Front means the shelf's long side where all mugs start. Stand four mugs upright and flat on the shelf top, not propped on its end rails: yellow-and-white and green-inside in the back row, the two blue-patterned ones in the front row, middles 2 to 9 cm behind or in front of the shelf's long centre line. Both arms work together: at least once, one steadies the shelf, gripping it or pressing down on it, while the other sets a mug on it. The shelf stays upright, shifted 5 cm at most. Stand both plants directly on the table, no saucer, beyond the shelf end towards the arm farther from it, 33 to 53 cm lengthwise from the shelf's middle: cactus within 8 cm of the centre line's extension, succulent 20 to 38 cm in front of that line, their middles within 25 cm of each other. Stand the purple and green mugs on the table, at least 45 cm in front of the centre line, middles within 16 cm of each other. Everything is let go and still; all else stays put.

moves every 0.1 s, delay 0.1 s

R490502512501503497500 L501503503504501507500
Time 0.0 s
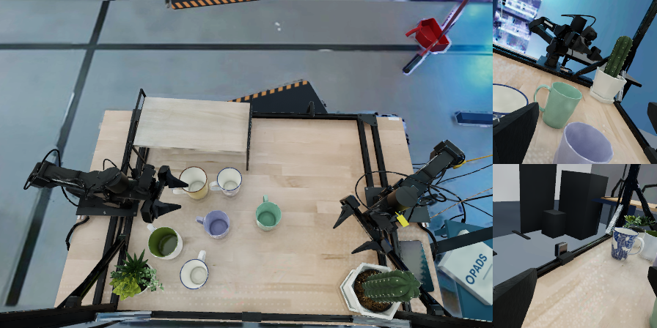C566 R568711286419509443442488580080 L455715317599498489489461409080

R481503524502506494500 L502507505508502513500
R486501517501504496500 L501506503506501510500
R487504516501503496500 L501506502505501509493
R481506523502506495500 L501506504506500510493
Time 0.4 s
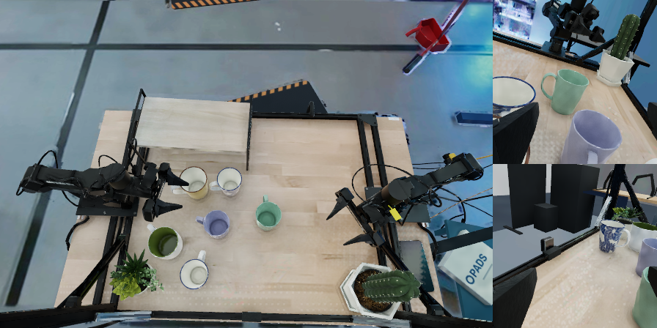C566 R563712293416514448447490584080 L455716318599511488492467406079

R477506529501507494500 L501506505506500511494
R478506528500506496488 L501507504506501512488
R478509529499507497488 L501507505506500512489
R479510528499507497492 L501506504506500512492
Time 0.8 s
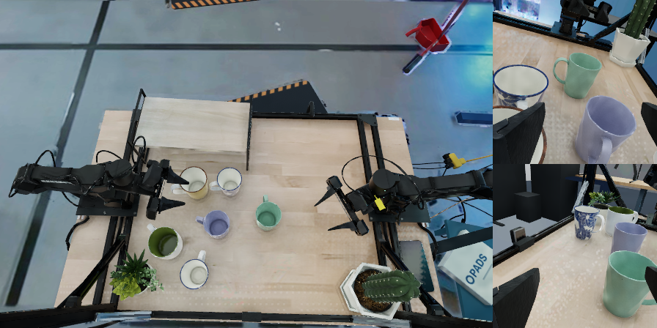C566 R555714305412520457455492589073 L455717320596527489496474404068

R478511528499508497490 L501507504506500512488
R478511528499507497491 L501506505505499513489
R478510528499507498494 L501507504505499513492
R478511528498507498490 L501506505505499512488
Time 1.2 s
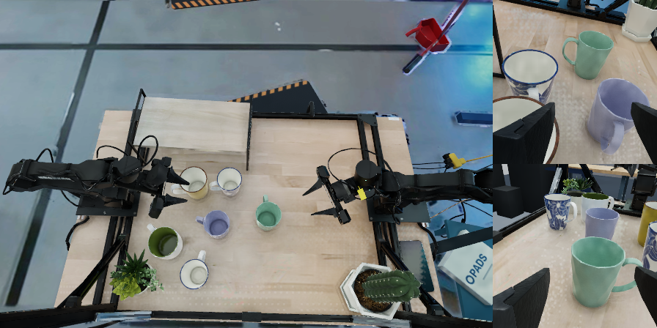C566 R546720317409524466464496593061 L454719322590544492500481402055

R478512527498507498491 L500507505505499512489
R478511528498507497494 L500506505505498513493
R479512528499508497490 L501505504505498512491
R479512528499508498491 L501506505505498512491
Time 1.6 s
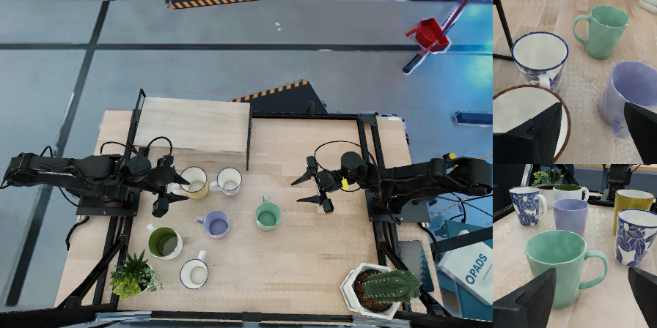C566 R538724328407527475474499596050 L454720324581559497505488401044

R478512528499508498494 L500507505504498513494
R478512529498508498500 L500506505504497513500
R479512528498507498500 L500506505504497513500
R479511528499507498500 L500506505504497513500
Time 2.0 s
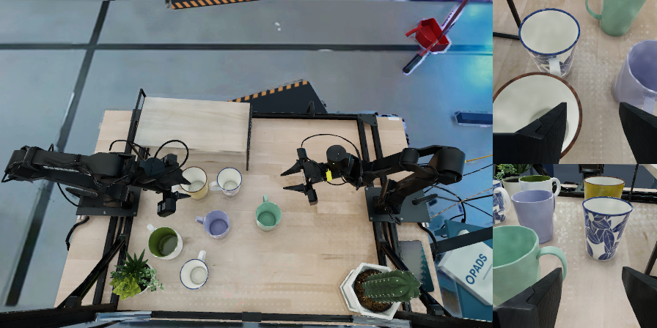C566 R530730339406529485484501599043 L454722326569573503509496400038

R478511528499508498500 L500506505504497513500
R478512528499508498500 L500506505504496512500
R480511526499507498500 L500505504503497511500
R488507517499504499500 L500504503502498508500
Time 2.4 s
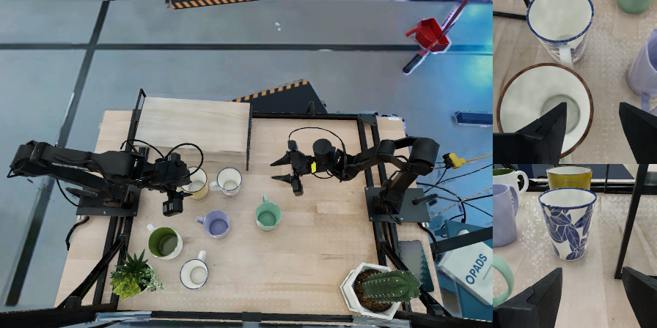C566 R522734351405532494495502600042 L454723328555583510513503401038

R490506514499503499500 L500503502502498506500
R491507514499504499500 L500503502502498506500
R490506513500504499500 L500503502501498506500
R492505510500503499500 L500503502501498505500
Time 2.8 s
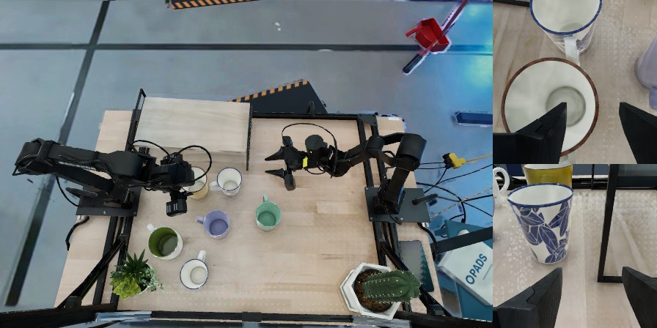C566 R518737356406533498499503600042 L454724328548587514515507401038

R493504508 L500502502501498504500
R495503506500502500500 L500502501501499503500
R496503505 L500502501500499502500
R497502504 L499502501500499502500
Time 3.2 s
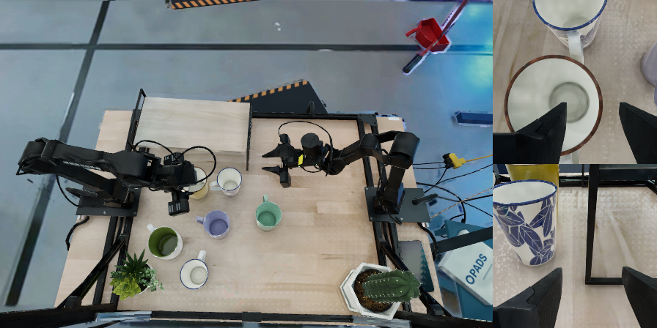C566 R516739360406534502503503600042 L454724329543589516516509402038

R497502504499501499500 L499502501500499503500
R497503504
R497502504 L500501500501500502500
R497501502500501500500
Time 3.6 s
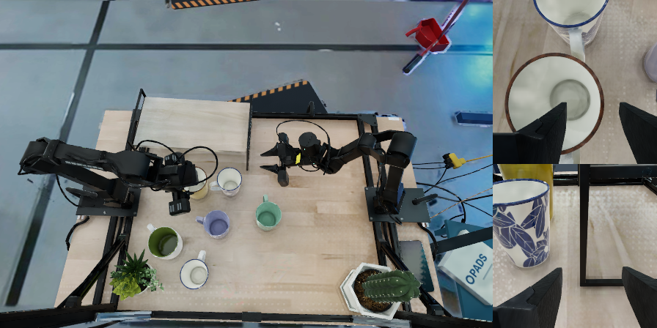C566 R515739362406535503505503600042 L453724329540590516517510402038

R499502501
hold
hold
hold
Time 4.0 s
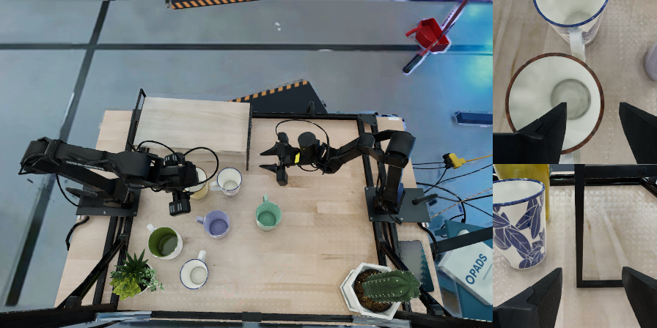C566 R514739362406535504506503600042 L453724329540590517517511402038

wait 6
R489496497 L504515501500499501495
R479491494 L508529500500499500495
R483494495 L506523500
R484497500500500500492 L505517500500500500493
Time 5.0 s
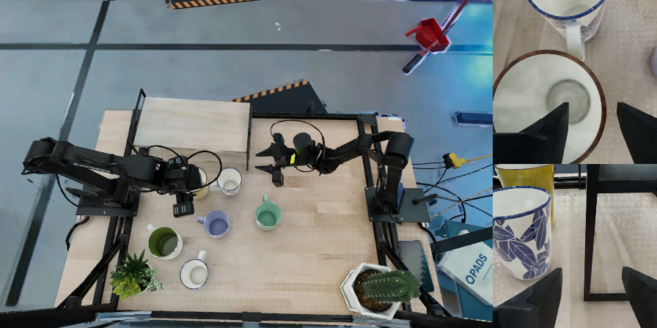C566 R509738361406535504505503600042 L455731329539590517518511402034

R480498500500500500492 L506519501500500500493
R480498500499500500491 L504516501500500500468
R484499501500500500495 L502507500500500499471
R490500502500501500467 L501501500500500500483
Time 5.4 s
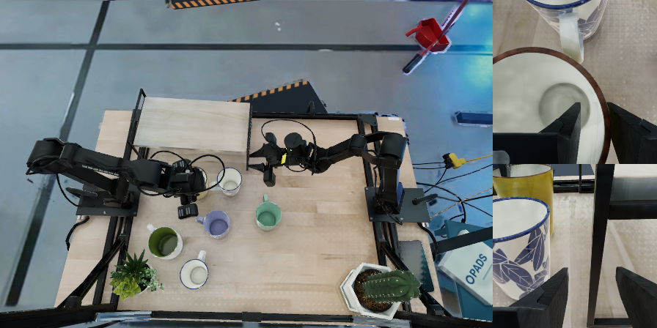C566 R502737361406535504505504600033 L456738330539591517518511402012

R494499501500500500469 L500501500500501500494
R498499500500500500482 L500500500500501500494
R499499501500500500494 L499501500500500500494
R500501501500500500494
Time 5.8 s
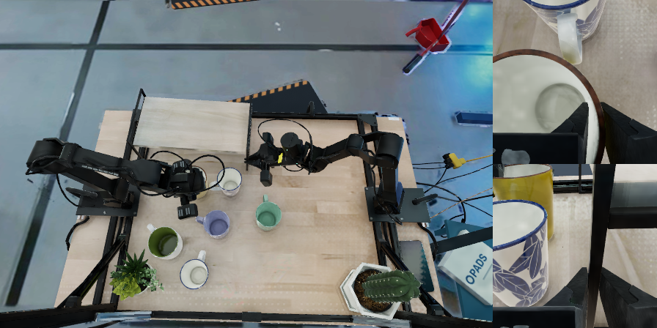C566 R500737361406535504505504600007 L456738330539590517518511402007

R500500500500500500494
R500501501 L500496500
L500491500
L501488500
L501489500
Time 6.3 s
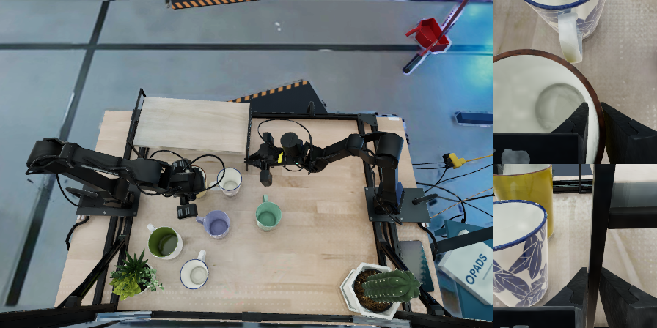C566 R500737361406535503505504600007 L456736330538591517517511402007

L501491500
L501492500
L501493500
L502493500
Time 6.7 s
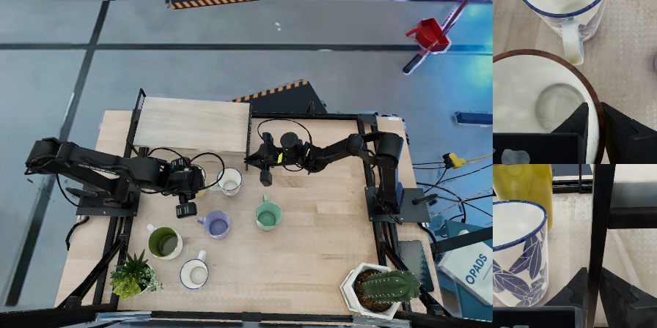C566 R500737361406535503505504600007 L456733330538591517518511402007

L502492501
L501493500
L501496500
L501498500
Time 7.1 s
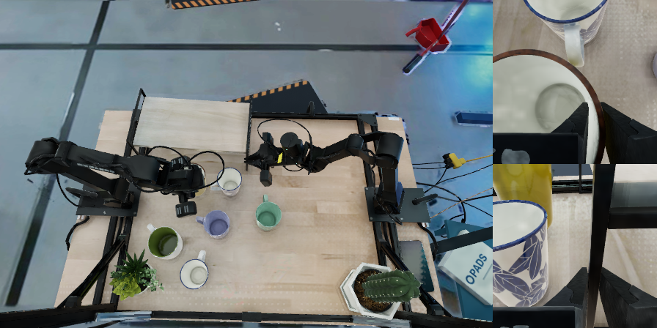C566 R500737361406535503505504600007 L456732330538591517518511402007

L501498500
L501498500
L501498500
L501498499
L501498500
L502498500
L501498500
L501498500
L501498500
L501498500
L501498500
L502497500
L498482503
L494467505500499500494
L493452509500498499494
L494445512500498499494
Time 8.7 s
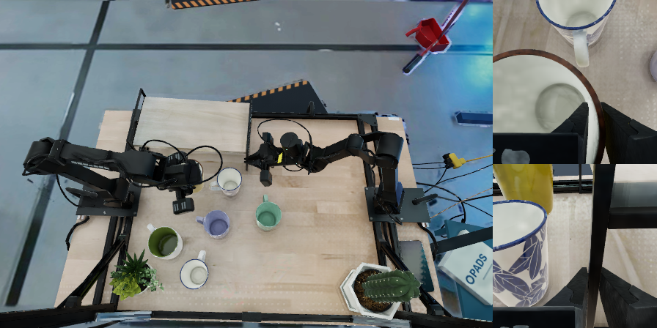C566 R500737361406535503505504600007 L455723331538591517519510402007

L500442517
L504443521500499499494
L511450529
L517454535
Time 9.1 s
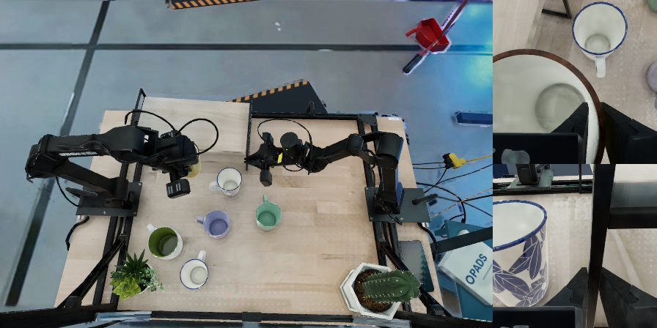C566 R500737361406535503505504600007 L455702338538591517521510403007

L516468535
L514478533
L513484531
L509488521
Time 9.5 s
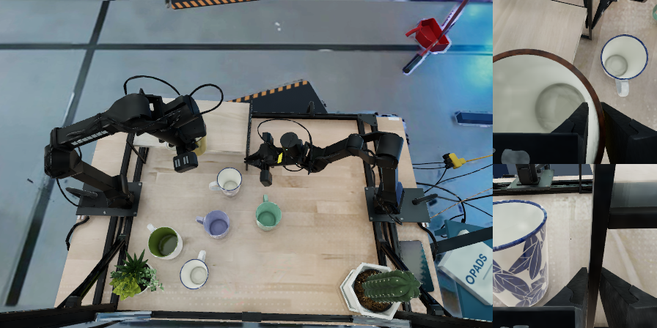C566 R500737361406535503505504600007 L461691352538591517521509403007

L507491522
L509493529
L511491536
L507493524
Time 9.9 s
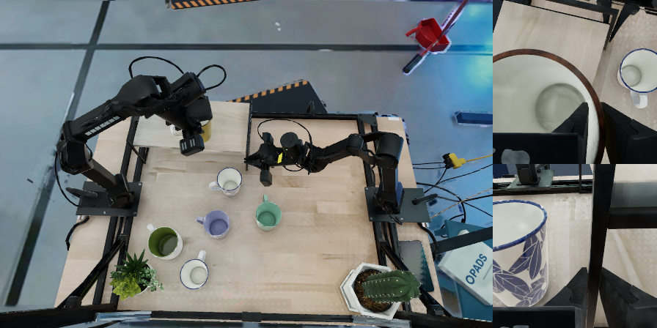C566 R500737361406535503505504600007 L465688363538591517521509403007

L507495523
L510496529
L511496536
L507496524
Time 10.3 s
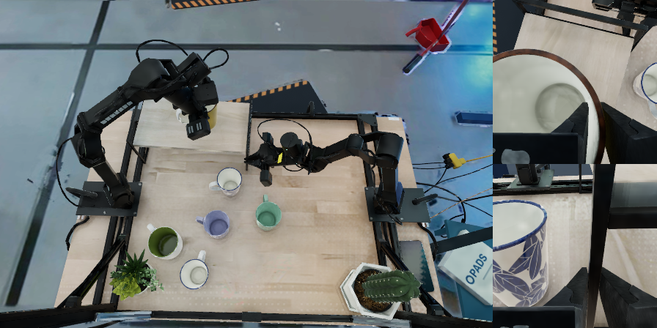C566 R500737361406535503505504600007 L468687374538591516521508403007

L507501522
L509506528
L510506531
L508512528
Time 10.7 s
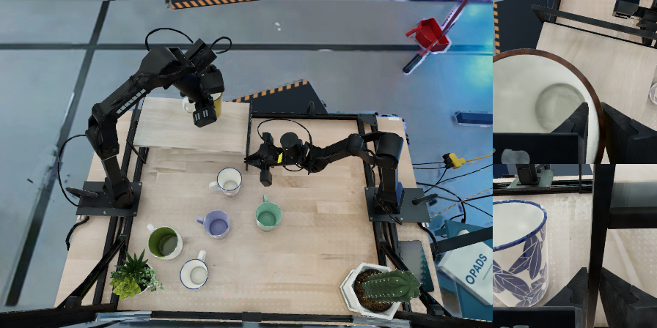C566 R500737361406535503505504600007 L471689385537591516521508403007

L508518523
L504521515
L502519506
L500513501
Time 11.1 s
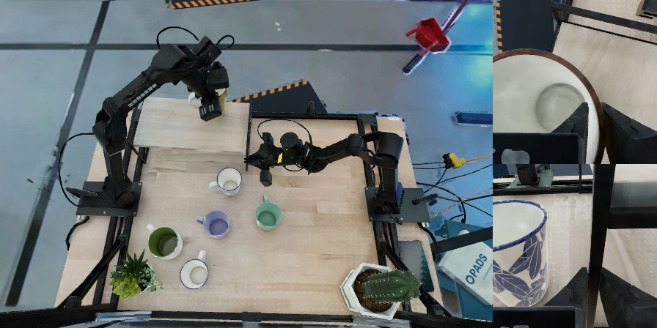C566 R500737361406535503505504600007 L473697393537591516522508403007

L501506500
L500501500501500499525
L500500500501500499525
L501500500501500500521
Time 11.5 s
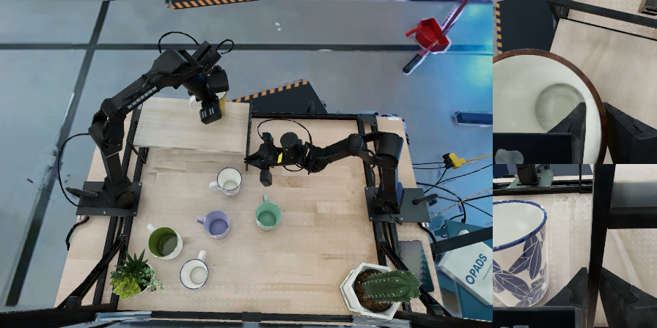C566 R500737361406535503505504600007 L474700393538591516521509403019

L500500500500500500505
L498492500
L497484499
L496475498
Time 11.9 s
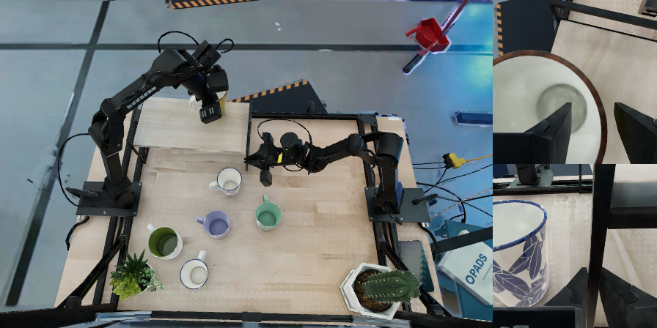C566 R500737361406535503505504600007 L473698393538591517522509403030

L495471498
L496479499
L499492500
hold
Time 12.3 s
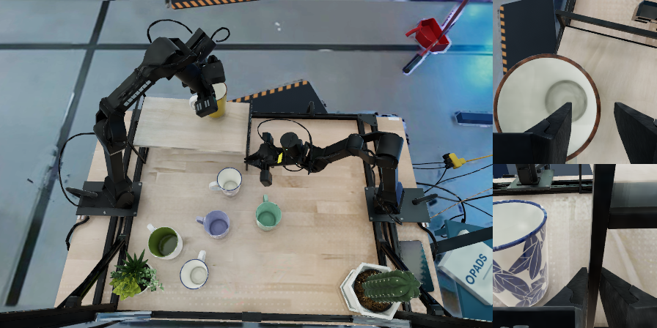C566 R500737361406535503505504600007 L472690392538591517522509403030

hold
hold
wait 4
R501500500500500500530 L503497485500501500500
R501501500500500500530 L505494471500502501500
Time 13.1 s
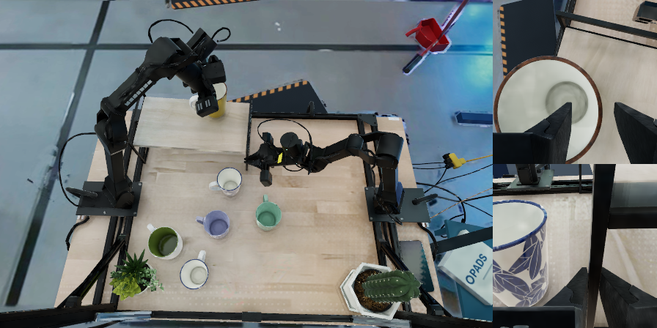C566 R500737361406535503505504600010 L472690392538591517521509403030

R500500500500500500523 L504495477
R500499500500500500505 L503502478
L505507472500501500500
L507509465
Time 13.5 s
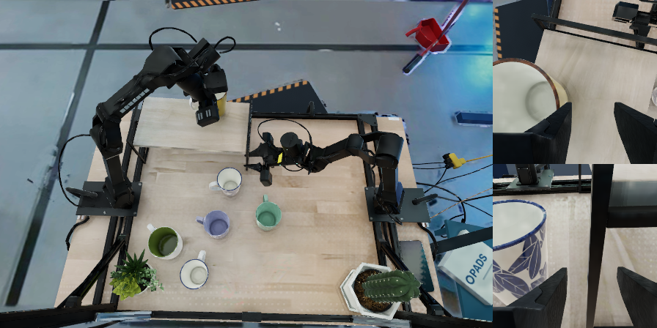C566 R500738361406535504505504600035 L474689382538591516519509402030

R508500499 L506513466500502500500
R516501498 L506518468
R520501498 L506521469501501500500
R512500498 L503513482
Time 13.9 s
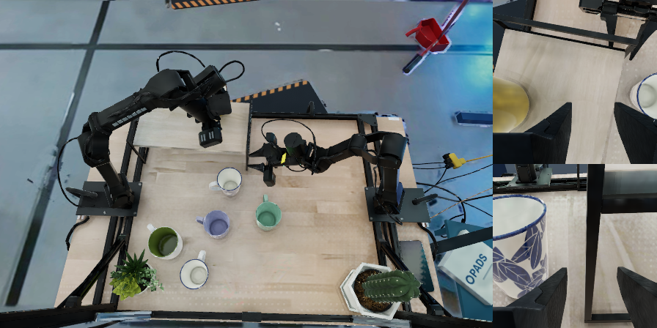C566 R504738361407535504506504600035 L477694368539591515516510402030

R513498492501497500500 L503514482500501500505
R518495487501494500500 L503518478500501500505
R523495484500493500500 L505524470
R514497490500496500500 L503514483
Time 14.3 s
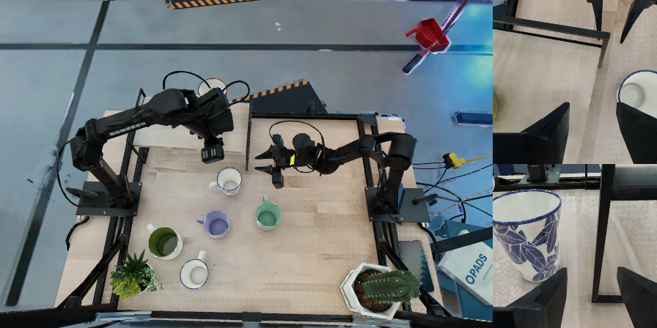C566 R510736358406535500501504600035 L479701359539591515514510402034

R517497486500495500500 L503514483
R523493481500492500500 L503519478
R530493476500490500500 L505525471500502500500
R518495484500494500500 L503516483
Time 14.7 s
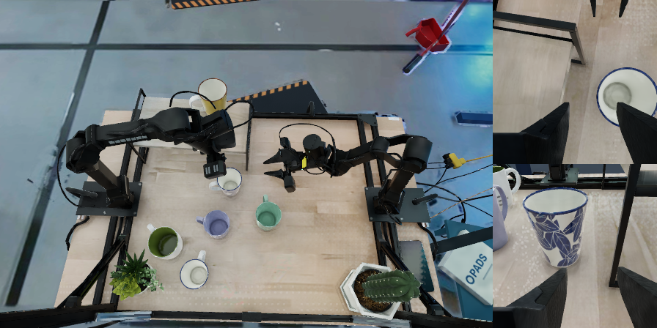C566 R518734351407535491493505600035 L480708350539591515514511402034

R517495485501494500509 L502514484
R522493481501492500509 L503519479
R529494475500490500505 L504526472
R518496483500493500500 L503515483
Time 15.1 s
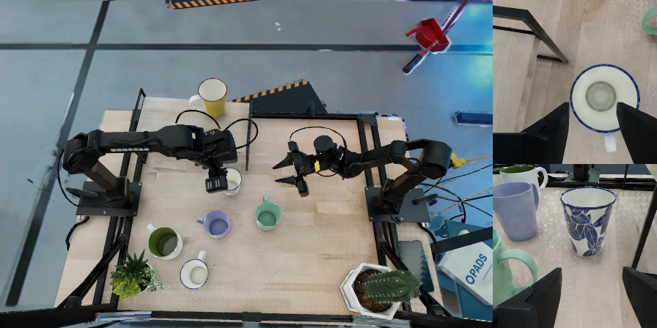C566 R526731344408535482483504598043 L481715342539591515513511401034

R517495485500494500508 L503514484
R522493480500492500508 L503520479
R528493475500490499505 L503526472500501501500
R517496483500493499500 L502516484
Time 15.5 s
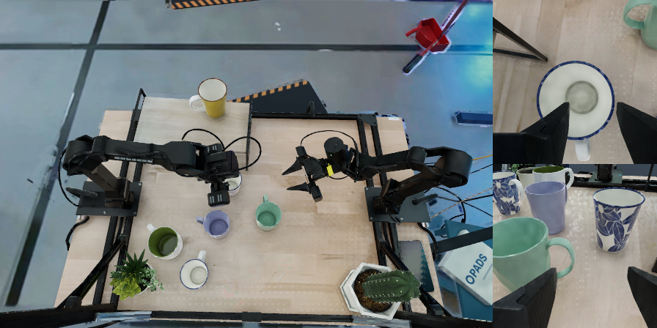C566 R534729336410535473472505596051 L483723334539591515513511401034

R517495484500493500508 L500506496
R523493479500492500508 L500500501
R528492474500490499505 L500500500
R517495484501493500500
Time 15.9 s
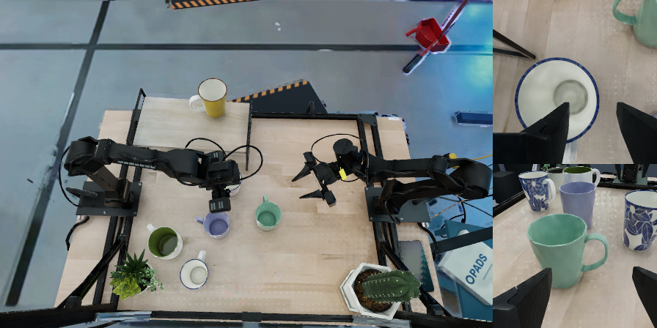C566 R542726329414535463462505592058 L483725331539591515513511401034

R516495485501494500508
R521493479500492500508
R526491473500490500505
R516494483500494500500
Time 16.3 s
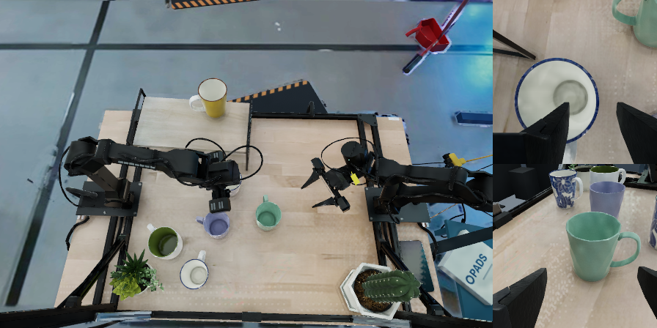C566 R549723321418536454453505588065 L483725331539591515513511401034

R516496483500494500508
R521494478500493501508
R526493473500491501505
R516496483500494500500
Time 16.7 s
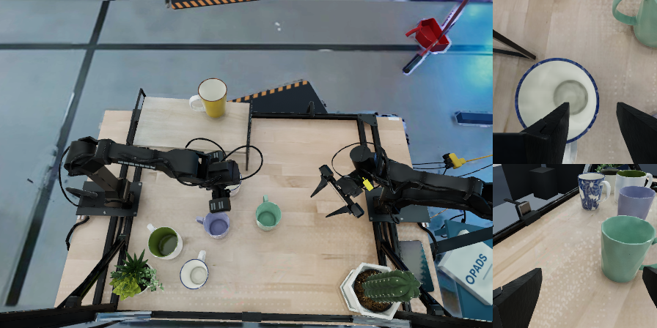C566 R555721313422535448446505584072 L483725331539591515513511401034

R516496483500494500507
R520493477501492501507
R525493471500490500500
R515495483500494500500
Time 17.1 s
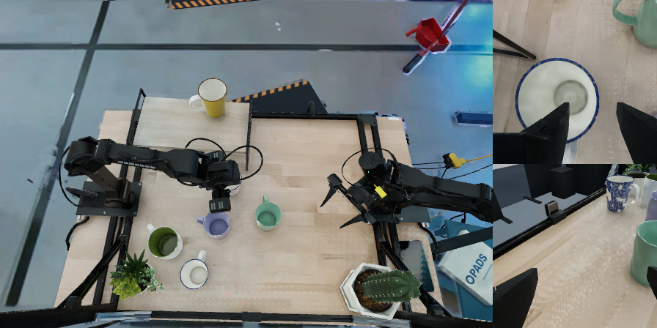C566 R564718303429535439436504577079 L483725331539591515513511401034

R515494483501494499500
R520493477501492499500
R524492471501489499500
R515495482501493500500
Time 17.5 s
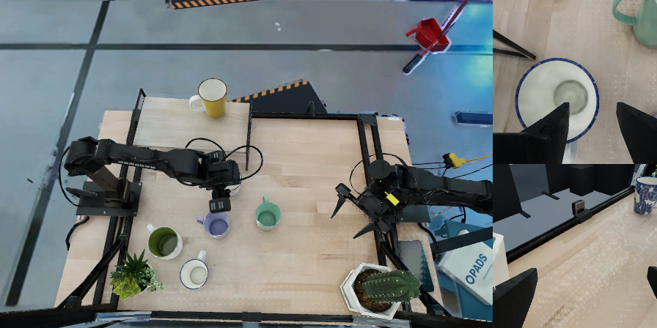C566 R571716294437537432428504569079 L483725331539591515513511401034

R515494484501494500500
R521492478500493501500
R525491473499491500500
R515494483499495500500
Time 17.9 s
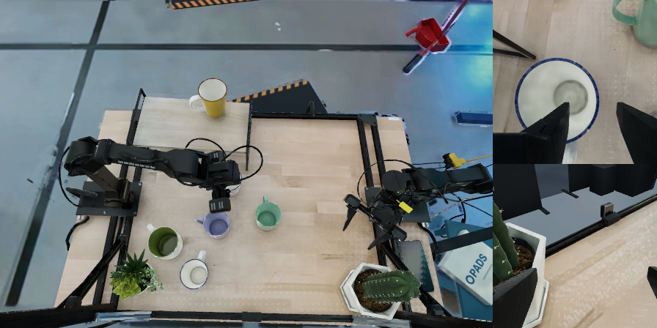C566 R578713285444537426421504561079 L483725331539591515513511401034

R516495484499496501500
R522493480498495502500
R525491478497495502500
R516494486497497502500
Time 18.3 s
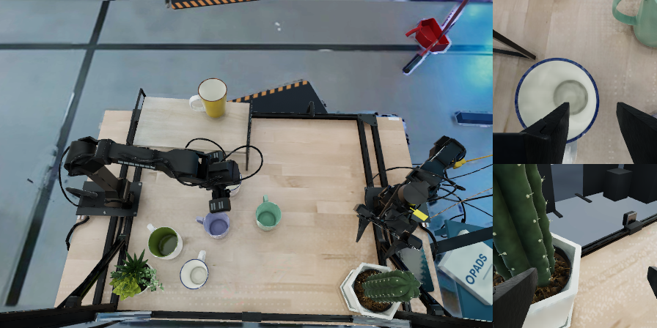C566 R586711277449534421417503555079 L483725331539591515513511401034

R514495489497498503500
R515496490496499503500
R515496490496499502500
R510496494497501502500
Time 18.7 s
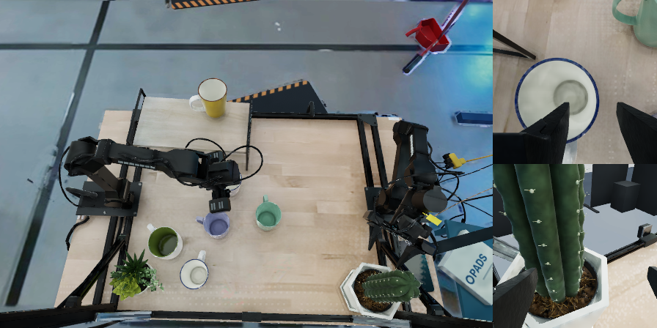C566 R592708272451529418414502552079 L483725331539591515513511401034

R509496494497499501500
R507498495
R505499496498500501500
R506500496
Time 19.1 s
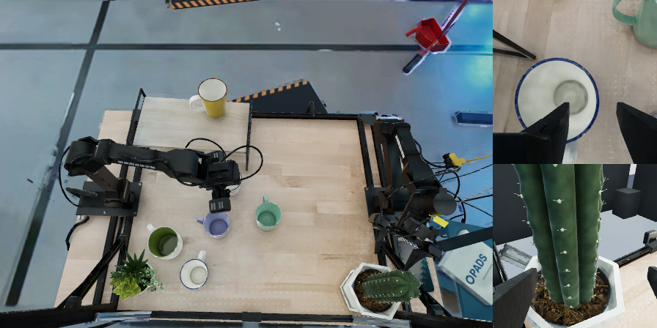C566 R596707270451525416414503551079 L483725331539591515513511401034

R504499497
R504499497499500501500
R504498497
R504499498
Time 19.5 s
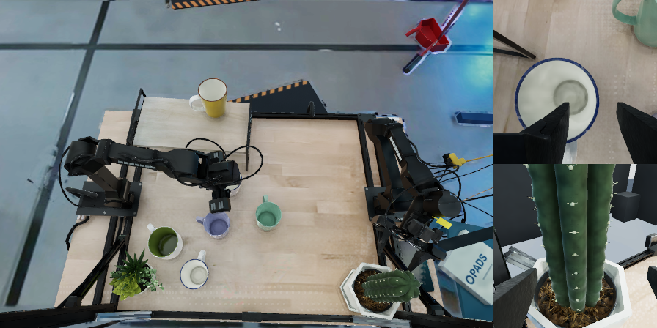C566 R597706269450523416414502551079 L483725331539591515513511401034

R502500499
hold
hold
hold
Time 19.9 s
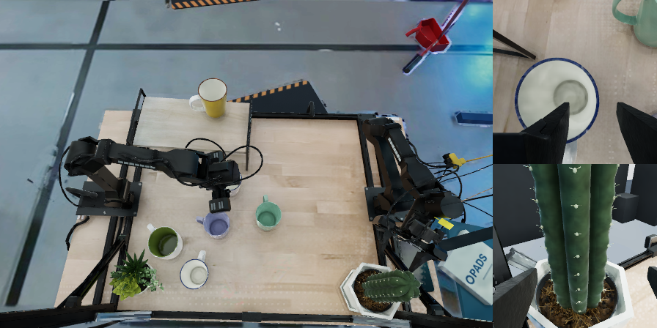C566 R597706268449522417415502552079 L483725331539591515513511401034

hold
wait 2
R499500490499499500500 L502512502
R497500479 L505524502501500499500
R494500476 L506531502501500500496
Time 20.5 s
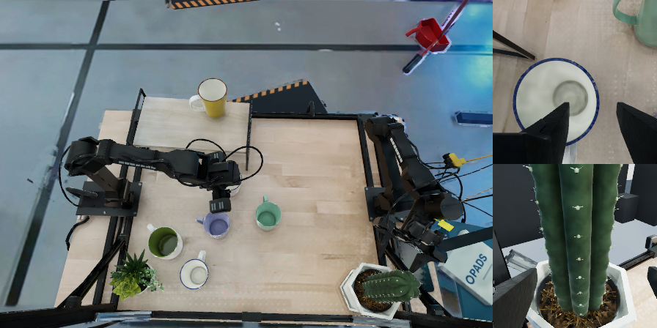C566 R597706266450522416414503552079 L484728332539591515513511401034

R491500479 L506529501
R491500485 L505523501500501500493
R493500488 L504520501500501500495
R496501492 L503512501500500500470
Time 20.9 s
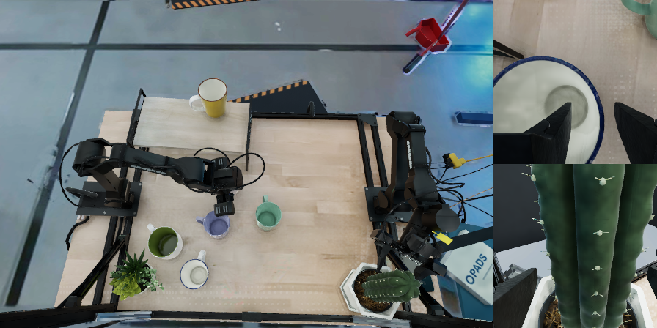C566 R594706258451522416414503551079 L486738332540590516512512401030

R497500495 L501507501500499500472
R499501498500500501466 L500503500500500501483
R499500499500500501466 L499501500500500500494
R499501500500500500477 L500501500500500500494
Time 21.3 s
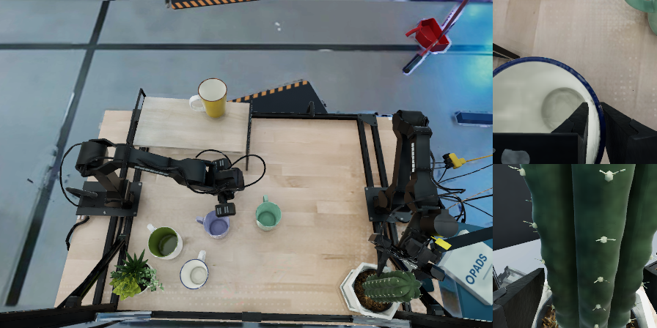C566 R593707256450523416414502551068 L487740332540590516512512401007

R500501500501500500478 L499501500500500501494
R500500500501500500478
hold
hold
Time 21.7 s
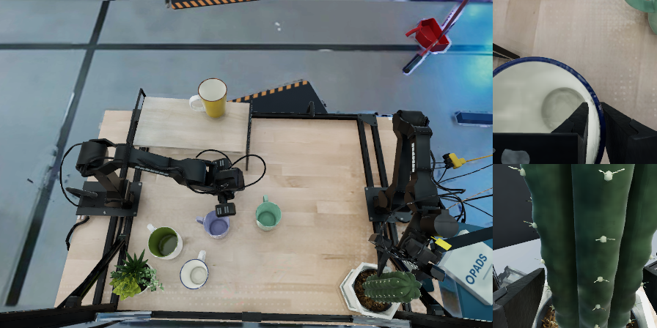C566 R593707256451523416414502551068 L487740332540590516512512401007

hold
R500489500 L500487500
R500479501 L500473500
R500475501 L501478500
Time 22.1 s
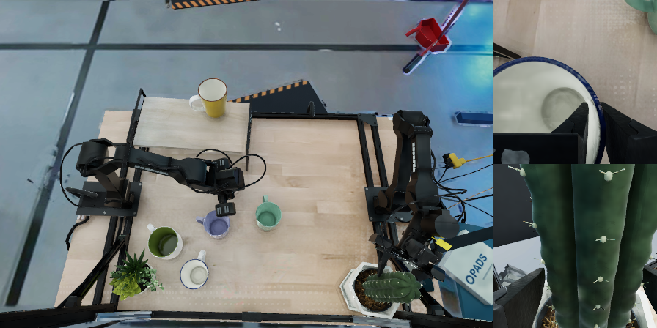C566 R593707256451525416414501551068 L487740332539591516512512401007

R500475500 L501491500
R499479499
R499483500
R500485500 L501498500
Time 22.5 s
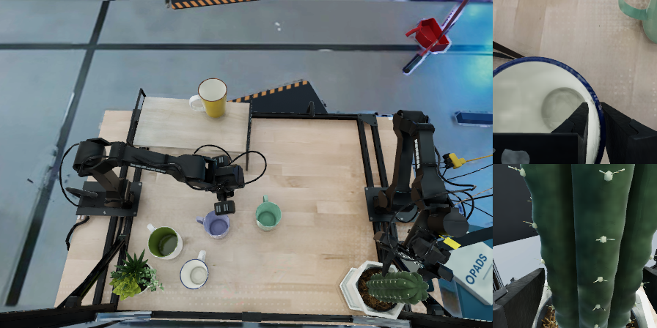C566 R593699256451527417414500551068 L486735332538591516512512401007

R500487500
R500489500
R499489500
R499490500
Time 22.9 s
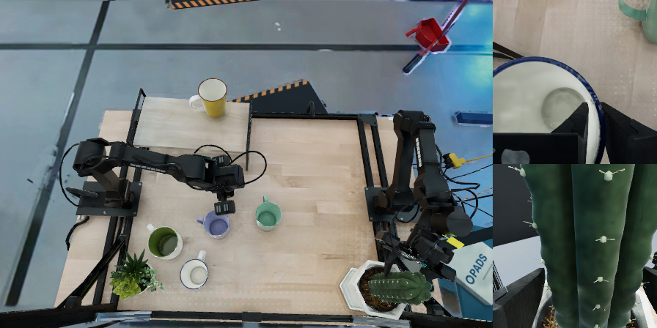C566 R593696256451527417414500551068 L486734332539591516512512401007

R499489501
R500490500
R500491500
R500493500
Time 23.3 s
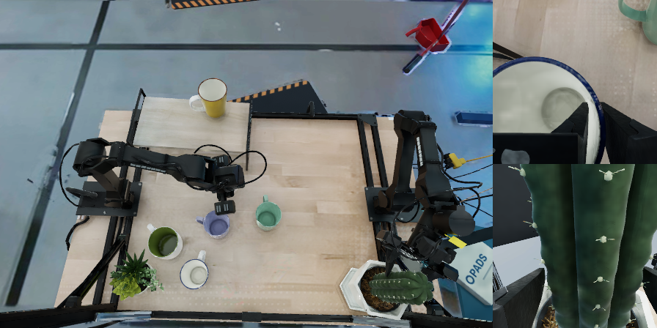C566 R593695256451527417414500551068 L487734332539591516512512401007

R500495500
R500495500
R499495501
R499495501
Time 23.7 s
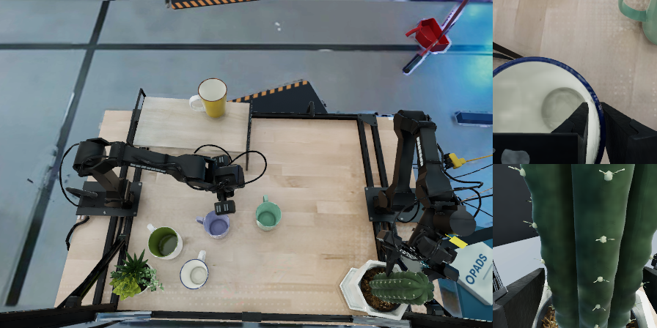C566 R593694256451527417414500551068 L487734332539591516512512401007

R500494500
R500495500
R500495500
R499495500
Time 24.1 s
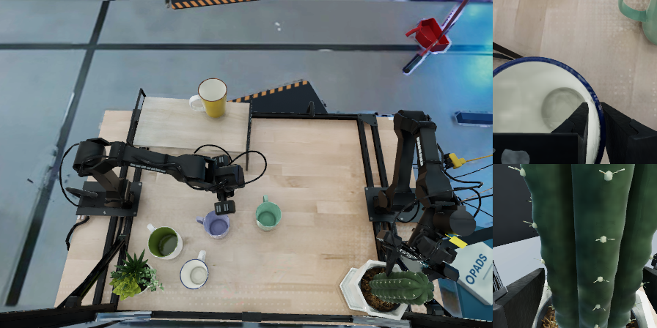C566 R593694256451527417414500551068 L487734332539591516512512401007

R499495500
R500495500
R500495500
R500495500
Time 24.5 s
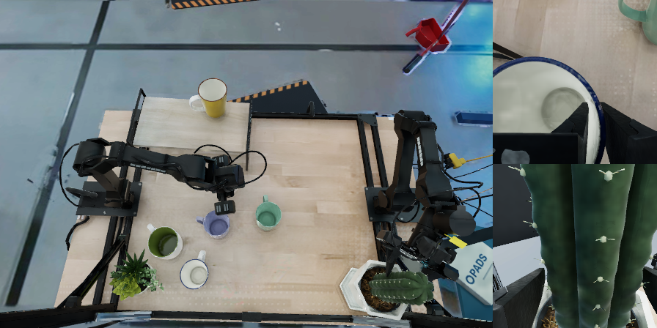C566 R593694256451527417414500551068 L487734332539591516512512401007

R500494501
R500494501
R500496500
R500497500
R500497500
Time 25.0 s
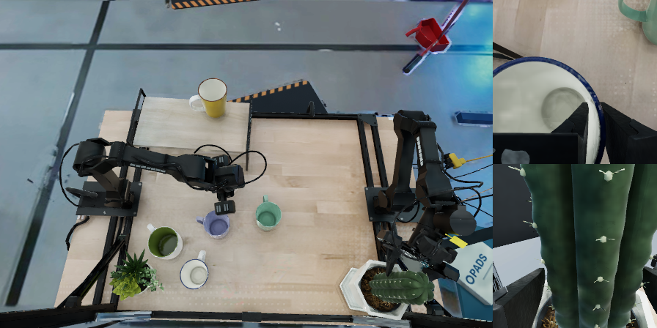C566 R593694256451526417414500551068 L487734332539591516512512401007

R491498509498504500490 L497486502
R483498518498507500490 L494471504500499499493
R479499524499509500490 L492463506
R479498525499509500490 L491465507500499500493
R481498524499508500490 L492465506
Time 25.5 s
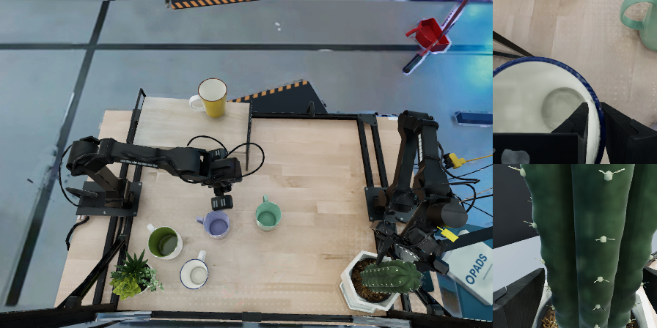C566 R587694263443526422419501559068 L484724334539591516513512402007

R482498526499508501490 L492468507500498500493
R481497530499509501490 L492468508
R481497533499509500490 L491468509
R487496523499506500490 L494478507
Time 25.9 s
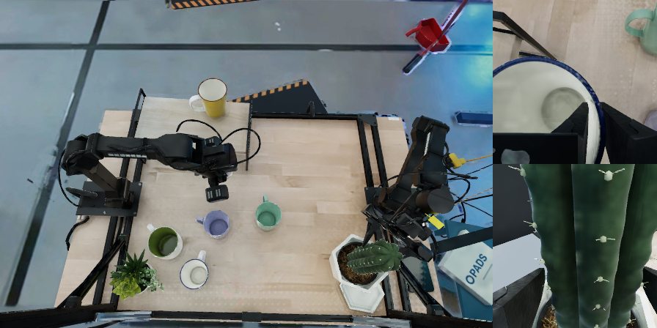C566 R580695275434526430427501569068 L481711337539591517516512402007

R488495523499506501490 L495480510500499500493
R487495528499508501490 L494477514
R484495535499510501490 L492473518500498500493
R490495524499506501490 L494481513
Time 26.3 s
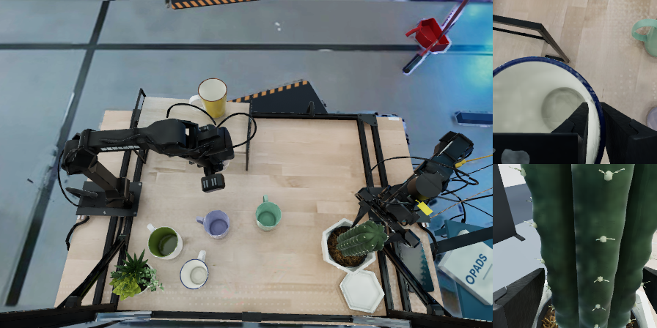C566 R574694287427527437436503577068 L479701342539591517517511402007

R490495524499506501490 L494485517
R489494528500507501490 L493486523
R486495535499509501490 L492485528
R491494523500505502490 L495489520
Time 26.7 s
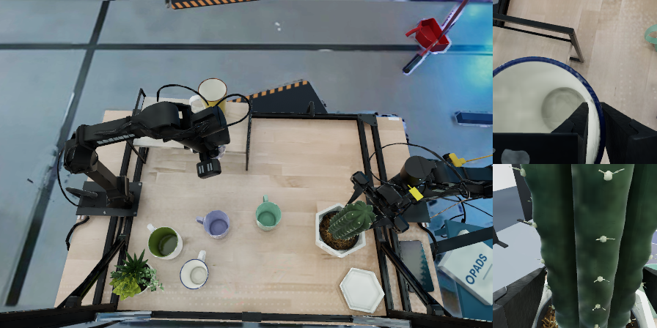C566 R570693299420525445445505583068 L476694350539590518518511402007

R491496525500507501490 L495497520
R490496529500508501490 L494502523
R488496535500510501490 L494503528
R492496524501506501490 L496502520
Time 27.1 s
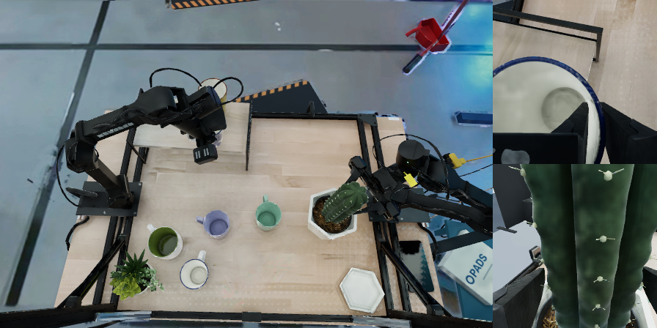C566 R567691311414523455454504589068 L473693359539591517518511402007

R491496525500507500490 L497507513
R489496530500508500490 L498511511
R489495535500509501490 L497514513
R493496525501506501490 L498509509
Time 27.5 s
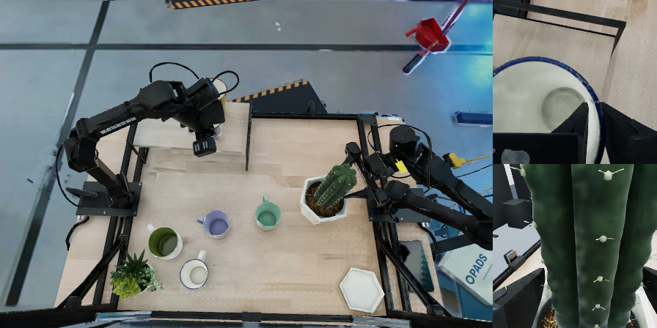C566 R563691323410524465465506593068 L472696365539591517518511402007

R492495524500506501490 L499508504
R490494529500507501490 L500510501
R489494535500509501490 L500512500
R493495525501507500490 L500508500
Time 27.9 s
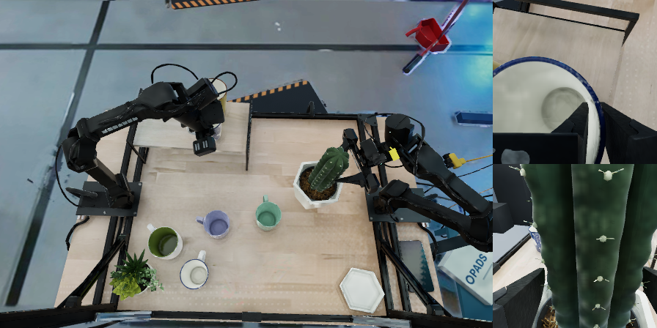C566 R559690335406523474475506597068 L471700367539591517518511402007

R492497524501506500490 L500505500
R490499530500508500490 L500503500
R489499536500509501490 L500505500
R492498525500507501490 L500502499
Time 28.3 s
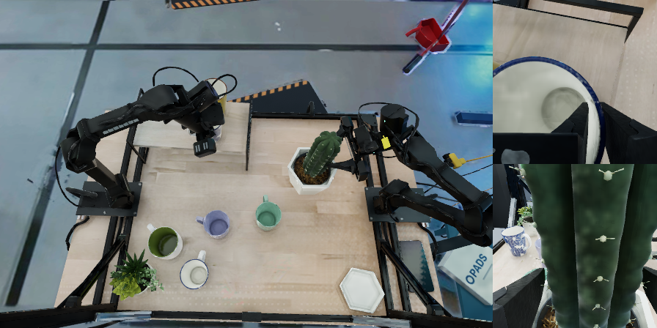C566 R556690347404524485486506599068 L471702367539591517518511402007

R492501524501507501490 L500501500500499500525
R491505529501508501490 L500500500500499500525
R490508535500510500490 L500501500500500500521
R493504524500507500490 L501501500500500500505
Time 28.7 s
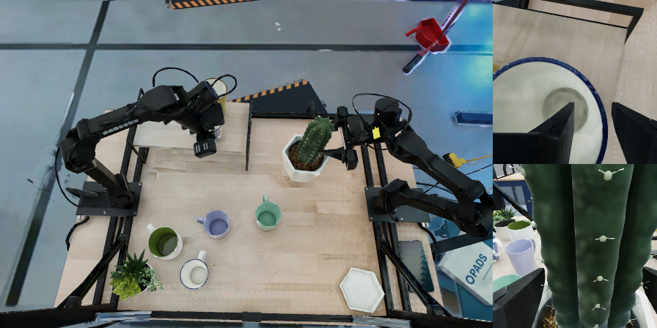C566 R553692358403524496497506600068 L472702367539590517518511402028

R493506523501507500490
R491509528501508501490 L499502500
R490513532500510501490
R491517531500510500490
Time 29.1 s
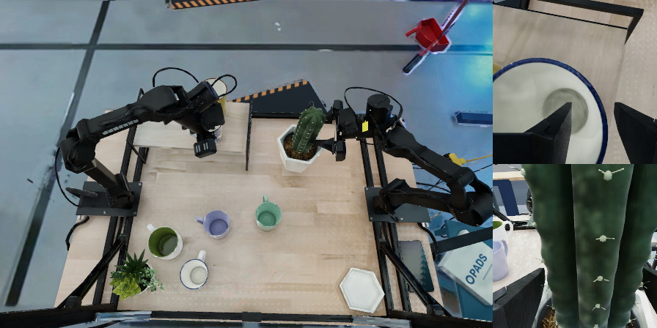C566 R551696369403525507508506599068 L472702367539590518518511402030

R491519528501509500490
R495513516501505500490
R498511506
R499513503501501501490
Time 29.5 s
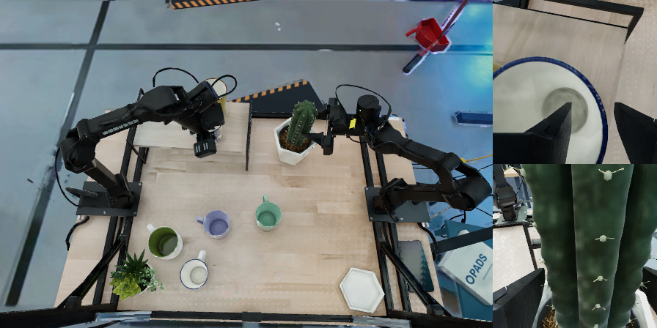C566 R549704378405526517519506598068 L472703367539590517518511402030

R502512500
R506506499
R507502499
R507502498
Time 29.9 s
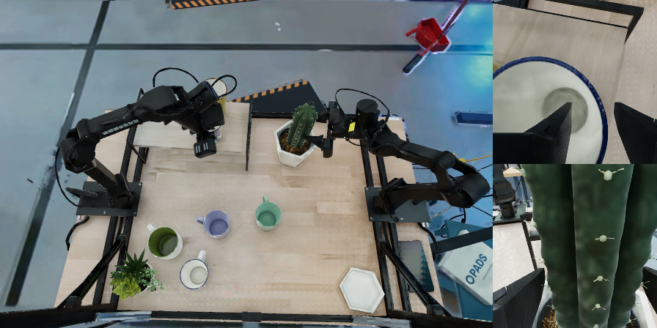C566 R550708378405526517519506598068 L472703367539590517518511402030

R504501499500500501514
R502500499500500501513
R500499500501500500511
hold
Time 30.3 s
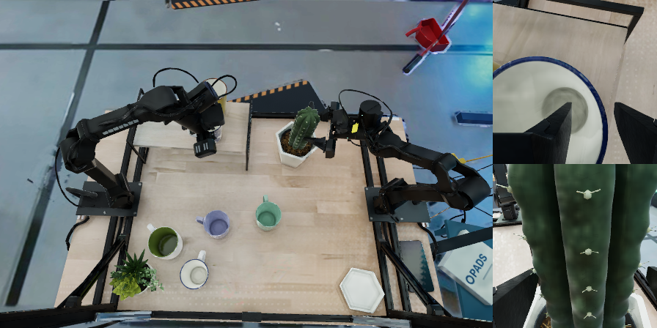C566 R551707378404523517519504598079 L472703367539590517518511402030

hold
R500502499
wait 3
R512498497
R522495496
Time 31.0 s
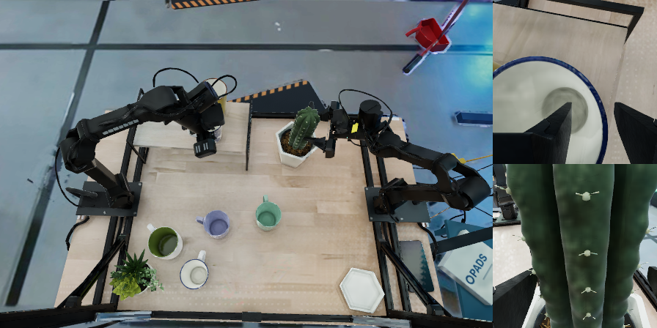C566 R552707378404524518519504598079 L472703367539590517518511402030

R517496496
R513496497
R513496496
R514496497
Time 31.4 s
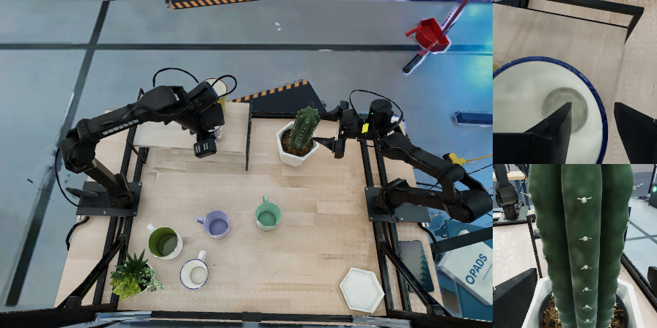C566 R559705376404524518519505598080 L472703367539590517518511402030

R511497497
R509497498
R507497499
R506498499
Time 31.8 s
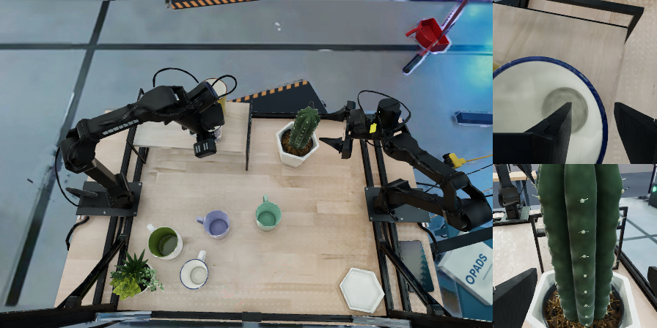C566 R563703376404523518519505598080 L472703367539590517518511402030

R505499498
R505499499
R505498499
R505498499
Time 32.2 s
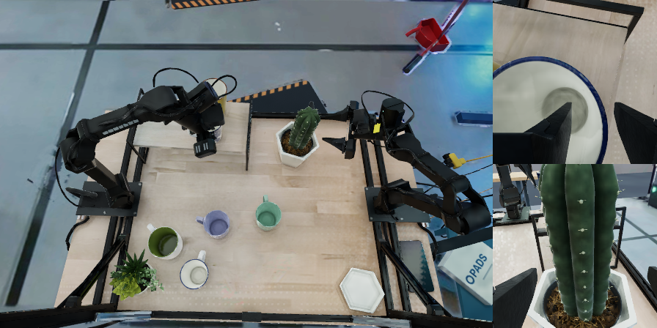C566 R565703375404523518519505598080 L472703367539590517518511402030

R503499499
hold
hold
hold
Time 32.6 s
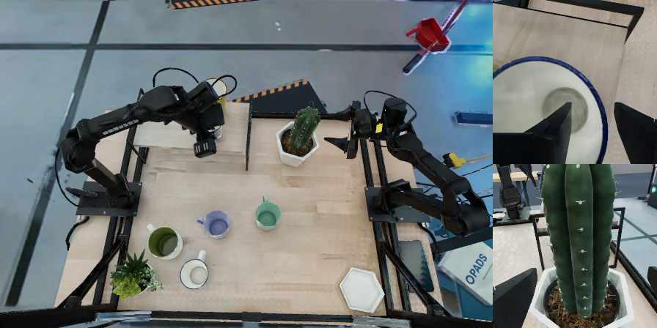C566 R566702375404523518519505598080 L472703367539590517518511402030

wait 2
R498505486499498496500 L497485500
R496509472498496492500 L494471498
R497507478499497493500 L495474499
R495507478500497492494 L495480496500503499500
R491507472500496491494 L494481493500506499500
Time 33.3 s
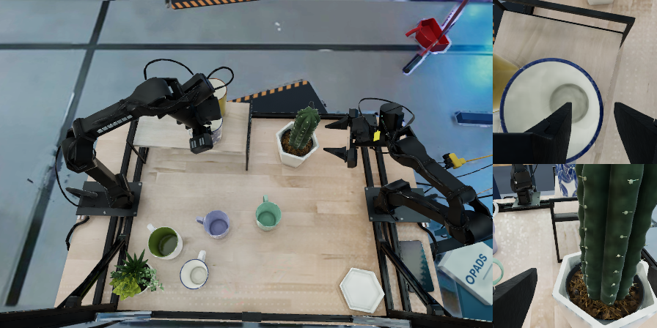C566 R565705367406531513515505599080 L470695366539590518519511402030

R489510465499494489500 L492477491500508498500
R494506480499497493500 L495485494500505499500
R492506480499497493488 L494490491499507499500
R487508475500495491488 L491490486499511498500
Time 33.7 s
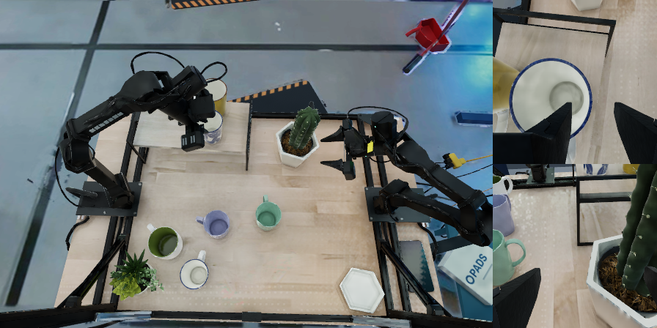C566 R561708356410543506509504600072 L468687364542590514510511401030

R483510468500494489493 L489488483500514497500
R490506482500497493500 L493492489500509498500
R488505483500497493488 L493497489499508498500
R484508478500496491488 L490497483499511498500
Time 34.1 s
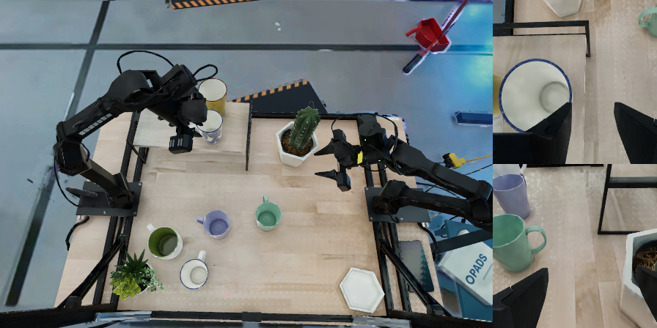C566 R555712346416554501503503600061 L465684359546589507496510401030

R480509470501494489493 L488495480499513497500
R488506483500497493500 L493496487500509498500
R487505483501497493488 L492499486499508498510
R482507477501496491488 L489502481499511498510
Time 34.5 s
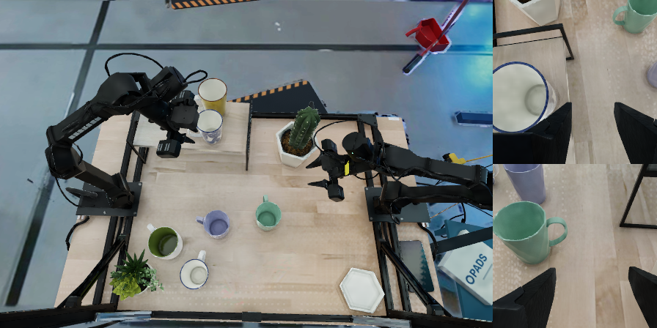C566 R549715337423564496497502600050 L462683353549587499482509402032

R478508471501494489492 L486501477499514497507
R487506485501497493500 L492501485499509499500
R487506482501496493500 L491503484499508499508
R482507478502496491500 L488504479498511498508
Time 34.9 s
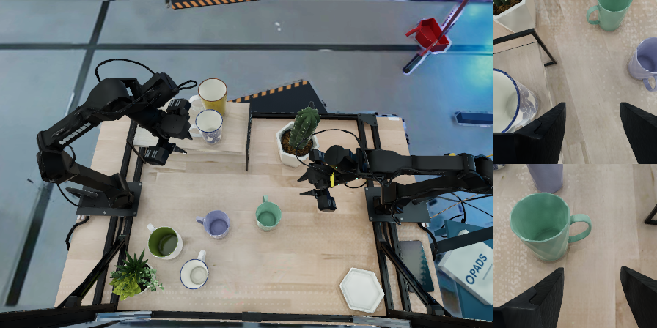C566 R542718328432573492490501600040 L458683347551586490468508405040

R477508471502494489500 L485506474498513498506
R486505484501497493500 L492503484499509498500
R486505483501496493500 L492505484499508498508
R482508478502496491500 L489507480498511498508
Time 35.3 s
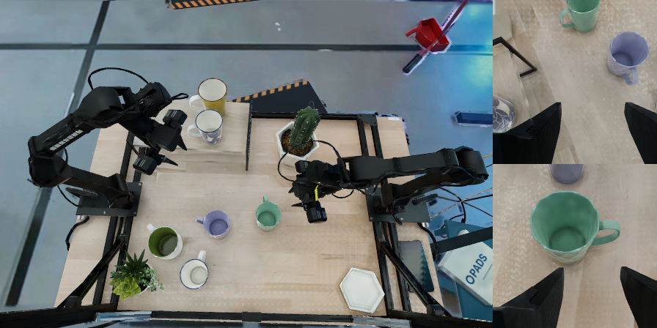C566 R535720320442581490484500599040 L455685339551584481456507411047

R477508471502494489500 L486510474498514498506
R478509472503494489500 L487509474498514498509
R478508473503494489500 L487510475497514498508
R478509472503494489500 L487509476497514498505
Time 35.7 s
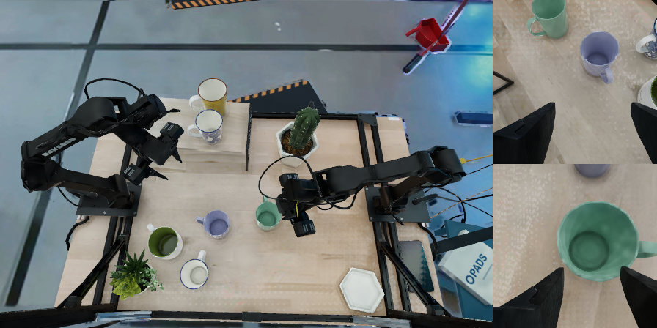C566 R526724309455589489476500597040 L451689329549582470441506420057

R486505484502497494500 L486512473497516498508
R495501495 L485513470497518497508
L489510478497512498506
L489510478497513499508
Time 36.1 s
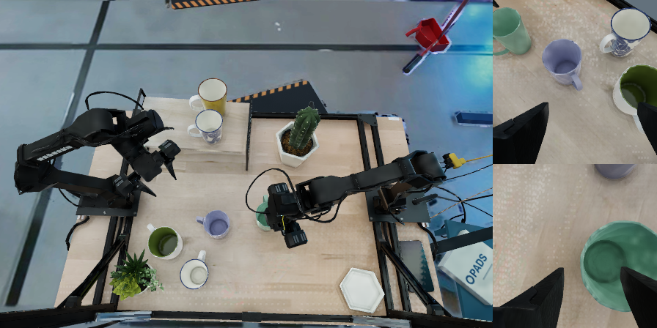C566 R522726303463592489472500596040 L446694319543579456425505434065

L487512474497515499508
L490510479498512499505
L489510479497512499508
L486513474496515499508
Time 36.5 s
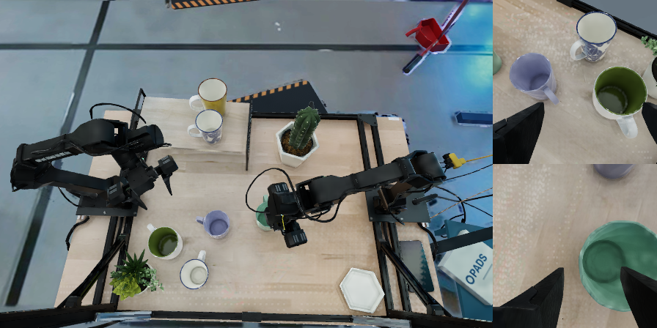C566 R522726303462592489472500596040 L443698310536577447415504448073

L489510477497513499506
L489510477497513499500
L486512474497515500500
L487512478497513500500
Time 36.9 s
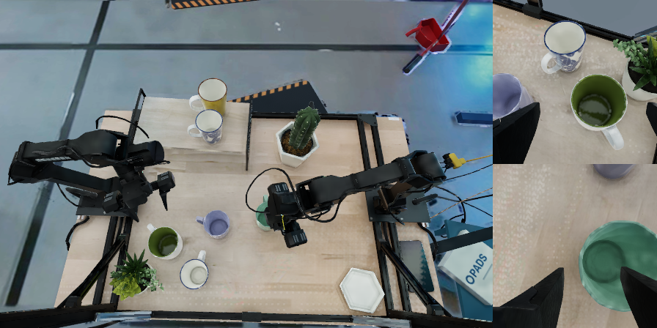C566 R522726303462592489472500596040 L439703299525574438406503465078

L488511478497513500500
L486513473497515500500
L488511477497513500500
L488510477497513500500
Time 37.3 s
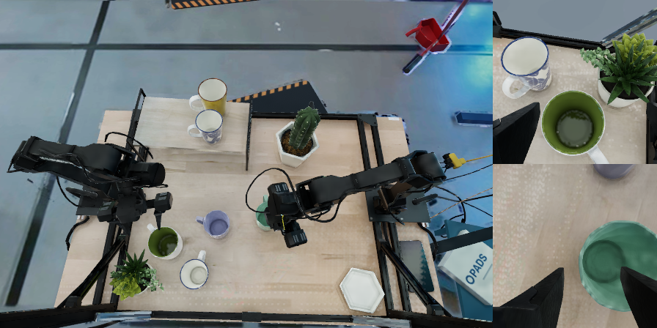C566 R522726303462592489472500596040 L434708289512571431401501484078

L486512473497515501500
L488510478497513501500
L489509480497512501500
L488510478497513500500
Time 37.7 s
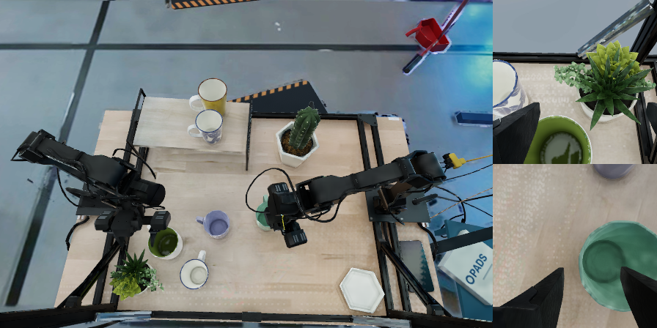C566 R522726303462592489472500596040 L430712279499568427400500502078

L488510478498513501500
L494506488498507501500
L495504490499506501500
L494505489499506501500
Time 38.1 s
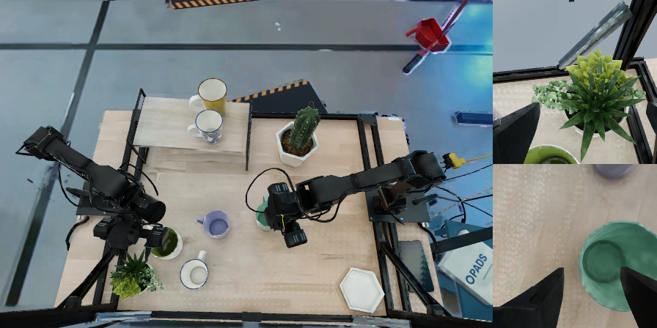C566 R522726303462592489472500596040 L427716272488566426401500516078

L493505489498506500500
L496504492498505500500
L496503493499504501500
L497502494500503500500
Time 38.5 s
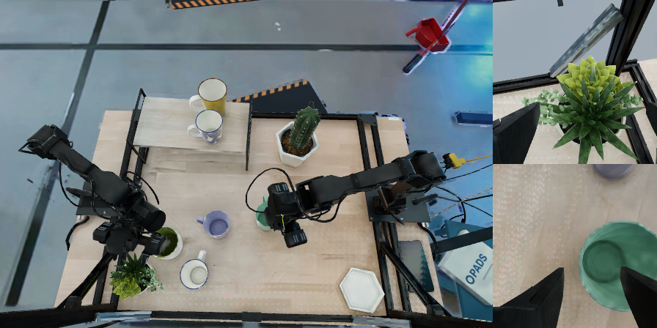C566 R522726303462592489472500596040 L425718268482565426403499523078

L498502495500503500500
L498502495
L498501496499502500500
L498502496499503500500
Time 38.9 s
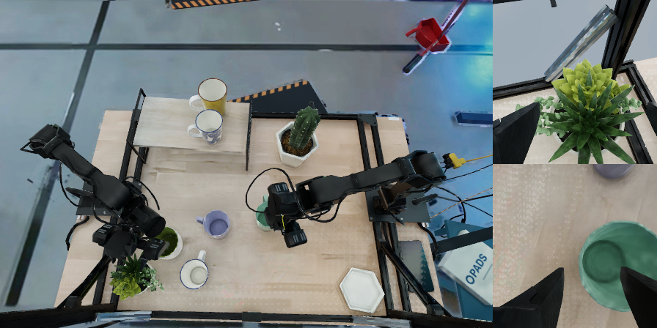C566 R522726303462592489472500596040 L424718265479565427404500527078

L498502497
L499500498
hold
hold
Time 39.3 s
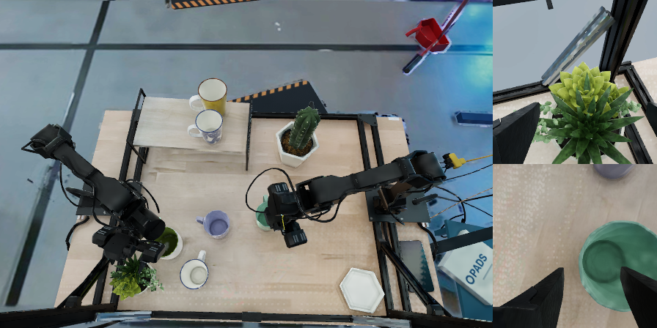C566 R522726303462592489472500596040 L423719264477564427404500529078

hold
R498512497 L500513496500506500500
R496525495 L499527492500511500500
R494530495500500499491 L498529492499508500500
R494528497500500499491 L497523494
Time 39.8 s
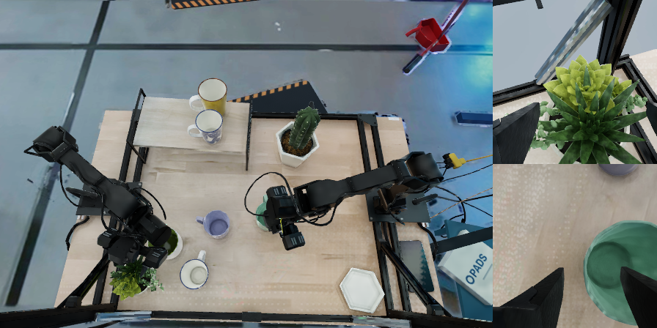C566 R521732302463592489472500596039 L423725262472564429407500537078

R495523499500501500490 L498514496
R496518499500500500495 L498508498
R497511500500500500470 L498505501
R498506500500500500472 L498505502
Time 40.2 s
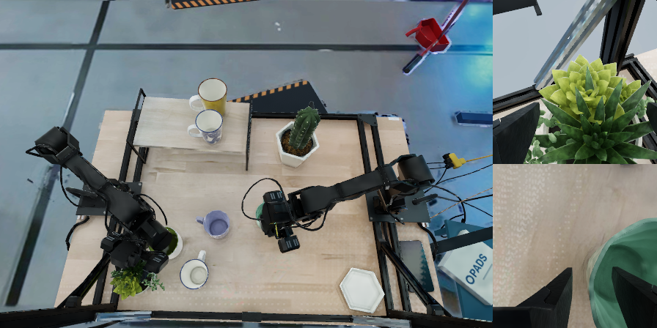C566 R519741302463592490473500596022 L423728259471562427408503538078

R500503499500500500485 L499504502502500501460
R500501500500500500494 L499504502502500501460
R500501500500500500494 L499504502502500501460
R500501500500500500494 L499504501501500501460
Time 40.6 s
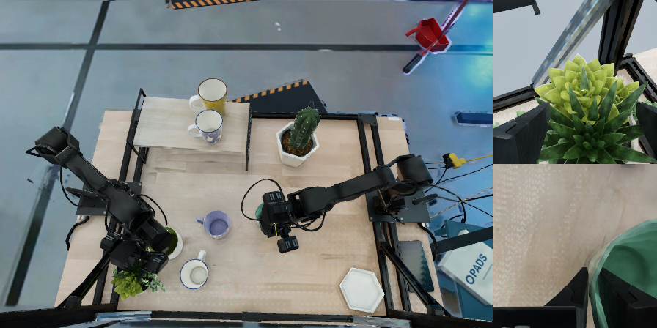C566 R518741301462592489473500596007 L423729260470562427408502539063

R501502500 L499503501501500501460
L500503501501500500460
L499503502
L499504502
R501502500 L499504502
R501502500 L499504501
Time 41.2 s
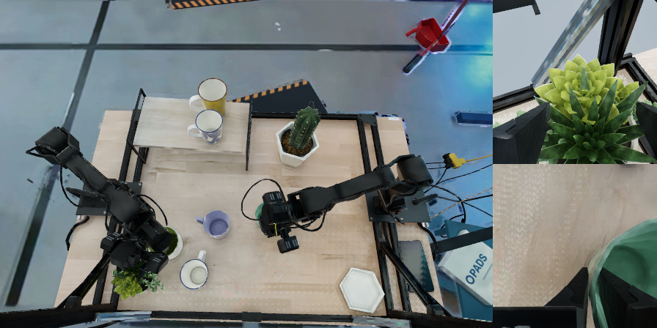C566 R518741301462592489473500596007 L423729260470562427408502539063

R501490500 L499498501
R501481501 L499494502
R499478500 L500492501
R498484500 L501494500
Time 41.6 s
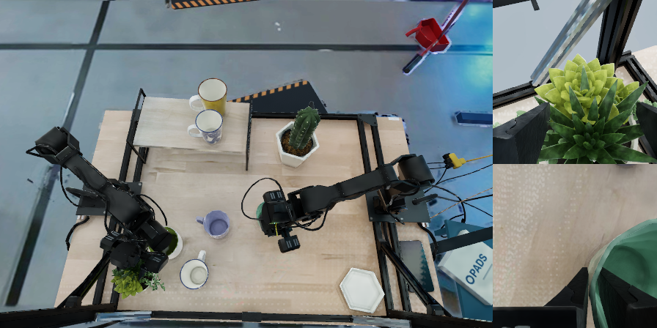C566 R519739302463593490473500596007 L423729260471564429408500539063

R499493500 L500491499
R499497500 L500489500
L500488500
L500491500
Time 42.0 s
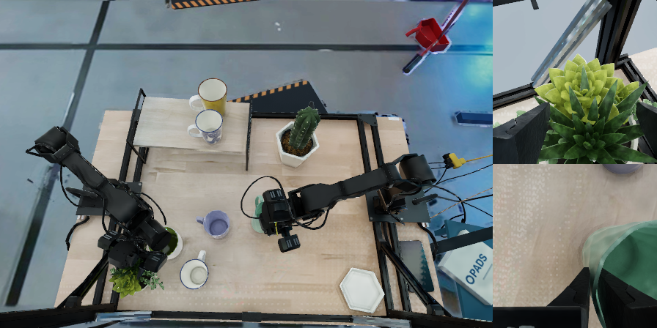C566 R519735301463592490473500596004 L423725261470564429408499538063

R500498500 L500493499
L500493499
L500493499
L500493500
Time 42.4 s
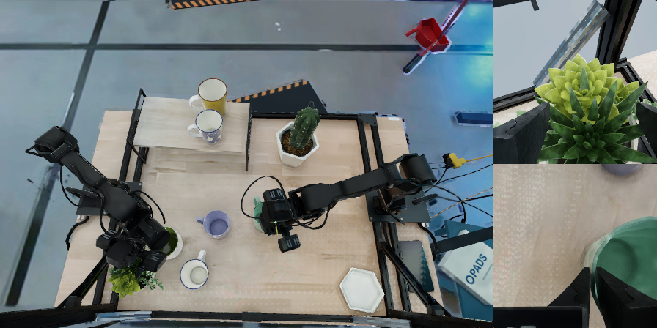C566 R518735301463592490473500596004 L423723261470564429408499538063

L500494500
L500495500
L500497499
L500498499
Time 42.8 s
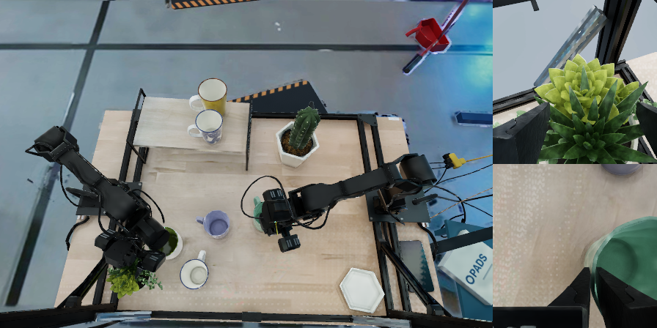C566 R519735302463592490473500596004 L423721261470564429408499538063

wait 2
R500496486500498500497 L507487495500495500490
R502493472500495500497 L515474490500491500490
R501493475500495500497 L514477491500492500490
R502493475500496500497 L514478494500492500490
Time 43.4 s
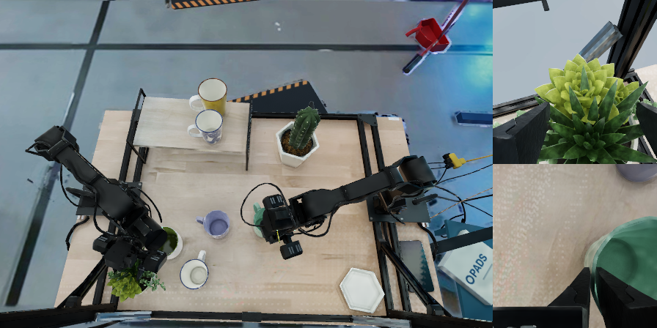C566 R519733295463592488468500595004 L426715259476564427405499531063

R504493471500496500497 L519476495500490500490
R506491464500495500497 L523469494499488500490
R503493476 L516479496499492500490
R503494477500497500497 L518482501500492500490
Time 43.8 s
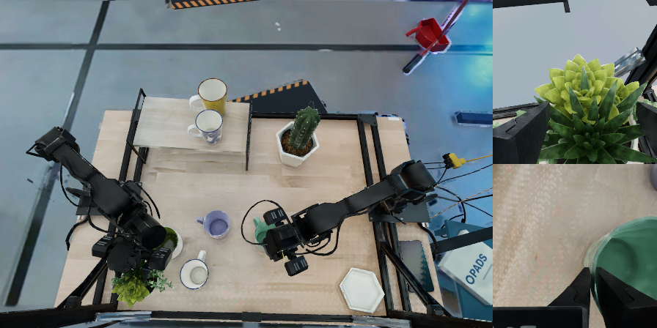C566 R520731284464592486463500593004 L432707257485564425402499520063

R505494471500496501497 L524480505500490500490
R507493464500495501497 L529475506500488499490
R504495475500497500497 L519483503500492500490
R503499478500497500497 L520488508500493500490
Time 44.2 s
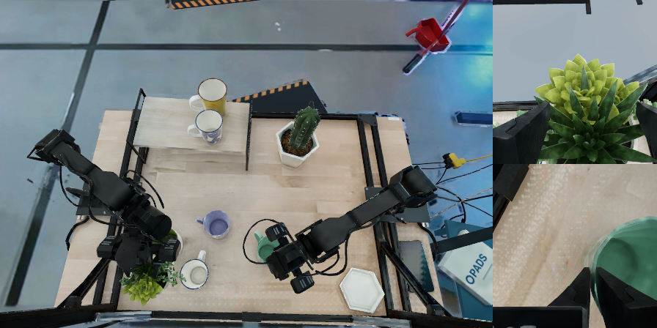C566 R522729271465592484457499590004 L442698259496565424400500505063

R505503475500496500497 L526488513500491501490
R507505468500495500497 L531485517499489500490
R504503478500497501497 L520490511499493500490
R502507485500498501497 L521493513500493500490
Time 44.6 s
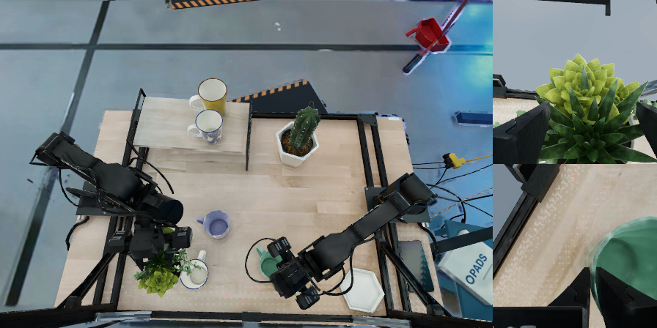C566 R524730261466593482452499588004 L452693265505565424400499492063

R501512487500498500497 L526493516500492500490
R503515485500497500497 L531492521500490499490
R502510489 L520495514500493499490
R501509495 L520495513500493499490
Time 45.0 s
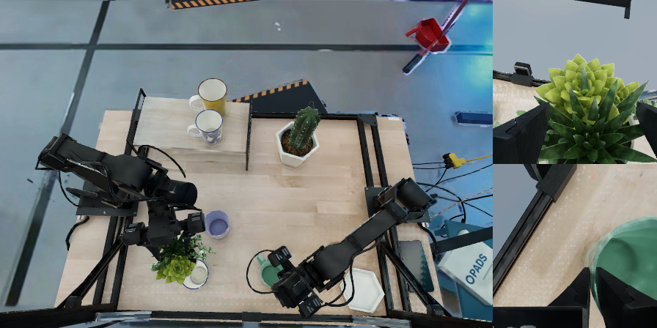C566 R525734256467592482450499586004 L461691272514565425402499481063

R500510499 L526495516500491500490
R500513500 L532494521499489500490
R500511501 L522497514499493500490
R501510502 L521498514500493500490
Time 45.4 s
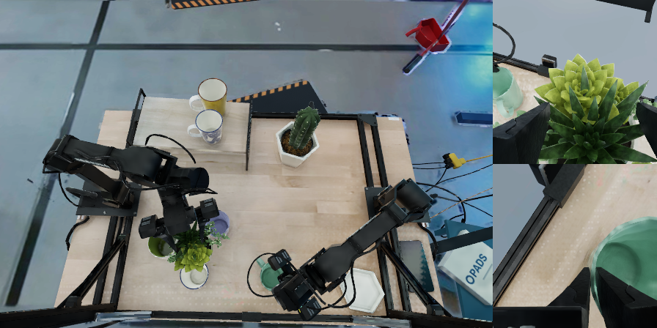C566 R525736254464591479449499586004 L471690279523565427405499469063

R501511502 L527497516500491500490
R501511503 L532497520500489500490
R503511503 L522497513500492499490
R502511503502500498529 L521499513500492499490
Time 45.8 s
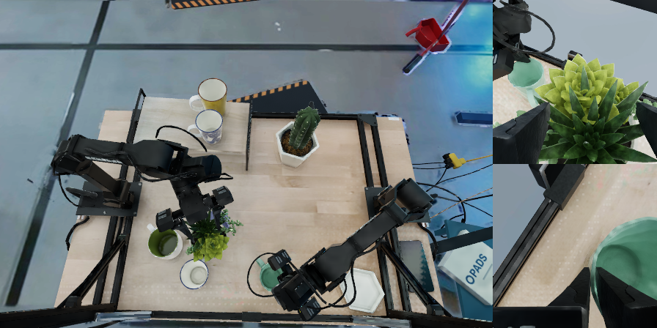C566 R524736254463591479449500586004 L479689285531565430409499459063

R502510503502500498529 L527499517500490500490
R502510502502500498522 L532498521500488500490
L522498514500492499490
L521499514500493500490
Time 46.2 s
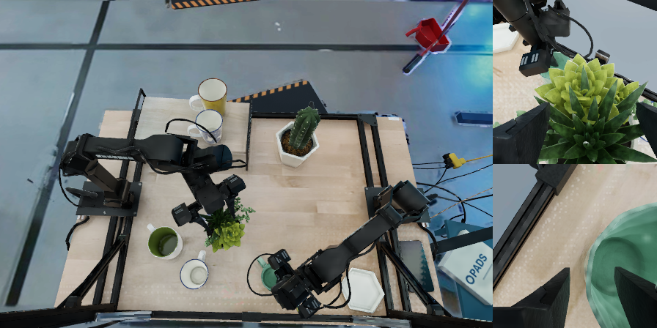C566 R525741255467592482449499586032 L490689293541565436416499445063

L526499517499491500490
L532499521499488500490
L522500514500491500490
L521499514500492499490
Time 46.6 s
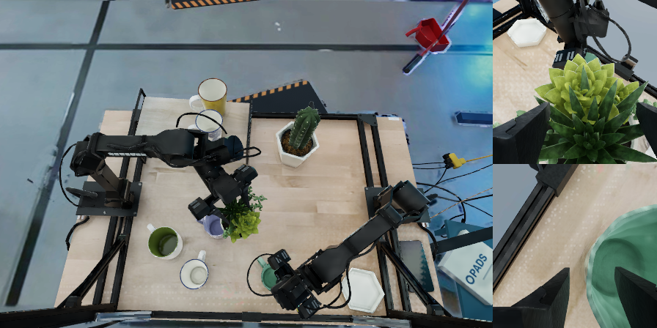C566 R525741255466592482449499586032 L498690299548565441423498436063

L526499518500490499490
L531499522500488500490
L521499515500492500490
L521500514500492500490
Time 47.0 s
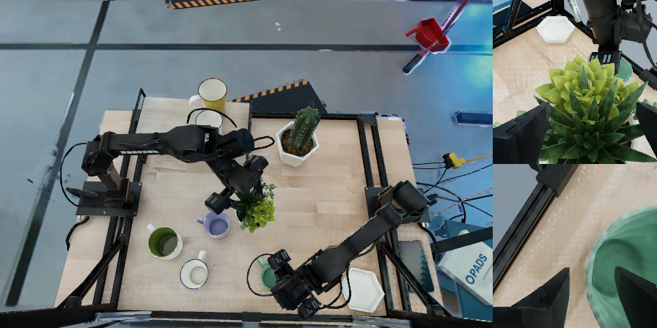C566 R525740255466592482449499586032 L508690307556565449433498425063

L526501517500490500490
L532500521500488499490
L521500515500492499490
L521502513500493499490
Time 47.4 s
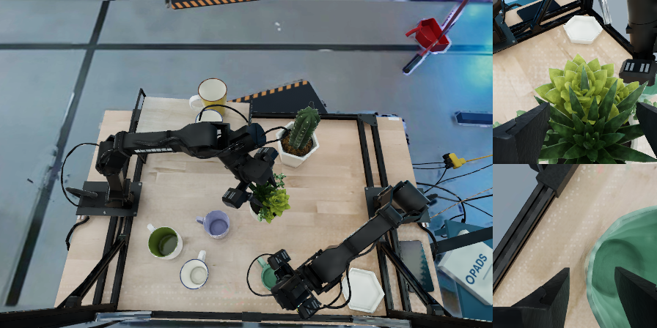C566 R525740255466592482449499586032 L518691314562566457444498417063

L527503516500491500490
L533504520500488500490
L521503513500492499490
L520506510500493499490
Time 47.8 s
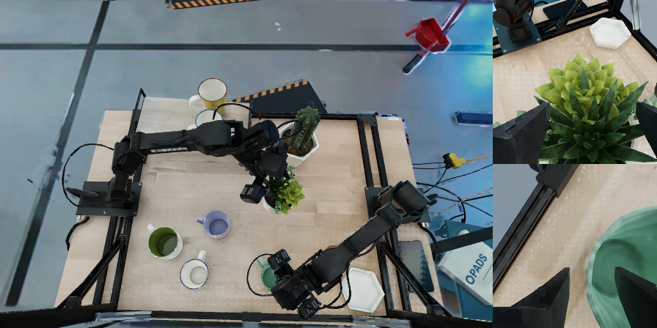C566 R525740255466592482449499586032 L527693320567566465455499411063

L526511512500492500490
L532513515500490500490
L521508508500494500490
L518512503500496499490
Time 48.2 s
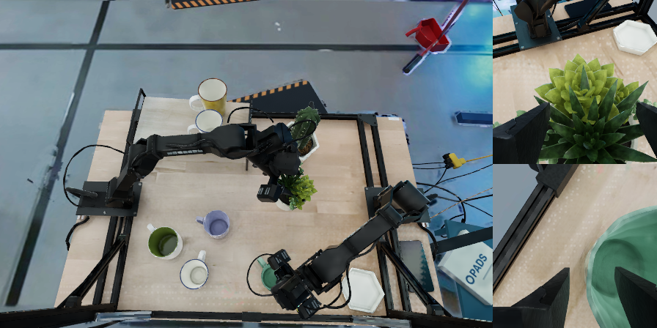C566 R525740255466592482449499586032 L536699324569567473465499406063

L521520500500496499490
L526527499500495499490
L517518500500496500490
L512518497
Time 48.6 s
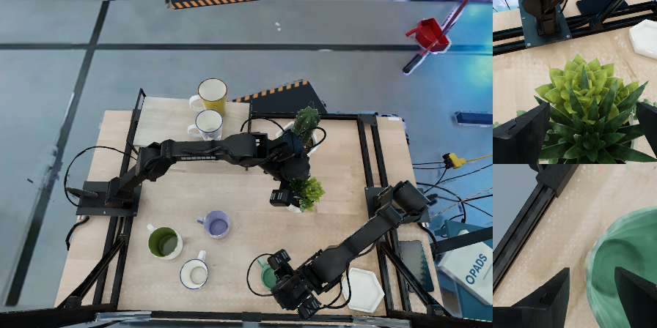C566 R525740255466592482449499586032 L544708325571567477470499404063

L513522493
L514529492
L511527492
L507521494
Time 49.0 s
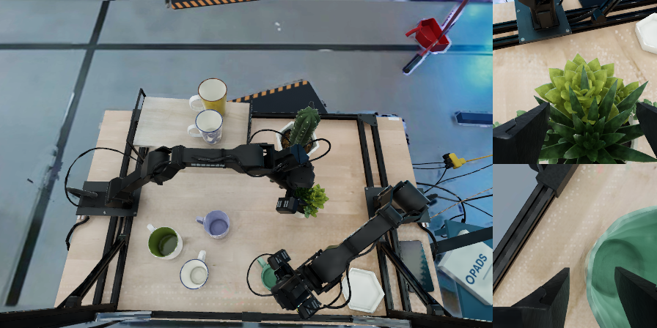C566 R525740255466592482449499586032 L549717322571567478471499404063

L505516494
L504512495
L502510497
L501508499
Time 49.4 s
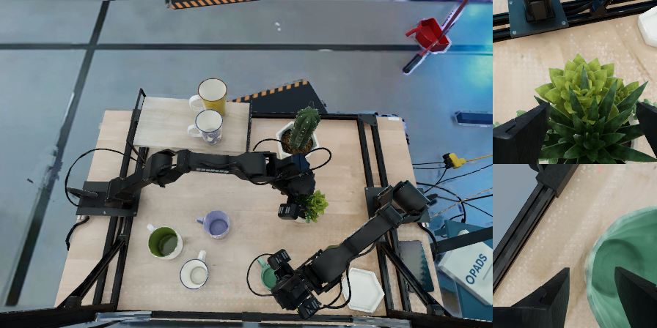C566 R525740255466592482449499586032 L550724320571567478471499404063

L501506500
L501504500
L500505500
L500504499
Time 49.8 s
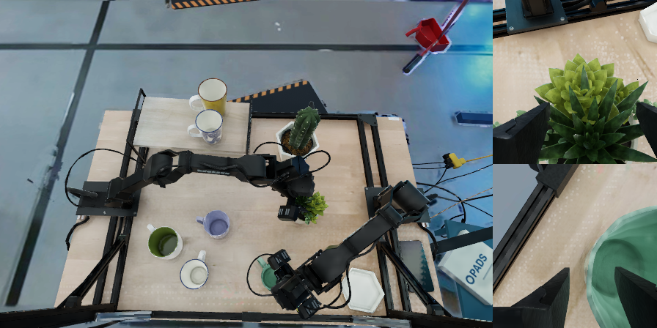C566 R525740255466592482449499586032 L551727320571567478471499404063

L500503499
L500504500
L500504500
L500504499500501500518
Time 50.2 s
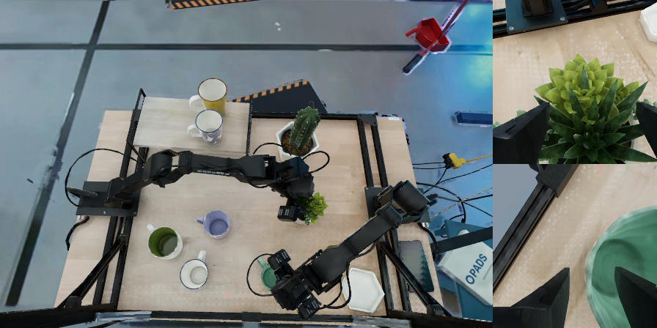C566 R525740255466592482449499586032 L551728320572566478471500404063

L500502500500501500518
L500502500500501500516
L500502501
L499504500
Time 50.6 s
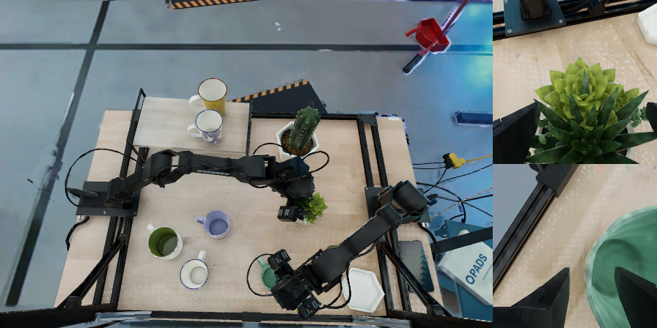C566 R525740255466592482449499586032 L551728319572565477470499405078

L499504501
L499504500
L499504500
L499502499
L500503500
L500503500
L500503500
L499503499
L499502500
L499503500
L500504500
L500503500
L499502500
L498487501
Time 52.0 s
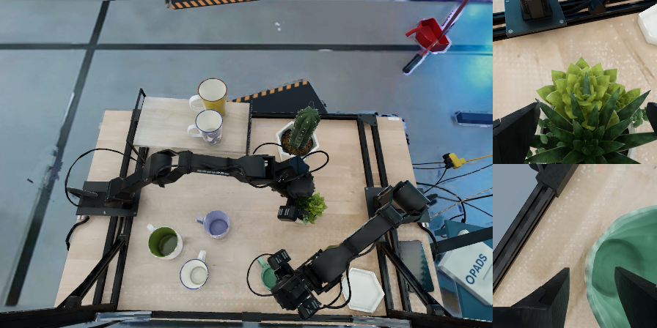C566 R525740255466592482449499586032 L551728320573565477470500405078

L497473501
L493465500500500501500
L489464500501500501500
L478474497501502503500
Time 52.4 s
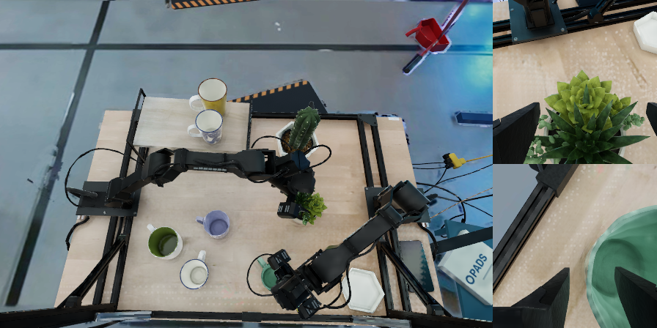C566 R525740255466592482449499586032 L549718320571566477470499405078

L469482494501503504500
L467488494501503504500
L466493494501502504494
L464498493501502504494
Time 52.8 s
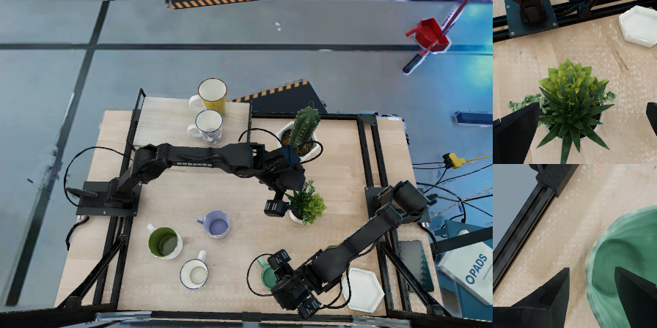C566 R525740255466592482449499586032 L538710318567570476467499406078

L463501493501503504495
L464504493502503504490
L464506493502503503490
L463508494501502504494
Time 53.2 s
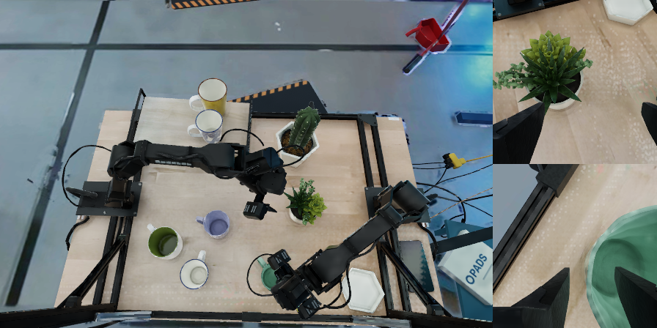C566 R525740255466592482449499586032 L523710315563574475464499407069

L478505496
R502490502 L479504496501501502490
R503479503 L471507494501502502490
R505473503 L464510493502503504493
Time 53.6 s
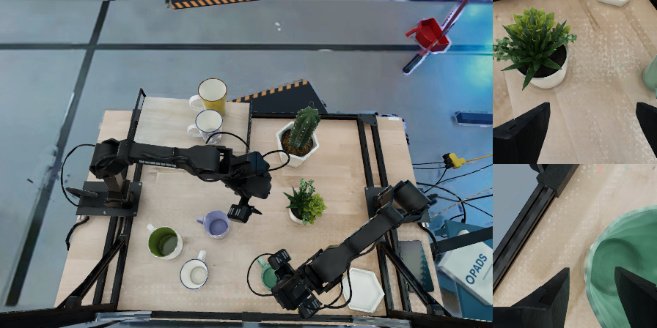C566 R526738255466592482449499586032 L512712313559576474462498408060

R503484501 L478506496501502502500
R499485504 L478505496501501502490
R497480508 L471507494501502503490
R496475510 L464509493502503504494
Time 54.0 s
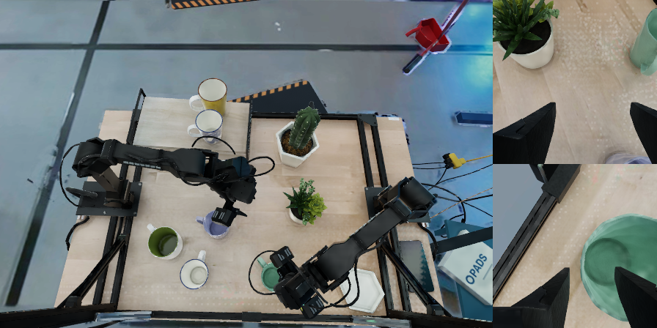C566 R526730257466592482450499586032 L501714311556579474459499409052

R498484506 L478506496501502503500
R490489511499501500500 L479506497501501502490
R481490519 L472507495501502503490
R474486525499501501500 L465509493501502504493
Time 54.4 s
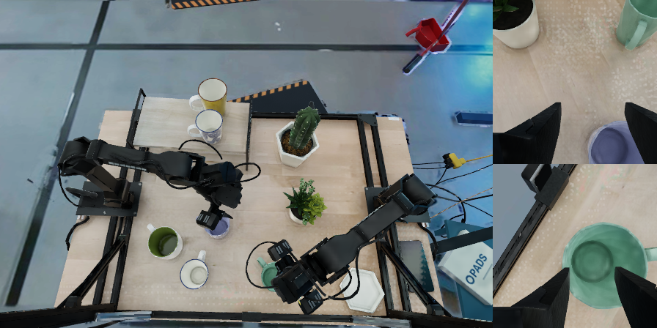C566 R523723261466592481451499587032 L491717309552581473457498410044

R484492516 L477505495
R482498515499501501500 L478506496501501502500
R477501519 L473506495502502502500
R471501524499501501500 L466510494502503503500
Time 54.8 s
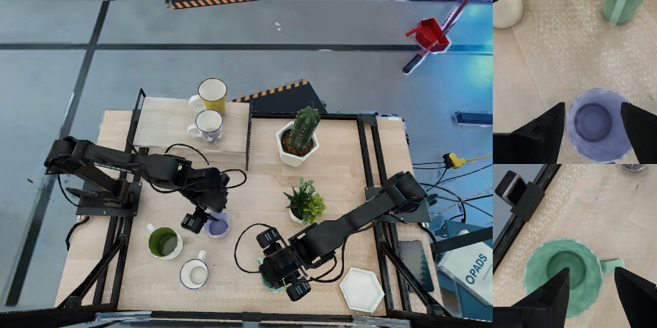C566 R515721268464591481452500588032 L480719307548583473454498411040

R480500517 L476507496501502503500
R481503515 L477506496501501503500
R476504518499501500500 L472506495501501503500
R471504524 L466509494502502503500
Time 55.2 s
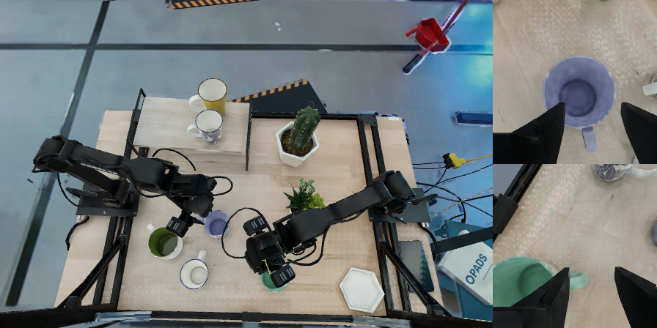C566 R507721275463591480452500588032 L471721305545585473452498412040

R480504517 L476506495501502502500
R480503515500500501500 L477506496502502502500
R476505518 L472508495502502503500
R473505522499501501500 L468509494502502503500
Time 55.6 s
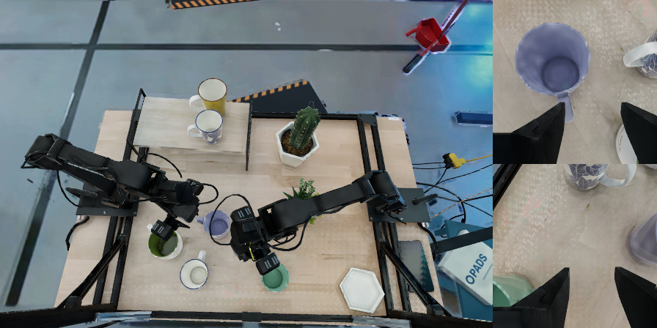C566 R496723284462591480454500589032 L458724303541588474449498414040

R480505516 L476506496
R484504512 L481505497501501502500
R485504511500500501500 L482505497
R486503511 L483504497501501502500
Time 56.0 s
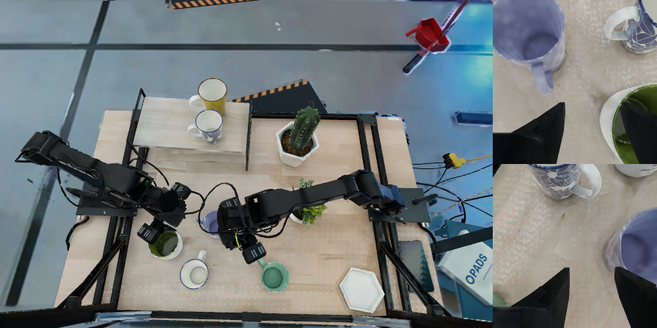C566 R488725290461590480454500589032 L449726301538589475448498415040

R488503509 L486504498
R490502507 L490502498501501501500
R493501506 L491503499
R494502505 L493501499
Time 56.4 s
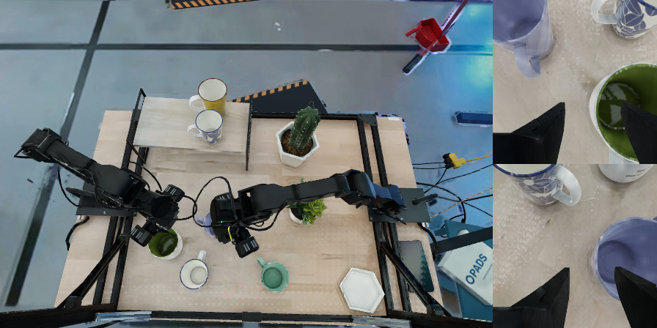C566 R483726294461590480455500589032 L444728300535590476447498415040

R495502503 L494501499
R496502503 L495501499500500501500
R497501503 L495502499
R497501503 L495501499
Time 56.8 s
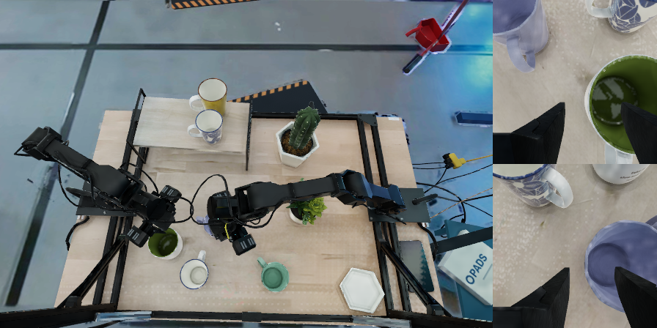C566 R481726295461590480455500589032 L441728300535591476446498416040

R496501503 L495501499500501500500
R498501500 L498501500
hold
hold
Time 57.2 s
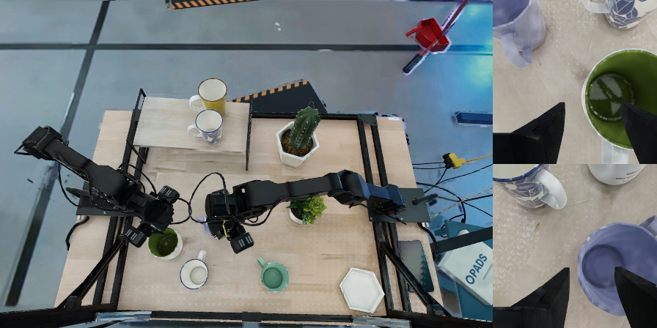C566 R480727297461590480455500589032 L440728300534591476446498416040

hold
hold
R498512497 L503511497
R496523493499501500500 L506523494
R495529492 L507528494501500501490
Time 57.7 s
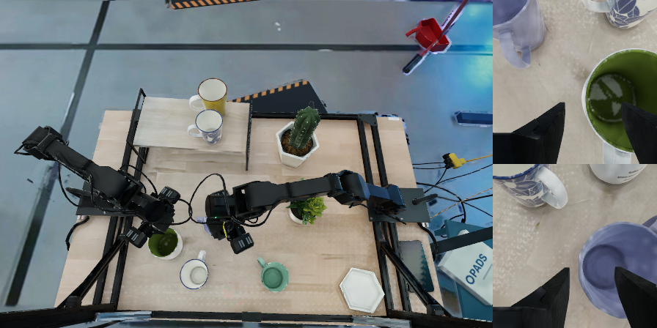C566 R480729296461590480454500589032 L441731299534591475446498416040

R495529495 L506527496501500500490
R495523497500500500495 L505522497500500500490
R496520498500500500495 L504519498500500500495
R497511498500500500470 L502512499500500500470
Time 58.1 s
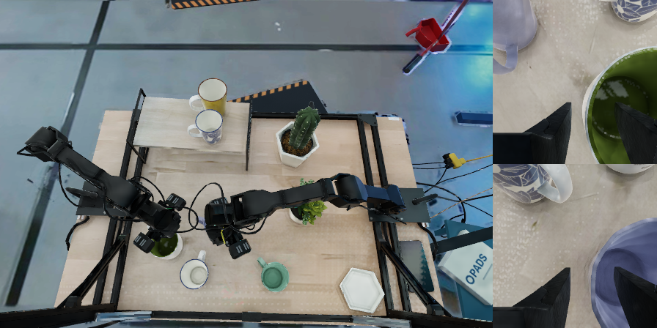C566 R478740294461590479455501589029 L443741297534591476446498416030

R499507499500500500472 L501507499500500500471
R500503499500500500485 L500502500500500500483
R500502500501500500491 L499501500500500501492
R500502500500500500491 L499501500500500501492
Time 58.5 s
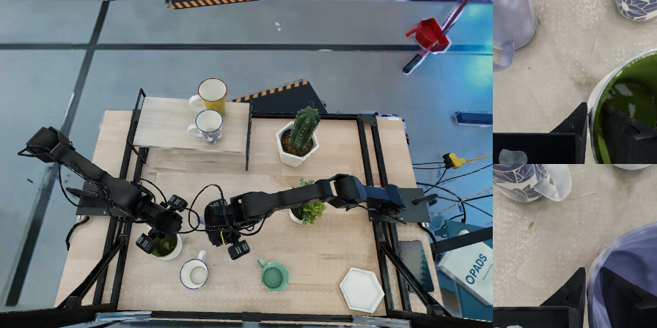C566 R477742293460589479455501589010 L444743297535591476446499416009

R500501500500500500491 L500501500500500500492
R501488500 L500487500
R500473500 L499473500
R500479500 L501477499
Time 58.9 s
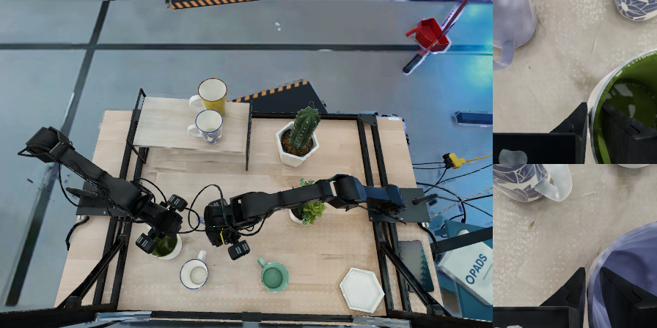C566 R477739293461590480455501589010 L443741298534591477446499416009

R499491500 L501492499
hold
hold
hold
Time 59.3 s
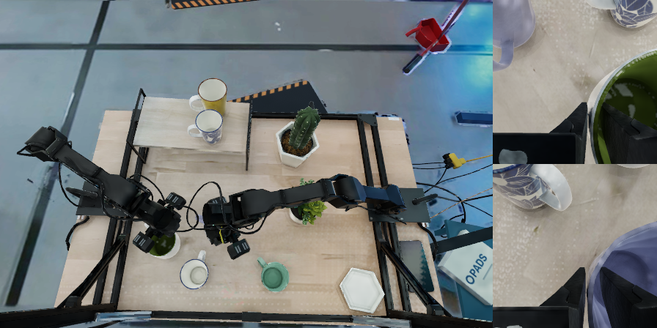C566 R477736293461590480455501589010 L443737297534591477446499416009

hold
R508496490 L498491513500495500492
R515493480500502500491 L495484525500491500492
R513495482 L496486521500492500492
R513494481500502500491 L495486520500493500492
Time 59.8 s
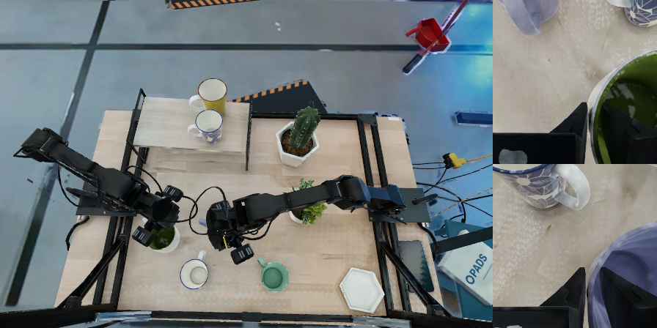C566 R481734289461590480456501590010 L442733303536591479453499412009

R515493480500503500491 L495482526500491500492
R519492473500503500491 L494480532500489500492
R513495482 L495488520500494500492
R510496482500502500491 L495487519499494500492
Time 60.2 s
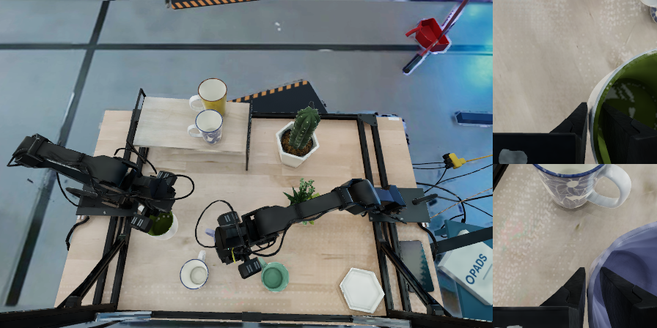C566 R487731280460590481459501591010 L439727313538591484464499407009

R512498477500503500491 L494483525500492500492
R516497470 L493479531500489499492
R511498480 L495487520500493500492
R506502483 L496487521500493500492
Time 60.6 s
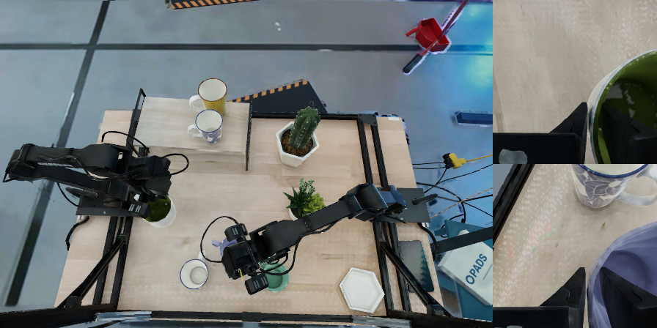C566 R492730271459590482461501592010 L436721322540591488474499403009

R505505479 L495485526500492500492
R505508474 L493481532500490499492
R503505482 L495488521500493500492
R501508489 L496488521500493500492
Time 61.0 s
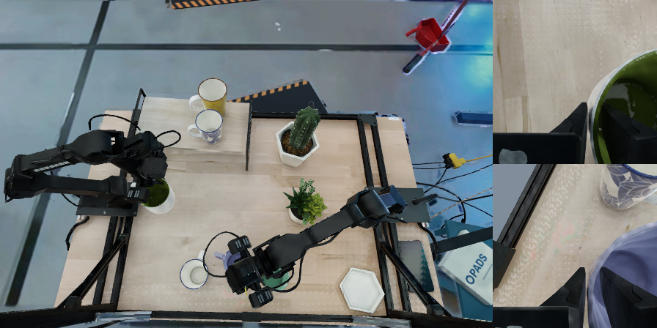C566 R494731263459590482461500592010 L434716331541591492485499401009

R501512490 L495487527499491501492
R502515488 L494483533500489500492
R502511491 L496489522500493500492
R500509497 L497489522500493500492
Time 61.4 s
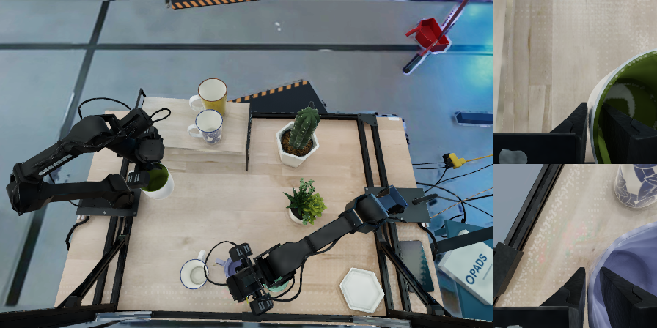C566 R495736258459590483461500592010 L431710342542591498498498400009

R500509499 L496487527500491500492
R500513500 L494483533500489499492
R500509499 L496489522500493500492
R500505499 L496490523500493500492
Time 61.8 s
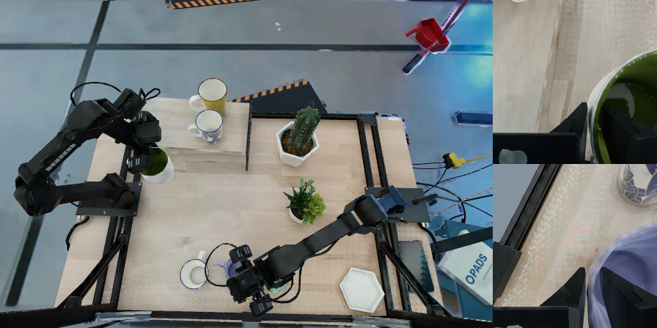C566 R494739258459590483461500592010 L429705351542591503510498400009

R500504500 L496488528500492500492
R500505500 L494486534499489500492
R500503500 L497490522500493500492
R501502500501499500523 L496492523500493500492
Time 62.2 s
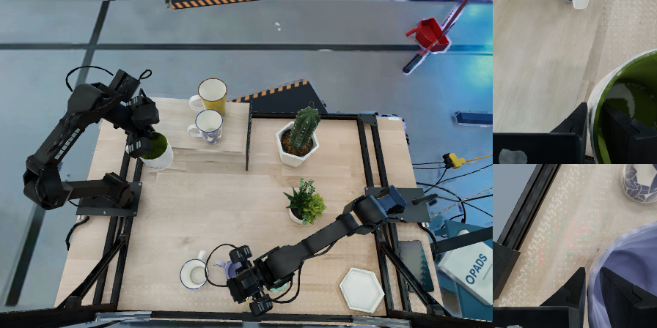C566 R494741258459589483461500592010 L427700363541591508522498402009

R501501500501499500523 L495490529500492500492
R500501500500500500518 L494488535500490500492
R500502500 L497491523500493500492
L497493523499494500492
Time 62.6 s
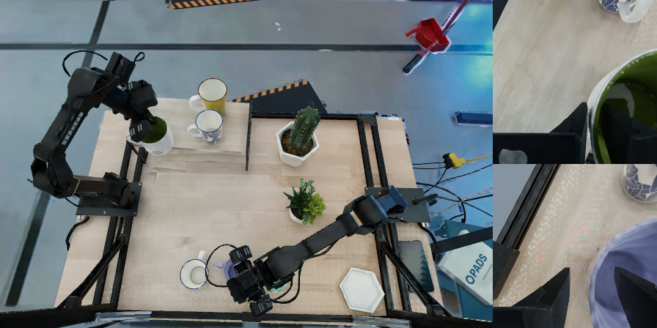C566 R494741258459589483461499592031 L425696373540591512533498406009

L496492530499492499492
L495491536500490500492
L497494524500494500492
L498495524500493500492
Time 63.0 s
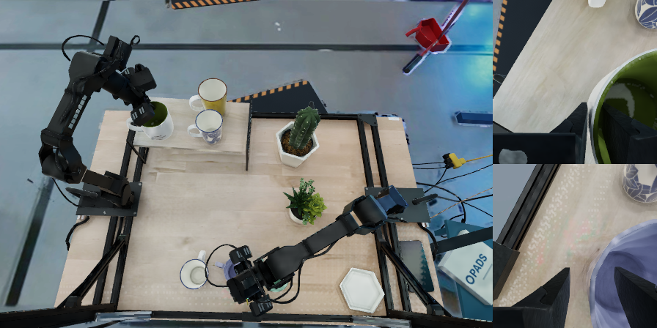C566 R494741258459589483461499592031 L423693384538591516543497410009

L497496531500491500492
L498495537501490500492
L499497524500494500492
L503501524500493500492
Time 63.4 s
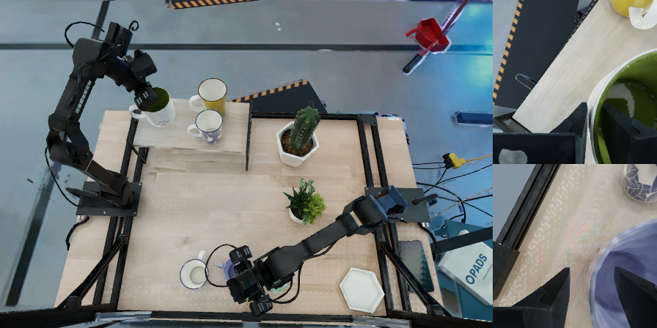C566 R494741258459589483461499592031 L422692396536591520553498416009

L506504530500490500492
L506504533500489500492
L506509526500490500492
L508513516500493500492
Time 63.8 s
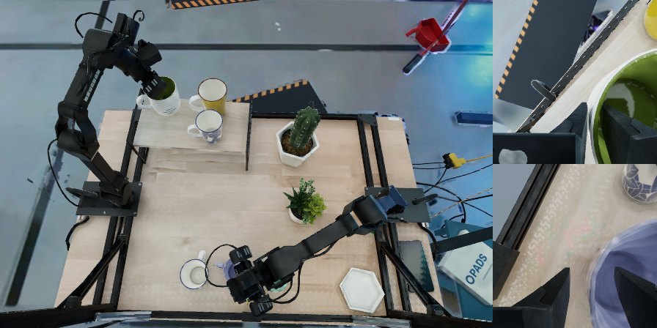C566 R494741258459590483461499592031 L423694406533591525564498423009

L508514511500495500492
L505509509500496499492
L502508505
L501509502
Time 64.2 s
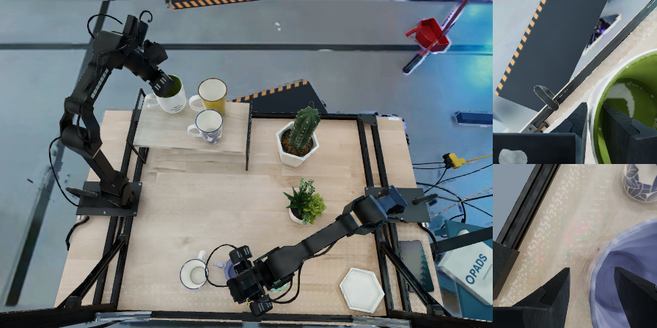C566 R494741258459590483461499592031 L426698410531591527568498427009

L500509500
L500506500
L501505500
L501504500
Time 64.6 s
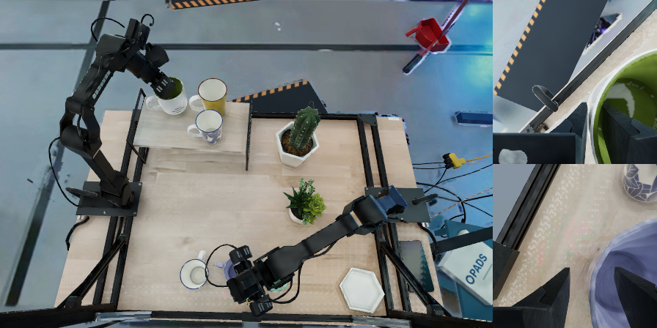C566 R494741258459590483461499592031 L426702411531591527569497428009

L500504499
L500503500
L500503499
L500501499500500500524
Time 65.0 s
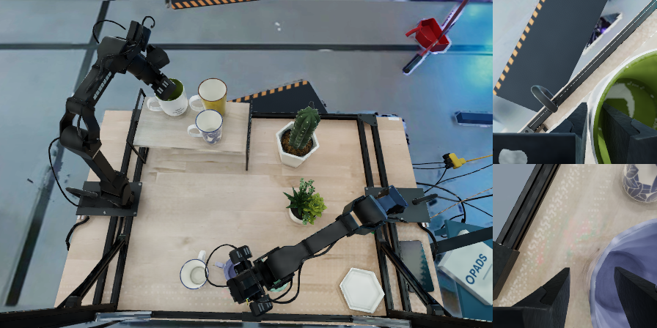C566 R494741258459589483461499592031 L426704411531591527569497428009

L500501500500499500524
L500500500500499500520
L500501499500500500505
hold
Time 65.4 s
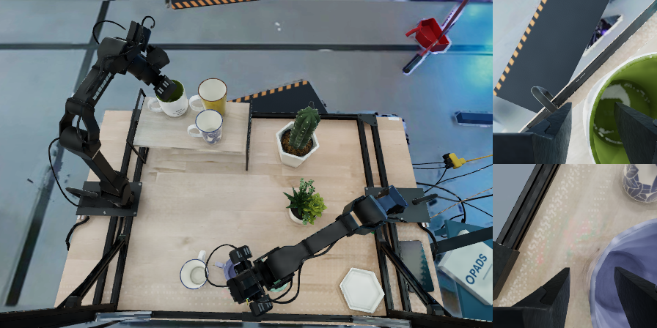C566 R494741258459589483461499592031 L426704411532591528570497428030

L500502499
hold
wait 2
R503486502 L498485497
R506472503 L495469495
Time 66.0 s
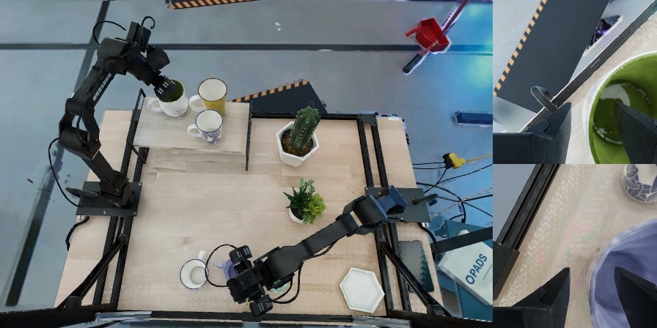C566 R495741258459590483461499592031 L426703411532591528570498428031

R510461505 L496461489501502500500
R513460506 L497466483501504500500
R520470510499499501500 L501478474502508499500
R524478512 L504486467502510499500
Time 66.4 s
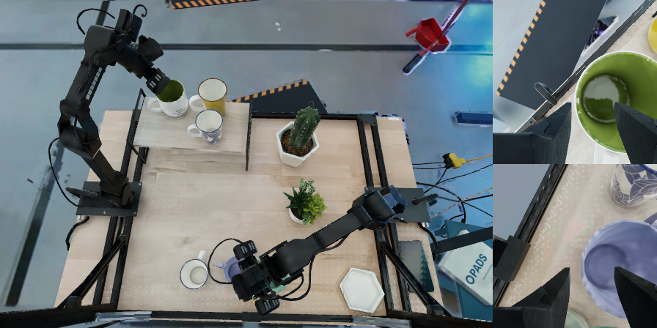C566 R499727260459589483461499592031 L425690406533591527567498426031

R526483513 L505491464502511499500
R517488508 L503494476501507499500
R519491508499499501500 L504500476501507499500
R524492511 L505504469501509500500
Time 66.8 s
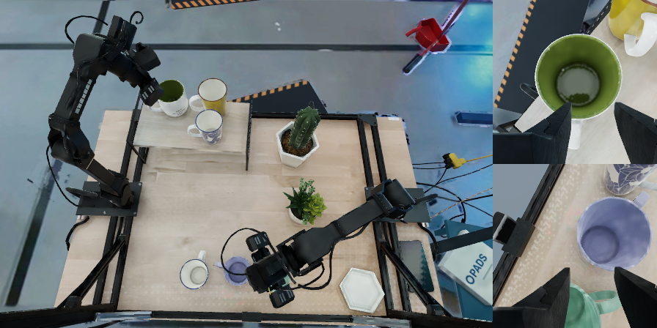C566 R506720264458589482461500592031 L427686395537589525558499418031

R529491514499498501500 L506505463501511501500
R520493510 L505503474501507500500
R520495510 L505505475500507500500
R525494512499499501500 L505508469500508501500
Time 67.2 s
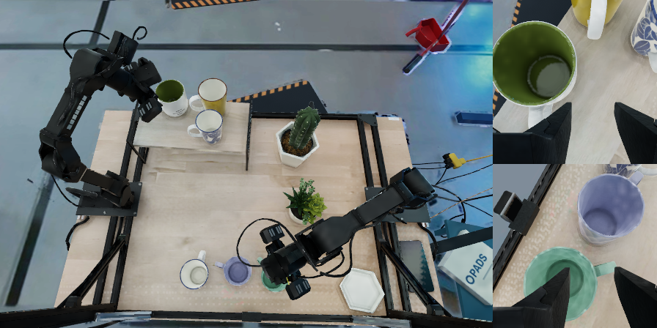C566 R517717269457588480459500591031 L429687383540589522547500412031

R529494515 L507510464501510501500
R521495511 L505507475501507500500
R521495510499499501500 L505508475500507500500
R525495512 L506509470500507500500
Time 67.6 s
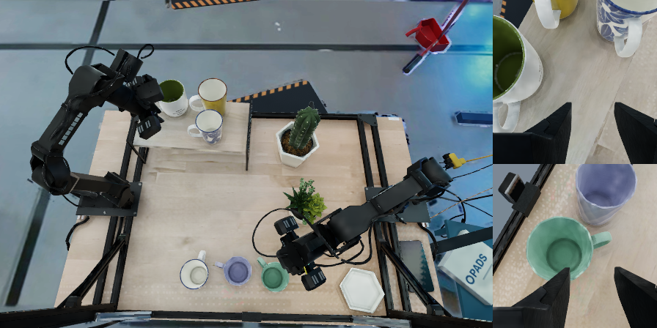C566 R525715273456588479458501591031 L432690373542589518537501407031

R529494515499499501500 L506512464500509501500
R520495510 L504508475501507501500
R521497510499499501505 L504508475501507501500
R525495513499498501505 L506510470501508500500
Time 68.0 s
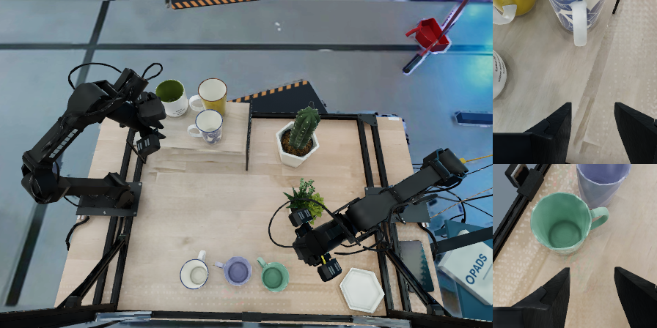C566 R536712279455586477457501590032 L434694360543589514526502403031

R530494515 L507512465500509500500
R521496510499499501500 L504508476500506501500
R521497510 L505508475500507501500
R526496512499499501500 L505509470501508500500
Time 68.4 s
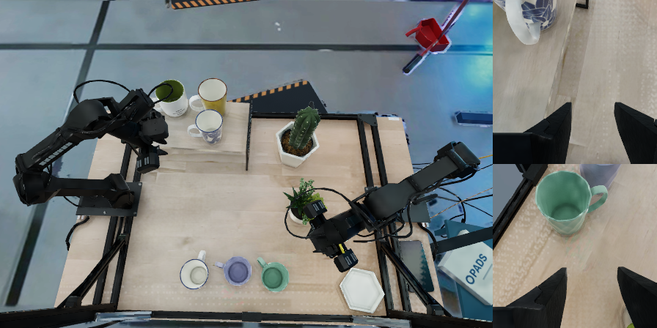C566 R544710283455586476455502589036 L437697350544589510517502401031

R529494515 L506511464501510500500
R521496511499499501500 L504507475501506500500
R521497511 L504508476501507501500
R525496512499499501500 L506509471501508500500
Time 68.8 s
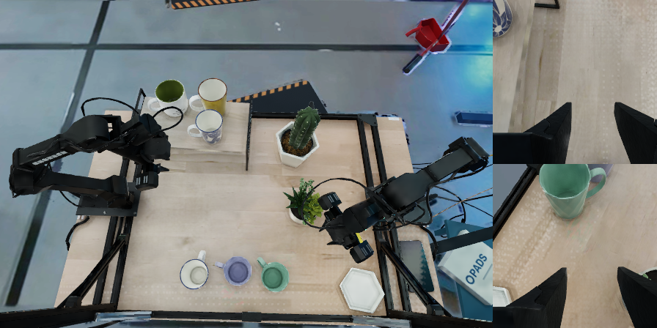C566 R555708288453585474455502589036 L440701338545589506504504400031

R529495515499499501500 L507511465501510500500
R521496511 L505508475501507500500
R509498504 L504508476501507500505
L505510471501508500505
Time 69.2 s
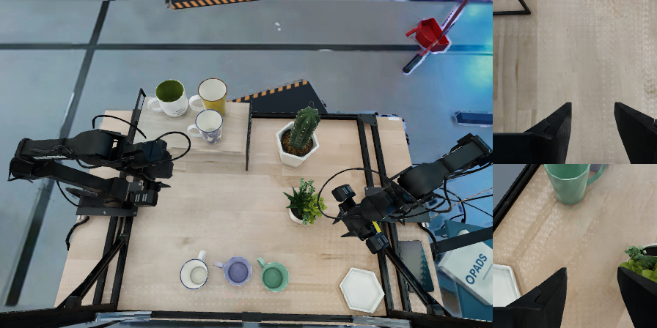C566 R564706293453584473454503589036 L442704327545589502492506400031

L506512464501510501500
L504509475501506501500
L504509476501507500500
L505510471501508500500
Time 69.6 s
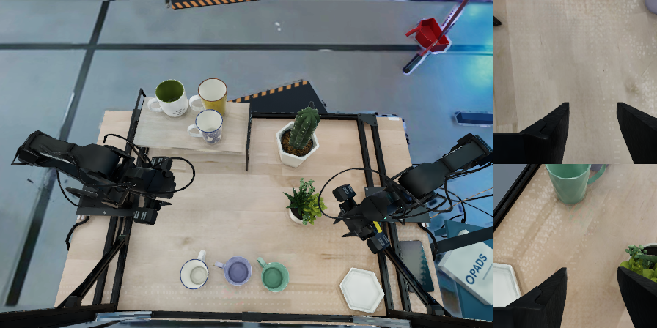C566 R564706293453584473454503589036 L445708316545589498481507402034

L506512465501510501500
L504509475500507501500
L504508476501507500500
L505510470501508500500
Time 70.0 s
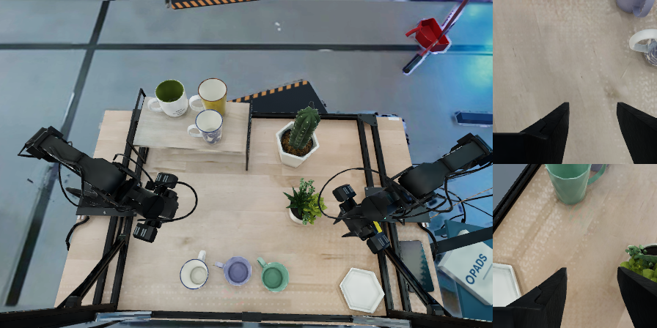C566 R564706293453584472454503589036 L447712304544590494470508405034

L506511465501510500500
L504508476501507500500
L504508476501507500500
L505508470501508500500
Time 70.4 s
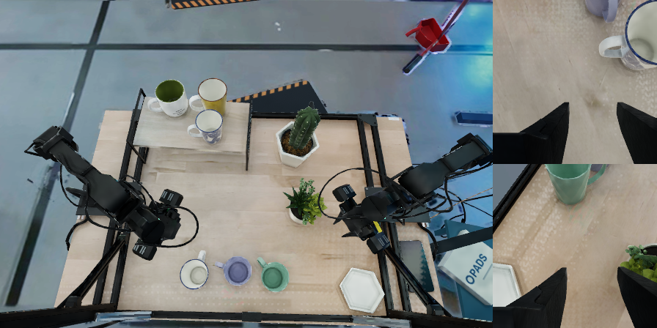C566 R564706293453584472454503589036 L450716293543590490459509409034

L505510464501509500500
L504507475500506500500
L504507476500507500500
L505507470501508500500
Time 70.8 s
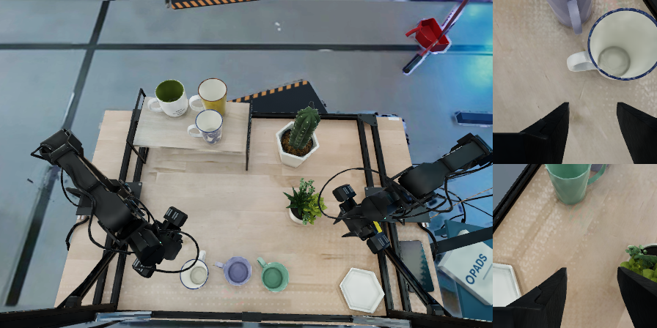C566 R564706293453584472454503589036 L452719282541590486450510414034

L505509465501510500500
L504507475500507500500
L503505480501506500500
L502505481501505501500
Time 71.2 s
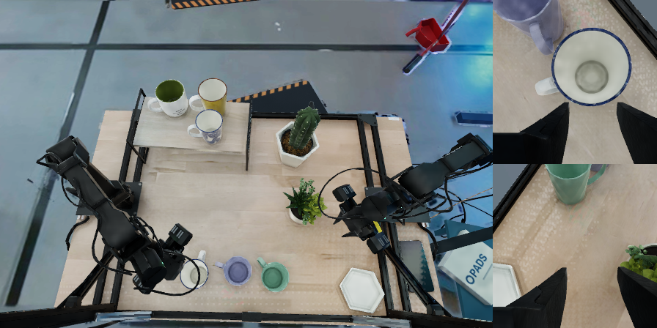C566 R564706293453584472454503589036 L454722271539590483441511420034

L502504481500505500500
L503504485500504500500
L502503488500503500500
L501503491501503500500
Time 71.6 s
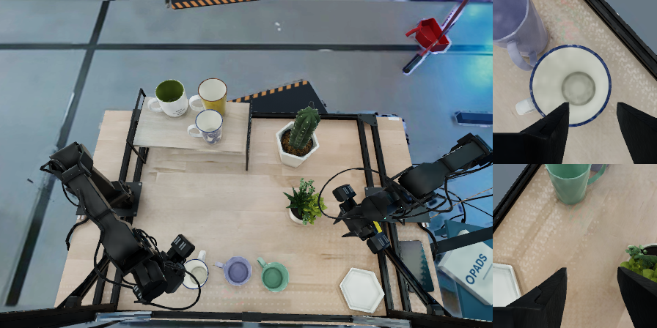C566 R564706293453584472454503589036 L456724264538590481436511424034

L501502493
L501501494
L501501495500502500500
L501501495
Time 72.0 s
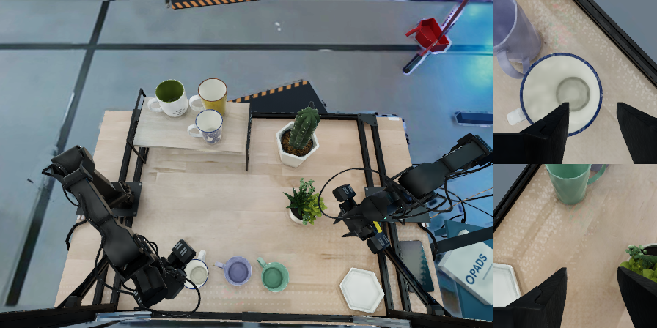C566 R564706293453584472454503589036 L456725261538590480434511426034

L501502495
L501502495500501500500
L500501497
hold
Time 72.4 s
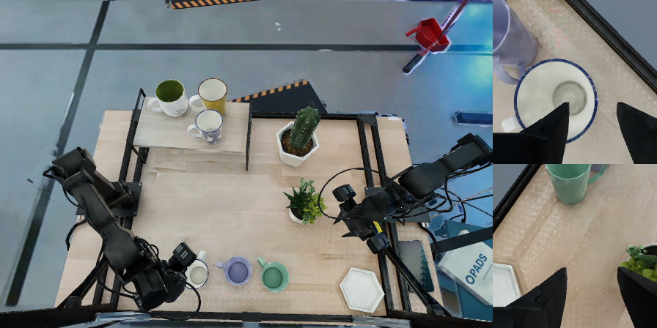C566 R564706293453584472454503589036 L456725259537590479433511427034

hold
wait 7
L503513501
L506525500
L506530499501500501496
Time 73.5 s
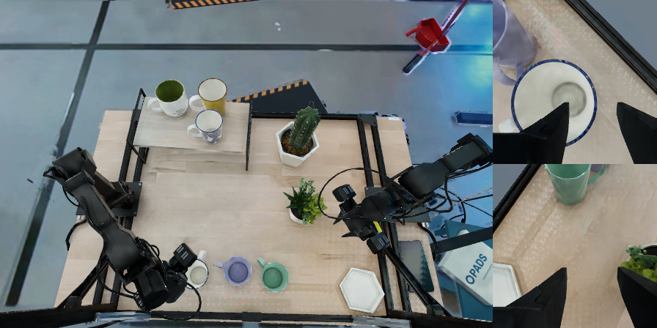C566 R564706293453584472454503589036 L457728259537590479433511427034

L505527497
L503523496500501500493
L504519498500500500495
L502512498500500500470
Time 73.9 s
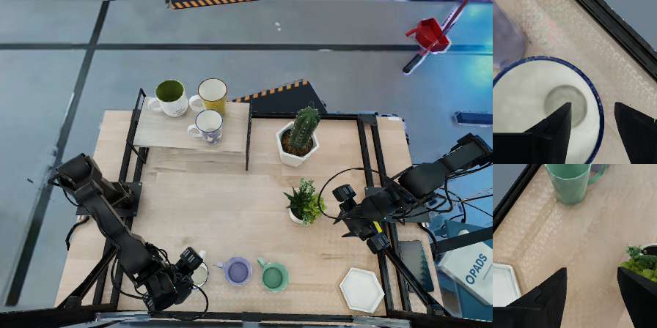C566 R564706293453584472454503589036 L459738258537591480432511427030

L502507500500500500471
L500502500500500500483
L499501501500500500492
L499501500500500500492
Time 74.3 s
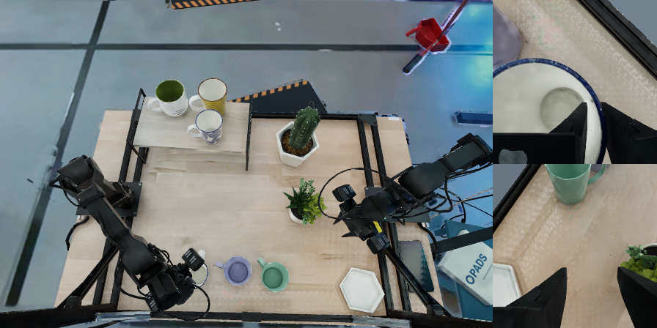C566 R564706293453584472454503589036 L459741258537591479432511427009

L500502501501500500492
L500487500
L500472500
L501477499
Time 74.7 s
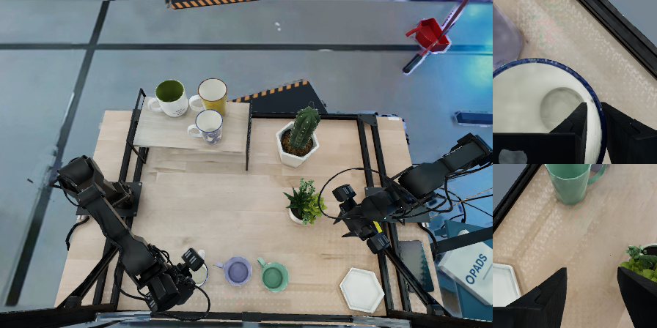C566 R564706293453584472454503589036 L459738258536591480432511427009

L501490499
hold
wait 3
L498493513500495500492
L497486527500490500492
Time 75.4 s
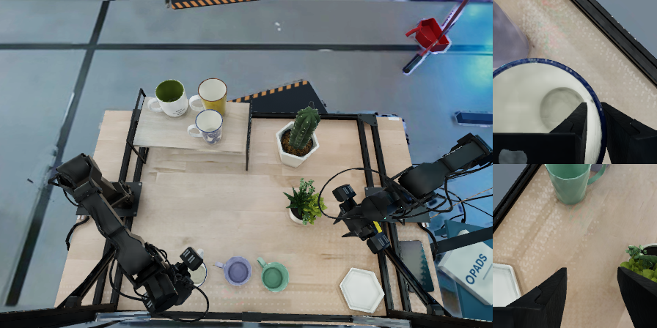C566 R564706293453584472454503589036 L459734259536591480432511427009

L497490521500492500492
L498490522500492500492
L497486527500491500492
L496483534500488500492
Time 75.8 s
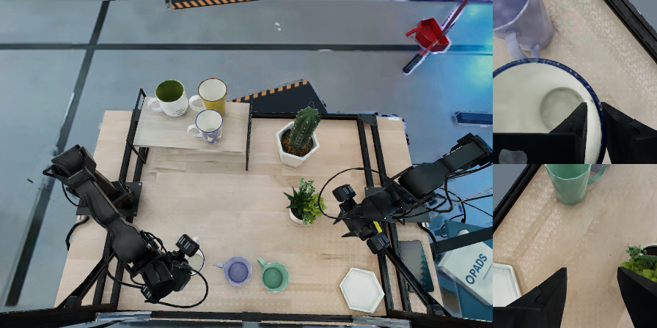C566 R564706293453584472454503589036 L457729268539591485442511420009

L495483534500488500492
L496483534500488499492
L496483534500488499492
L496483534500488500492
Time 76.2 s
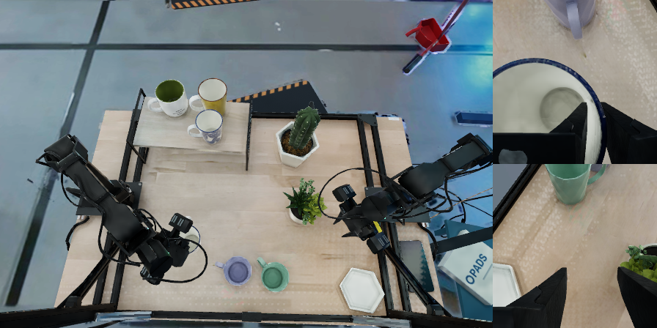C566 R564706293453584472454503589036 L455722281541591492456512411009

L496483534500488500492
L495483534500488500492
L497490520500493500492
L498490520500492500492
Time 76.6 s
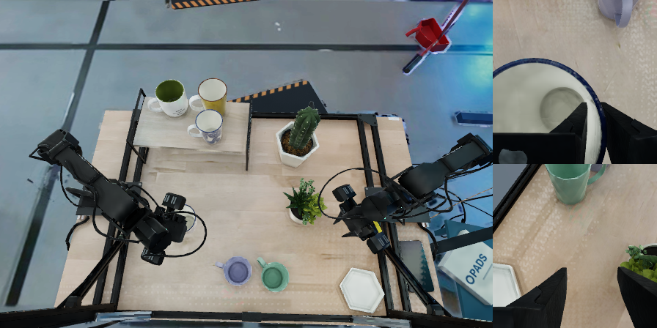C566 R564706293453584472454503589036 L452716294542591498471512405009

L496487527500490500492
L496482534500488499492
L497489521500493499492
L497490520500493500492
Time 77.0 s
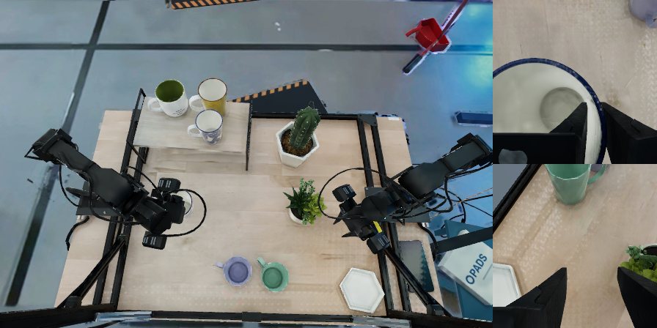C566 R564706293453584472454503589036 L450711304542591504484512402009

L496487527500490500492
L496482533500488500492
L497489521500492500492
L497490520500493500492
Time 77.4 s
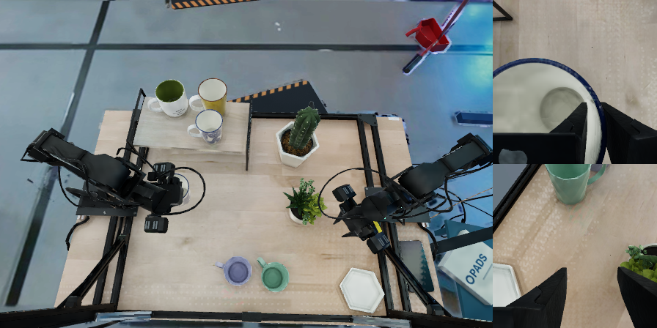C566 R564706293453584472454503589036 L449706313541591509496512401009

L495488527500491500492
L495483534500488500492
L497489521500492500492
L497490521500492500492
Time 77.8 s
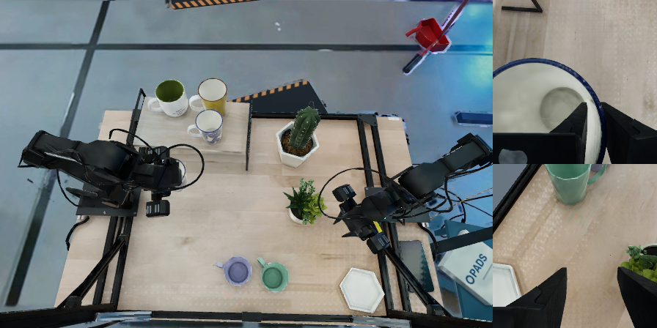C566 R564706293453584472454503589036 L446701323540591515509512401009

L496488527500491500492
L495484534500489499492
L497490521500493500492
L497491521500493500492
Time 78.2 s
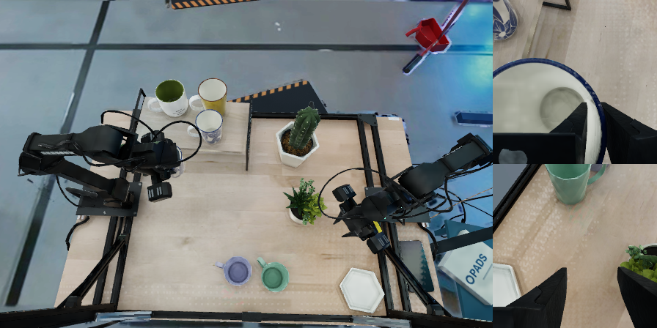C566 R564706293453584472454503589036 L445696333538590519521512403009

L496489528500491500492
L495487535500489500492
L497492522500493500492
L497495522500492500492
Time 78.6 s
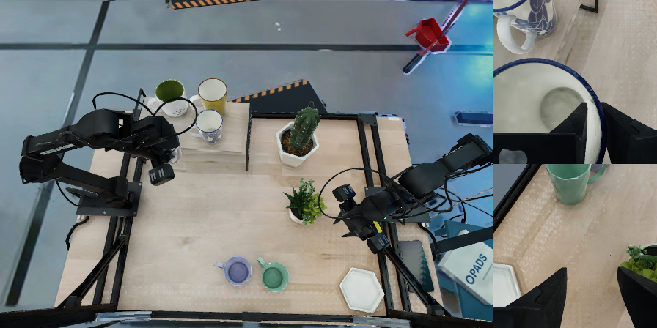C566 R564706293453584472454503589036 L443692343535590524533512406009

L497496529500490500492
L496494537500487500492
L497496523500493500492
L498503522500493500492
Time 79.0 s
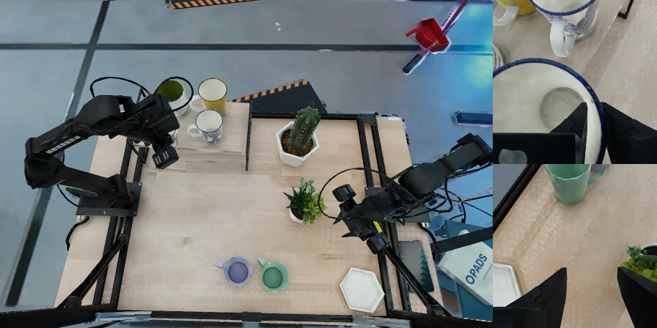C566 R564706293453584472454503589036 L441690354532591528545512412009

L498508528500490500492
L497509531500489500492
L498511524500492499492
L498513517500494500492
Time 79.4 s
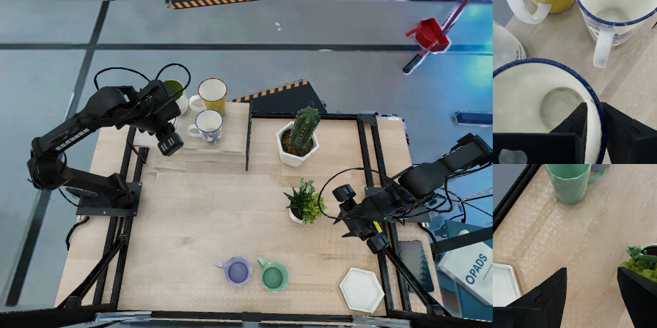C566 R564706293453584472454503589036 L440692362528591532555512417009

L499514513500495500492
L499509509500496500492
L500509505
L500508502
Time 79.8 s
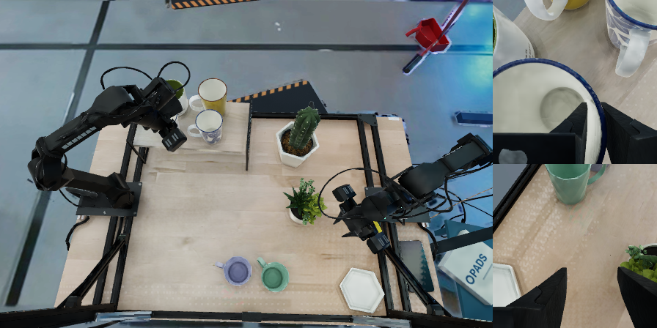C566 R564706293453584472454503589036 L439698368526591533561511421009

L500509501
L500506501
L500505501
L500503501
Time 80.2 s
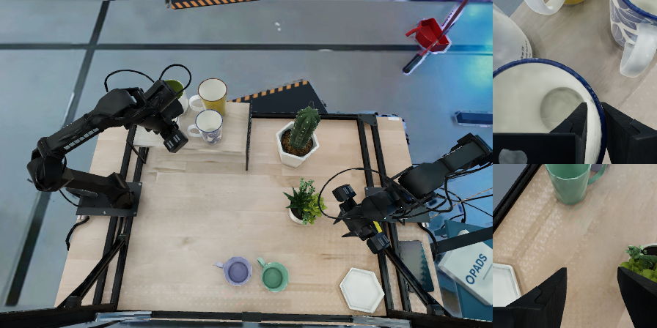C566 R564706293453584472454503589036 L439701368526591533561511422009

L500503500
L500504499
L500504500
L500503500500500500524
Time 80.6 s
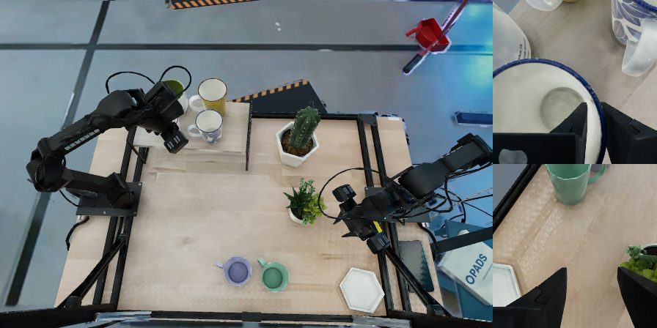C566 R564706293453584472454503589036 L439703368526591533561511422009

L499501500500500500524
L500500500500500500520
L500500500500500500505
hold
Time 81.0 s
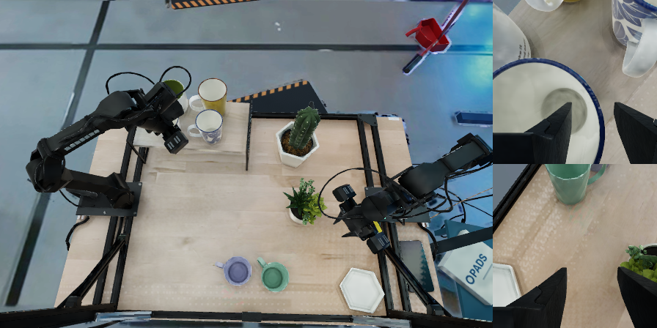C566 R564706293453584472454503589036 L439703368526590534561511422030

hold
L497486498
L495472495
L495463491500501499500
L496466488500502499500
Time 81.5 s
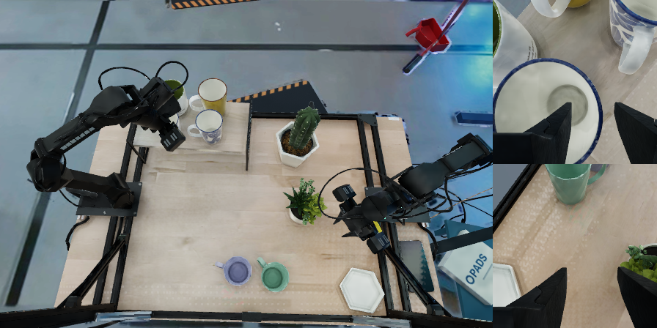C566 R564706293453584472454503589036 L438695367526590534561511422031

L498476477500506497500
L500486467500508495500
L501492466500508495500
L502500467500508495500
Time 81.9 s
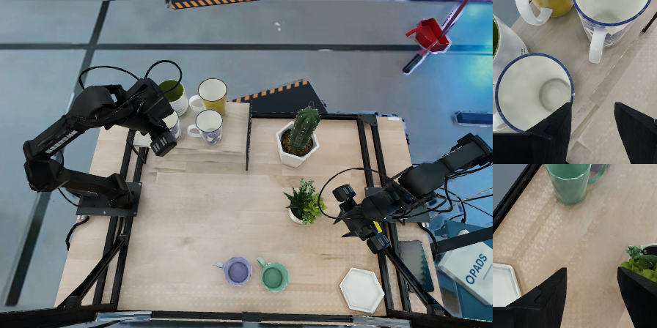C566 R564706293453584472454503589036 L438687358533589532554509417031

L503506465500508496500
L504509464499508496500
L503505478499505497500
L502507479499505497505
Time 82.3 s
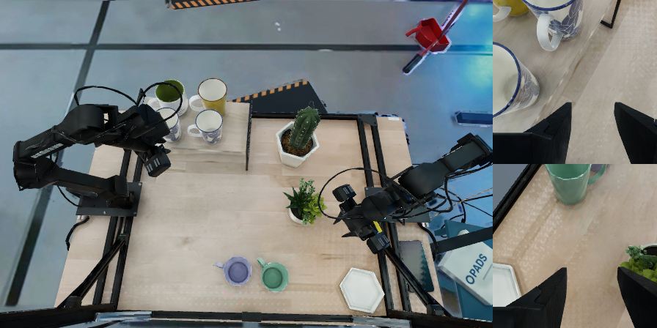C566 R564706293453584472454503589036 L439689345542587527546506411031

L503510473500506496505
L503513468500507496500
L502509479499504497500
L501508484499504498500
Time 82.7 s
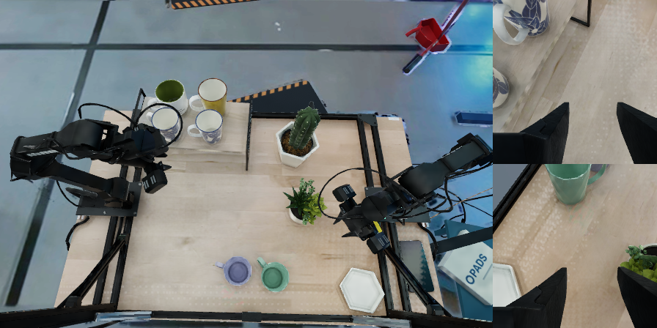C566 R564706293453584472454503589036 L441693335548585523539503408034

L502507484500504498500
L502507484500504498500
L501505488
L501504490500502499500
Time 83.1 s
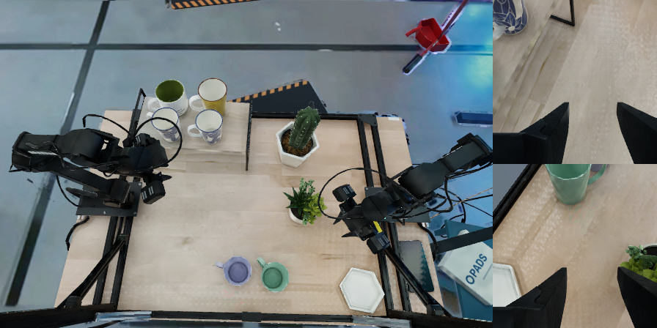C566 R564706293453584472454503589036 L441695329551583520534502406034

L501503491
L500503494500502499500
L500503496
L500503496
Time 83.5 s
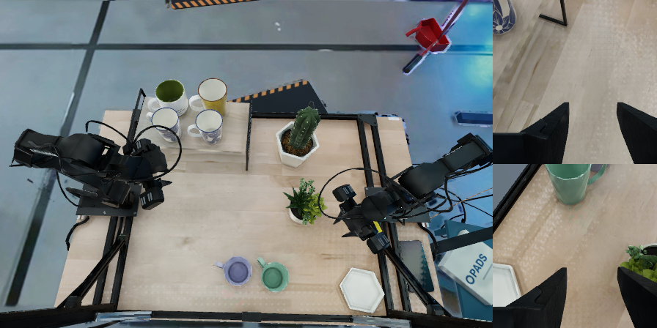C566 R564706293453584472454503589036 L442697326553583519531502405034

L501502495499501500500
L501502495
L500503496500501500500
L500502497
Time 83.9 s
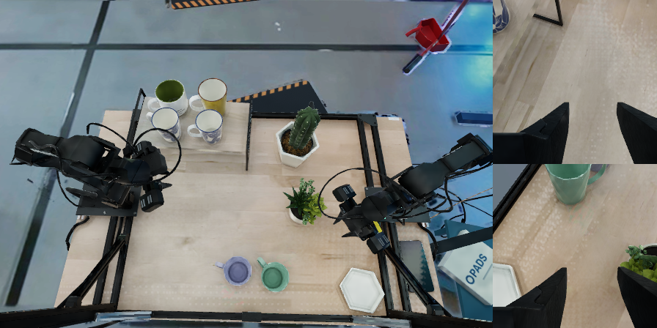C566 R564706293453584472454503589036 L442698325554582518530501405034

hold
hold
hold
hold
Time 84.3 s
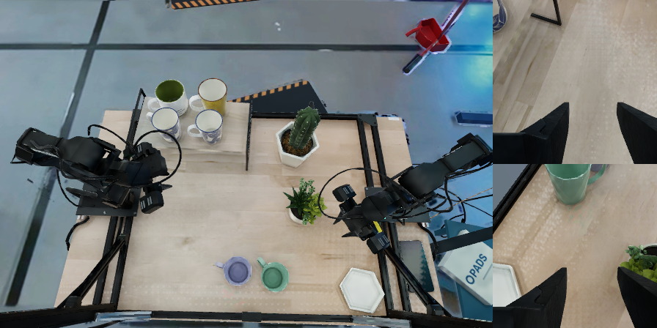C566 R564706293453584472454503589036 L442698324554582518530501405034

hold
hold
hold
hold
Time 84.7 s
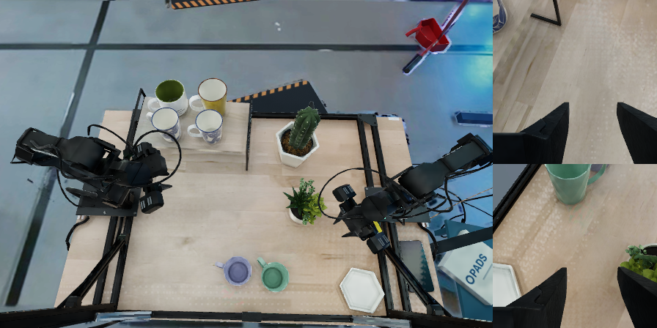C566 R564706293453584472454503589036 L442698324554582518530501405034

hold
hold
hold
hold
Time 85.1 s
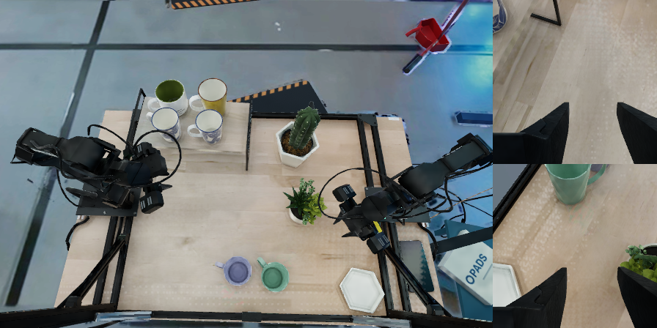C566 R564706293453584472454503589036 L442698324554582518530501405034

hold
hold
hold
hold
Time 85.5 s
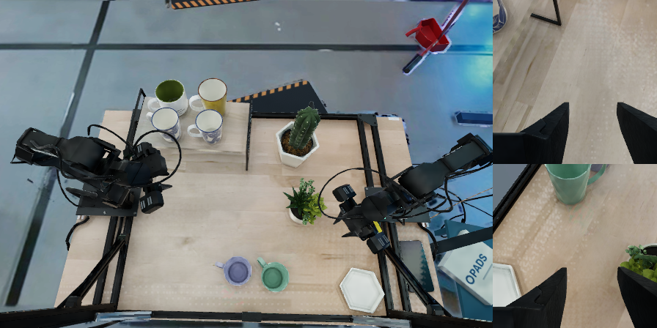C566 R564706293453584472454503589036 L442698324554582518530501405034

done
